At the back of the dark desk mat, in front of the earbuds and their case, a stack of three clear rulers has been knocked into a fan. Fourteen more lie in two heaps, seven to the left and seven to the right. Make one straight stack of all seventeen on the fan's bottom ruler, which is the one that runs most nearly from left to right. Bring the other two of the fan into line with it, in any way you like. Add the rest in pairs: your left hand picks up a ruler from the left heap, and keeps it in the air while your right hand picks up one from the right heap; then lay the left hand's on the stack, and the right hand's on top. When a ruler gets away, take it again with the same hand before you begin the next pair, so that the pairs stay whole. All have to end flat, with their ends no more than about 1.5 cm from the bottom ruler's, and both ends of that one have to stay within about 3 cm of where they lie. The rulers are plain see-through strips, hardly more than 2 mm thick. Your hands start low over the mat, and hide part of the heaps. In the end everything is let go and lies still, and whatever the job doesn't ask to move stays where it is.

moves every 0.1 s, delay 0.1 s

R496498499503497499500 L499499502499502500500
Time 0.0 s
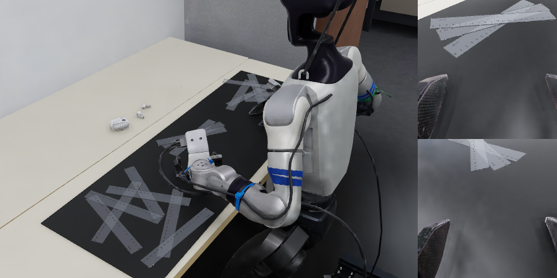C535 R538677527412536470474516595081e612649507 L496677476487539591599497515081e537652402

R493497498505495499500 L498499504498504500500
R485494495508489496500 L496499509494508500500
R480492493509485494500 L494499512492511500500
R474490491510481491500 L492498516489515500500
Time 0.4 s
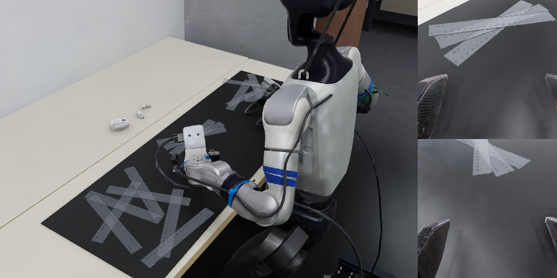C535 R534675526415539465466510594081e609649510 L495675478492542591600499509081e532652404

R472491488511479489500 L491499517487517499500
R472493488512479488500 L490500518485518500500
R474496489512480488500 L490502517484518500500
R476499491511481488500 L489503516484517501500
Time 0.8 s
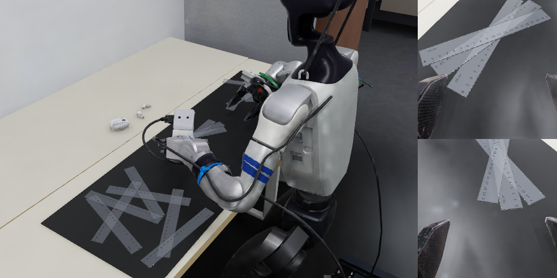C535 R522669522430553452444501583081e598646522 L492673486511553584599501486081e515648411

R477502493510482487500 L487504516484517502500
R478504494509482487500 L486503516485517503500
R478504495509483488500 L484503516485518504500
R480504496508485490500 L487502515487516504500
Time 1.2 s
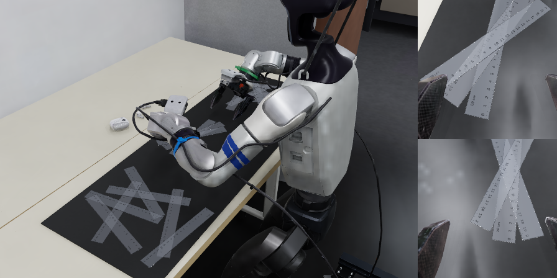C535 R512668518450567445425499566081e582641530 L488672493527567569593500464081e503641424

R483503498508487492500 L487502512489513504500
R487502500507491495500 L489501507493509504500
R491501501505494497500 L491500505495506503500
R494500502503497499500e492490503 L494498503498503502500
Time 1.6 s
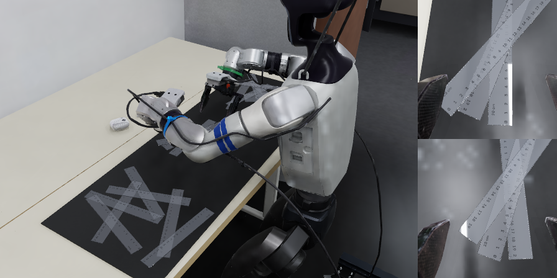C535 R507669516465575444416502554081e570637531 L485673497535576556586498449081e498635435

R496497502e496491503 L495496502
R497496501 L495494502
R496495501 L496494502
R496494502 L495494502
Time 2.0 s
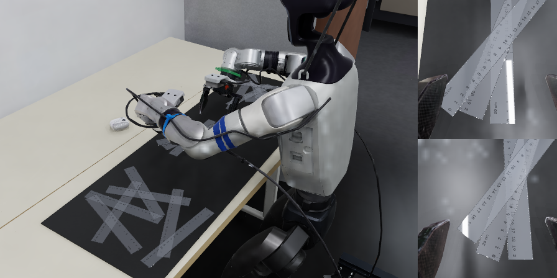C535 R507670516468577444415502552081e569636531 L485674497536577553585497447081e498634437

R496494502 L496493503
R497495501 L496494502
R498497501 L497496501
R498498501 L498497501
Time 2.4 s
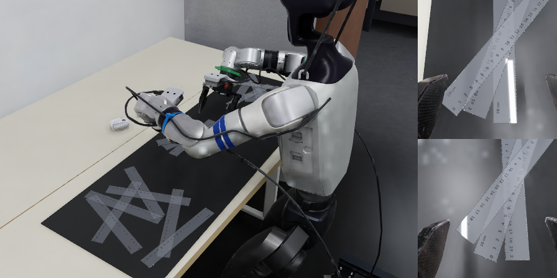C535 R506669516468577444415502552081e568635531 L484673497535577554585498447081e498634437

R499498501
hold
hold
hold
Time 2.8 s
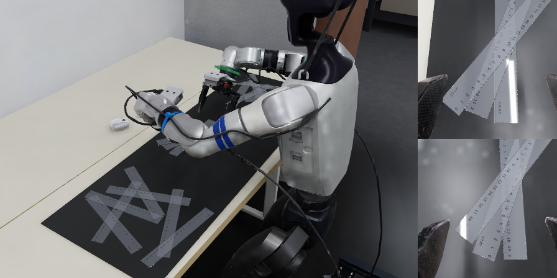C535 R506669516467576445415501552081e568635531 L484672498535577554585499447081e498634437

hold
R499503498 L500503501
R497506496 L500506502
R495513493 L501512505
R494519490 L502516508
R494524490 L502521508
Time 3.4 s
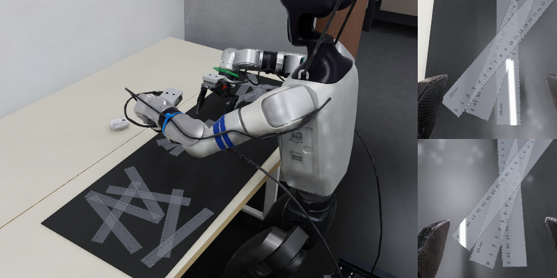C535 R504671515466575444415501553081e567636530 L484675498535576554585498448081e498634439

R495527492 L501523508
R497524495 L501521505
R499520497 L501517503500502501500
R501514498 L501512501
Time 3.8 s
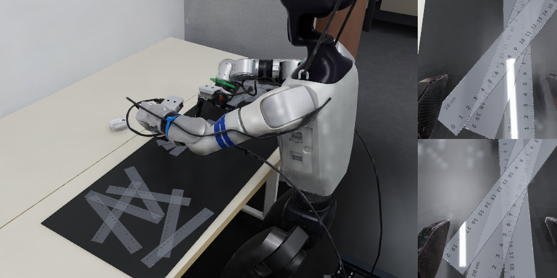C535 R502678512466575444415501553081e565639528 L484682501535576554585498448081e500636443

R502511498 L501509501
R502507504501499499485 L503504496500501501486
R502505509501499499485 L504502492499501501486
R502504512501499498478 L507501490499501500478
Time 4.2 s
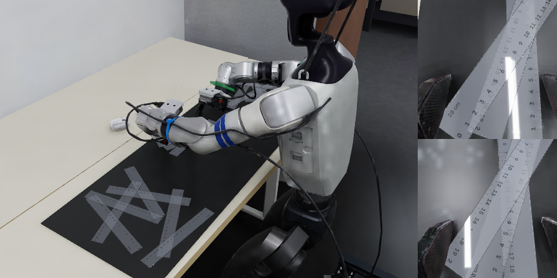C535 R502680513466576444415500553071e565639527 L483684500534577554585499447072e500636443

R501504512501499498485 L507501490500501499485
R500504511501499499479 L507501491500501499478
R500504509501499499485 L507501492500500499485e498500486
R500504507501499499481 L507501494500500499481e498499488
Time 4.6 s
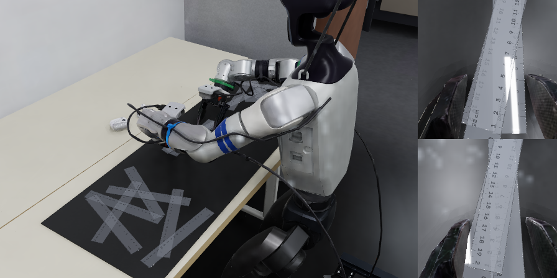C535 R501680517466576444415500553043e563638527 L484684496534577554585500447044e500638438

R499504506501500499488 L509502495500501499488
R500504503501500499491 L509503499501501499491
R501504501 L505502499
R501504500 L504502500
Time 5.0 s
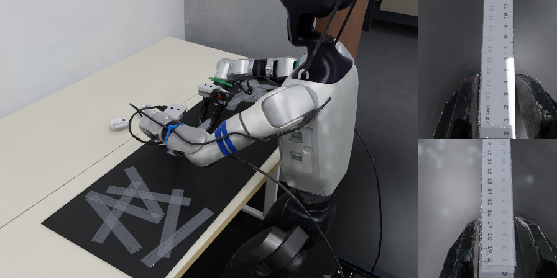C535 R501680519466575444415501553028e561637527 L486684494534577554585500447028e499637435

R502504500 L504502500
R502504500501499498507 L503502500
R501504500 L503502500
R502504500 L503502500
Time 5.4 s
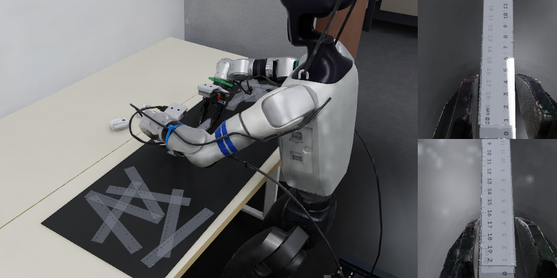C535 R501680519466576444415501552028e561637527 L486684495534577554585500447028e500638434

R502504499501500499534 L503502500499501499534
R502504499501500499534 L503502500499501499534
R503503499500500498521 L501501500499500500521
R504504498 L500501499499500500505
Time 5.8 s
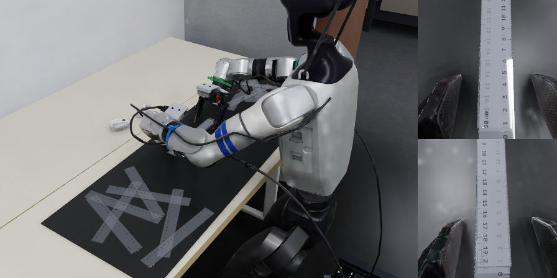C535 R500680520465576446415499553059e561637527 L486684495534577554584500446059e500638434

R505504498
R504503499
R503503499
R503503499
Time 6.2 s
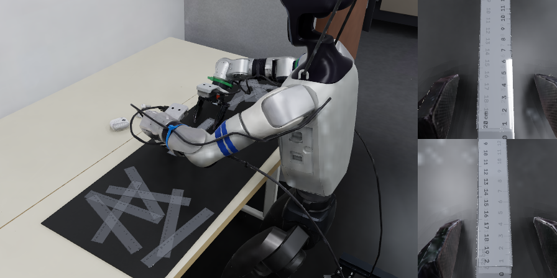C535 R500680520466576445415499553061e561637527 L487684495535577554584499446061e500638435

R503503499
R503500499 L500497500
R502497499 L499494500
R502490500499500499507 L499486498500499500507
R502483501499501500507e506490509 L497479498501499501507
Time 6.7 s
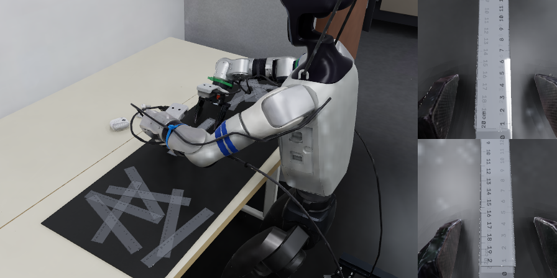C535 R501680519467577445415501553063e561636528 L487683494535577553585498447063e499637434

R504474506499505502509e515487514 L495470492503495501509
R504466507498508504506 L494466486503491500506
R511463513498514505506 L492465472504484500505
R519464521497520505500 L491466464505480499500
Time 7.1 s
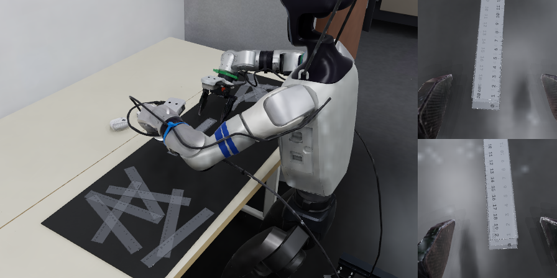C535 R505674523465578448419503559073e568633532 L485676488531578555589497454073e499635426

R526462529497528506500 L489466456506476500500
R529461533498532508500 L487465453507474501500
R532460537499534508500 L485465451506473503500
R533458539499535509500 L483464452506473503500
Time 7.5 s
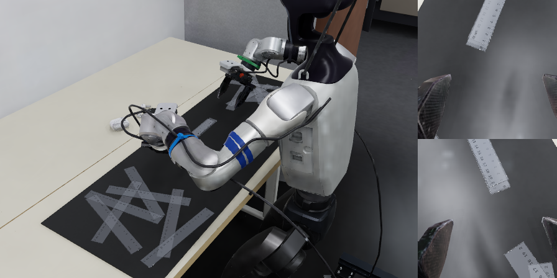C535 R519667536449578463446504584075e586630535 L482669470515577562598495483075e504632408

R533457542500535510500 L482463451507473504500
R534457544501536510500 L481463448506472505500
R533454546503536510500 L478461445506471507505
R533453548504536510500 L476459443505470508505
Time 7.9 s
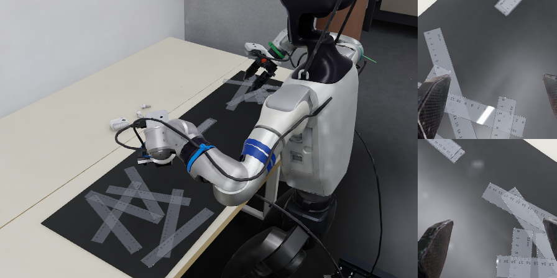C535 R535659551436576489488505599075e603624532 L478661451493575566598494517076e515628394

R530456544505532509505 L478464447504473507500
R528461539505528508505 L482468451503476506500
R520471527504520506500 L486477463502482505500
R515479520503514504500 L489484471501486504500
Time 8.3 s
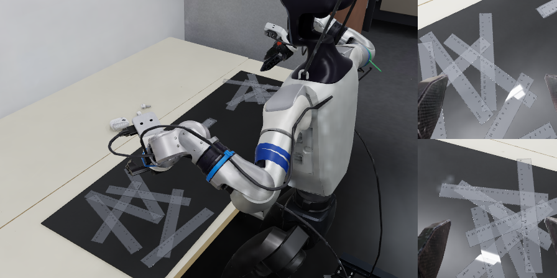C535 R547649565433572516525502597080e609623528 L472651434469571563589497546080e524627389

R507486512502508503500 L493490484500493503500
R503490507501504502500 L496494491499496502500
R500492504501502502500 L497497495
R499492503502501502500 L498498496
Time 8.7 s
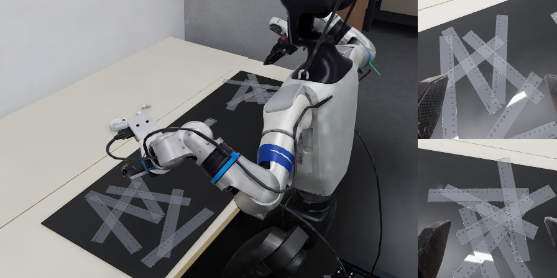C535 R550646568434572523534502594080e610624528 L471648429463569562584498554080e525627388

R498491503502500503500 L498498496
R498491503502500503500 L498498496
R498493502 L498498497
R500497501 L498498499
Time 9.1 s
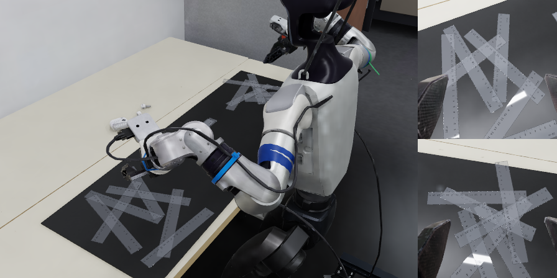C535 R550645569433570524535501594080e610623528 L470648428462570561584498554080e526627388

R500498501
hold
hold
hold
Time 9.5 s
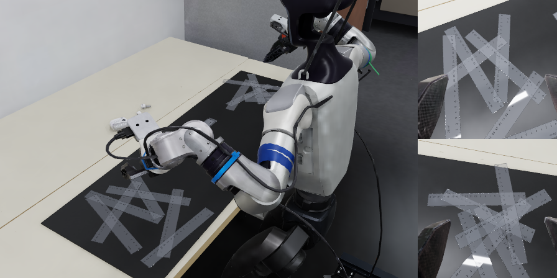C535 R550644569432569524535501594080e610623528 L470648428462570561584499554080e526627388

R498502502 L498504497
R495505504500499499500 L495508494
R490512508500498499492 L490519487499498499488
R486518512500497498492 L487529482499496498488
R482525517500496498485 L483538476499495498481
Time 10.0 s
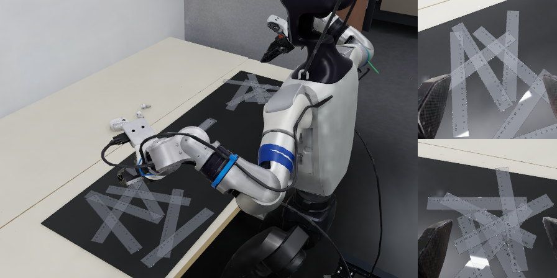C535 R547646571431569523533501594075e608623530 L467651425460570559583501556072e526627388

R479531520499495497489 L481542474499495498486
R479535521499495496485 L482539475499495498484
R480537521499495495489 L485536478499496498490
R484536517499496494488 L490527485499498498492
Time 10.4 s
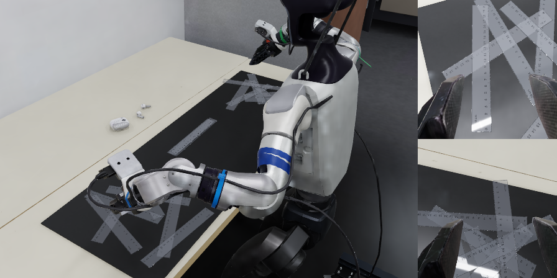C535 R538653578429568519527501596056e599624533 L460664416456571555578500562050e525631389

R487531515500496494493 L495519491
R492524510500497495494 L499510497
R495516507500497496500 L501505501
R498509503500498497500 L502502503
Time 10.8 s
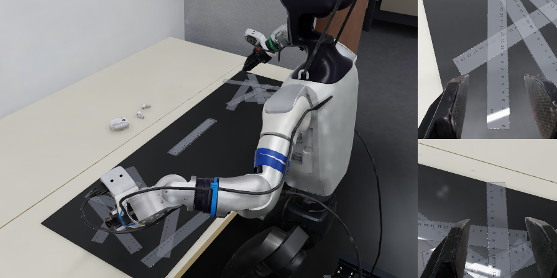C535 R532661583431571516524502597045e590627536 L458670411456573553577501564044e523632391

R498505500 L501501504
R498503498 L502501504
R497501498 L502501504
R497501498 L501500503
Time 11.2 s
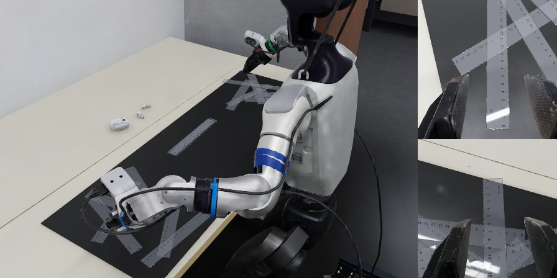C535 R533663584432572515523501597044e588627536 L458670412456573553577500563044e523632391

R497501498 L501500502
R497500499
R498500499
hold
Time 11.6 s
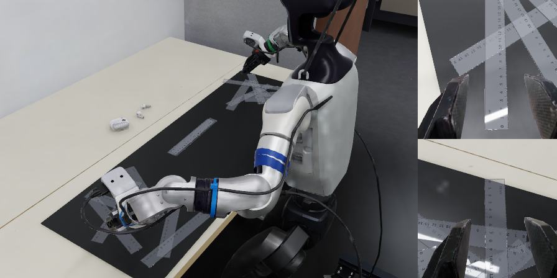C535 R532663583433572515522501597044e588627536 L458670412457573553578500563044e523632391

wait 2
L500504500
L500508500
L500515500
L500520499
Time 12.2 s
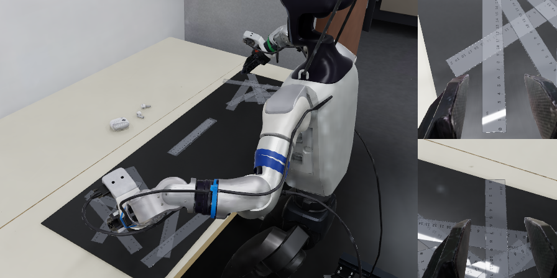C535 R532663583433572515522501598044e588627536 L458672413457572555578499562044e524633391

L500524499
L500526499
L500522499
L500517498
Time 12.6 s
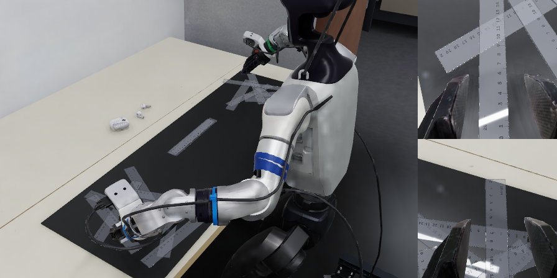C535 R532663583433573514522501598044e588627536 L459679413457572555578498563044e524637393

L500511498
L500508498
L500504499499499500475
L500502499500499500475
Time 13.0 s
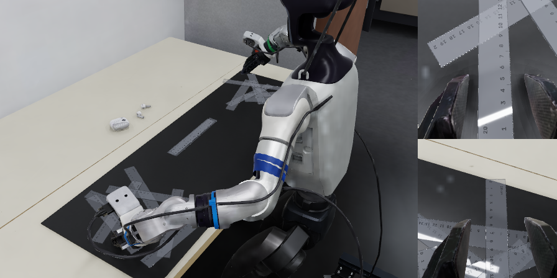C535 R532663583433573514522501598044e588627536 L459683413457572554578499563038e524638394

L500501500500500500486
L500501499500500500492
L500498499500500500492
L500494499500500500493
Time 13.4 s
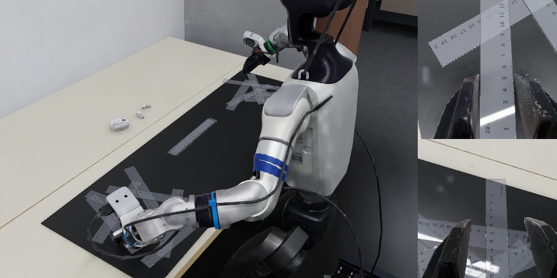C535 R532663583433573514522501598044e588627536 L459683413457572554578499563027e524638394

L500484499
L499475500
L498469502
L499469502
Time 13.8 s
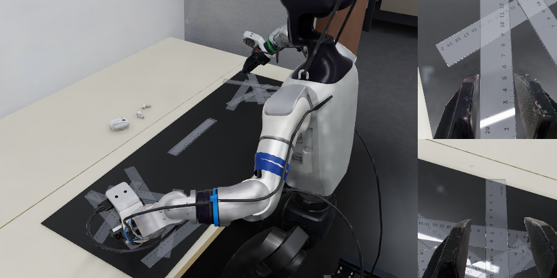C535 R532663583433573514522501598044e588627536 L459679412457573553578500563025e524636393

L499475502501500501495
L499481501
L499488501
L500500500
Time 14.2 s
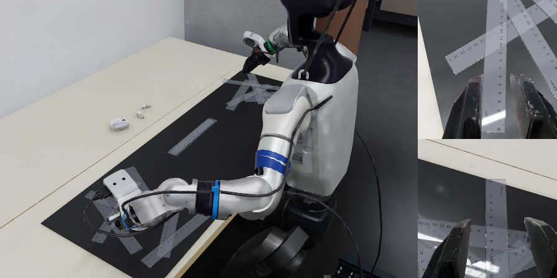C535 R532663583433573514522501598044e588627536 L459672412457573554577499563019e524634391

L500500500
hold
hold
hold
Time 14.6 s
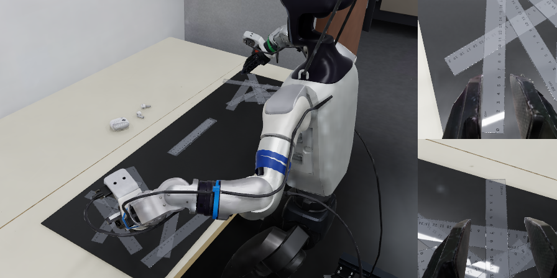C535 R532663583433573514522501598044e588627536 L459671412457572554578499563019e524634391

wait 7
L500501500
L500502500
L500505500500501499506
L500508500500502499506
L501513501499502499512
L501515501499503500509
L501518501500503500511
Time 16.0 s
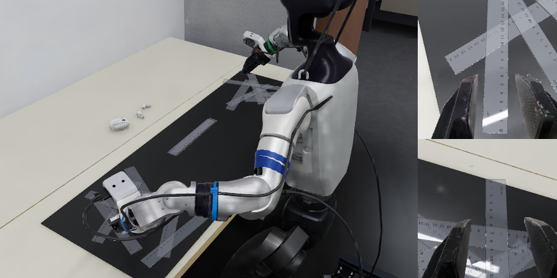C535 R532663583433573514522501598044e588627536 L458673412457572554578500562031e524634392

L501519501500502499508
L502519501500502499507
L503518502
L503516502
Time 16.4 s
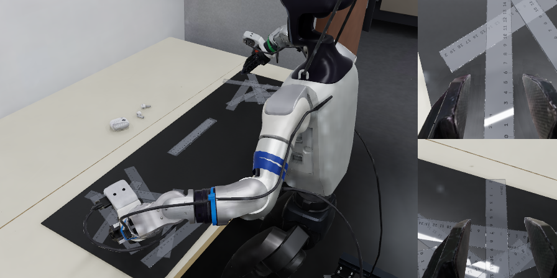C535 R532663583433573514522501598044e588627536 L458679412458572555579500561042e523636393

L502514502
L501510502
L502508502
L502505502500501499476
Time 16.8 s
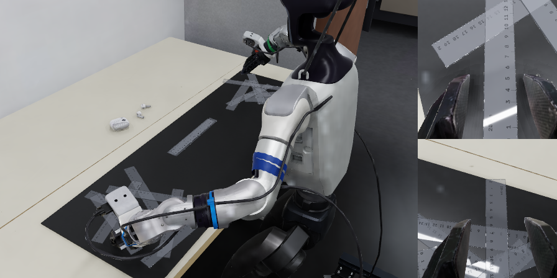C535 R532663583433573514522501598044e588627536 L459682412459572555580500560042e523638394

L502503503500501499476
L502503503500501499487
L501503503500501500493
L501499502500501499493
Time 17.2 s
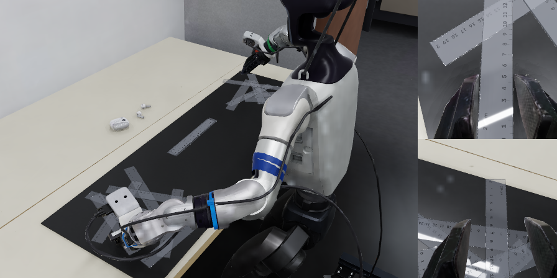C535 R532663583433573514522501598044e588627536 L459683412459573555580500560027e523638394

L502496502500501499493
L502486501
L500476500
L498469501
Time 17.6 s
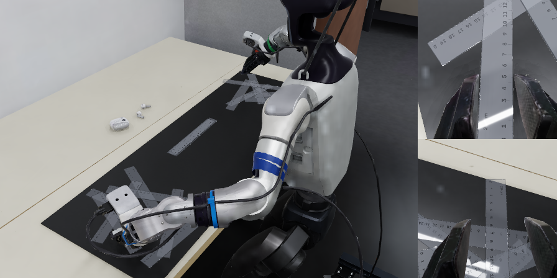C535 R532663583433573514522501598044e588627536 L460681412460574555580499559027e523637394

L498468502
L499475502
L498481502
L498488501
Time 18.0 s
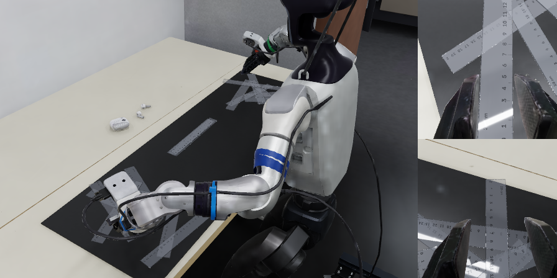C535 R532663583433573514522501598044e588627536 L459673412460574555581499559027e523633391

L499493500
L499495500
L499496500
L499496500
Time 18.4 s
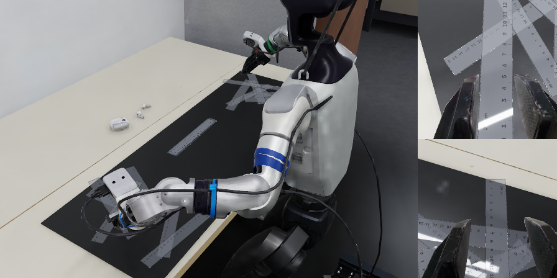C535 R532663583433573514522501598044e588627536 L459671412460573555580499559027e523632391

L498496500
L499497500
hold
hold
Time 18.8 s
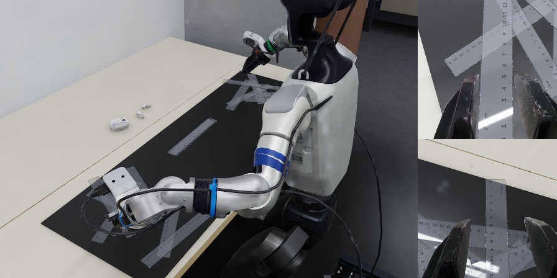C535 R532663583433573514522501598044e588627536 L459670412460573555581499559027e523632391

hold
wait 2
R499504500 L502500506500502500490
R498508501 L504500513500505500490
R498516502 L510501529499511500490
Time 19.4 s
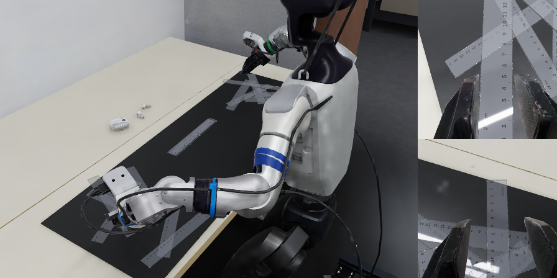C535 R531664583432572514522501598044e587627536 L459670413460573556581499558027e523632391

R499521504 L515503542499516499490
R498525504 L520502560499523499490
R498526504 L525503571499527499490
R500522503 L528504576498530499490
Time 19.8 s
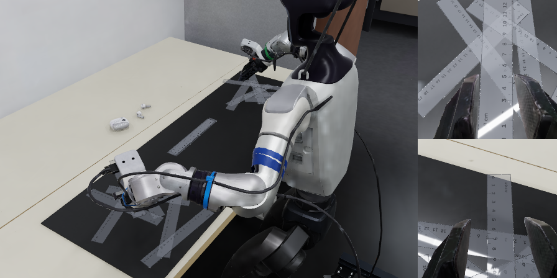C535 R530671583432572513522502598044e584630535 L464669429473573563592500540027e521633393

R501517503502501499500 L529504575498530499490
R501511502 L529506571497529499490
R501507501 L528507566497527499490
R502505500500500499475 L527509562496526499490
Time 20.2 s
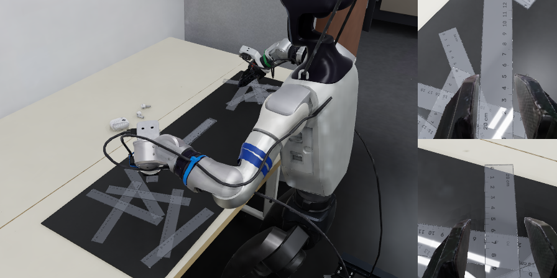C535 R529676584432571515522501597044e582632534 L472668456496573568600501505027e512634400

R502503500500500499475 L527509560496525498490
R501503499500500499487 L526510557496525499490
R501503499500500498492 L524510557496524499490
R501499499500500499492 L521510552497523500490
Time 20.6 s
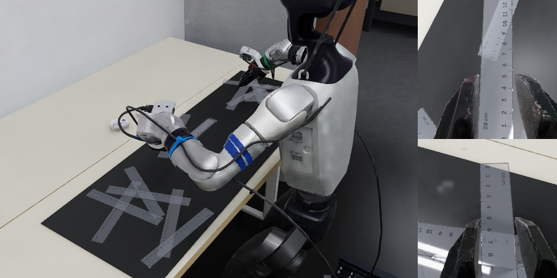C535 R530677584432571516523501597027e582633534 L481669478517574565597500474027e503635414

R500494499500499499492 L518511546497520501490
R500484500 L514511534497516501490
R501477501 L510510527498512502490
R499471500 L506507516499507502490
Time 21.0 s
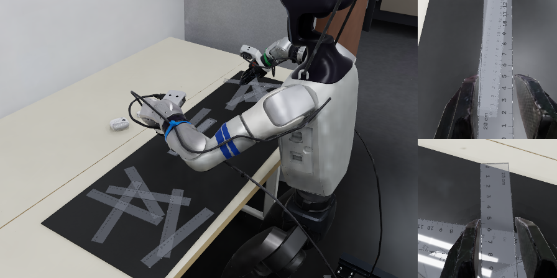C535 R531674584433573516523500597027e583631535 L486672493531575558589498454027e499636429

R497470499 L504504510500505502490
R497475499 L502500506501503502490
R497481499 L503498507501503501490
R498489499 L503497507501503502490
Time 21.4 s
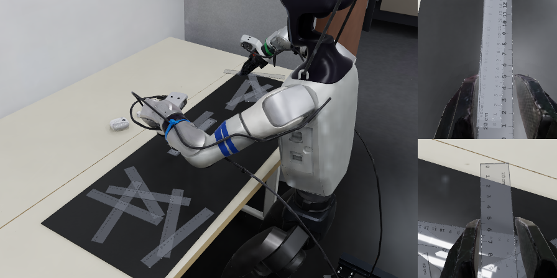C535 R530666584434573516522499597027e585628536 L487675495533576556587497451027e499636432

R498492500 L503497506
R498494501 L503496507501503502490
R499495501 L503495507501503502490
R499495501 L502497505
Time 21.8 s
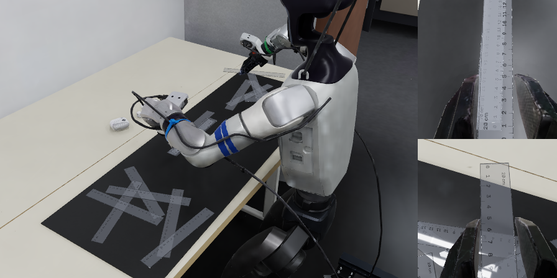C535 R530665584433573515522500598027e585627536 L487675495533576555587498451027e499636432

R500496502 L501499503
R500497501 L501499502
R500498501
hold
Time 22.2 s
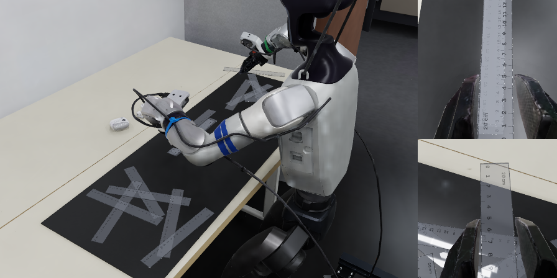C535 R530664584433573515522500597027e585627536 L488674496533576555586499449027e499636433

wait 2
L500502500
L500505500
L500511500
L500516499
L499517499
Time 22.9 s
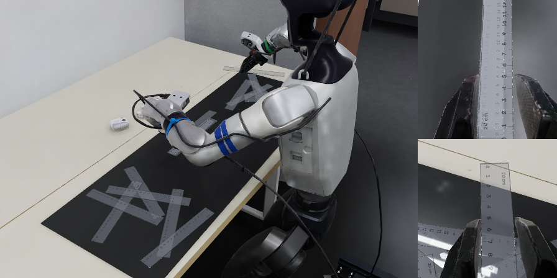C535 R530664584433572516522500597027e585627536 L488676496534576555586499449027e499636434

L499515499
L499510499
L499507499
R497500495500498500490 L499504499500499500536
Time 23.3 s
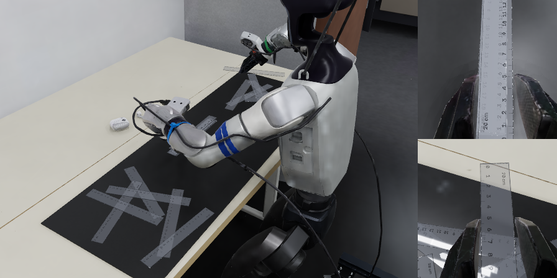C535 R530664584433572516522500597027e586627536 L488680496534576555586499449027e500638434

R494500489500496500490 L500502499500499499536
R487501475500490500490 L500499498500499499525
R481502465500486500490 L499497498500500500506
R473502449500479500490 L498492496
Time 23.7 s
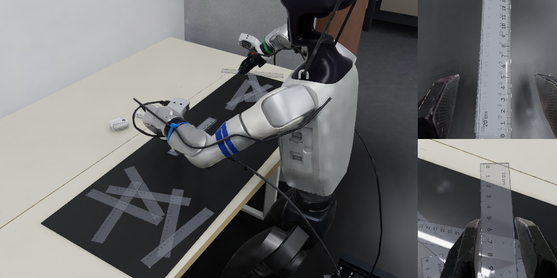C535 R528664579432572510515500599027e586628536 L488680496534576555586499449061e500638434

R467503438500475500490 L496487495500499500500
R463506426499471499490 L494482488501493499500
R462506422499469499490 L492480482501488499500
R462506422500468499490 L488482469502479499500
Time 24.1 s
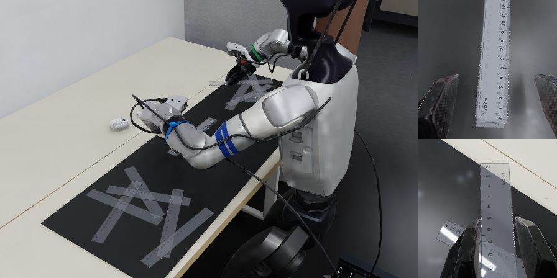C535 R516665558431572490486500599027e585630535 L486676493531577556588499453061e500637430

R463506423501468498490 L484484462502472499500
R465508424501469498490 L479487449503462500494
R466509425501469498490 L475487443504455501494
R468510427502470498490 L471487434504449502492e534506452
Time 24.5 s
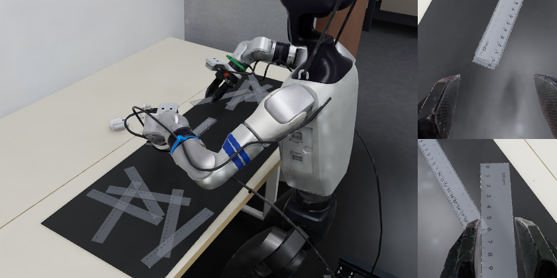C535 R501665529440571463449501586027e574633533 L481674477510577563599497488058e504638414

R468509431502471499490 L468485430504446503495e536509463
R474512443502476498490 L466486424503445503493
R478513452502479499490 L466488422502444503495
R484512467503485499490 L471491428501450503495
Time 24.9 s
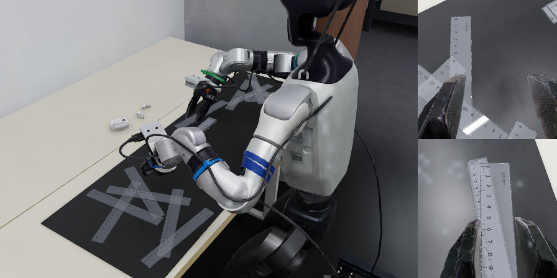C535 R490667505456571446423502564027e558633528 L471671453467574559586498551049e517643402

R488510476502489500490 L477495435499457502500
R494508487502494500490 L485499451498470500500
R497506492501496500490 L490501463497479500500
R498503495 L496502478497489499500
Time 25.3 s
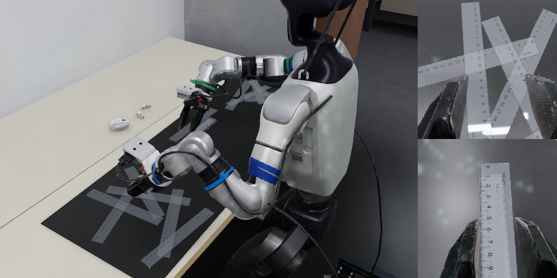C535 R486671498463572442417502556027e552633523 L463669435442572539554498584045e522648404

R498501495 L500503488498495499500
R498499495 L501503493
R499499494 L501503494
R499499494 L502504495
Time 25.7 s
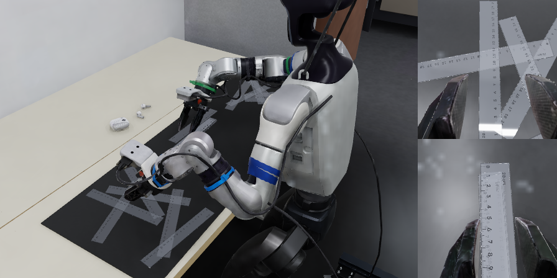C535 R486671498463572442417502555027e551634522 L462668432440572535549498587045e522649405

R499499494 L502504495
R499499496 L501502496
R499499497
hold
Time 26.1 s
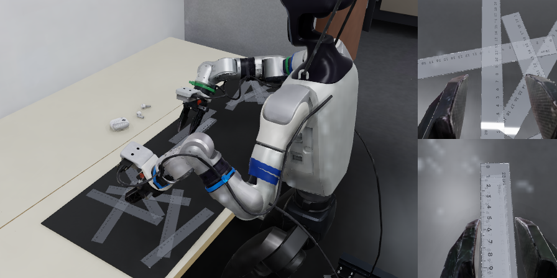C535 R486671497464573442416501554027e551634522 L462669431440572534548499588045e522649405

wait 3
R500502500
R500504500
R500508501
R500513502
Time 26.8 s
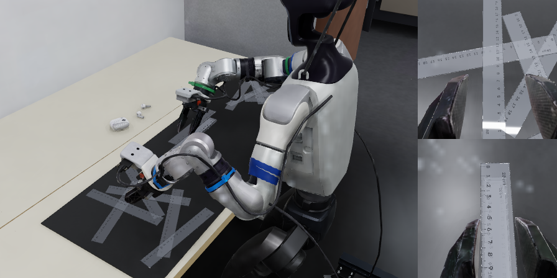C535 R486671496464573441415501553027e551634522 L462669431440573533548499588045e522648404

R501514502
R501513501
R501509502
R501507502
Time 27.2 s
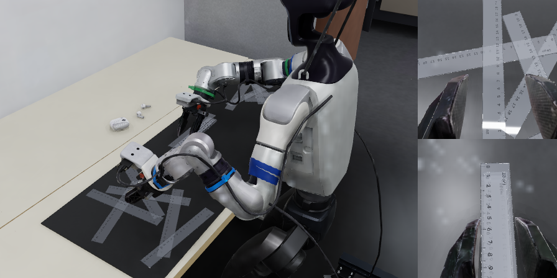C535 R486675496464573441415501553027e551635521 L462669431440573533548499588045e522648404

R501505502500501499535
R502503501500501499535
R502501501500501499524
R503498502500500499505
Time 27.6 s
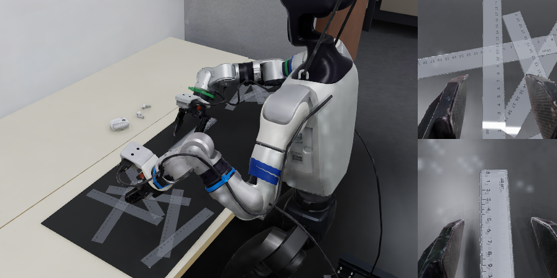C535 R486675496464573442415501553058e550635521 L462669431440573533548499588045e522648404

R503493504 L499505501e503497494
R504488506 L499508501e505497492
R507484510500506500500 L499515505
R510481514499511500500 L497518505
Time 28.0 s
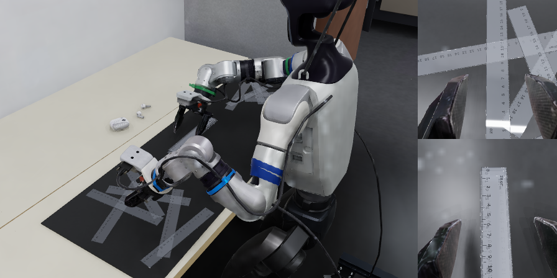C535 R487673498464574443416500554061e552634523 L462672430440574532548501588045e524648403

R518483523498521500500 L496523503
R525486531497528500500 L496526503
R534488542497539501500 L497521502
R538488549498546502500 L498515503
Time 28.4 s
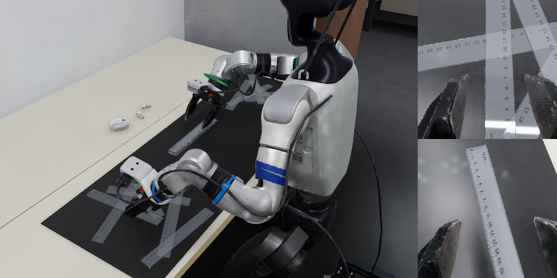C535 R494669509450574455434501575061e563636528 L461680430440573532548500588045e527649402

R543489558499553502493 L499509502
R546488564500556502493 L500506502
R548489568501557501493 L500502502501499500474
R550491569501557500500 L501500502501499500474
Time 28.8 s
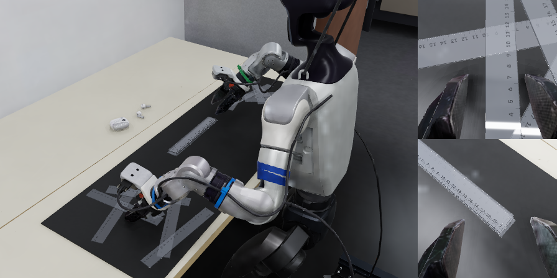C535 R509667529432573494492501600054e578645526 L461683430440573532548501588039e528650402

R550494560500551500500 L501500502501499500486
R547497550497547501500 L501500501501500500492
R542498545497542501500 L501496501501500500492
R539500542497539500500e518499500 L500493501501500500492
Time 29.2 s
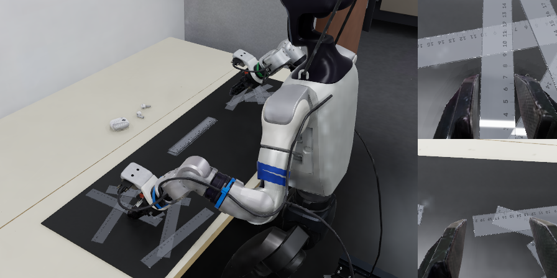C535 R525664552441571538553499585052e583650522 L461683431440573532548500588027e528650402

R536501539498536500494e520495504 L500483501
R534502537498535500494 L499475502
R529504531498530500495 L499470501
R528504529498528499500 L500471500
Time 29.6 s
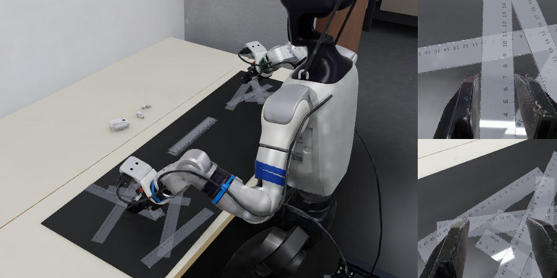C535 R537663566462571559584500554046e587649522 L461678431440573533547500588027e526649402

R523503523499522499500 L501477500
R520503518499517499500 L501484500e493491495
R514503510499510498500 L501491500e497493494
R508503504499505498500 L501496502
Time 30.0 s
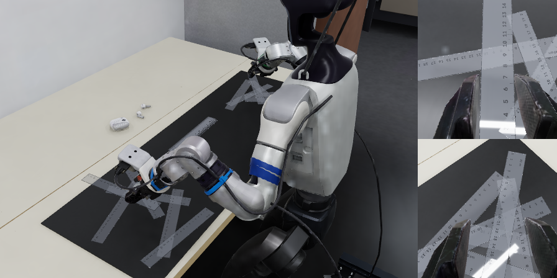C535 R544663574477571566595501532045e585649523 L461671431440573532547501588027e522647402

R505504501 L500498501
R504504500
R504504500 L499498500
R504504500 L498498500
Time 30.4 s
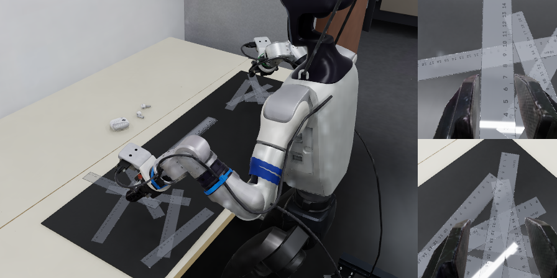C535 R545663574479572566595501530045e585649523 L461670431440573533548500588027e522646401

R503503500 L499499500
R502502500
hold
hold
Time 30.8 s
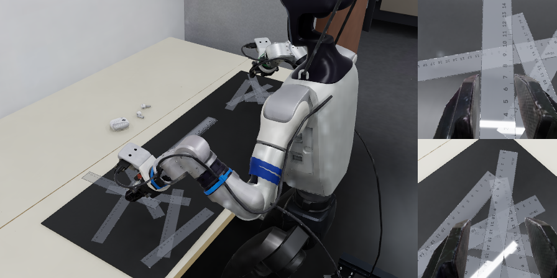C535 R545664574479572566596500529045e585649523 L461670431440573533547500588027e522646401

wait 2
R501504500500502500500 L502500506500504500490
R501508500500505500500 L504500511500507500490
R501516500501508500500 L511500526499517500490
R500521500501510500500 L516501538500524499490
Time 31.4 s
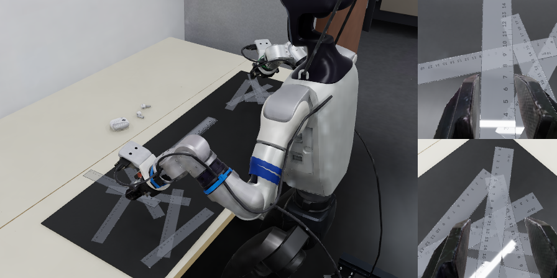C535 R546666574483572567597499526045e585650521 L461670433441573535552500586027e522645401

R501524501501511500500 L522501553500534499490
R501524502501511500500 L527502563500540499490e482478496
R501521501501508500500 L529502567500543499490e475478503
R500516501501505500500 L531504567500543498490
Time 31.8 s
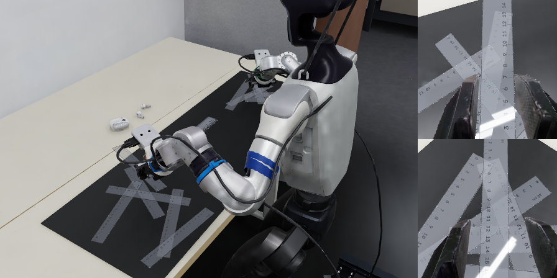C535 R547674574491572569599499513045e584654517 L468668451459573555582502558027e517639399

R499509500 L530506562499540497490
R498506499 L528507555498538498490
R498503499500499500474 L526509549497535498490
R498501499500499500474 L524509546497534499490
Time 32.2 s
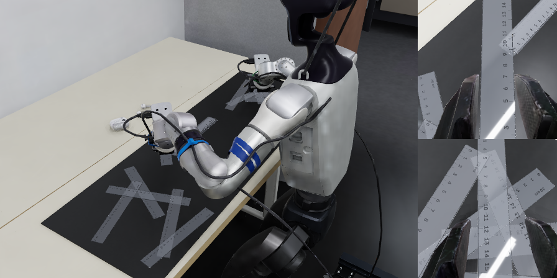C535 R547677575494572569599499510038e584655516 L478668474492572569599500511027e506634407

R498501499500499500487 L524509546497533499490
R498501498499499501492 L522508545497533499490
R498498498500498501492 L518509539497529500490
R498494498499498500492 L514510534498525501490
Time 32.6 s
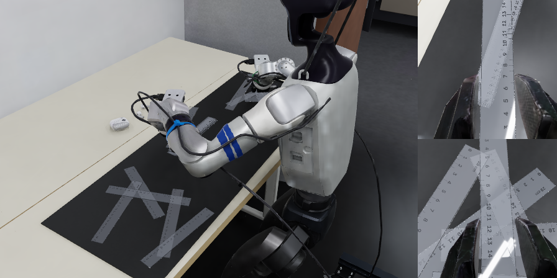C535 R547678575494572569599499510027e584654516 L487669492521573565595499470027e498632422

R499486499500496500490 L510510524498518501490
R499478500500495501490 L506507518499514501490
R498474500501494502490e495496507 L502504510499508501490
R496473500500493502490e493495507 L501502506500504501490
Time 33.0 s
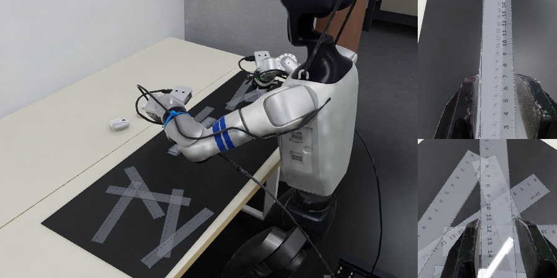C535 R547674574491572569599498515027e584654517 L490673500535574558587498450027e497632433

R498479500500495502490 L500500504
R498485499500496501490 L501497505
R499491499 L501497504
R498493500 L501496504
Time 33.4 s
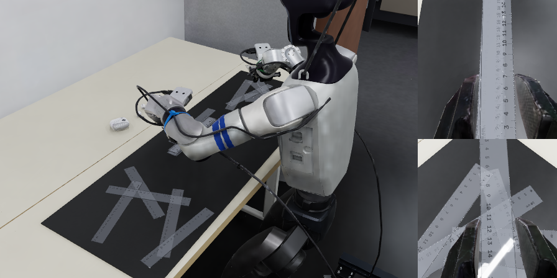C535 R547668574487573568598498520027e582652519 L490674500535574557586498449027e497633434

R498495501 L500496504
R498496501 L500496504
R498496501 L500496503
R498497500 L500497502
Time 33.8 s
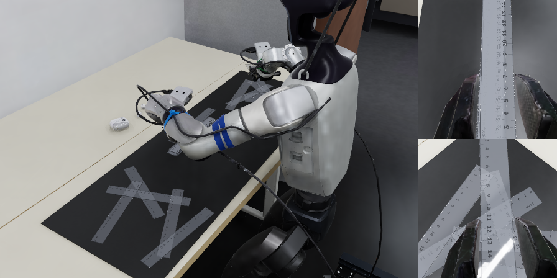C535 R547667574487572568598498520027e582652519 L490673500536574557586498448027e497633435

R498497500 L500498502
R499498500 L500498501
hold
hold
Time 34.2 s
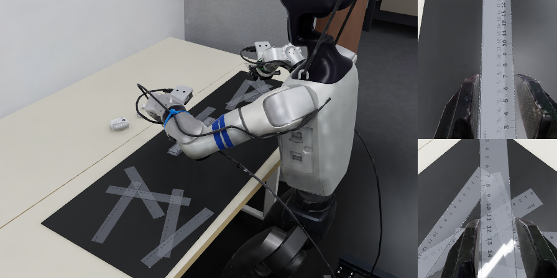C535 R547667574486572568598499521027e582652520 L491673501536574557585499448027e497632435

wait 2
L500503500
L500505500
L500511500
L500516500
L500517499
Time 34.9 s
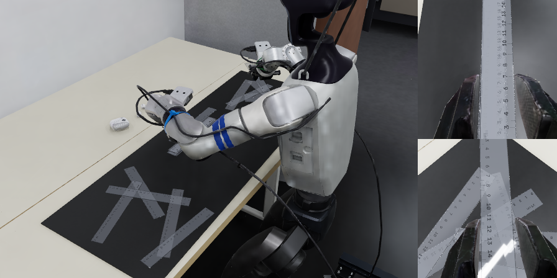C535 R547666574486572568598499521027e582652520 L491674501536574557585499448027e497633435

L500516499
L500512499
L500508500
L500505499499500500536
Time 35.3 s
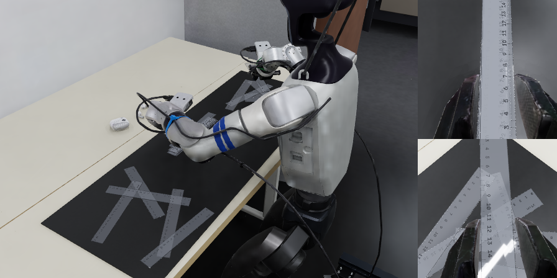C535 R547666574486572568598499521027e582652520 L490678501536574557585499448027e498635436

L501503499499500500536
R497500497500495500490 L501500499500500500525
R494500494500492500490 L501498498500500500506
R487500486499482500490 L499493496
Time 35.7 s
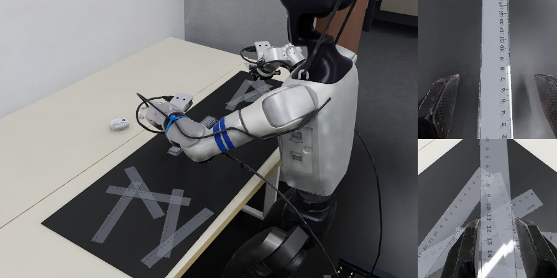C535 R546666574485572568597499523027e583652520 L490678501536574557585499447061e498635436

R481501479499474500490 L498489495
R473501469499462499490 L497485486499498499500
R468502462499455499490 L498483478500497499500
R464502455499450499490e521481515 L497485463501495499500
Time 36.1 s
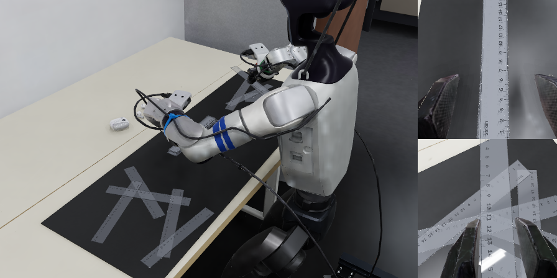C535 R539666567462572558584500555027e587650522 L489675497534575557586500449061e498633431

R464503453499450499490e520475519 L499488454501493498500
R464504453499450498490 L499490443502491499494
R462504451498451499490 L499492439503490499494
R462504453499452499490 L498492440503491500494
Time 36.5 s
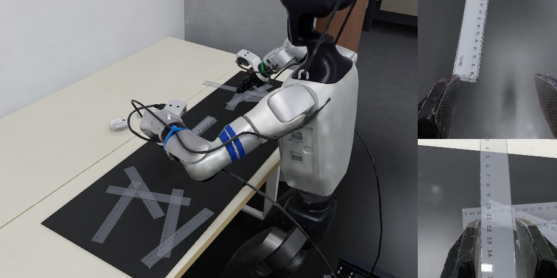C535 R525666550436573524535500594027e592641528 L487673477529576559591497459058e501630414

R463504453500453499490 L496489446505491501500
R465505455500454499490 L495490450505491501500
R467507456501454498490 L494490453505491502500
R468508458502455498490 L492490455505492502495
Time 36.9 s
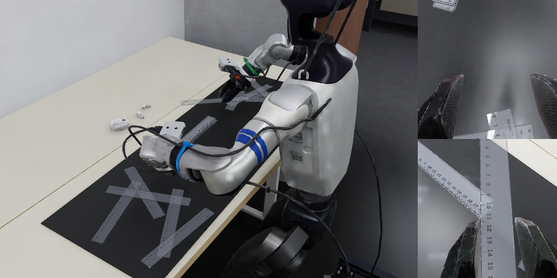C535 R510665531434573482475501597027e584633534 L488672455523575562595496469053e510622397

R468508459502455498490 L489491453504491503495
R472510465502460498490 L488491450504490503495
R476511473502466498490 L488492446503490503500
R483511484502476499490 L487491449503491503500
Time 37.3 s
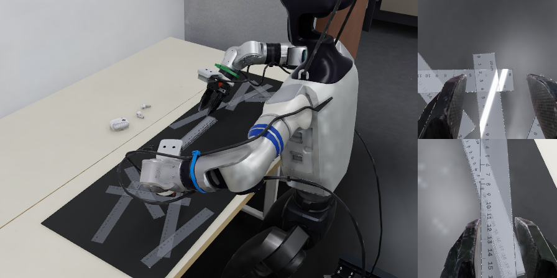C535 R498666514453573450428502570027e568630533 L487672437517574566598496479047e518615390

R487509491502483500490 L489493453502491503500
R492506498502492501490 L493497462501492502500
R494503501502497501490 L496499471500494501500
R495499503 L497500483499496500500
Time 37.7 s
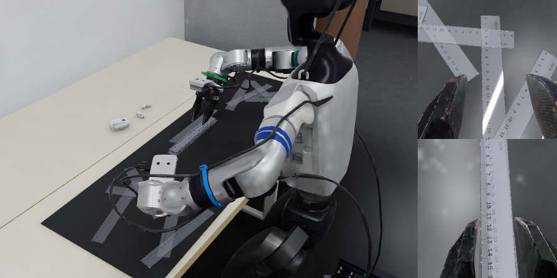C535 R495670509465574443416503554027e559630530 L484670423509572569599500487047e522616388

R495498501 L499501489499497499500
R495496501 L500501493
R495496501 L500501494
R495496501 L501502494
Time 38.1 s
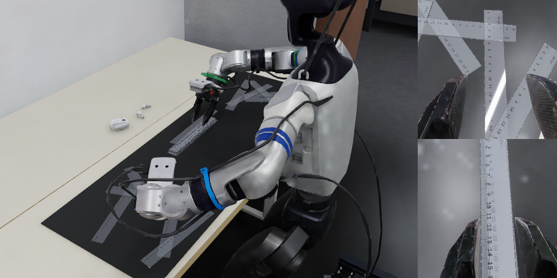C535 R495671509466575443416503554027e559630530 L483669421508572569599500488047e522616388

R495495501 L501502495
R496496502 L501502496
R497497501 L500501497
R498498501
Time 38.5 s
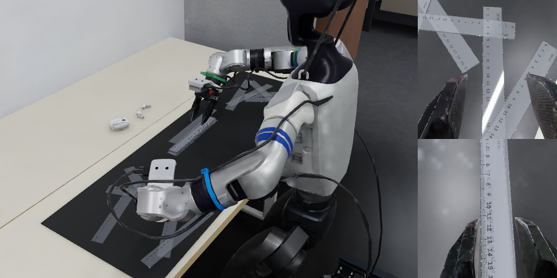C535 R494670509465575443416502554027e559630530 L484670420508572569599499490047e523616388

hold
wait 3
R500502500
R500504500
R500508500
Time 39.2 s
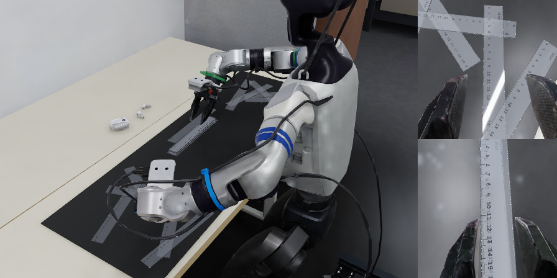C535 R494670509464574443416501554027e558630529 L483670419507572569600499490047e523616388

R501512500
R502514500
R502513501
R502511501
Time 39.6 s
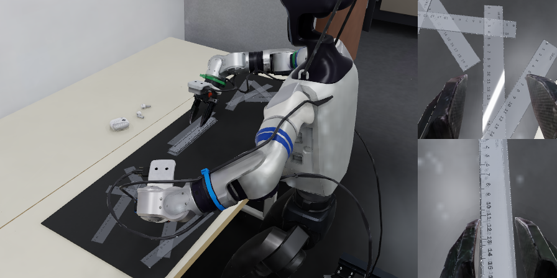C535 R494673509464574443416501554027e558631529 L483670419507572569600499490047e523616388

R502508500
R503506500500500499535 L503502500499504500500e496496502
R503504500500500499535 L506505501498508500500e494498503
R503501500500500499524 L514511501495518501500
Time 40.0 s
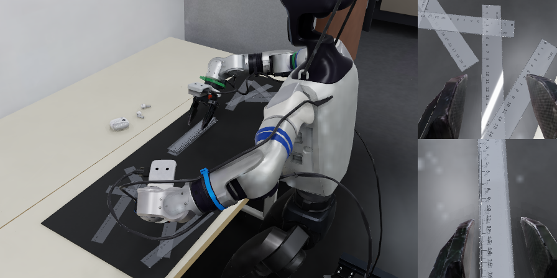C535 R494674509464574443416501554047e558632528 L484670420509573568599499488047e522616388

R503499501500500499505 L520516500493527502500
R504494502 L526522498490533502495
R504490504 L529525496489535502495
R510485507500502500500 L526524495490529502500
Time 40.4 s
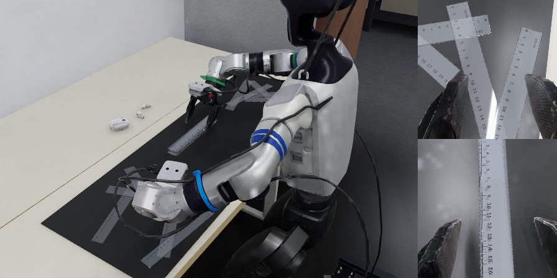C535 R494673510464575444416500554061e559631529 L490675421526577558591501458044e519619390

R515483509499504500500 L520521496493523502500
R526484515498509500500 L512516497496513501500e494501504
R534488518497512500500 L506512498497507501500e494499504
R545491524498516500495 L504509496498502500500
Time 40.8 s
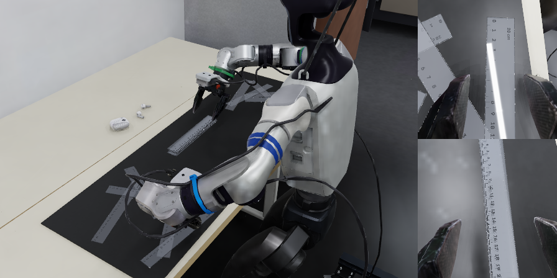C535 R501668517460575448420500561061e567629533 L495681420537582545578500437042e517622391

R549492526498518502495 L502507499
R552494528498519502495 L500506500
R549493528498519503500 L500504500
R544491527498518504500 L500502499499501500477
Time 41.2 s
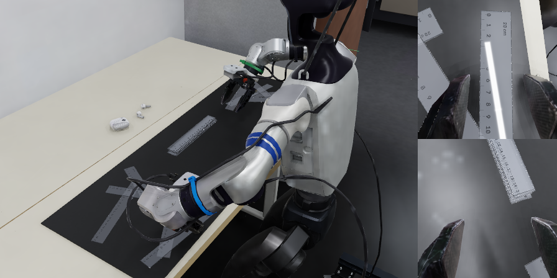C535 R521668529450576458438502578055e589625536 L496683419537582544577499436042e517623392

R541491526498518505500 L500501499499501500477e495494502
R536491525499516505500 L500501500499500500487e495493502
R532490525500515505500e524472488 L501501500499500499492
R533491527500516505494e515468489 L501497500500500499493
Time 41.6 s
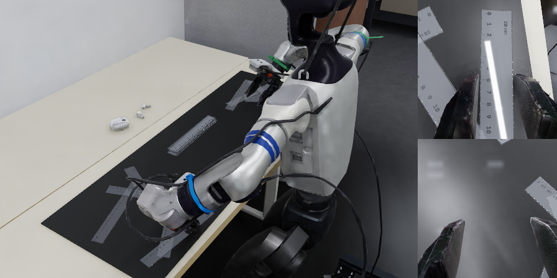C535 R538668539442575469456503590055e604614532 L496683419537582544577499436027e516621392

R536491532501518504494 L501494499500500499493
R536488536502519506494 L500484500
R534487538502520507500 L498474501
R534488540503520508500 L497469503
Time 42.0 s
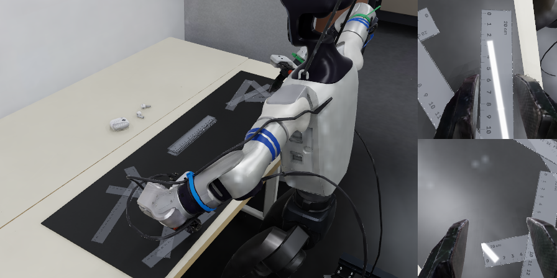C535 R553667548437575480474503596047e604601530 L497681418538582543577497436027e516619392

R545498536501520502500 L497470505
R541504525500515498500 L496476507502500502490
R532505518500511497500 L496483507502500502490e495479507
R522505511500507497500 L496490506503500502490
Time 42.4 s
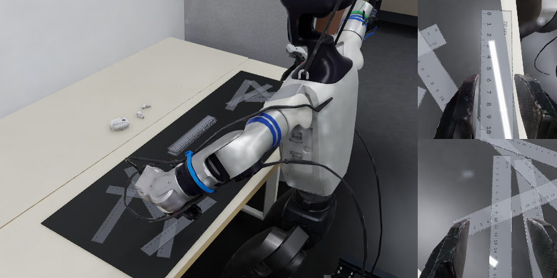C535 R563664558429570494492500600047e603599530 L497672418539582542577496436027e515609392

R516505507500505496500 L498495503
R512505504500503496500 L499499501
R512505503500503496500 L498499500
R511505503500503496500 L497499500
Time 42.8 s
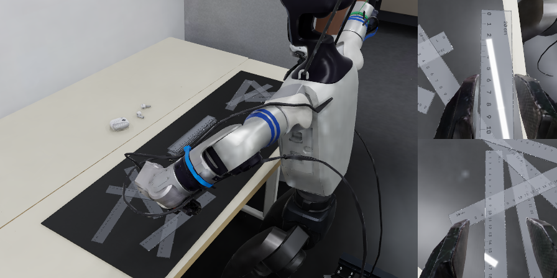C535 R565664560428569496495500600047e604600530 L497671419539581543576498436027e515607393

R511505502500502496500 L497499500
R508503502500502497500 L498499500
R505502502
R503501501
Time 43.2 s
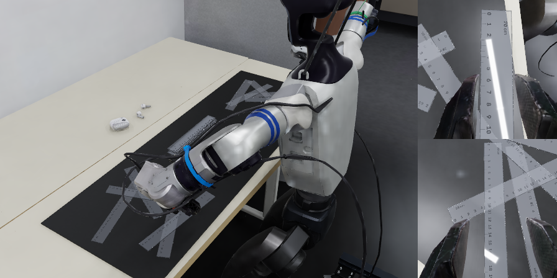C535 R567665560430571497496501600047e603600530 L496670419538582544577499436027e514607393

hold
hold
hold
hold
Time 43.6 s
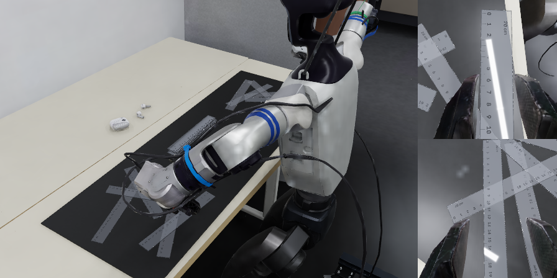C535 R568665560430572497497501600047e604600530 L496670419538582544577499436027e514607394

R500502500 L500500506
R500504500 L500500512
R501510499 L502500526499499500490
R501514498 L503500535
R501519499500498499495 L504500547500499499490
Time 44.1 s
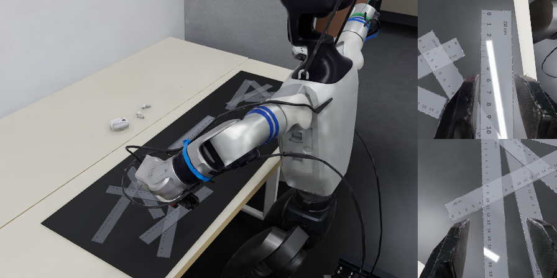C535 R568668560430571498499501600047e606602529 L496670425536582544578499437027e514606394

R500521500501497499495 L504500554500498499490
R501522500501498498500 L505501554
R502521499501498497500 L506502549498498499490
R502516499 L507503546497498498490
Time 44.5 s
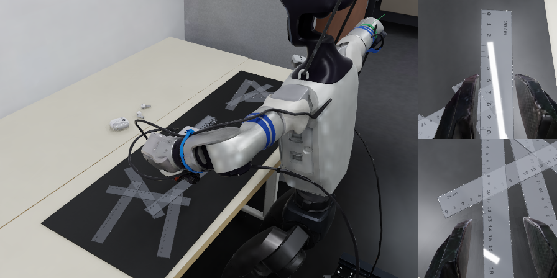C535 R568675560429571498498501600042e611611528 L496669445535581548579502439027e511611396

R502514499 L507503544496498498490
R502509499 L506502547497498499490
R500506499 L506503548497498499490
R500502499500499500477 L505503553497498500490
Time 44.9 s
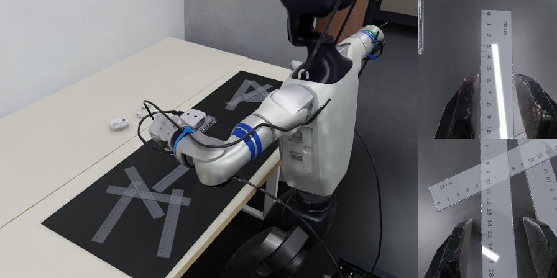C535 R569679560430572498498501600042e612615527 L497668463535580548581500441027e505621403

R498500499500499500477 L504502556497497501490
R499500498500499500488 L503502559498497501490
R499501498500499500492 L501502561498496501490
R499497498500498500492 L500501563499496501490
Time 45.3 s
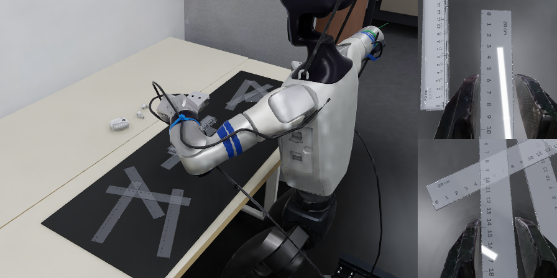C535 R569679560430572498498500600027e612615527 L500669485536580548582498442027e498629420

R499493498500499500492 L499500563499496502490
R498485499 L498501556499496502490
R496477501 L497502550500497503490
R493472502500500503490 L496503538501498503490
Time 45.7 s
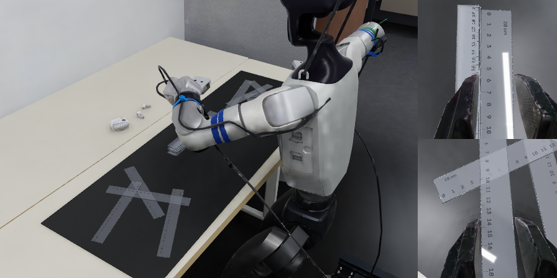C535 R571678559433574496496502600027e611612528 L501670506535580548584496446027e497630441

R491471502500500504490 L497502529501499503490
R490475502501500505490 L498500518502500503490
R491479502501501505490 L500498512502501503490
R494485501500501504490 L501495508502502503490
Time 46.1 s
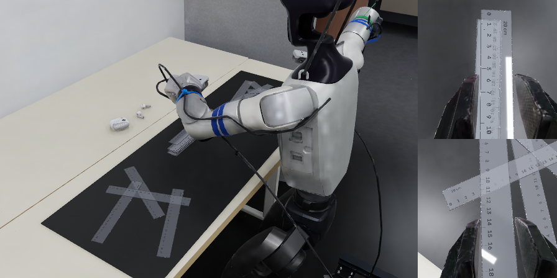C535 R570669560433574496496501600027e607603529 L500673514533581549586496449027e499630449

R497490501 L503494507502503502490
R499495501 L504492507503503502490
L504491508503503502490
L504491507503503502490
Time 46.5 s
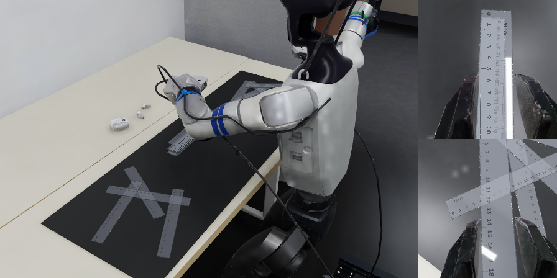C535 R569666560431572497496501600027e603600530 L499674514532581549586496449027e499630450

L504492507502503502490
L504493506502503502490
L502495504
L501497502
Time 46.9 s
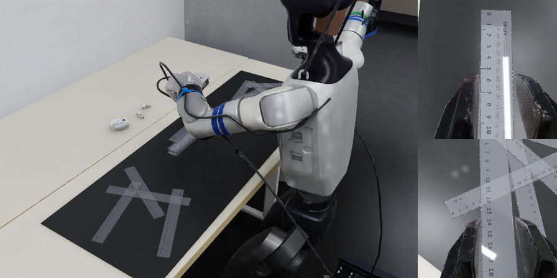C535 R569666560431572497496501600027e603600530 L500672515532581549585498448027e499630450

L501498501
hold
hold
hold
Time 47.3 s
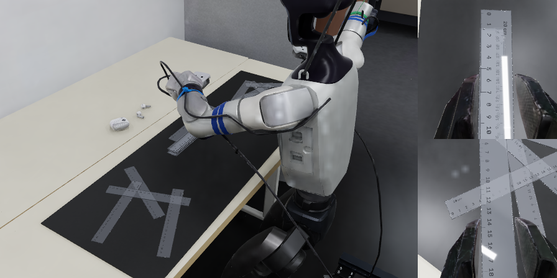C535 R569666560431572497497501600027e603600530 L500672516532581550585499447027e499630451

hold
L500503500
L500505500
L500511500
L499517499
L499518499
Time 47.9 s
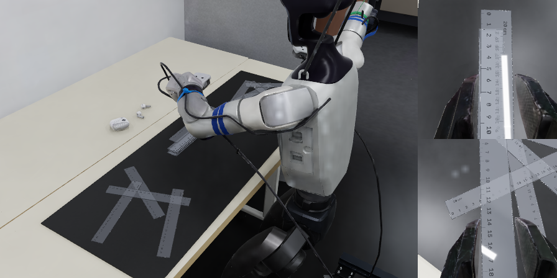C535 R569666560431572497497501600027e603600530 L501673516533580550584499446027e500630451

L498516499
L499511499
L499508498
L500505498499499500536
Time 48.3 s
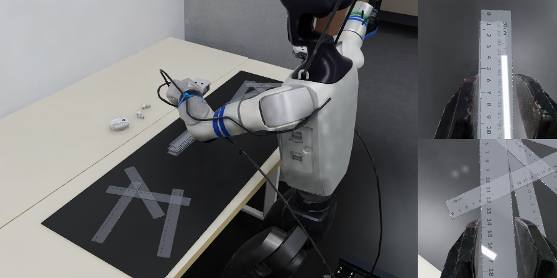C535 R569666560431572497497501600027e603600530 L500677516533580550584499446027e501632451

L500504498499499500536
R495500499500498500490 L499501498499500500524
R491500498500497500490 L499499497499500500506
R483500496501494500490 L498493496
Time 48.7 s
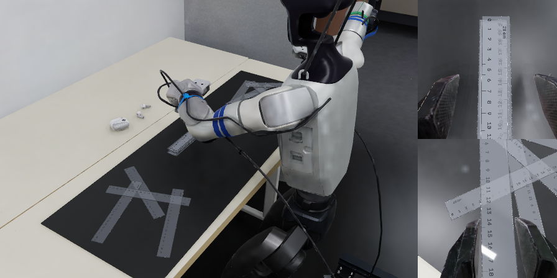C535 R568666560430572497496501600027e604601530 L500677516532580550585499447061e501632451

R478501495500492499490 L497488494
R471501493500489499490 L496484485500498500500
R468500493501487499490 L496482478501497499500
R468500494502486498490 L495485462502495498500
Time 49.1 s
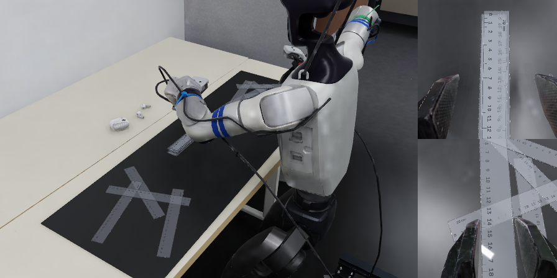C535 R559666558430570490487502599027e606604529 L498673512530581550585500448061e499631446

R472502494502487496490 L495489451502494497500
R475505491501488494490 L493491438503492498495
R476506488501488494490 L493492434504491499495
R471504484501486495490 L492493433505491499495
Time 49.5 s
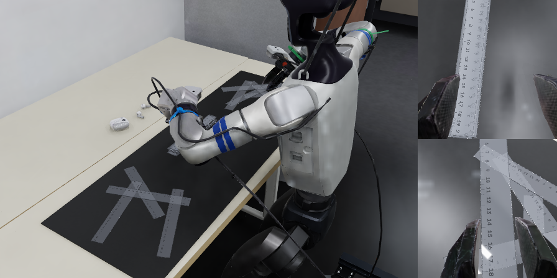C535 R547665556432570480473501596027e607614531 L495672492527581552590498457058e498631427

R467503481502485496490 L492491438506492499500
R462502475502483497490 L492490445507493500500
R459501471502482497490 L490490450507493501500
R454500464503480497490 L489489455507494502500e528484464
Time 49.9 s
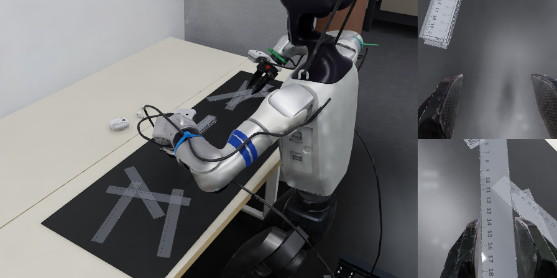C535 R532666547438571467455502589027e599621534 L493672467523579557594496467055e506627403

R452499460504478497490 L488490456506493502500e528486471
R450500454504477498490 L485491451505492502494
R448500452504477498490 L482491447504492503494
R453502459504480498490 L481490442505491503494
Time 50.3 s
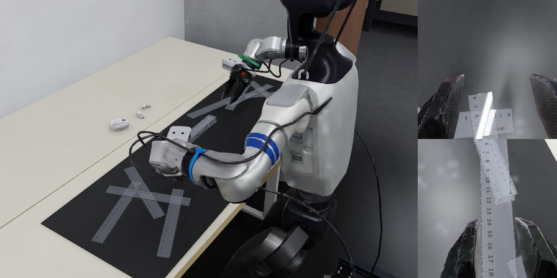C535 R514666529451572451431502572027e582627536 L491672449519576562597496476051e516623392

R459503466504483499490 L481491437505491503500
R470505478504488500490 L483493440504491503500
R477503485503491501490 L485496443502492503500
R485501495503496502490 L490498456501494501500
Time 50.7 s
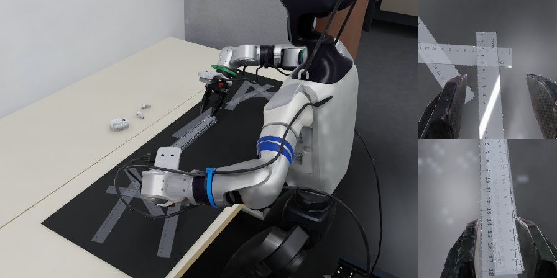C535 R501669516464574443418504557027e566630533 L486670429511573568599499485047e524622388

R490498499502498502490 L494500466500495500500
R493495501502499503490 L498500481499497499500e499493499
R493493500502499503490 L500501489499498499500e499491499
R493491500502499504490 L502501494
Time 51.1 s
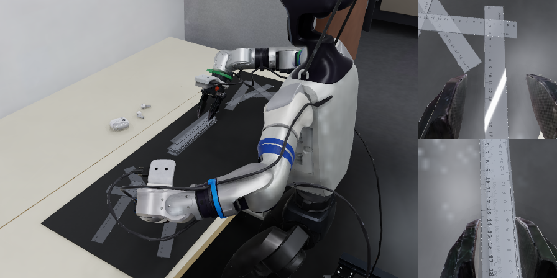C535 R499671515466574443417505556027e562631531 L483670420508572569599500489047e525623387

R494491500502499504490 L500501495
R493491499502499504490 L500500495498498499500
R494491499502498503490 L500500495498498499500
R494492500501499503490 L500500496
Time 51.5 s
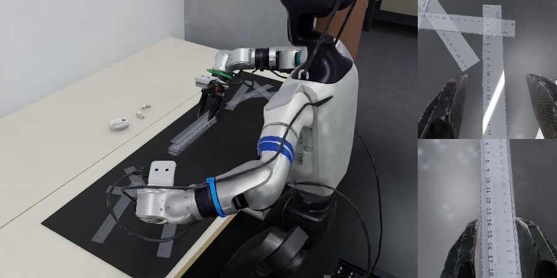C535 R499670515465575443417503555027e562631531 L484670419508572569599499489047e524622387

R496494500
R498497500
hold
hold
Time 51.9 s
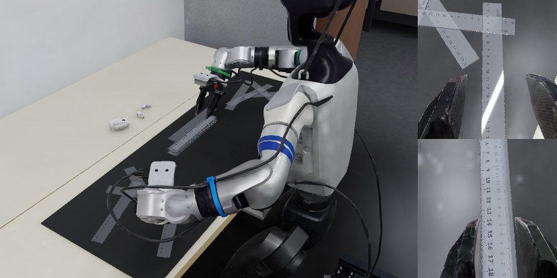C535 R498669515464574443416501555027e562630531 L484670419508572569599499490047e524621387

hold
R500502500
R500504500
R500508500
R501512500
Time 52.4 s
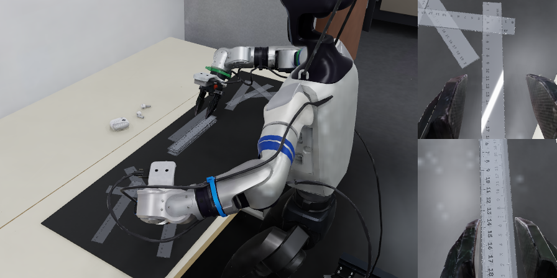C535 R497669515464574443416501554027e562631531 L484670419508573568599499490047e524621387

R501514500
R502513501 Le497491500
R502510501 Le496490500
R502508500
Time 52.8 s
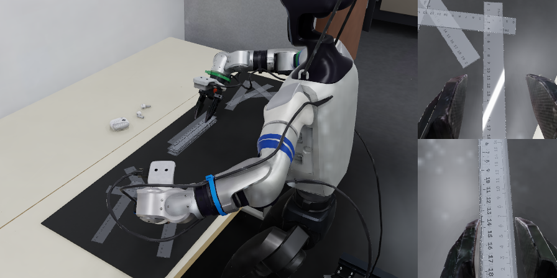C535 R497672515464574443416500554027e561632530 L483670418507573568599499490047e524620387

R502506499501500499535 L501502500
R503504500500500498535
R503501500500500498524
R503499501500500498506
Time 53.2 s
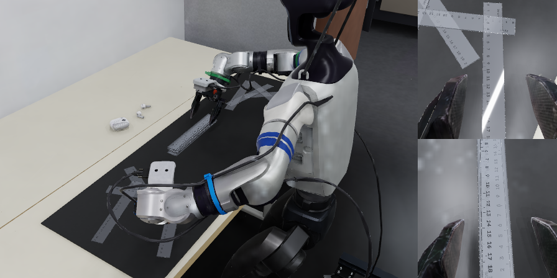C535 R497673515463574443416500554058e561632530 L484670419508572569599499490047e524619387

R504494503
R504489504 Le497492501
R506485508500506500500 L500504500e496495501
R507482510499512500500 L501508500
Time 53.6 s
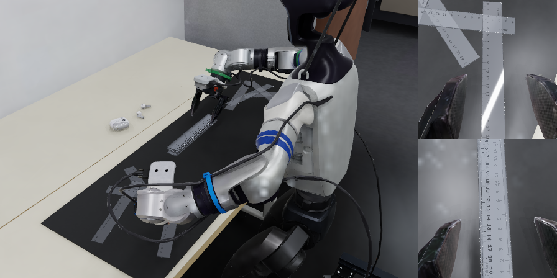C535 R498671516464575445417501555061e563631531 L484670418508573568599499490047e523619388

R511485517498524501500 L501516500
R514489521498533500500 L501521499
R517492528498544500496 L501527498499500499495
R518493532498551501500 L502529497498500499495
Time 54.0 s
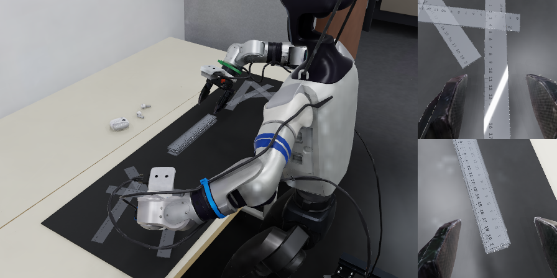C535 R502667525448575459439500579061e572631534 L483675419507571570600500490046e522622389

R521496535498554501495 L504525496
R522495537499554501500 L505520496498501498500
R522495536500551500500 L503513497
R524496537501549499500 L503509498
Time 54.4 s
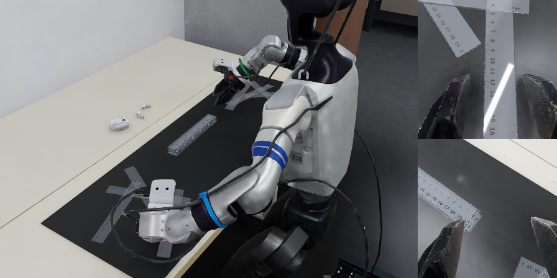C535 R508666538432573499500501600056e580639531 L483682419506572570600500491042e521628390

R527499538501547498500 L503505498498501499477e498497500
R528501536501546498500 L503502500499501499477e498495499
R528503535499548498494 L502502500499500499487
R527504534499550499494 L502502500500500499492
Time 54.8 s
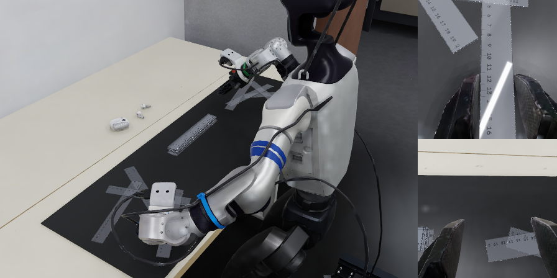C535 R516664552443572539557500582054e573649521 L483683418507572569600499490027e520628391

R528502537500554499495e490505488 L502498500500500500493
R528501539501556498500e486500492 L502495500500500500493
R527501537502556497500 L501485500
R526502535502555497500 L498476501
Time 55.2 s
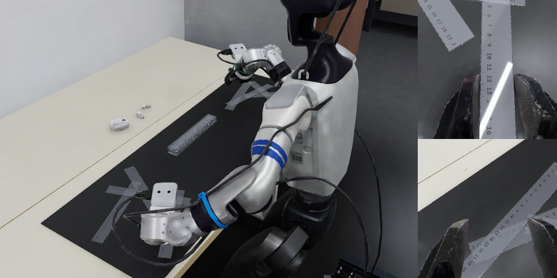C535 R526664565479573565596502529049e566651516 L484683418508573568600498491027e521626390

R525503531502548497500 L497470503
R521502525502540497500 L496468505
R515502516502527497495e479485499 L496474506
R510501510502518496495e482488497 L495480506
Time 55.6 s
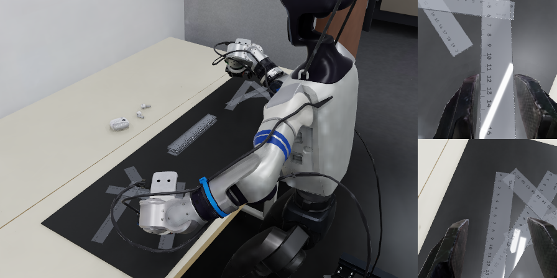C535 R533665575517574566596501474047e557646516 L485674417508574567599497490027e522618388

R507500506502509496500 L495488505e496489502
R504498505503503497500 L496493504e496492502
R500497502503499498500 L498497503
R498495501503498498500
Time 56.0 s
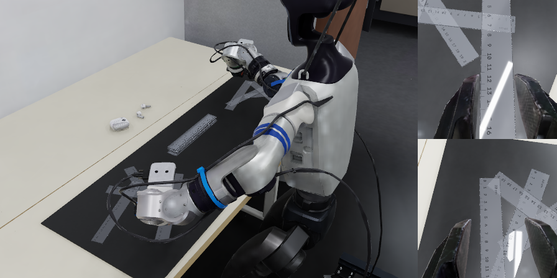C535 R536666577527574562592499461044e553644516 L484671418508573568599499490027e521614389

R498495501503498498500
R498495501503498498500
R498495501503498498500
R499497501
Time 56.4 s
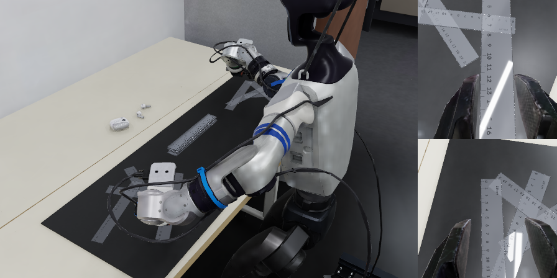C535 R536666577527573563592499462044e553644516 L484671418507572569600499490027e521614389

hold
hold
hold
hold
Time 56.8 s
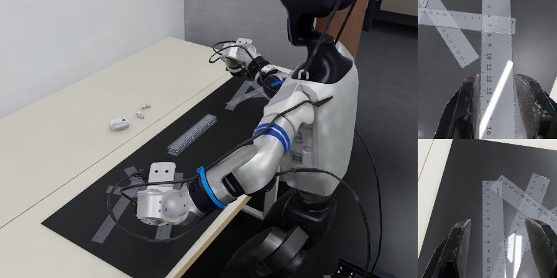C535 R536665577527572564593499463044e554644516 L484670419507572569600499490027e521614389

R501503501 L501500506500501500490
R501507503 L502500512499502500490
R502515505 L504499526499504499490
R502521505 L504499536500505499490
R503526505e499502496 L505498547500507500490
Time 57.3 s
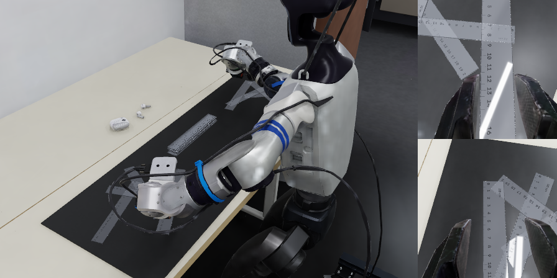C535 R536668578527572565593499463044e554644516 L484670424509573568599499487027e519612390

R503527505e498501497 L507500551499508499490
R503523503 L509501549498508499490
R501517502 L509503544498507498490
R501512500 L510505537497506498490
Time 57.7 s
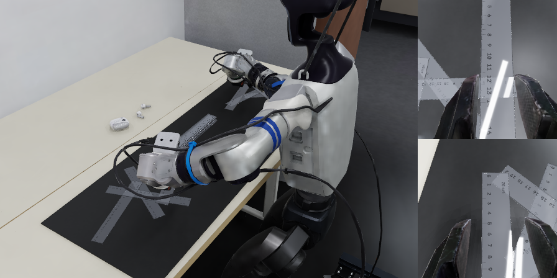C535 R537676580527571565593499463044e554645515 L485668443515572568597502477027e515612393

R501509500 L509505535496506498490
R501504500499501500475 L509505535496506498490
R501502499499501500475 L508503537497506499490
R500501500500500500487 L508504539496507499490
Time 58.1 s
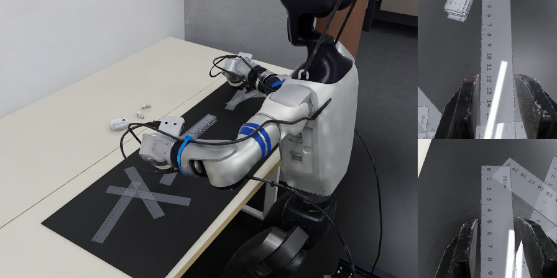C535 R537679580527572564593499463030e554645515 L486667458520572566595501470027e510618397

R499500500500500500492 L507503541496508500490
R500497500500500500492 L508503546496508500490
R500493500500500500492 L507503549497508500490
R499483500 L506502553497509500490
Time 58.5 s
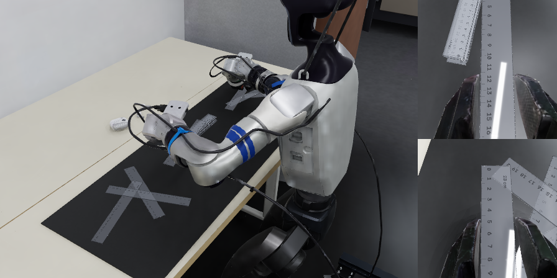C535 R537678580527571565593498463027e554645515 L489667475527572564592500461027e502625408

R499477500 L504502555497509501490
R498472499 L503504551496508502490
R497472499e489491498 L502506546497507502490
R498478500e488491497 L500506534498505502490
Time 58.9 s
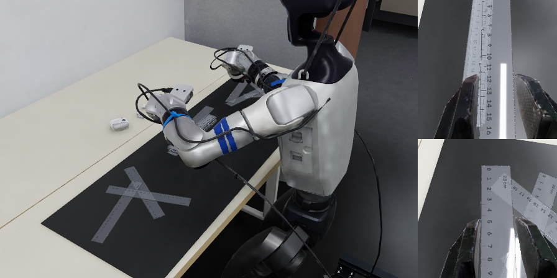C535 R537671580527571565593498463027e553644515 L492668495535573559587498451027e496630426

R502485500 L499505525499504503490
R502493500 L499502515500503503490
R499497499 L500500510501503503490
R497498499 L501497507501502502490
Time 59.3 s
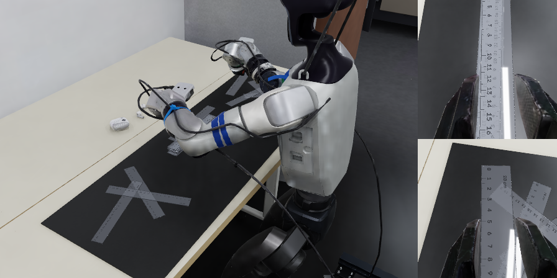C535 R537666580527571565593499462027e551642515 L492671501536574556586497449027e496631435

R497499499 L502494507502503502490
R497499499 L502494506501502502490
R497499499 L502493506502503502490
R498499499 L502493506502502502490
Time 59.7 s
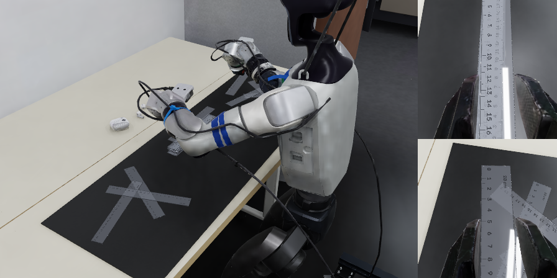C535 R537665580527571565593499463027e551642515 L492672502536574556586497449027e496631436

L502494505501502502490
L501496504
L499498502
hold
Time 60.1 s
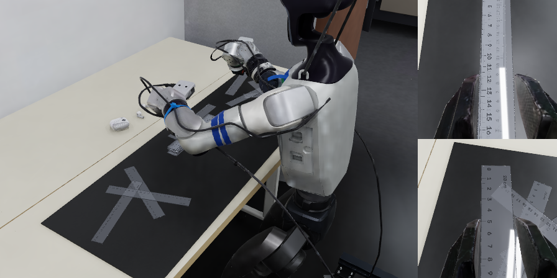C535 R537665580527571565593499463027e551642514 L492670503536575556585499447027e496630436

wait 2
L500502500
L500504500
L500510500
L500516499
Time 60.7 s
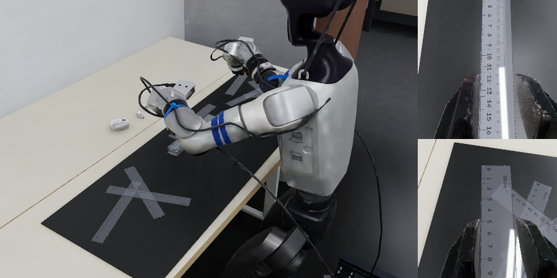C535 R537665580527571565593499463027e550642514 L492671503536574556585499447027e496631437

L500517499
Re494497496 L499515499
R499500499500497500490e495499494 L499511499
R502500500500494499490 L500508499
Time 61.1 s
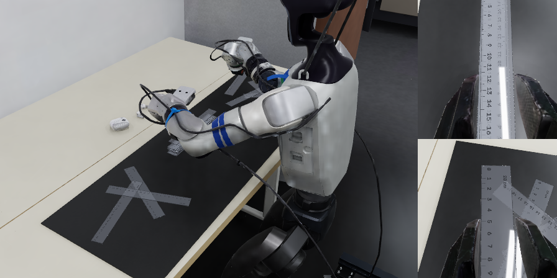C535 R536665579526572565593499464027e550642514 L492675503536574556585499447027e497633437

R501500499500484500490 L501505499500500500536
R498501496499476500490 L501503499500500500536
R492499493499464501490 L500500498500500500525
R488497491500456501490 L500498497499500500506
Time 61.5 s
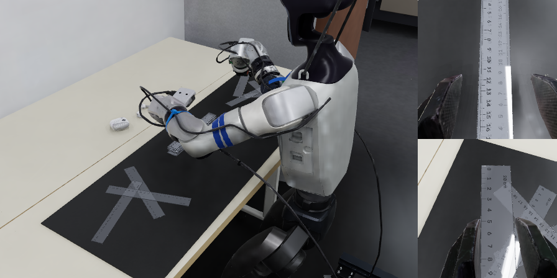C535 R537666579513572568598498483027e553645513 L492676503536574556585499447058e497633437

R485497486500451501490 L499492496
R481498479499448501490 L497487494499498500500
R476499469498447500490 L496483489500494499500
R473501460498447500490 L497482485501489499500
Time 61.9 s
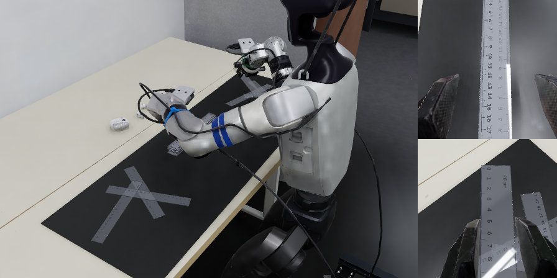C535 R533665576475572565593497538027e565649518 L491673502535575556585500448061e497632435

R465502448496446501490 L497486476501479499500
R463501441496447501490 L497490469501472499500
R462500437496448502490e531473523 L496493461501464499495
R463501434496449501490e520470522 L494494458502459500495
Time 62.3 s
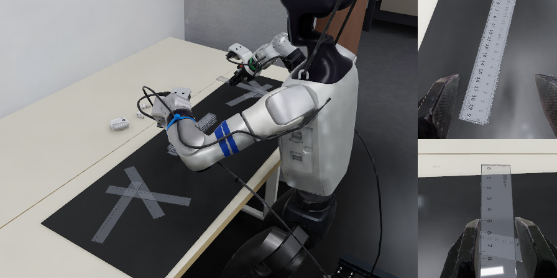C535 R521664560442573536550496587027e579645527 L489670492519575564596499473060e499633423

R462502430496450501490 L493495454501456501494
R461501429496451501490 L490494453501456502500
R462500433499452501490 L491495454500459502500
R463500435499453500490 L490498453499461502500
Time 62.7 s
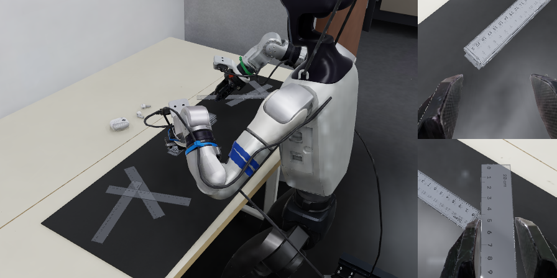C535 R506664533433573491487500599027e579635533 L487670478484573566596498526054e509643412

R465502439500455499490 L492500453498463502500
R465502440500456500490 L496502454499464500500
R470504452500463500490 L498502454500461499493
R473505462500469500490 L497501452501457499493e532496469
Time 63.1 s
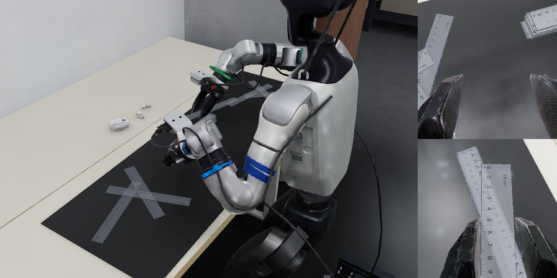C535 R493664506450574454433501574027e562629531 L483670461453573549573501569052e520650409

R479504477500479501490 L497500455501458500494e529495475
R484503487500486502490 L497501458501461500500
R489501498499495502490 L500502470501472499500
R491498501 L501503477499480499500
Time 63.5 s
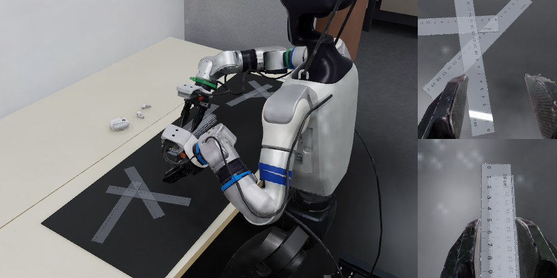C535 R487668495467575443415502552027e551628525 L480669446434572522531499595045e529649401

R493495504498502502490 L502503486498490499500e506495492
R494493502498502502490 L504504492498496499500e504494492
R494492502498502502490 L506505497
R493491502498502503490 L506505500
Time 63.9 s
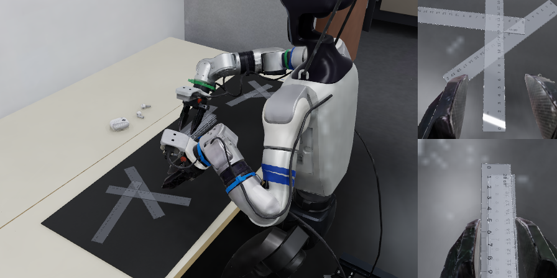C535 R487669495468575443414502551027e550628524 L479669442431571513518500598045e532649400

R493491502497502503490 L506506499498501498500
R493491502497502503490 L506505499498501498500
R494492502498502502490 L504504499
R497495501 L503502499
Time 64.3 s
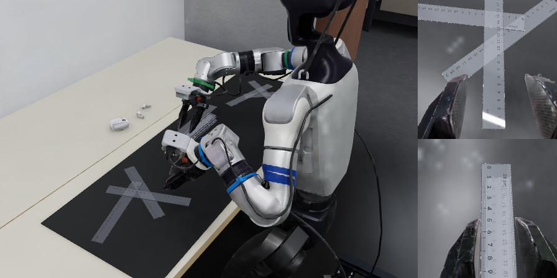C535 R486668496466574442414501552027e550628524 L480670442432572513518500598045e532649400

R498497500 L501501499
R499499500
hold
hold
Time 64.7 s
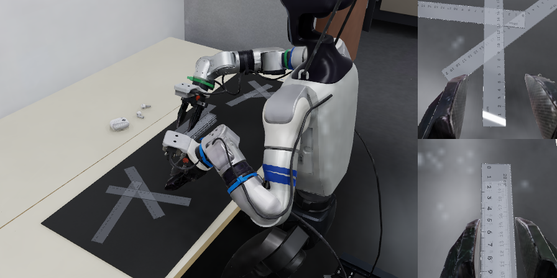C535 R485667496465574442415501553027e550628524 L481670442432572512518501598045e532649400

R500502500
R500504500
R501508500
R501512500 Le498493493
R502514500 Le497491492
R501513501
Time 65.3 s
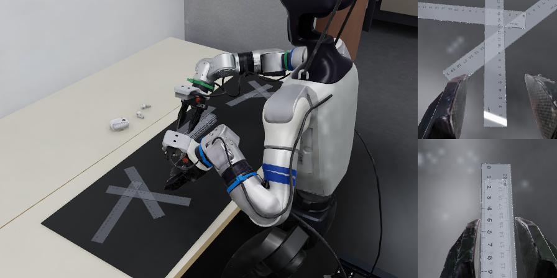C535 R485669496465573442415501552027e550629523 L481670441432572512519501598045e532648399

R502510501
R502508500
R502505500500499500535
R502504500500500499535 Le497491493
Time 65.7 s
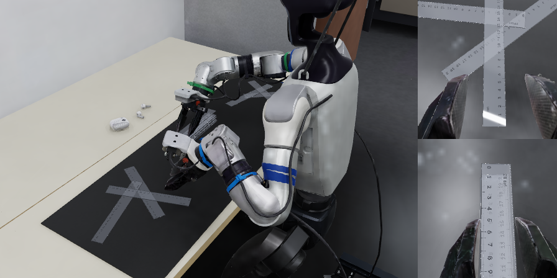C535 R485671496465573442415501552033e550630523 L481670442432572512518501598045e532647398

R502501500500500499524 L500505500e499492493
R503499500500500499505 L500509500
R504493501 L499516500
R504488504 L497521499
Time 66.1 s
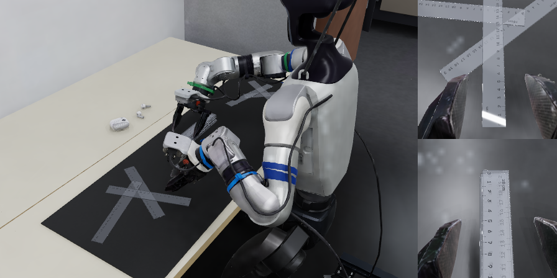C535 R486671496465574442415501553061e550630523 L481672442432572513519501598045e532646396

R507483508500504500500 L497525499
R511480510499508500500 L497527498
R521483517498517501500 L498523498
R529489520498523500500 L498517498
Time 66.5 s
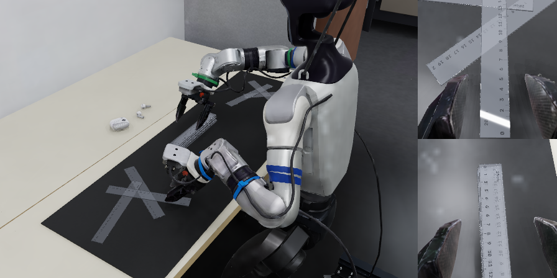C535 R489666501461575446419500559061e555629528 L480680442432572513519500598045e536648398

R537492528498531501500 L499510499
R541493531498537502500 L500507499
R546494538499542502494 L501504500500500499474
R547491540500543502494 L501502500500500499474
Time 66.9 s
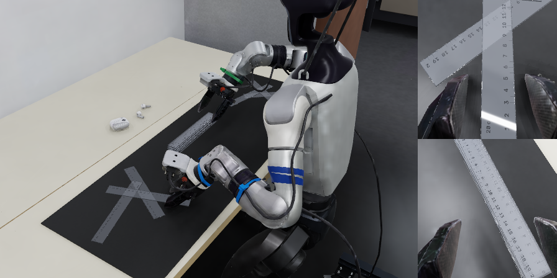C535 R503667514442574466451502587060e573633533 L480683442432572513519501598039e537649398

R550490546501546503494 L501502499500500499486
R553492549501548503500e542531475 L501502499500500499492
R557493554502552503495e540527471 L501499498499500499493
R561494557502554502500 L501495498499500499493
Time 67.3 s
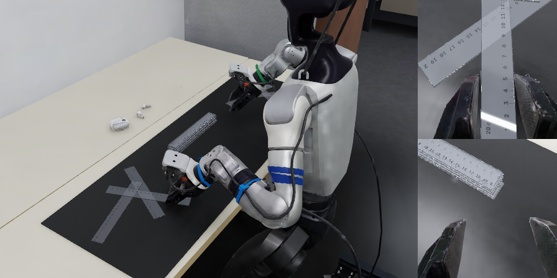C535 R521667531433574505508501600053e591643527 L480683442432572513519500598027e537649398

R564496557501554501495 L501485499
R562496554500554502500e538498480 L500476501
R554497547501548502500e528496485 L499470502
R546498539501541501500 L500470501
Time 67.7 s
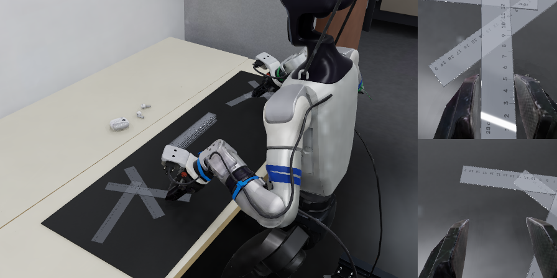C535 R544666552450573547568499573047e604647518 L480679441433573512518501598027e535648398

R533500527500529501500 L501476501
R525503517498520500500 L501483501
R515504508498510499500 L500491501
R509504502499504499500 L499495501
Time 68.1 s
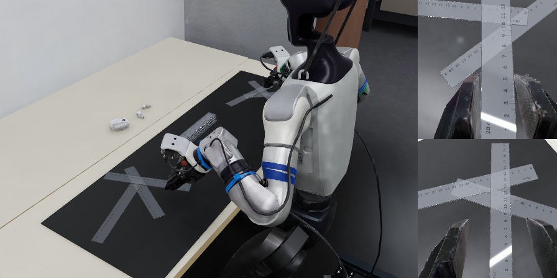C535 R555665562467571562589500546047e607647516 L480672441433573512519501598027e531645397

R505505498 L499497500
R505504498 L498497500
R504503498 L498497500
R504503498 L499497500
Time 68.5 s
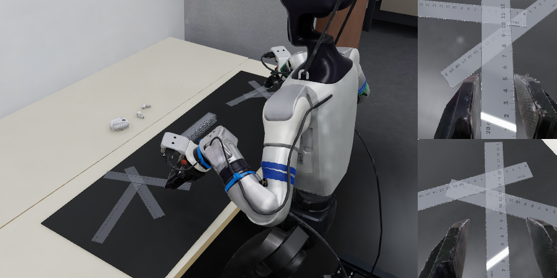C535 R556666562468571563590501544047e607647516 L480671441433573512519501598027e531645396

R502502499 L499498500
hold
hold
hold
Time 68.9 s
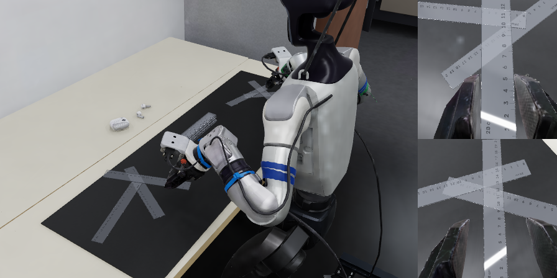C535 R557666562469572563590500544047e607647515 L480671442433573513519501598027e530645396

hold
hold
R501504500 L500499504500504500490
R501508499 L501499508500507500490
R501515499499500500495 L502498518500516500490
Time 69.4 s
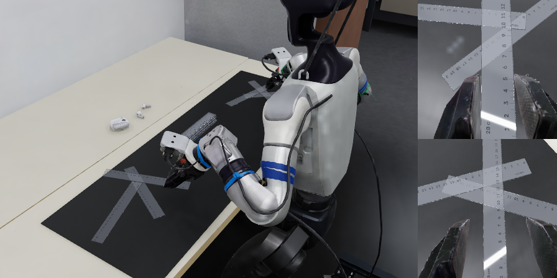C535 R557667562469572563590500544047e608647515 L480670442432572514521501598027e530644396

R500520499499500500495 L504498525500523499490
R501525499 L506499534499534498490
R502528500 L508499541499541497490
R501523500 L509499544498544497490e466480508
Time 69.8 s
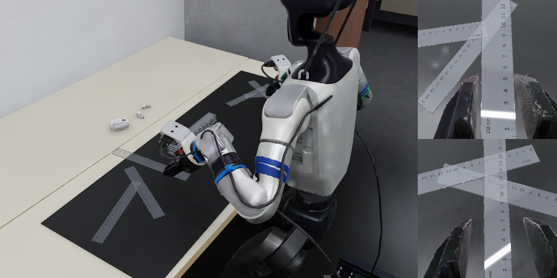C535 R557674561469572562589500545043e608649511 L480668452440572535551501586027e523641396

R501517501 L509500543497544497490e465482514
R500511500 L509502540497543497490
R500508500 L508504537496541497490
R500505499500500500476 L506506532495538498490
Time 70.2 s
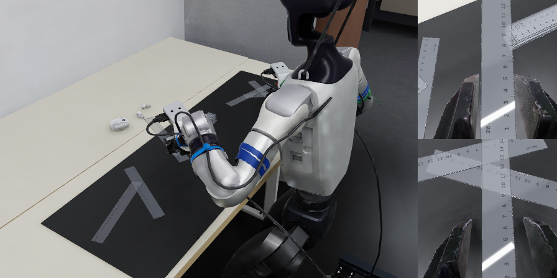C535 R557679561469572562589500545043e608651509 L484665470469572562589500545027e511634402

R501503499499500500476 L504505531496537499490
R501502499499500500488 L504506531497536499490
R500503498499500500492 L503505531497535500490
R500499499499500500492 L502506530497534501490
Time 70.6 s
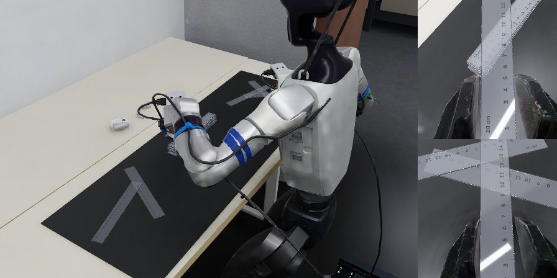C535 R557679561469572563589499545027e608651509 L486665482501574568600499500027e501629411

R500495498499500500492 L503506530497534500490
R500486498 L501506526498530501490
R499476499 L500507522498526501490
R498470500 L498507515499518502490
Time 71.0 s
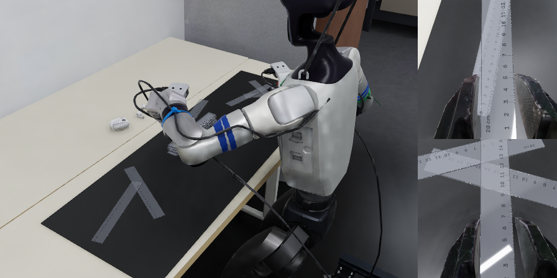C535 R558677561470572562590499544027e608650510 L489666493528574561592498460027e496627424

R498470499 L497505512499513502490
R498477498 L496502507500507502490
R497483498 L496500506501503501490
R498491499 L497497504
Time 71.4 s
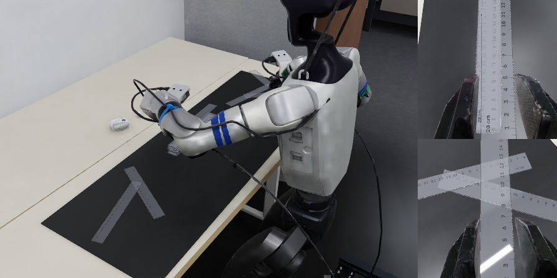C535 R558668561470572562590499545027e608648514 L489670496536576554585498447027e495628431

R498494500 L498496505
R499497500 L498495504
R499497500 L498495504
R499497500 L499495504
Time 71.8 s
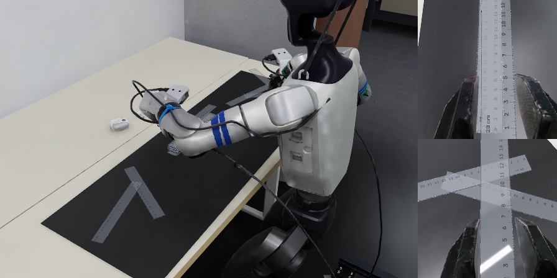C535 R557667561470572562589499545027e608647515 L488670496536576554585498447027e495628432

R499498500 L498495504
R499498500 L498495504
L498496503
L500497502
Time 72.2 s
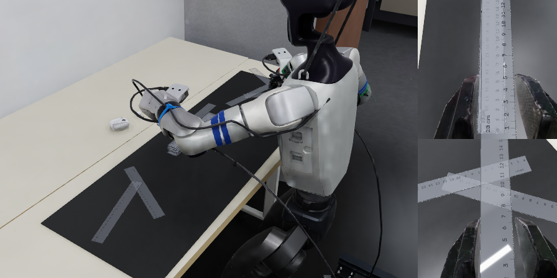C535 R557667561469572562589500545027e608647515 L488670496536575555585498447027e495627432

L500498501
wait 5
L500503500
L500505500
L500511500
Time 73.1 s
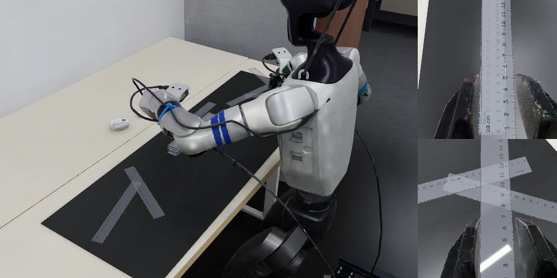C535 R557666561469572562589500545027e608647515 L488669497536575555584499446027e495628432

L500517499
L499518498
L499516498
R496500497500496500490 L500511499
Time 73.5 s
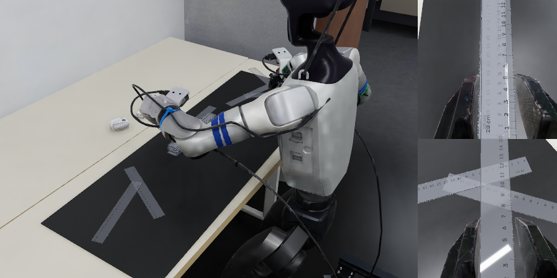C535 R557666561469572562589500545027e608647515 L488673497536575555584499446027e496629433

R492500495500492500490 L500509499
R481499487500482500490 L500506498499500500536
R474499481500474499490 L501504498499500500536
R463499472500463498490 L501501497499500500525
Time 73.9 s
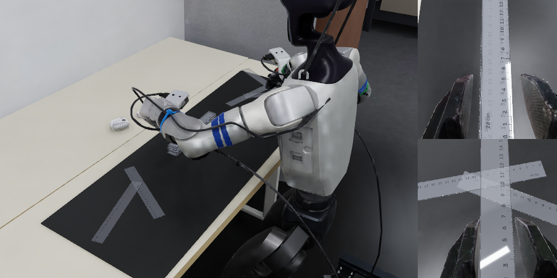C535 R552666558460572557582501557027e607646516 L488675497536575556584499446046e496630433

R458500466499456498490 L500499497499500500506
R455501462499451497490e488481525 L498494494
R456503462499451496490e485476527 L496488493
R459504465499454496490 L491484483498497500500
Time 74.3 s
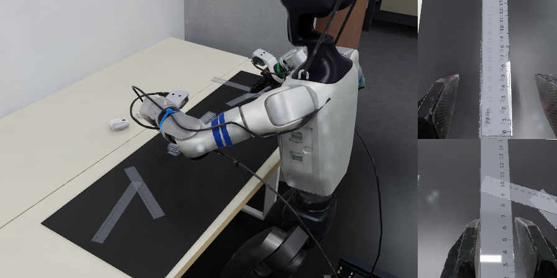C535 R535663546436571527539500592027e603641524 L487673496535576555584500446061e496629432

R459505466498456497490 L487483474497494501500
R463506469499459497490 L479488457495490502500
R466507472500461497490 L475494447493487502500
R469508473501462497490 L467500435492483502492
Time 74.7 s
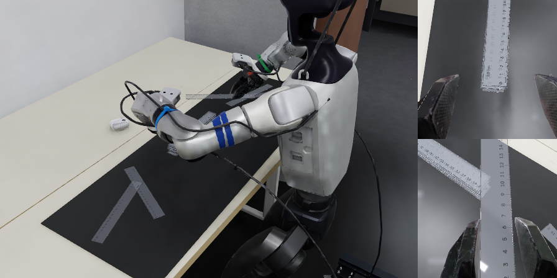C535 R519661533432572489484501599027e593632533 L480668485527580554589501454061e495624423

R469508475501463497490 L463503429491482502492
R469508476501463497490 L460505425491481502492
R469508476502463497490 L458506425491480502500
R473509481503468497490 L463506433492482502500
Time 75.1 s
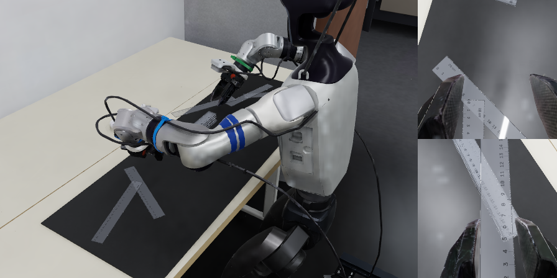C535 R506661521445572458440501580027e578629535 L467669459513586549597499475052e498620412

R476510485503472498490 L467506440492484502500
R483510492503480499490 L477505454493489501500
R487508496502485500490 L484504465494491500500
R492506500502492500490 L493504480496496499500
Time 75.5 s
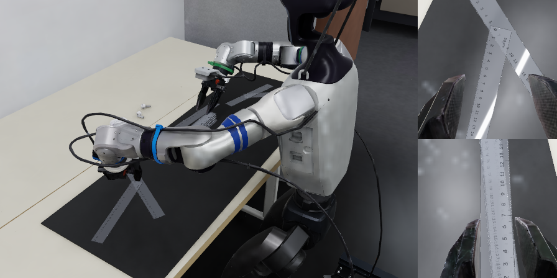C535 R498665514463574443418502557027e564628533 L456670442503590544600501492051e499619409

R494503501502496501490 L498504488498498499500
R497501502 L500504491
R497498500 L501504493
R497498500 L501504492498498499500
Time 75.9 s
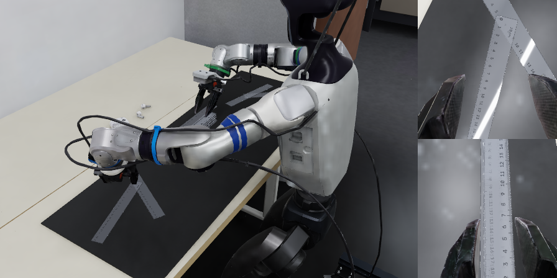C535 R497666514466574442415502553027e561629531 L455670440503590543600501492051e499619410

R497498500 L501504493498498499500
R497498500 L500503494
R497498500 L500501495
R498498500 L500501497
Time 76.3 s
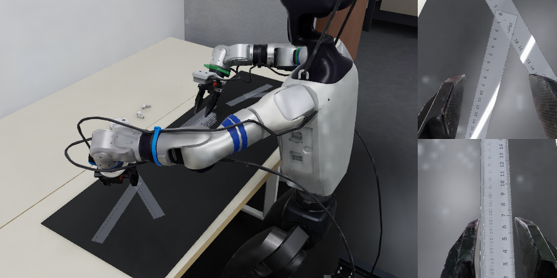C535 R497666514466574443415501553027e561629531 L455671438503591542600500494051e499619410

R498498500
hold
hold
hold
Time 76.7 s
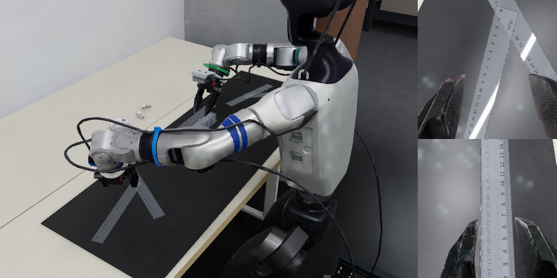C535 R497666514465574443415501553027e560628531 L455671438503591541600500494051e499619410

hold
R500502500
R500504500
R500508500
R501512500
R502513500
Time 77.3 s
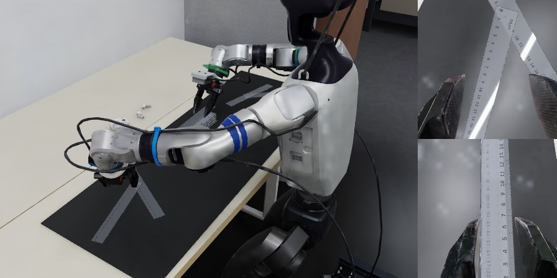C535 R496667513466574443415500552027e560629531 L456671438503591541600499494051e499619410

R501512501
R501509501
R501507501
R502504500500501499535 L500504501
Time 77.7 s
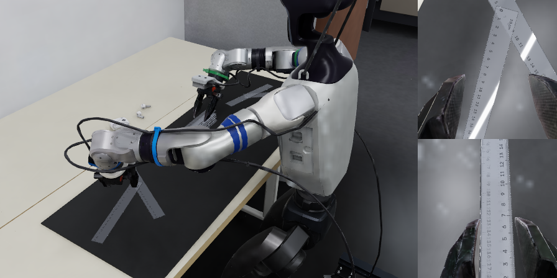C535 R496670513466574443415500552027e560630530 L456671438503591541600499494051e499619410

R501502500500500499535 L500508502
R502499500500500499524 L500515504500500500495
R502497501500500499506 L500521505500500500495
R503491503 L500525506
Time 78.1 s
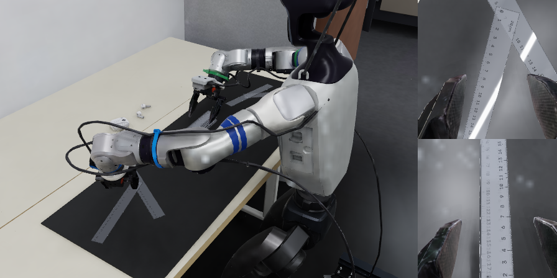C535 R497671514466575443415501552061e560630530 L456674439503591542600499494047e499621411

R504487505 L500526505
R510484513501502499500 L499521502
R515482519502503498500 L499517500
R525485532506505496495 L499511499
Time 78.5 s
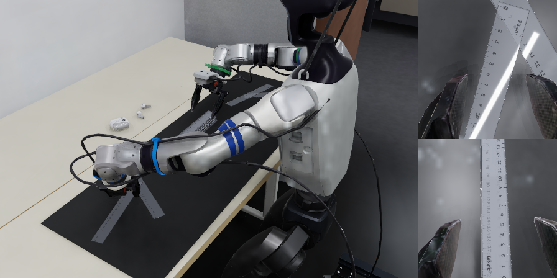C535 R499667518466577445415501553061e563628532 L456682441503591542600499495046e498625414

R532489541508507494495 L500507499
R541496554511509491493 L500504499499501500473
R548503561513510489495 L501503500499501500473
R551508566514510488493 L502503500499501500485
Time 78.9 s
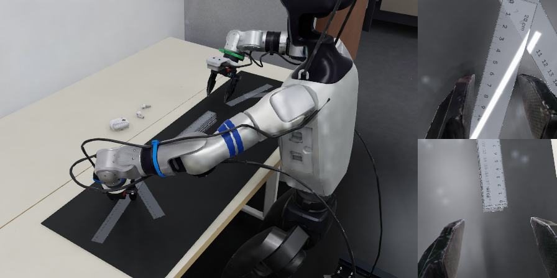C535 R511663534468585458421501561054e571622536 L455684441503591542600500495032e498626415

R552510567513511487494 L502503500499501500490
R546509559511510488494 L502499499499500499490
R541508551510509489500 L502496499499500499490
R530505537507506492500 L502486499
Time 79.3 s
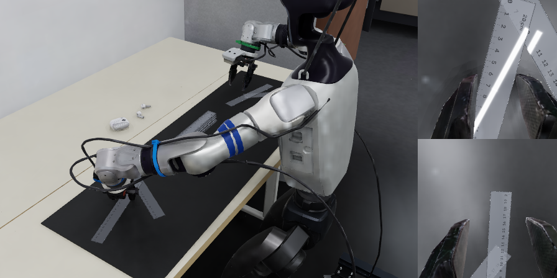C535 R526666555476594474428501570046e576619538 L455684441503591542600500495029e498625414

R523504527505505494500 L500477499
R514503515503503496500 L500471501
R508503506501502498500 L500470505
R505502502 L500475505
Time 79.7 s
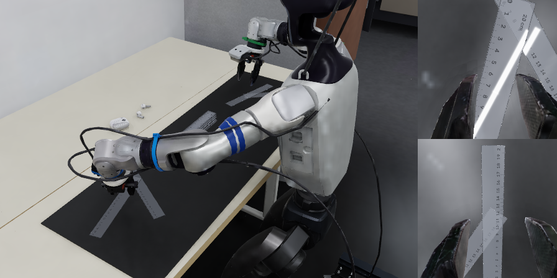C535 R532667564481596481432501573045e576618538 L456677439503592539600499495029e499622412

R504502502e501494501 L500481504
R505502502e501494501 L500488504
R505502501 L499492503
R504502501 L498494503
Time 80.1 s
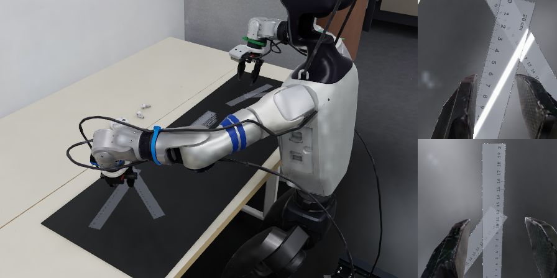C535 R533667564482596481431501573045e576617538 L456672440504592540600499494029e499619411

L498495502
L498495502
L498495502
L498496502
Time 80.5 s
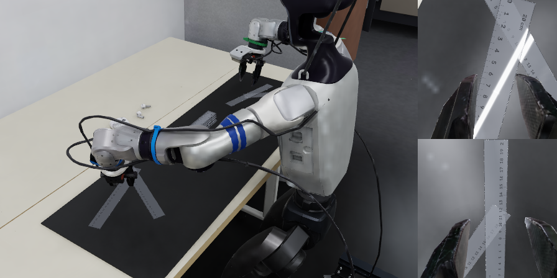C535 R534667564482596481432502573045e576617538 L456672440503592540600499494029e499619411

L499497501
hold
hold
hold
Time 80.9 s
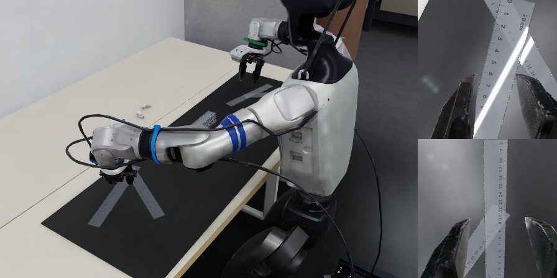C535 R534667564482596481432502574045e576617538 L455671440503591541600499494029e499619411

hold
R499504499 L502500503
R499508498 L504499507
R498517497 L511498518500502500490
R496523494 L517497528500503500490
R495527494 L526495543500505500490
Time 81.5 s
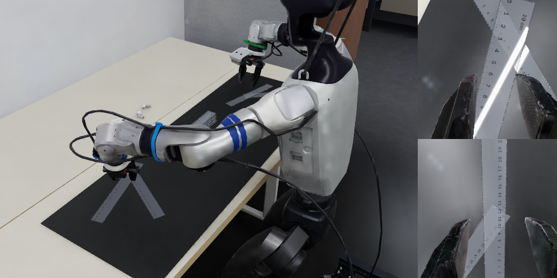C535 R533670564481596482433501574045e576618538 L458670444504591541600499493029e499618410

R497527496 L532493553499505500490
R499523497 L538492563499506500490
R500518499 L543494568499507499490
R501512499 L543496566498506499490
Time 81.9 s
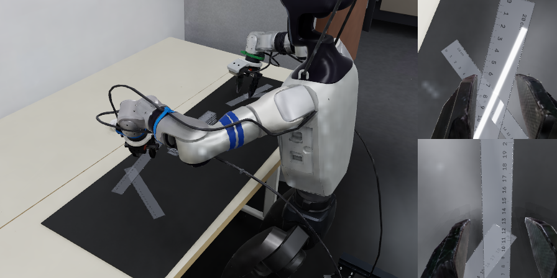C535 R532678562480596481433501574045e573623537 L469667464506591542599500485029e497618415

R502509499 L541496564498505500490
R503506500501499498474 L539498561497505501490
R503504499501499498474 L537499558497505501490
R502504498500499498486 L533500555498504502490
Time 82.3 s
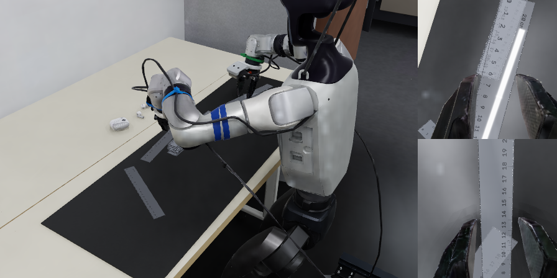C535 R531680563480596481433501574030e573624537 L484665489511591541597498476029e494621432

R502504498500499498492 L529501552498503502490
R502500499500499498492 L525503545498503502490
R501496498500499499492 L519504539499502502490
R501486499 L511506528
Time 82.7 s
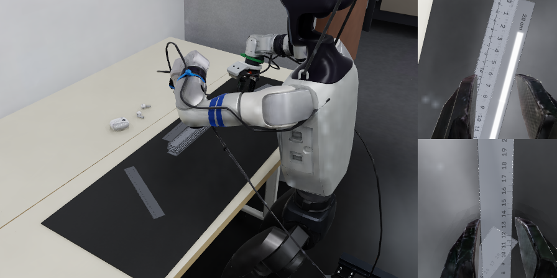C535 R532680563481596482433501574027e573623537 L496665507515591538595497470029e497621450

R500477499 L508505522500501503490
R499472499 L503504513500502503490
R497472497 L501503508500502503490
R497478497 L501501505500502503490
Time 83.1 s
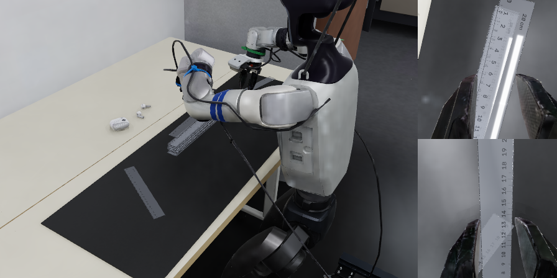C535 R533673563483597483433501574027e575620538 L499668513515591538595497470029e500622457

R497483497 L502499504500502503490
R497490498e500491501 L502498504
R497494498e499493500 L502498504
R499499498 L501498503
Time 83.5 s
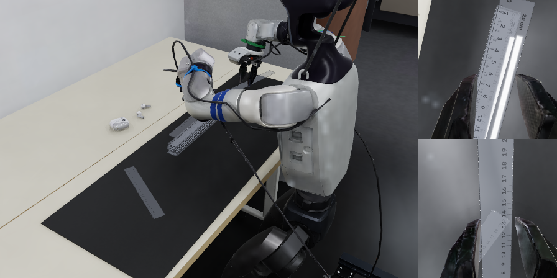C535 R532668563482597482432501574027e576617538 L499668514514592538595498470029e500622457

L501499502
hold
R498498499
hold
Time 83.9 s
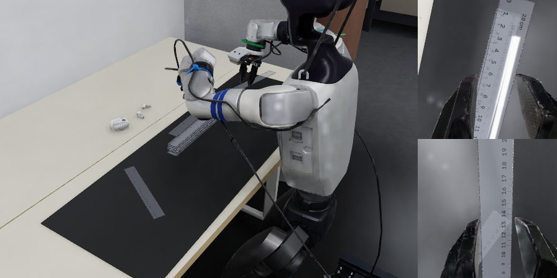C535 R532668563482597482433502574027e576616538 L499668514513592537595499469029e500621458

hold
L501502500
L500505500
L500511500
L500516500
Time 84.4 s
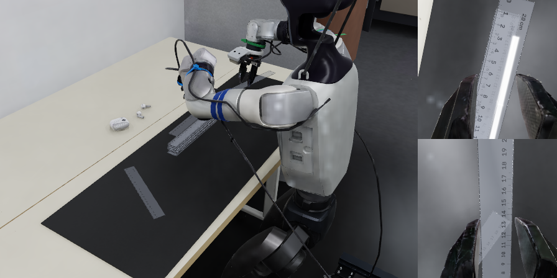C535 R532668562482597482433501574027e576616538 L499668515513592537595500469029e501622458

L500516500
L499514500
L499510500
L499507499
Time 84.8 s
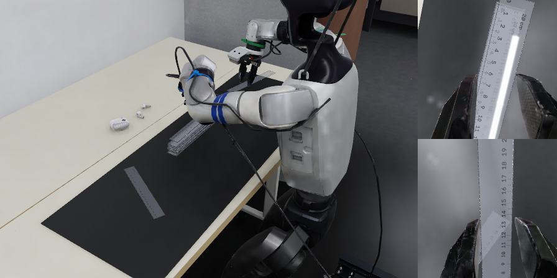C535 R532668562482597482433501574027e576616538 L500673515513592537595500468029e501624458

L499503499500500499533
L500502499500500499533
L499500498500500499523
L499497498500499499505
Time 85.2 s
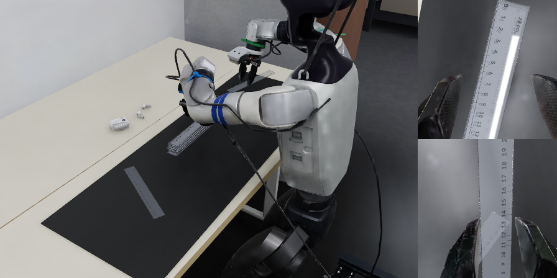C535 R532668562482597482433501574027e576616538 L499674515513592538595500468058e501625457

L498492496
Re498494500 L499487495
R498500496e499493500 L495483487502497499500
R497502491500499499490 L492483480503495498500
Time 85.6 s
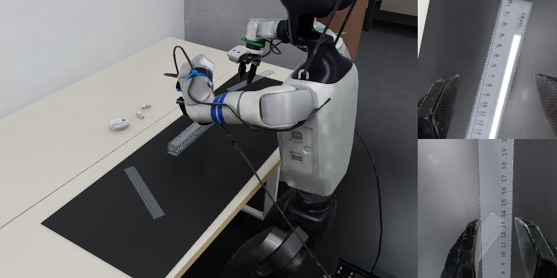C535 R531667562481596482432500574027e576615538 L498671513512592538595500469061e500624455

R489502479499498498490 L486486466505490498500
R480498470499497499490 L483489457506486497500
R469496454500495499490 L479492446509482497494
R462496443500493499490 L476493441511480498494
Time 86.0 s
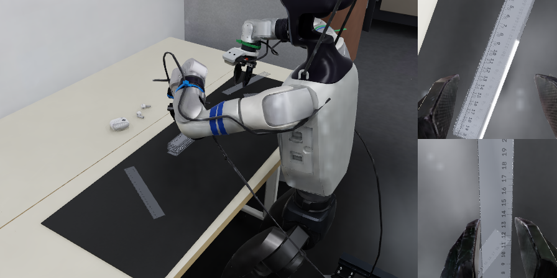C535 R526666555482596481430501572027e574613538 L491668499508590543599499484060e496627441

R456496434499492499490 L474494440513479500493
R455495433499493499490 L474493443513480502500
R456495435500494499490 L473493447513481503495
R457495438501494500490 L471493449513481504500
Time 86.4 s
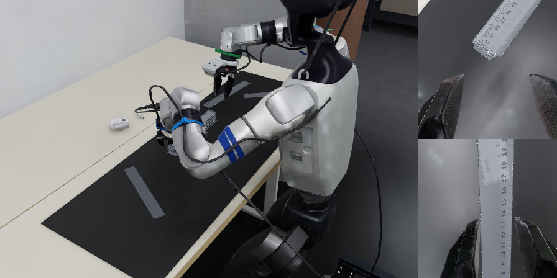C535 R510664531484596478423501563027e564612535 L483670475496585552599498511052e501633417

R460496443501495500490 L470495450512481505495
R461496448500496500490 L469495449512481506500
R466499458500498500490 L471494454511483506500
R470501466500499501490 L473494458509484506500
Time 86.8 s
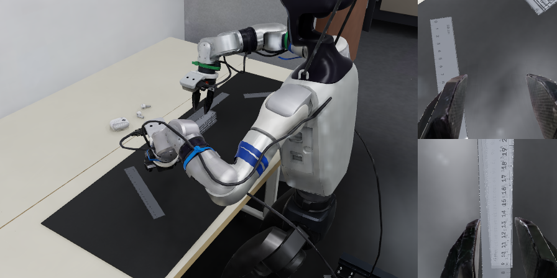C535 R495663508487596476417502555027e548613526 L474672456480579558594498535047e512634400

R478503478501499501490 L478493470506489505500
R483503485 L484495477504492504500
R489503495 L492497487502496502500
R494503499 L496499492
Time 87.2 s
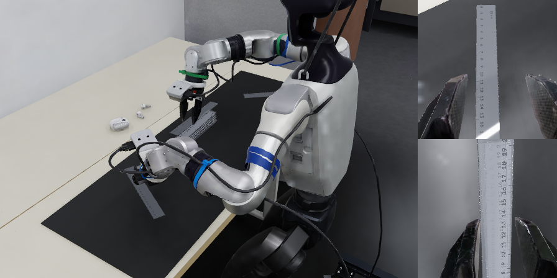C535 R488665499487596475416503554027e540614517 L467671447469573561589499546046e518634395

R496502502 L499500496
R498501501 L500501496
L501501496
L501501496
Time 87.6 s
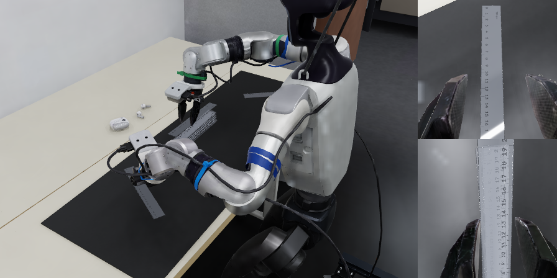C535 R488665499487596475416503554027e539614516 L467671446468573561588500547046e518634395

R499501502 L500500497
hold
hold
hold
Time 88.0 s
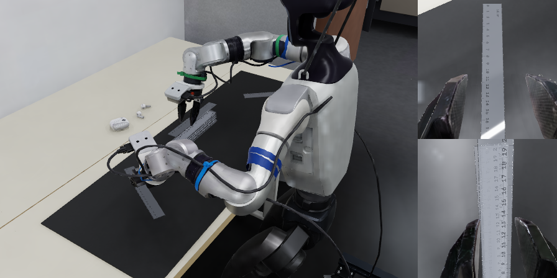C535 R487665499486596476416502554027e539614516 L467671446468573561588500547046e519634395

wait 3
R499501499
R500503499
R500507500
R500512501
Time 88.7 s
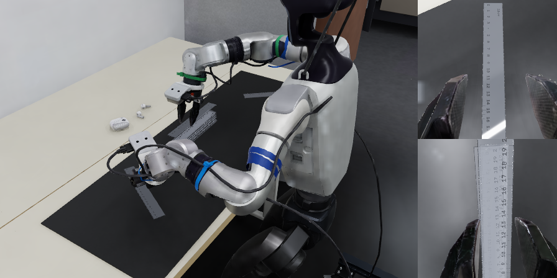C535 R487666499486596477416501554027e539615515 L467671445468573560588500547046e519634394

R500513501
R500511501
R501507501
R501505500
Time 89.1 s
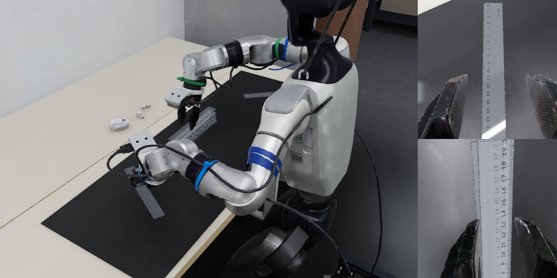C535 R487670499486596477416501554027e539617515 L467671445468573560588500547046e519634394

R501503500500500500535
R501501500500500500535
R501499500500500499524
R502497501500500499506
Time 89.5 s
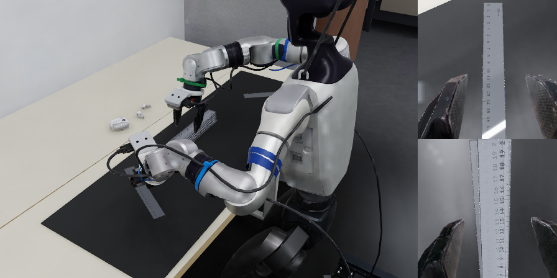C535 R487670499486596477416500554058e539617515 L467671445468573560588500547046e519634394

R502492503 L500504500
R503488504 L500508500
R507485508499501500500 L501516500
R512483510498503501500 L501523500
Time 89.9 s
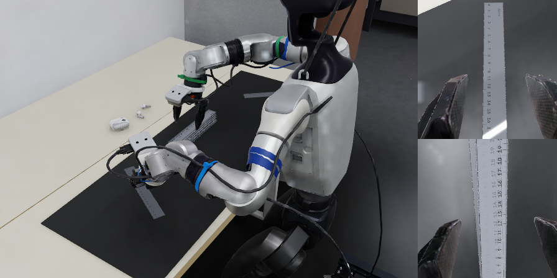C535 R488668501486597478416500554061e540615517 L467672445468573561588500547046e519634395

R520485515496505502500 L501527500500500500495
R527487518495507502500 L501528500500500500495
R536493526494510502500 L501523501
R542496529494511503500 L501518501
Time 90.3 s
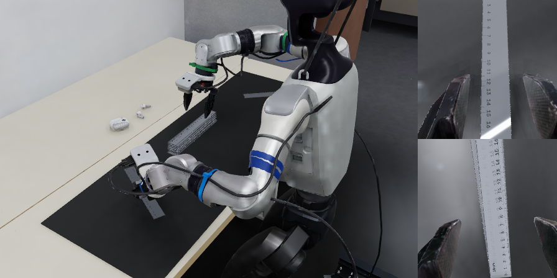C535 R496663510482596478421500562061e549613526 L467681445468573561588499548042e520637395

R546497533494513505494 L501512501
R547497533493513506494 L501508502
R548497536493514507494 L501505502500501500477
R548497538494515509500 L502504501500500499477
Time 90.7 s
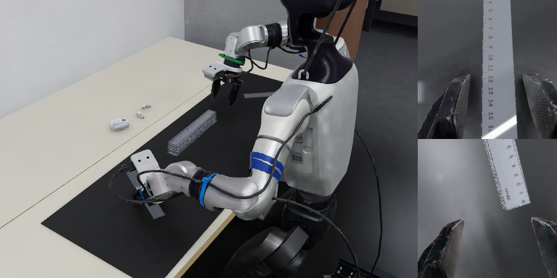C535 R514664527475594477436502577056e570614537 L466683445467572561588500547037e521639396

R548497541495515510500e566495497 L502505500499500499488
R548497542495515510500e559490490 L502505500499500498492
R547496546496516512495 L502501500499500498492
R546494552497517513494 L503497499499500499492
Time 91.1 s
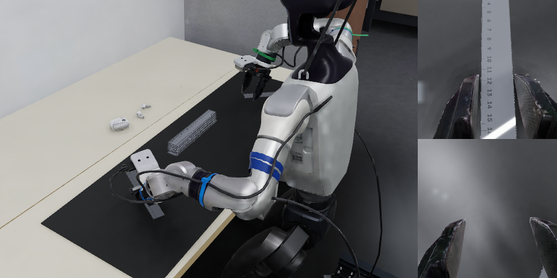C535 R536667543465591478454503589053e593612536 L466683446468572562588500547027e521639396

R545496552498517513494 L503486499
R544496553499518513500 L502475500
R541498546499516510500 L500467503
R537498541500514508500 L501466503
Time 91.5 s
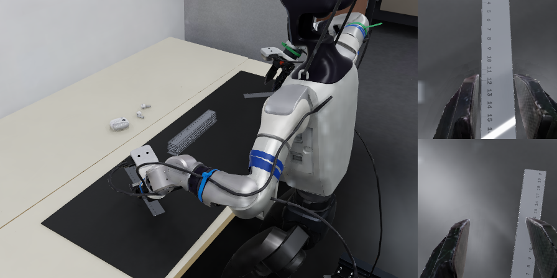C535 R553668561450585484472502596046e602608533 L467679444468573560588500547027e520636395

R526498530501510505500 L501474503
R521499521500508503500 L501481502
R513498512500505501500 L500489502
R509498507500504500500 L500494502
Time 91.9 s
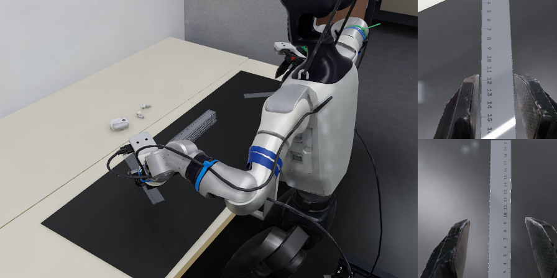C535 R561668570444582489482501598046e602612533 L467671445468573560588500547027e519633394

R506498504 L500497502
R505499503 L499497502
R505499503 L499497502
R505499502 L499497502
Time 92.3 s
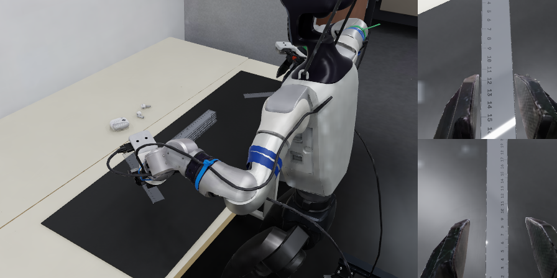C535 R562668571444582489483501598046e602612533 L467670445468573560588500547027e519632394

R504499502 L499498501
R502499502
R501499502
hold
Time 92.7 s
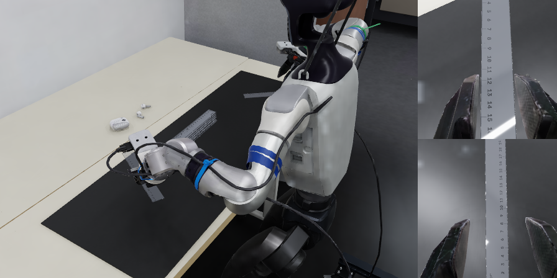C535 R563668571444582490484501599046e602612533 L467670445468573561588500547027e519632394

hold
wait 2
R500503500 L503498506500503500490
R500507500 L505497512500505500490
R500515500 L511497523500512499490
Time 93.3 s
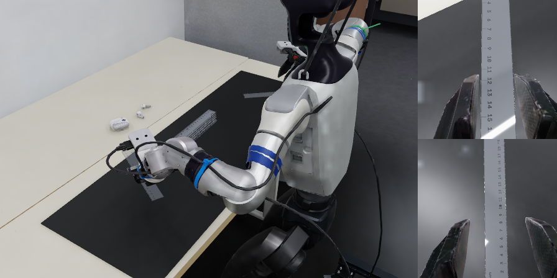C535 R563668572444582490485501599046e602612533 L467669446468572561589501545027e518632394

R501522499 L517498531499516498490
R503527499 L522497541499522498490
R503528500 L526497548499526498490
R503523500 L528499549498527497490
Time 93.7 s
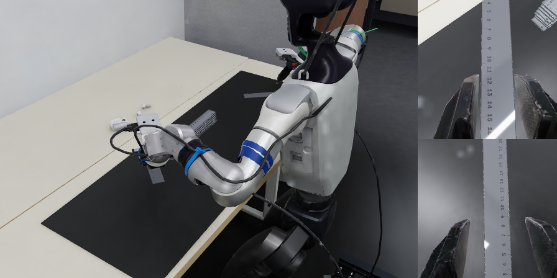C535 R562675571442581490485502599046e601617534 L471665459481571568597501526027e512631398

R503517500 L528502547497527497490
R503511499 L526505546496526497490
R502509498 L527507547496526498490
R501506498500499499473 L527508548496527498490
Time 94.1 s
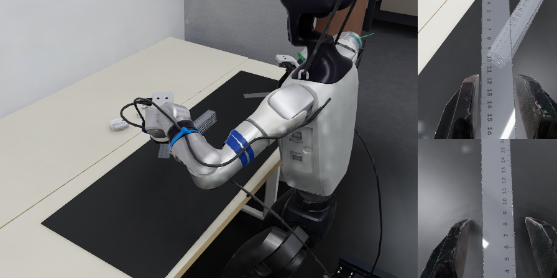C535 R563680572443581491485501599046e600622534 L480662478505571570600501492027e502629410

R501504498500499499473 L526508549497528499490
R501505497499499499486 L523510545497526499490
R501505497499499499492 L520511540497524500490
R501501497499499499492 L514512529497518500490
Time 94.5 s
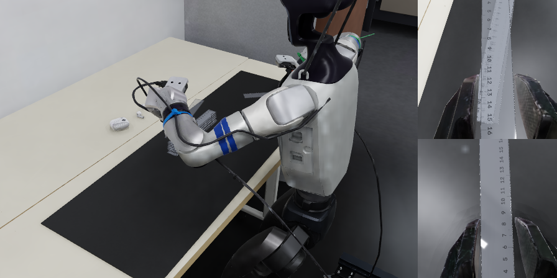C535 R563680572442581491485500599027e600622534 L489662496528571564592500460027e496629426

R501496496499499499492 L510511522497513501490
R501485496 L505509512498507501490
R501475498 L503506506499504501490
R497468499 L502503503
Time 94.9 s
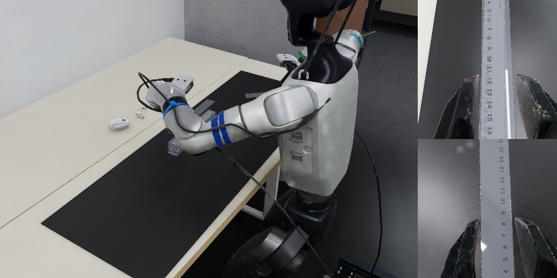C535 R564677572444583491485501599027e601619534 L491666503536573558586499448027e496630435

R495468498 L504500503
R496475498 L504500503
R496482498 L503500503
R497490499 L503500503
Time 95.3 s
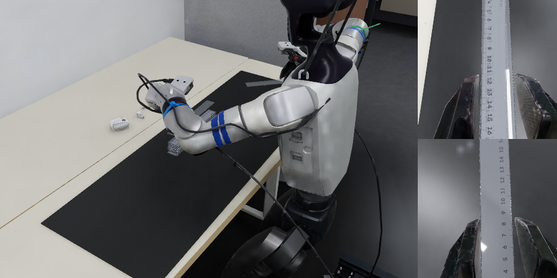C535 R564668572444583491485501599027e603612533 L492666503537573558585499448027e496630436

R497493500 L502499502
R497495500 L501498501
R497496500
R497496500
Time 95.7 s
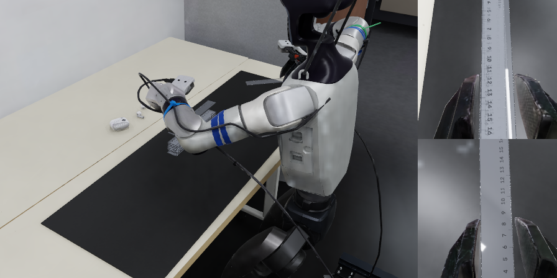C535 R564667571444582490485502599027e603611533 L492666503537573557585499447027e496630436

R498496501
R498497501
R499498501
hold
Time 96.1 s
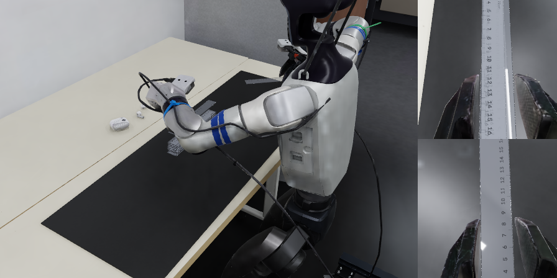C535 R563666571443582490485501599027e603611533 L492666503537573557585499447027e496630436

hold
L500503500
L500505500
L500511500
L499517500
L499517500
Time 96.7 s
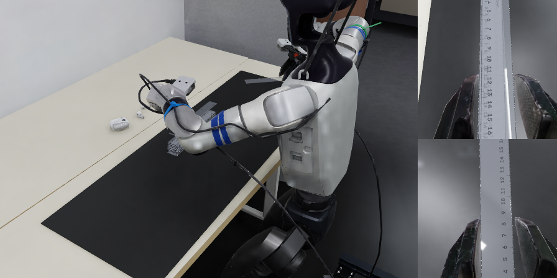C535 R563666572443582490485501599027e603611533 L493668503538573557584499446027e496630436

L498514500
L499510499
L499507499
L499504500500500500536
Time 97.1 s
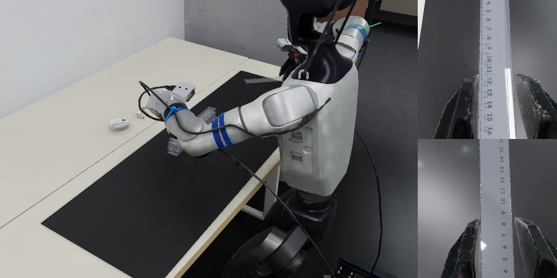C535 R563666572443582490485501599027e603611533 L492672503538573557584499446027e497632437

L499503500500500500536
R496500496500498500490 L500500499500500500525
R491499492500497500490 L499497499500500500506
R479498480500492500490 L498492497
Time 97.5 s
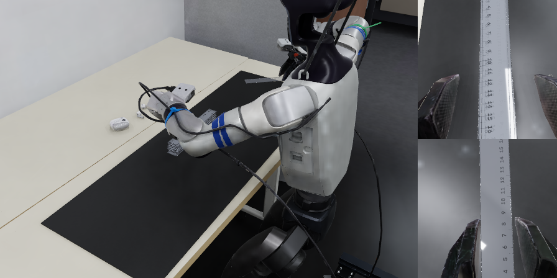C535 R562665571443582490484501599027e603610533 L492672504538573557584499446061e497632437

R469498471500488499490 L496489496
R455498458500483499490 L495484489500496499500
R447498450500480499490 L493482483501494499500
R442497444500478499490 L489483469501489499500
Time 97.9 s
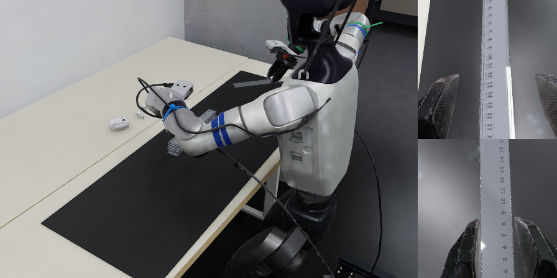C535 R550663561444581482470501596027e601608533 L490669501536574557585499448061e496630433

R440497442500476498490 L487485460501486499500
R441498442501476498490 L483487449502481499500
R444498445502478498490 L482488445503479499500
R448500449502479498490 L481490444503478500500
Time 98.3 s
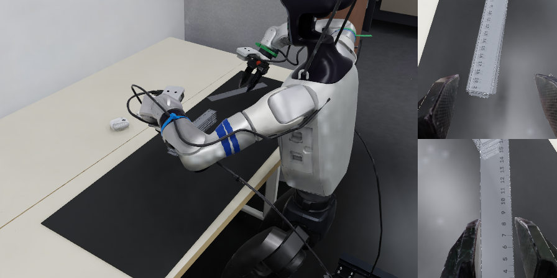C535 R526661541450580467445501584027e592614536 L485665484525575562594498465061e498627418

R450501452502480497490 L481489448503479501500
R453502456502481498490 L482488459504483501500e521491467
R455502461502483498490e444513490 L483487469504486502500e518494476
R461504466502485499490e451511486 L486489480504490502500
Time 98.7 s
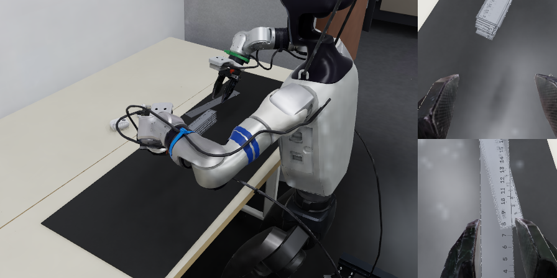C535 R508660522461580455426502567027e573620537 L479664465510574566599497489061e506623402

R464504471503487500490 L490492485502493502500
R473504481503490501490 L493495492502496502500
R480504485503492501490 L495497495
R489503492503495502490 L497498497
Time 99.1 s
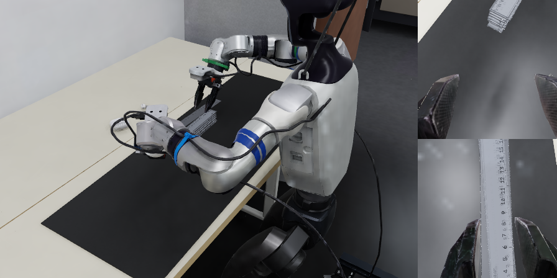C535 R497663512469581450418503557027e559623532 L477662461504573569600498495061e508623399

R493502493502496502490 L497499497
R495499495502497502490 L498500496
R496499495502497502490 L497501496
R497498494502497502490 L498501497
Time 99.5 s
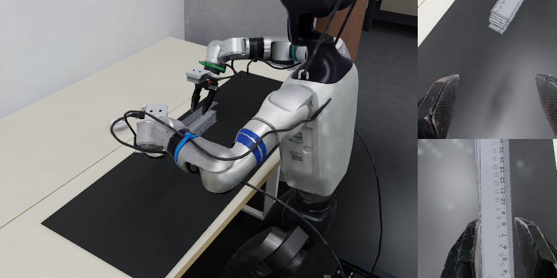C535 R495664512469581450417503556027e557624531 L477662461504572569600499496061e509623398

R497498494501496502490 L498500498
R498498493501496501490
R497498494501497501490
R498497496
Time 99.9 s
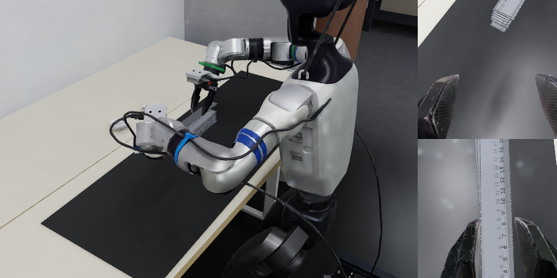C535 R495664511469581450417503555027e557624531 L476662460503572569600499497061e509622398

R498497497
R499498497
hold
hold
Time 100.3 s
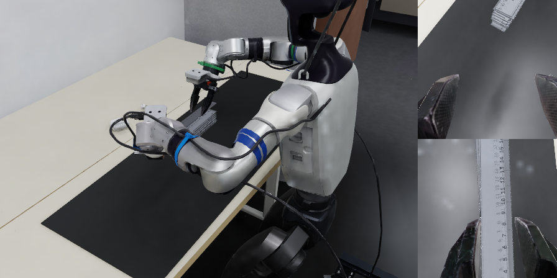C535 R494664510470581450416502554027e556624531 L476662460503572569600499497061e509622398

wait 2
R500502500
R500504500
R500508500
R500513501
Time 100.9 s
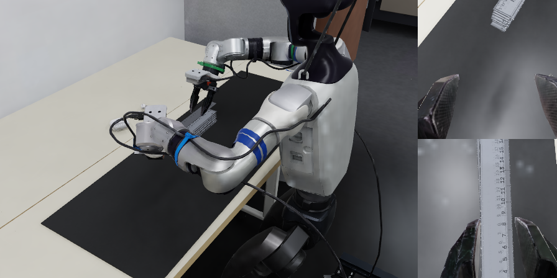C535 R494664510470581450415501553027e556624530 L476662460503572569600499497061e509622398

R501514502
R501512502
R501509502
R501507501
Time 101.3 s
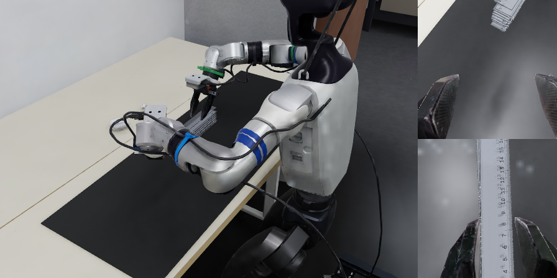C535 R494667510470581450415501553027e556625530 L476662460503572569600499497061e509622398

R501504501500500500535
R501503501500500500535
R502500501500500500524
R502498502500501499506
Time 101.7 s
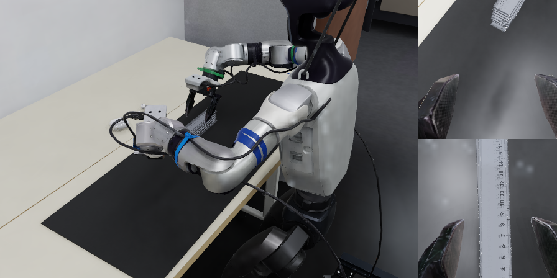C535 R494668510470581450415501553058e556626530 L476662460503572569600499497061e509622398

R504491504
R504486506
R511481513499504501500
R518479517497507502500
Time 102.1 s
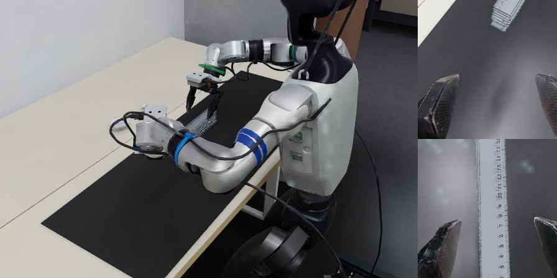C535 R495665512469582452416500554061e559624531 L476662460503572569600499497061e509622398

R532482528495513503500
R540485533493517504500
R548487541493522506500
R550487544494524508500
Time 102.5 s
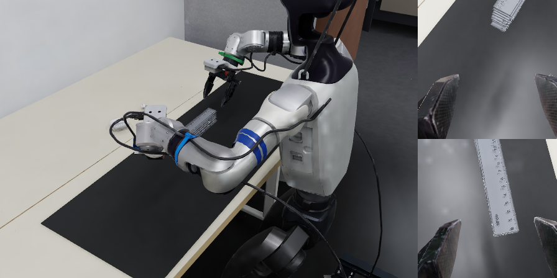C535 R509661526459580456428502569061e574622537 L476662460503572569600499497061e509622398

R544487540495521509500
R534485534496517510500
R519487523497512508500
R512490517498509506500e517496495
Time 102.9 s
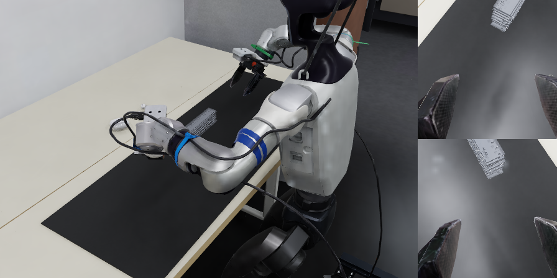C535 R526660540445575464448502585061e594618536 L476662460503572569600499497061e509622398

R505492510499505504500e508500497
R503494507500503503500
R500495504
R502498504
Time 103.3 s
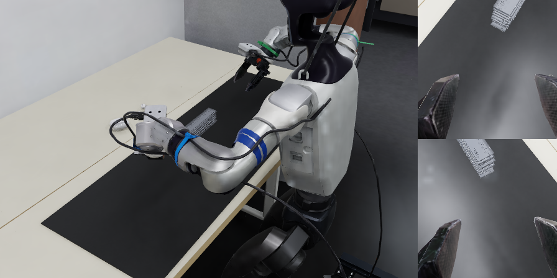C535 R527658543439572466452500588061e597617535 L476662460503572569600499497061e509622398

R502499504
R502499504
R502500502
hold
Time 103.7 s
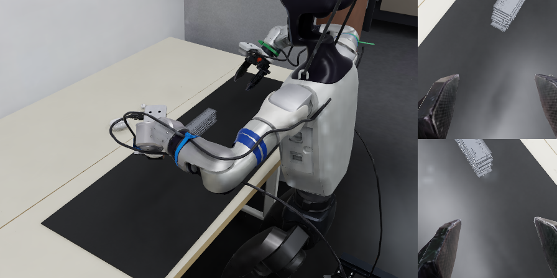C535 R527658543439572467453500588061e597617535 L476662460503572569600499497061e509622398

hold
hold
hold
hold
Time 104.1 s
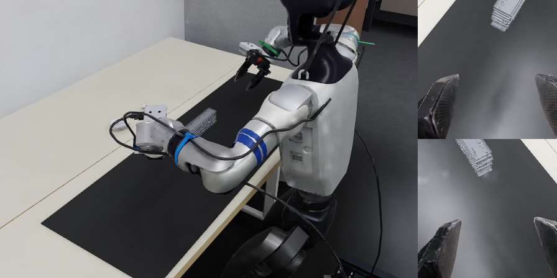C535 R528658543439572467453500588061e598617535 L476662460503572569600499497061e509622398

hold
hold
hold
hold
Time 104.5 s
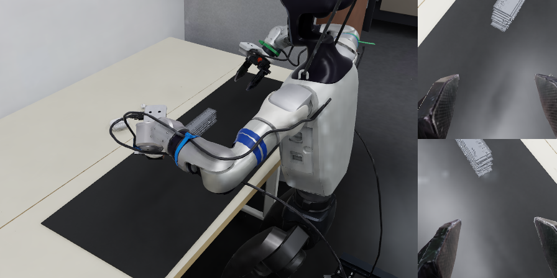C535 R528658543439572467453500588061e598617535 L476662460503572569600499497061e509622398

hold
hold
hold
hold
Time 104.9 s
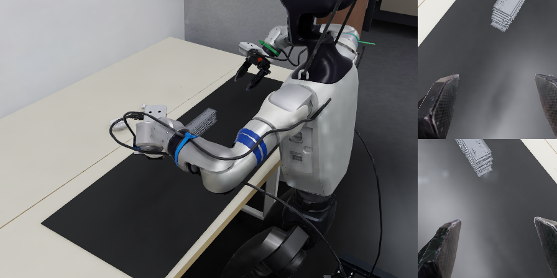C535 R528658543439572467453500588061e598617535 L476662460503572569600499497061e509622398

hold
hold
hold
hold
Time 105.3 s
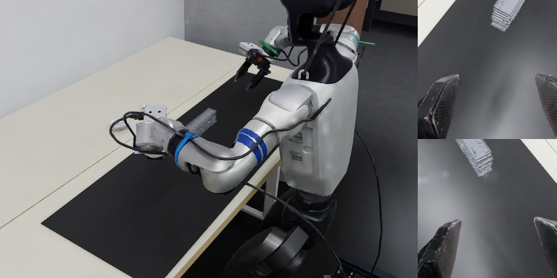C535 R528658543439572467453500588061e598617535 L476662460503572569600499497061e509622398

done
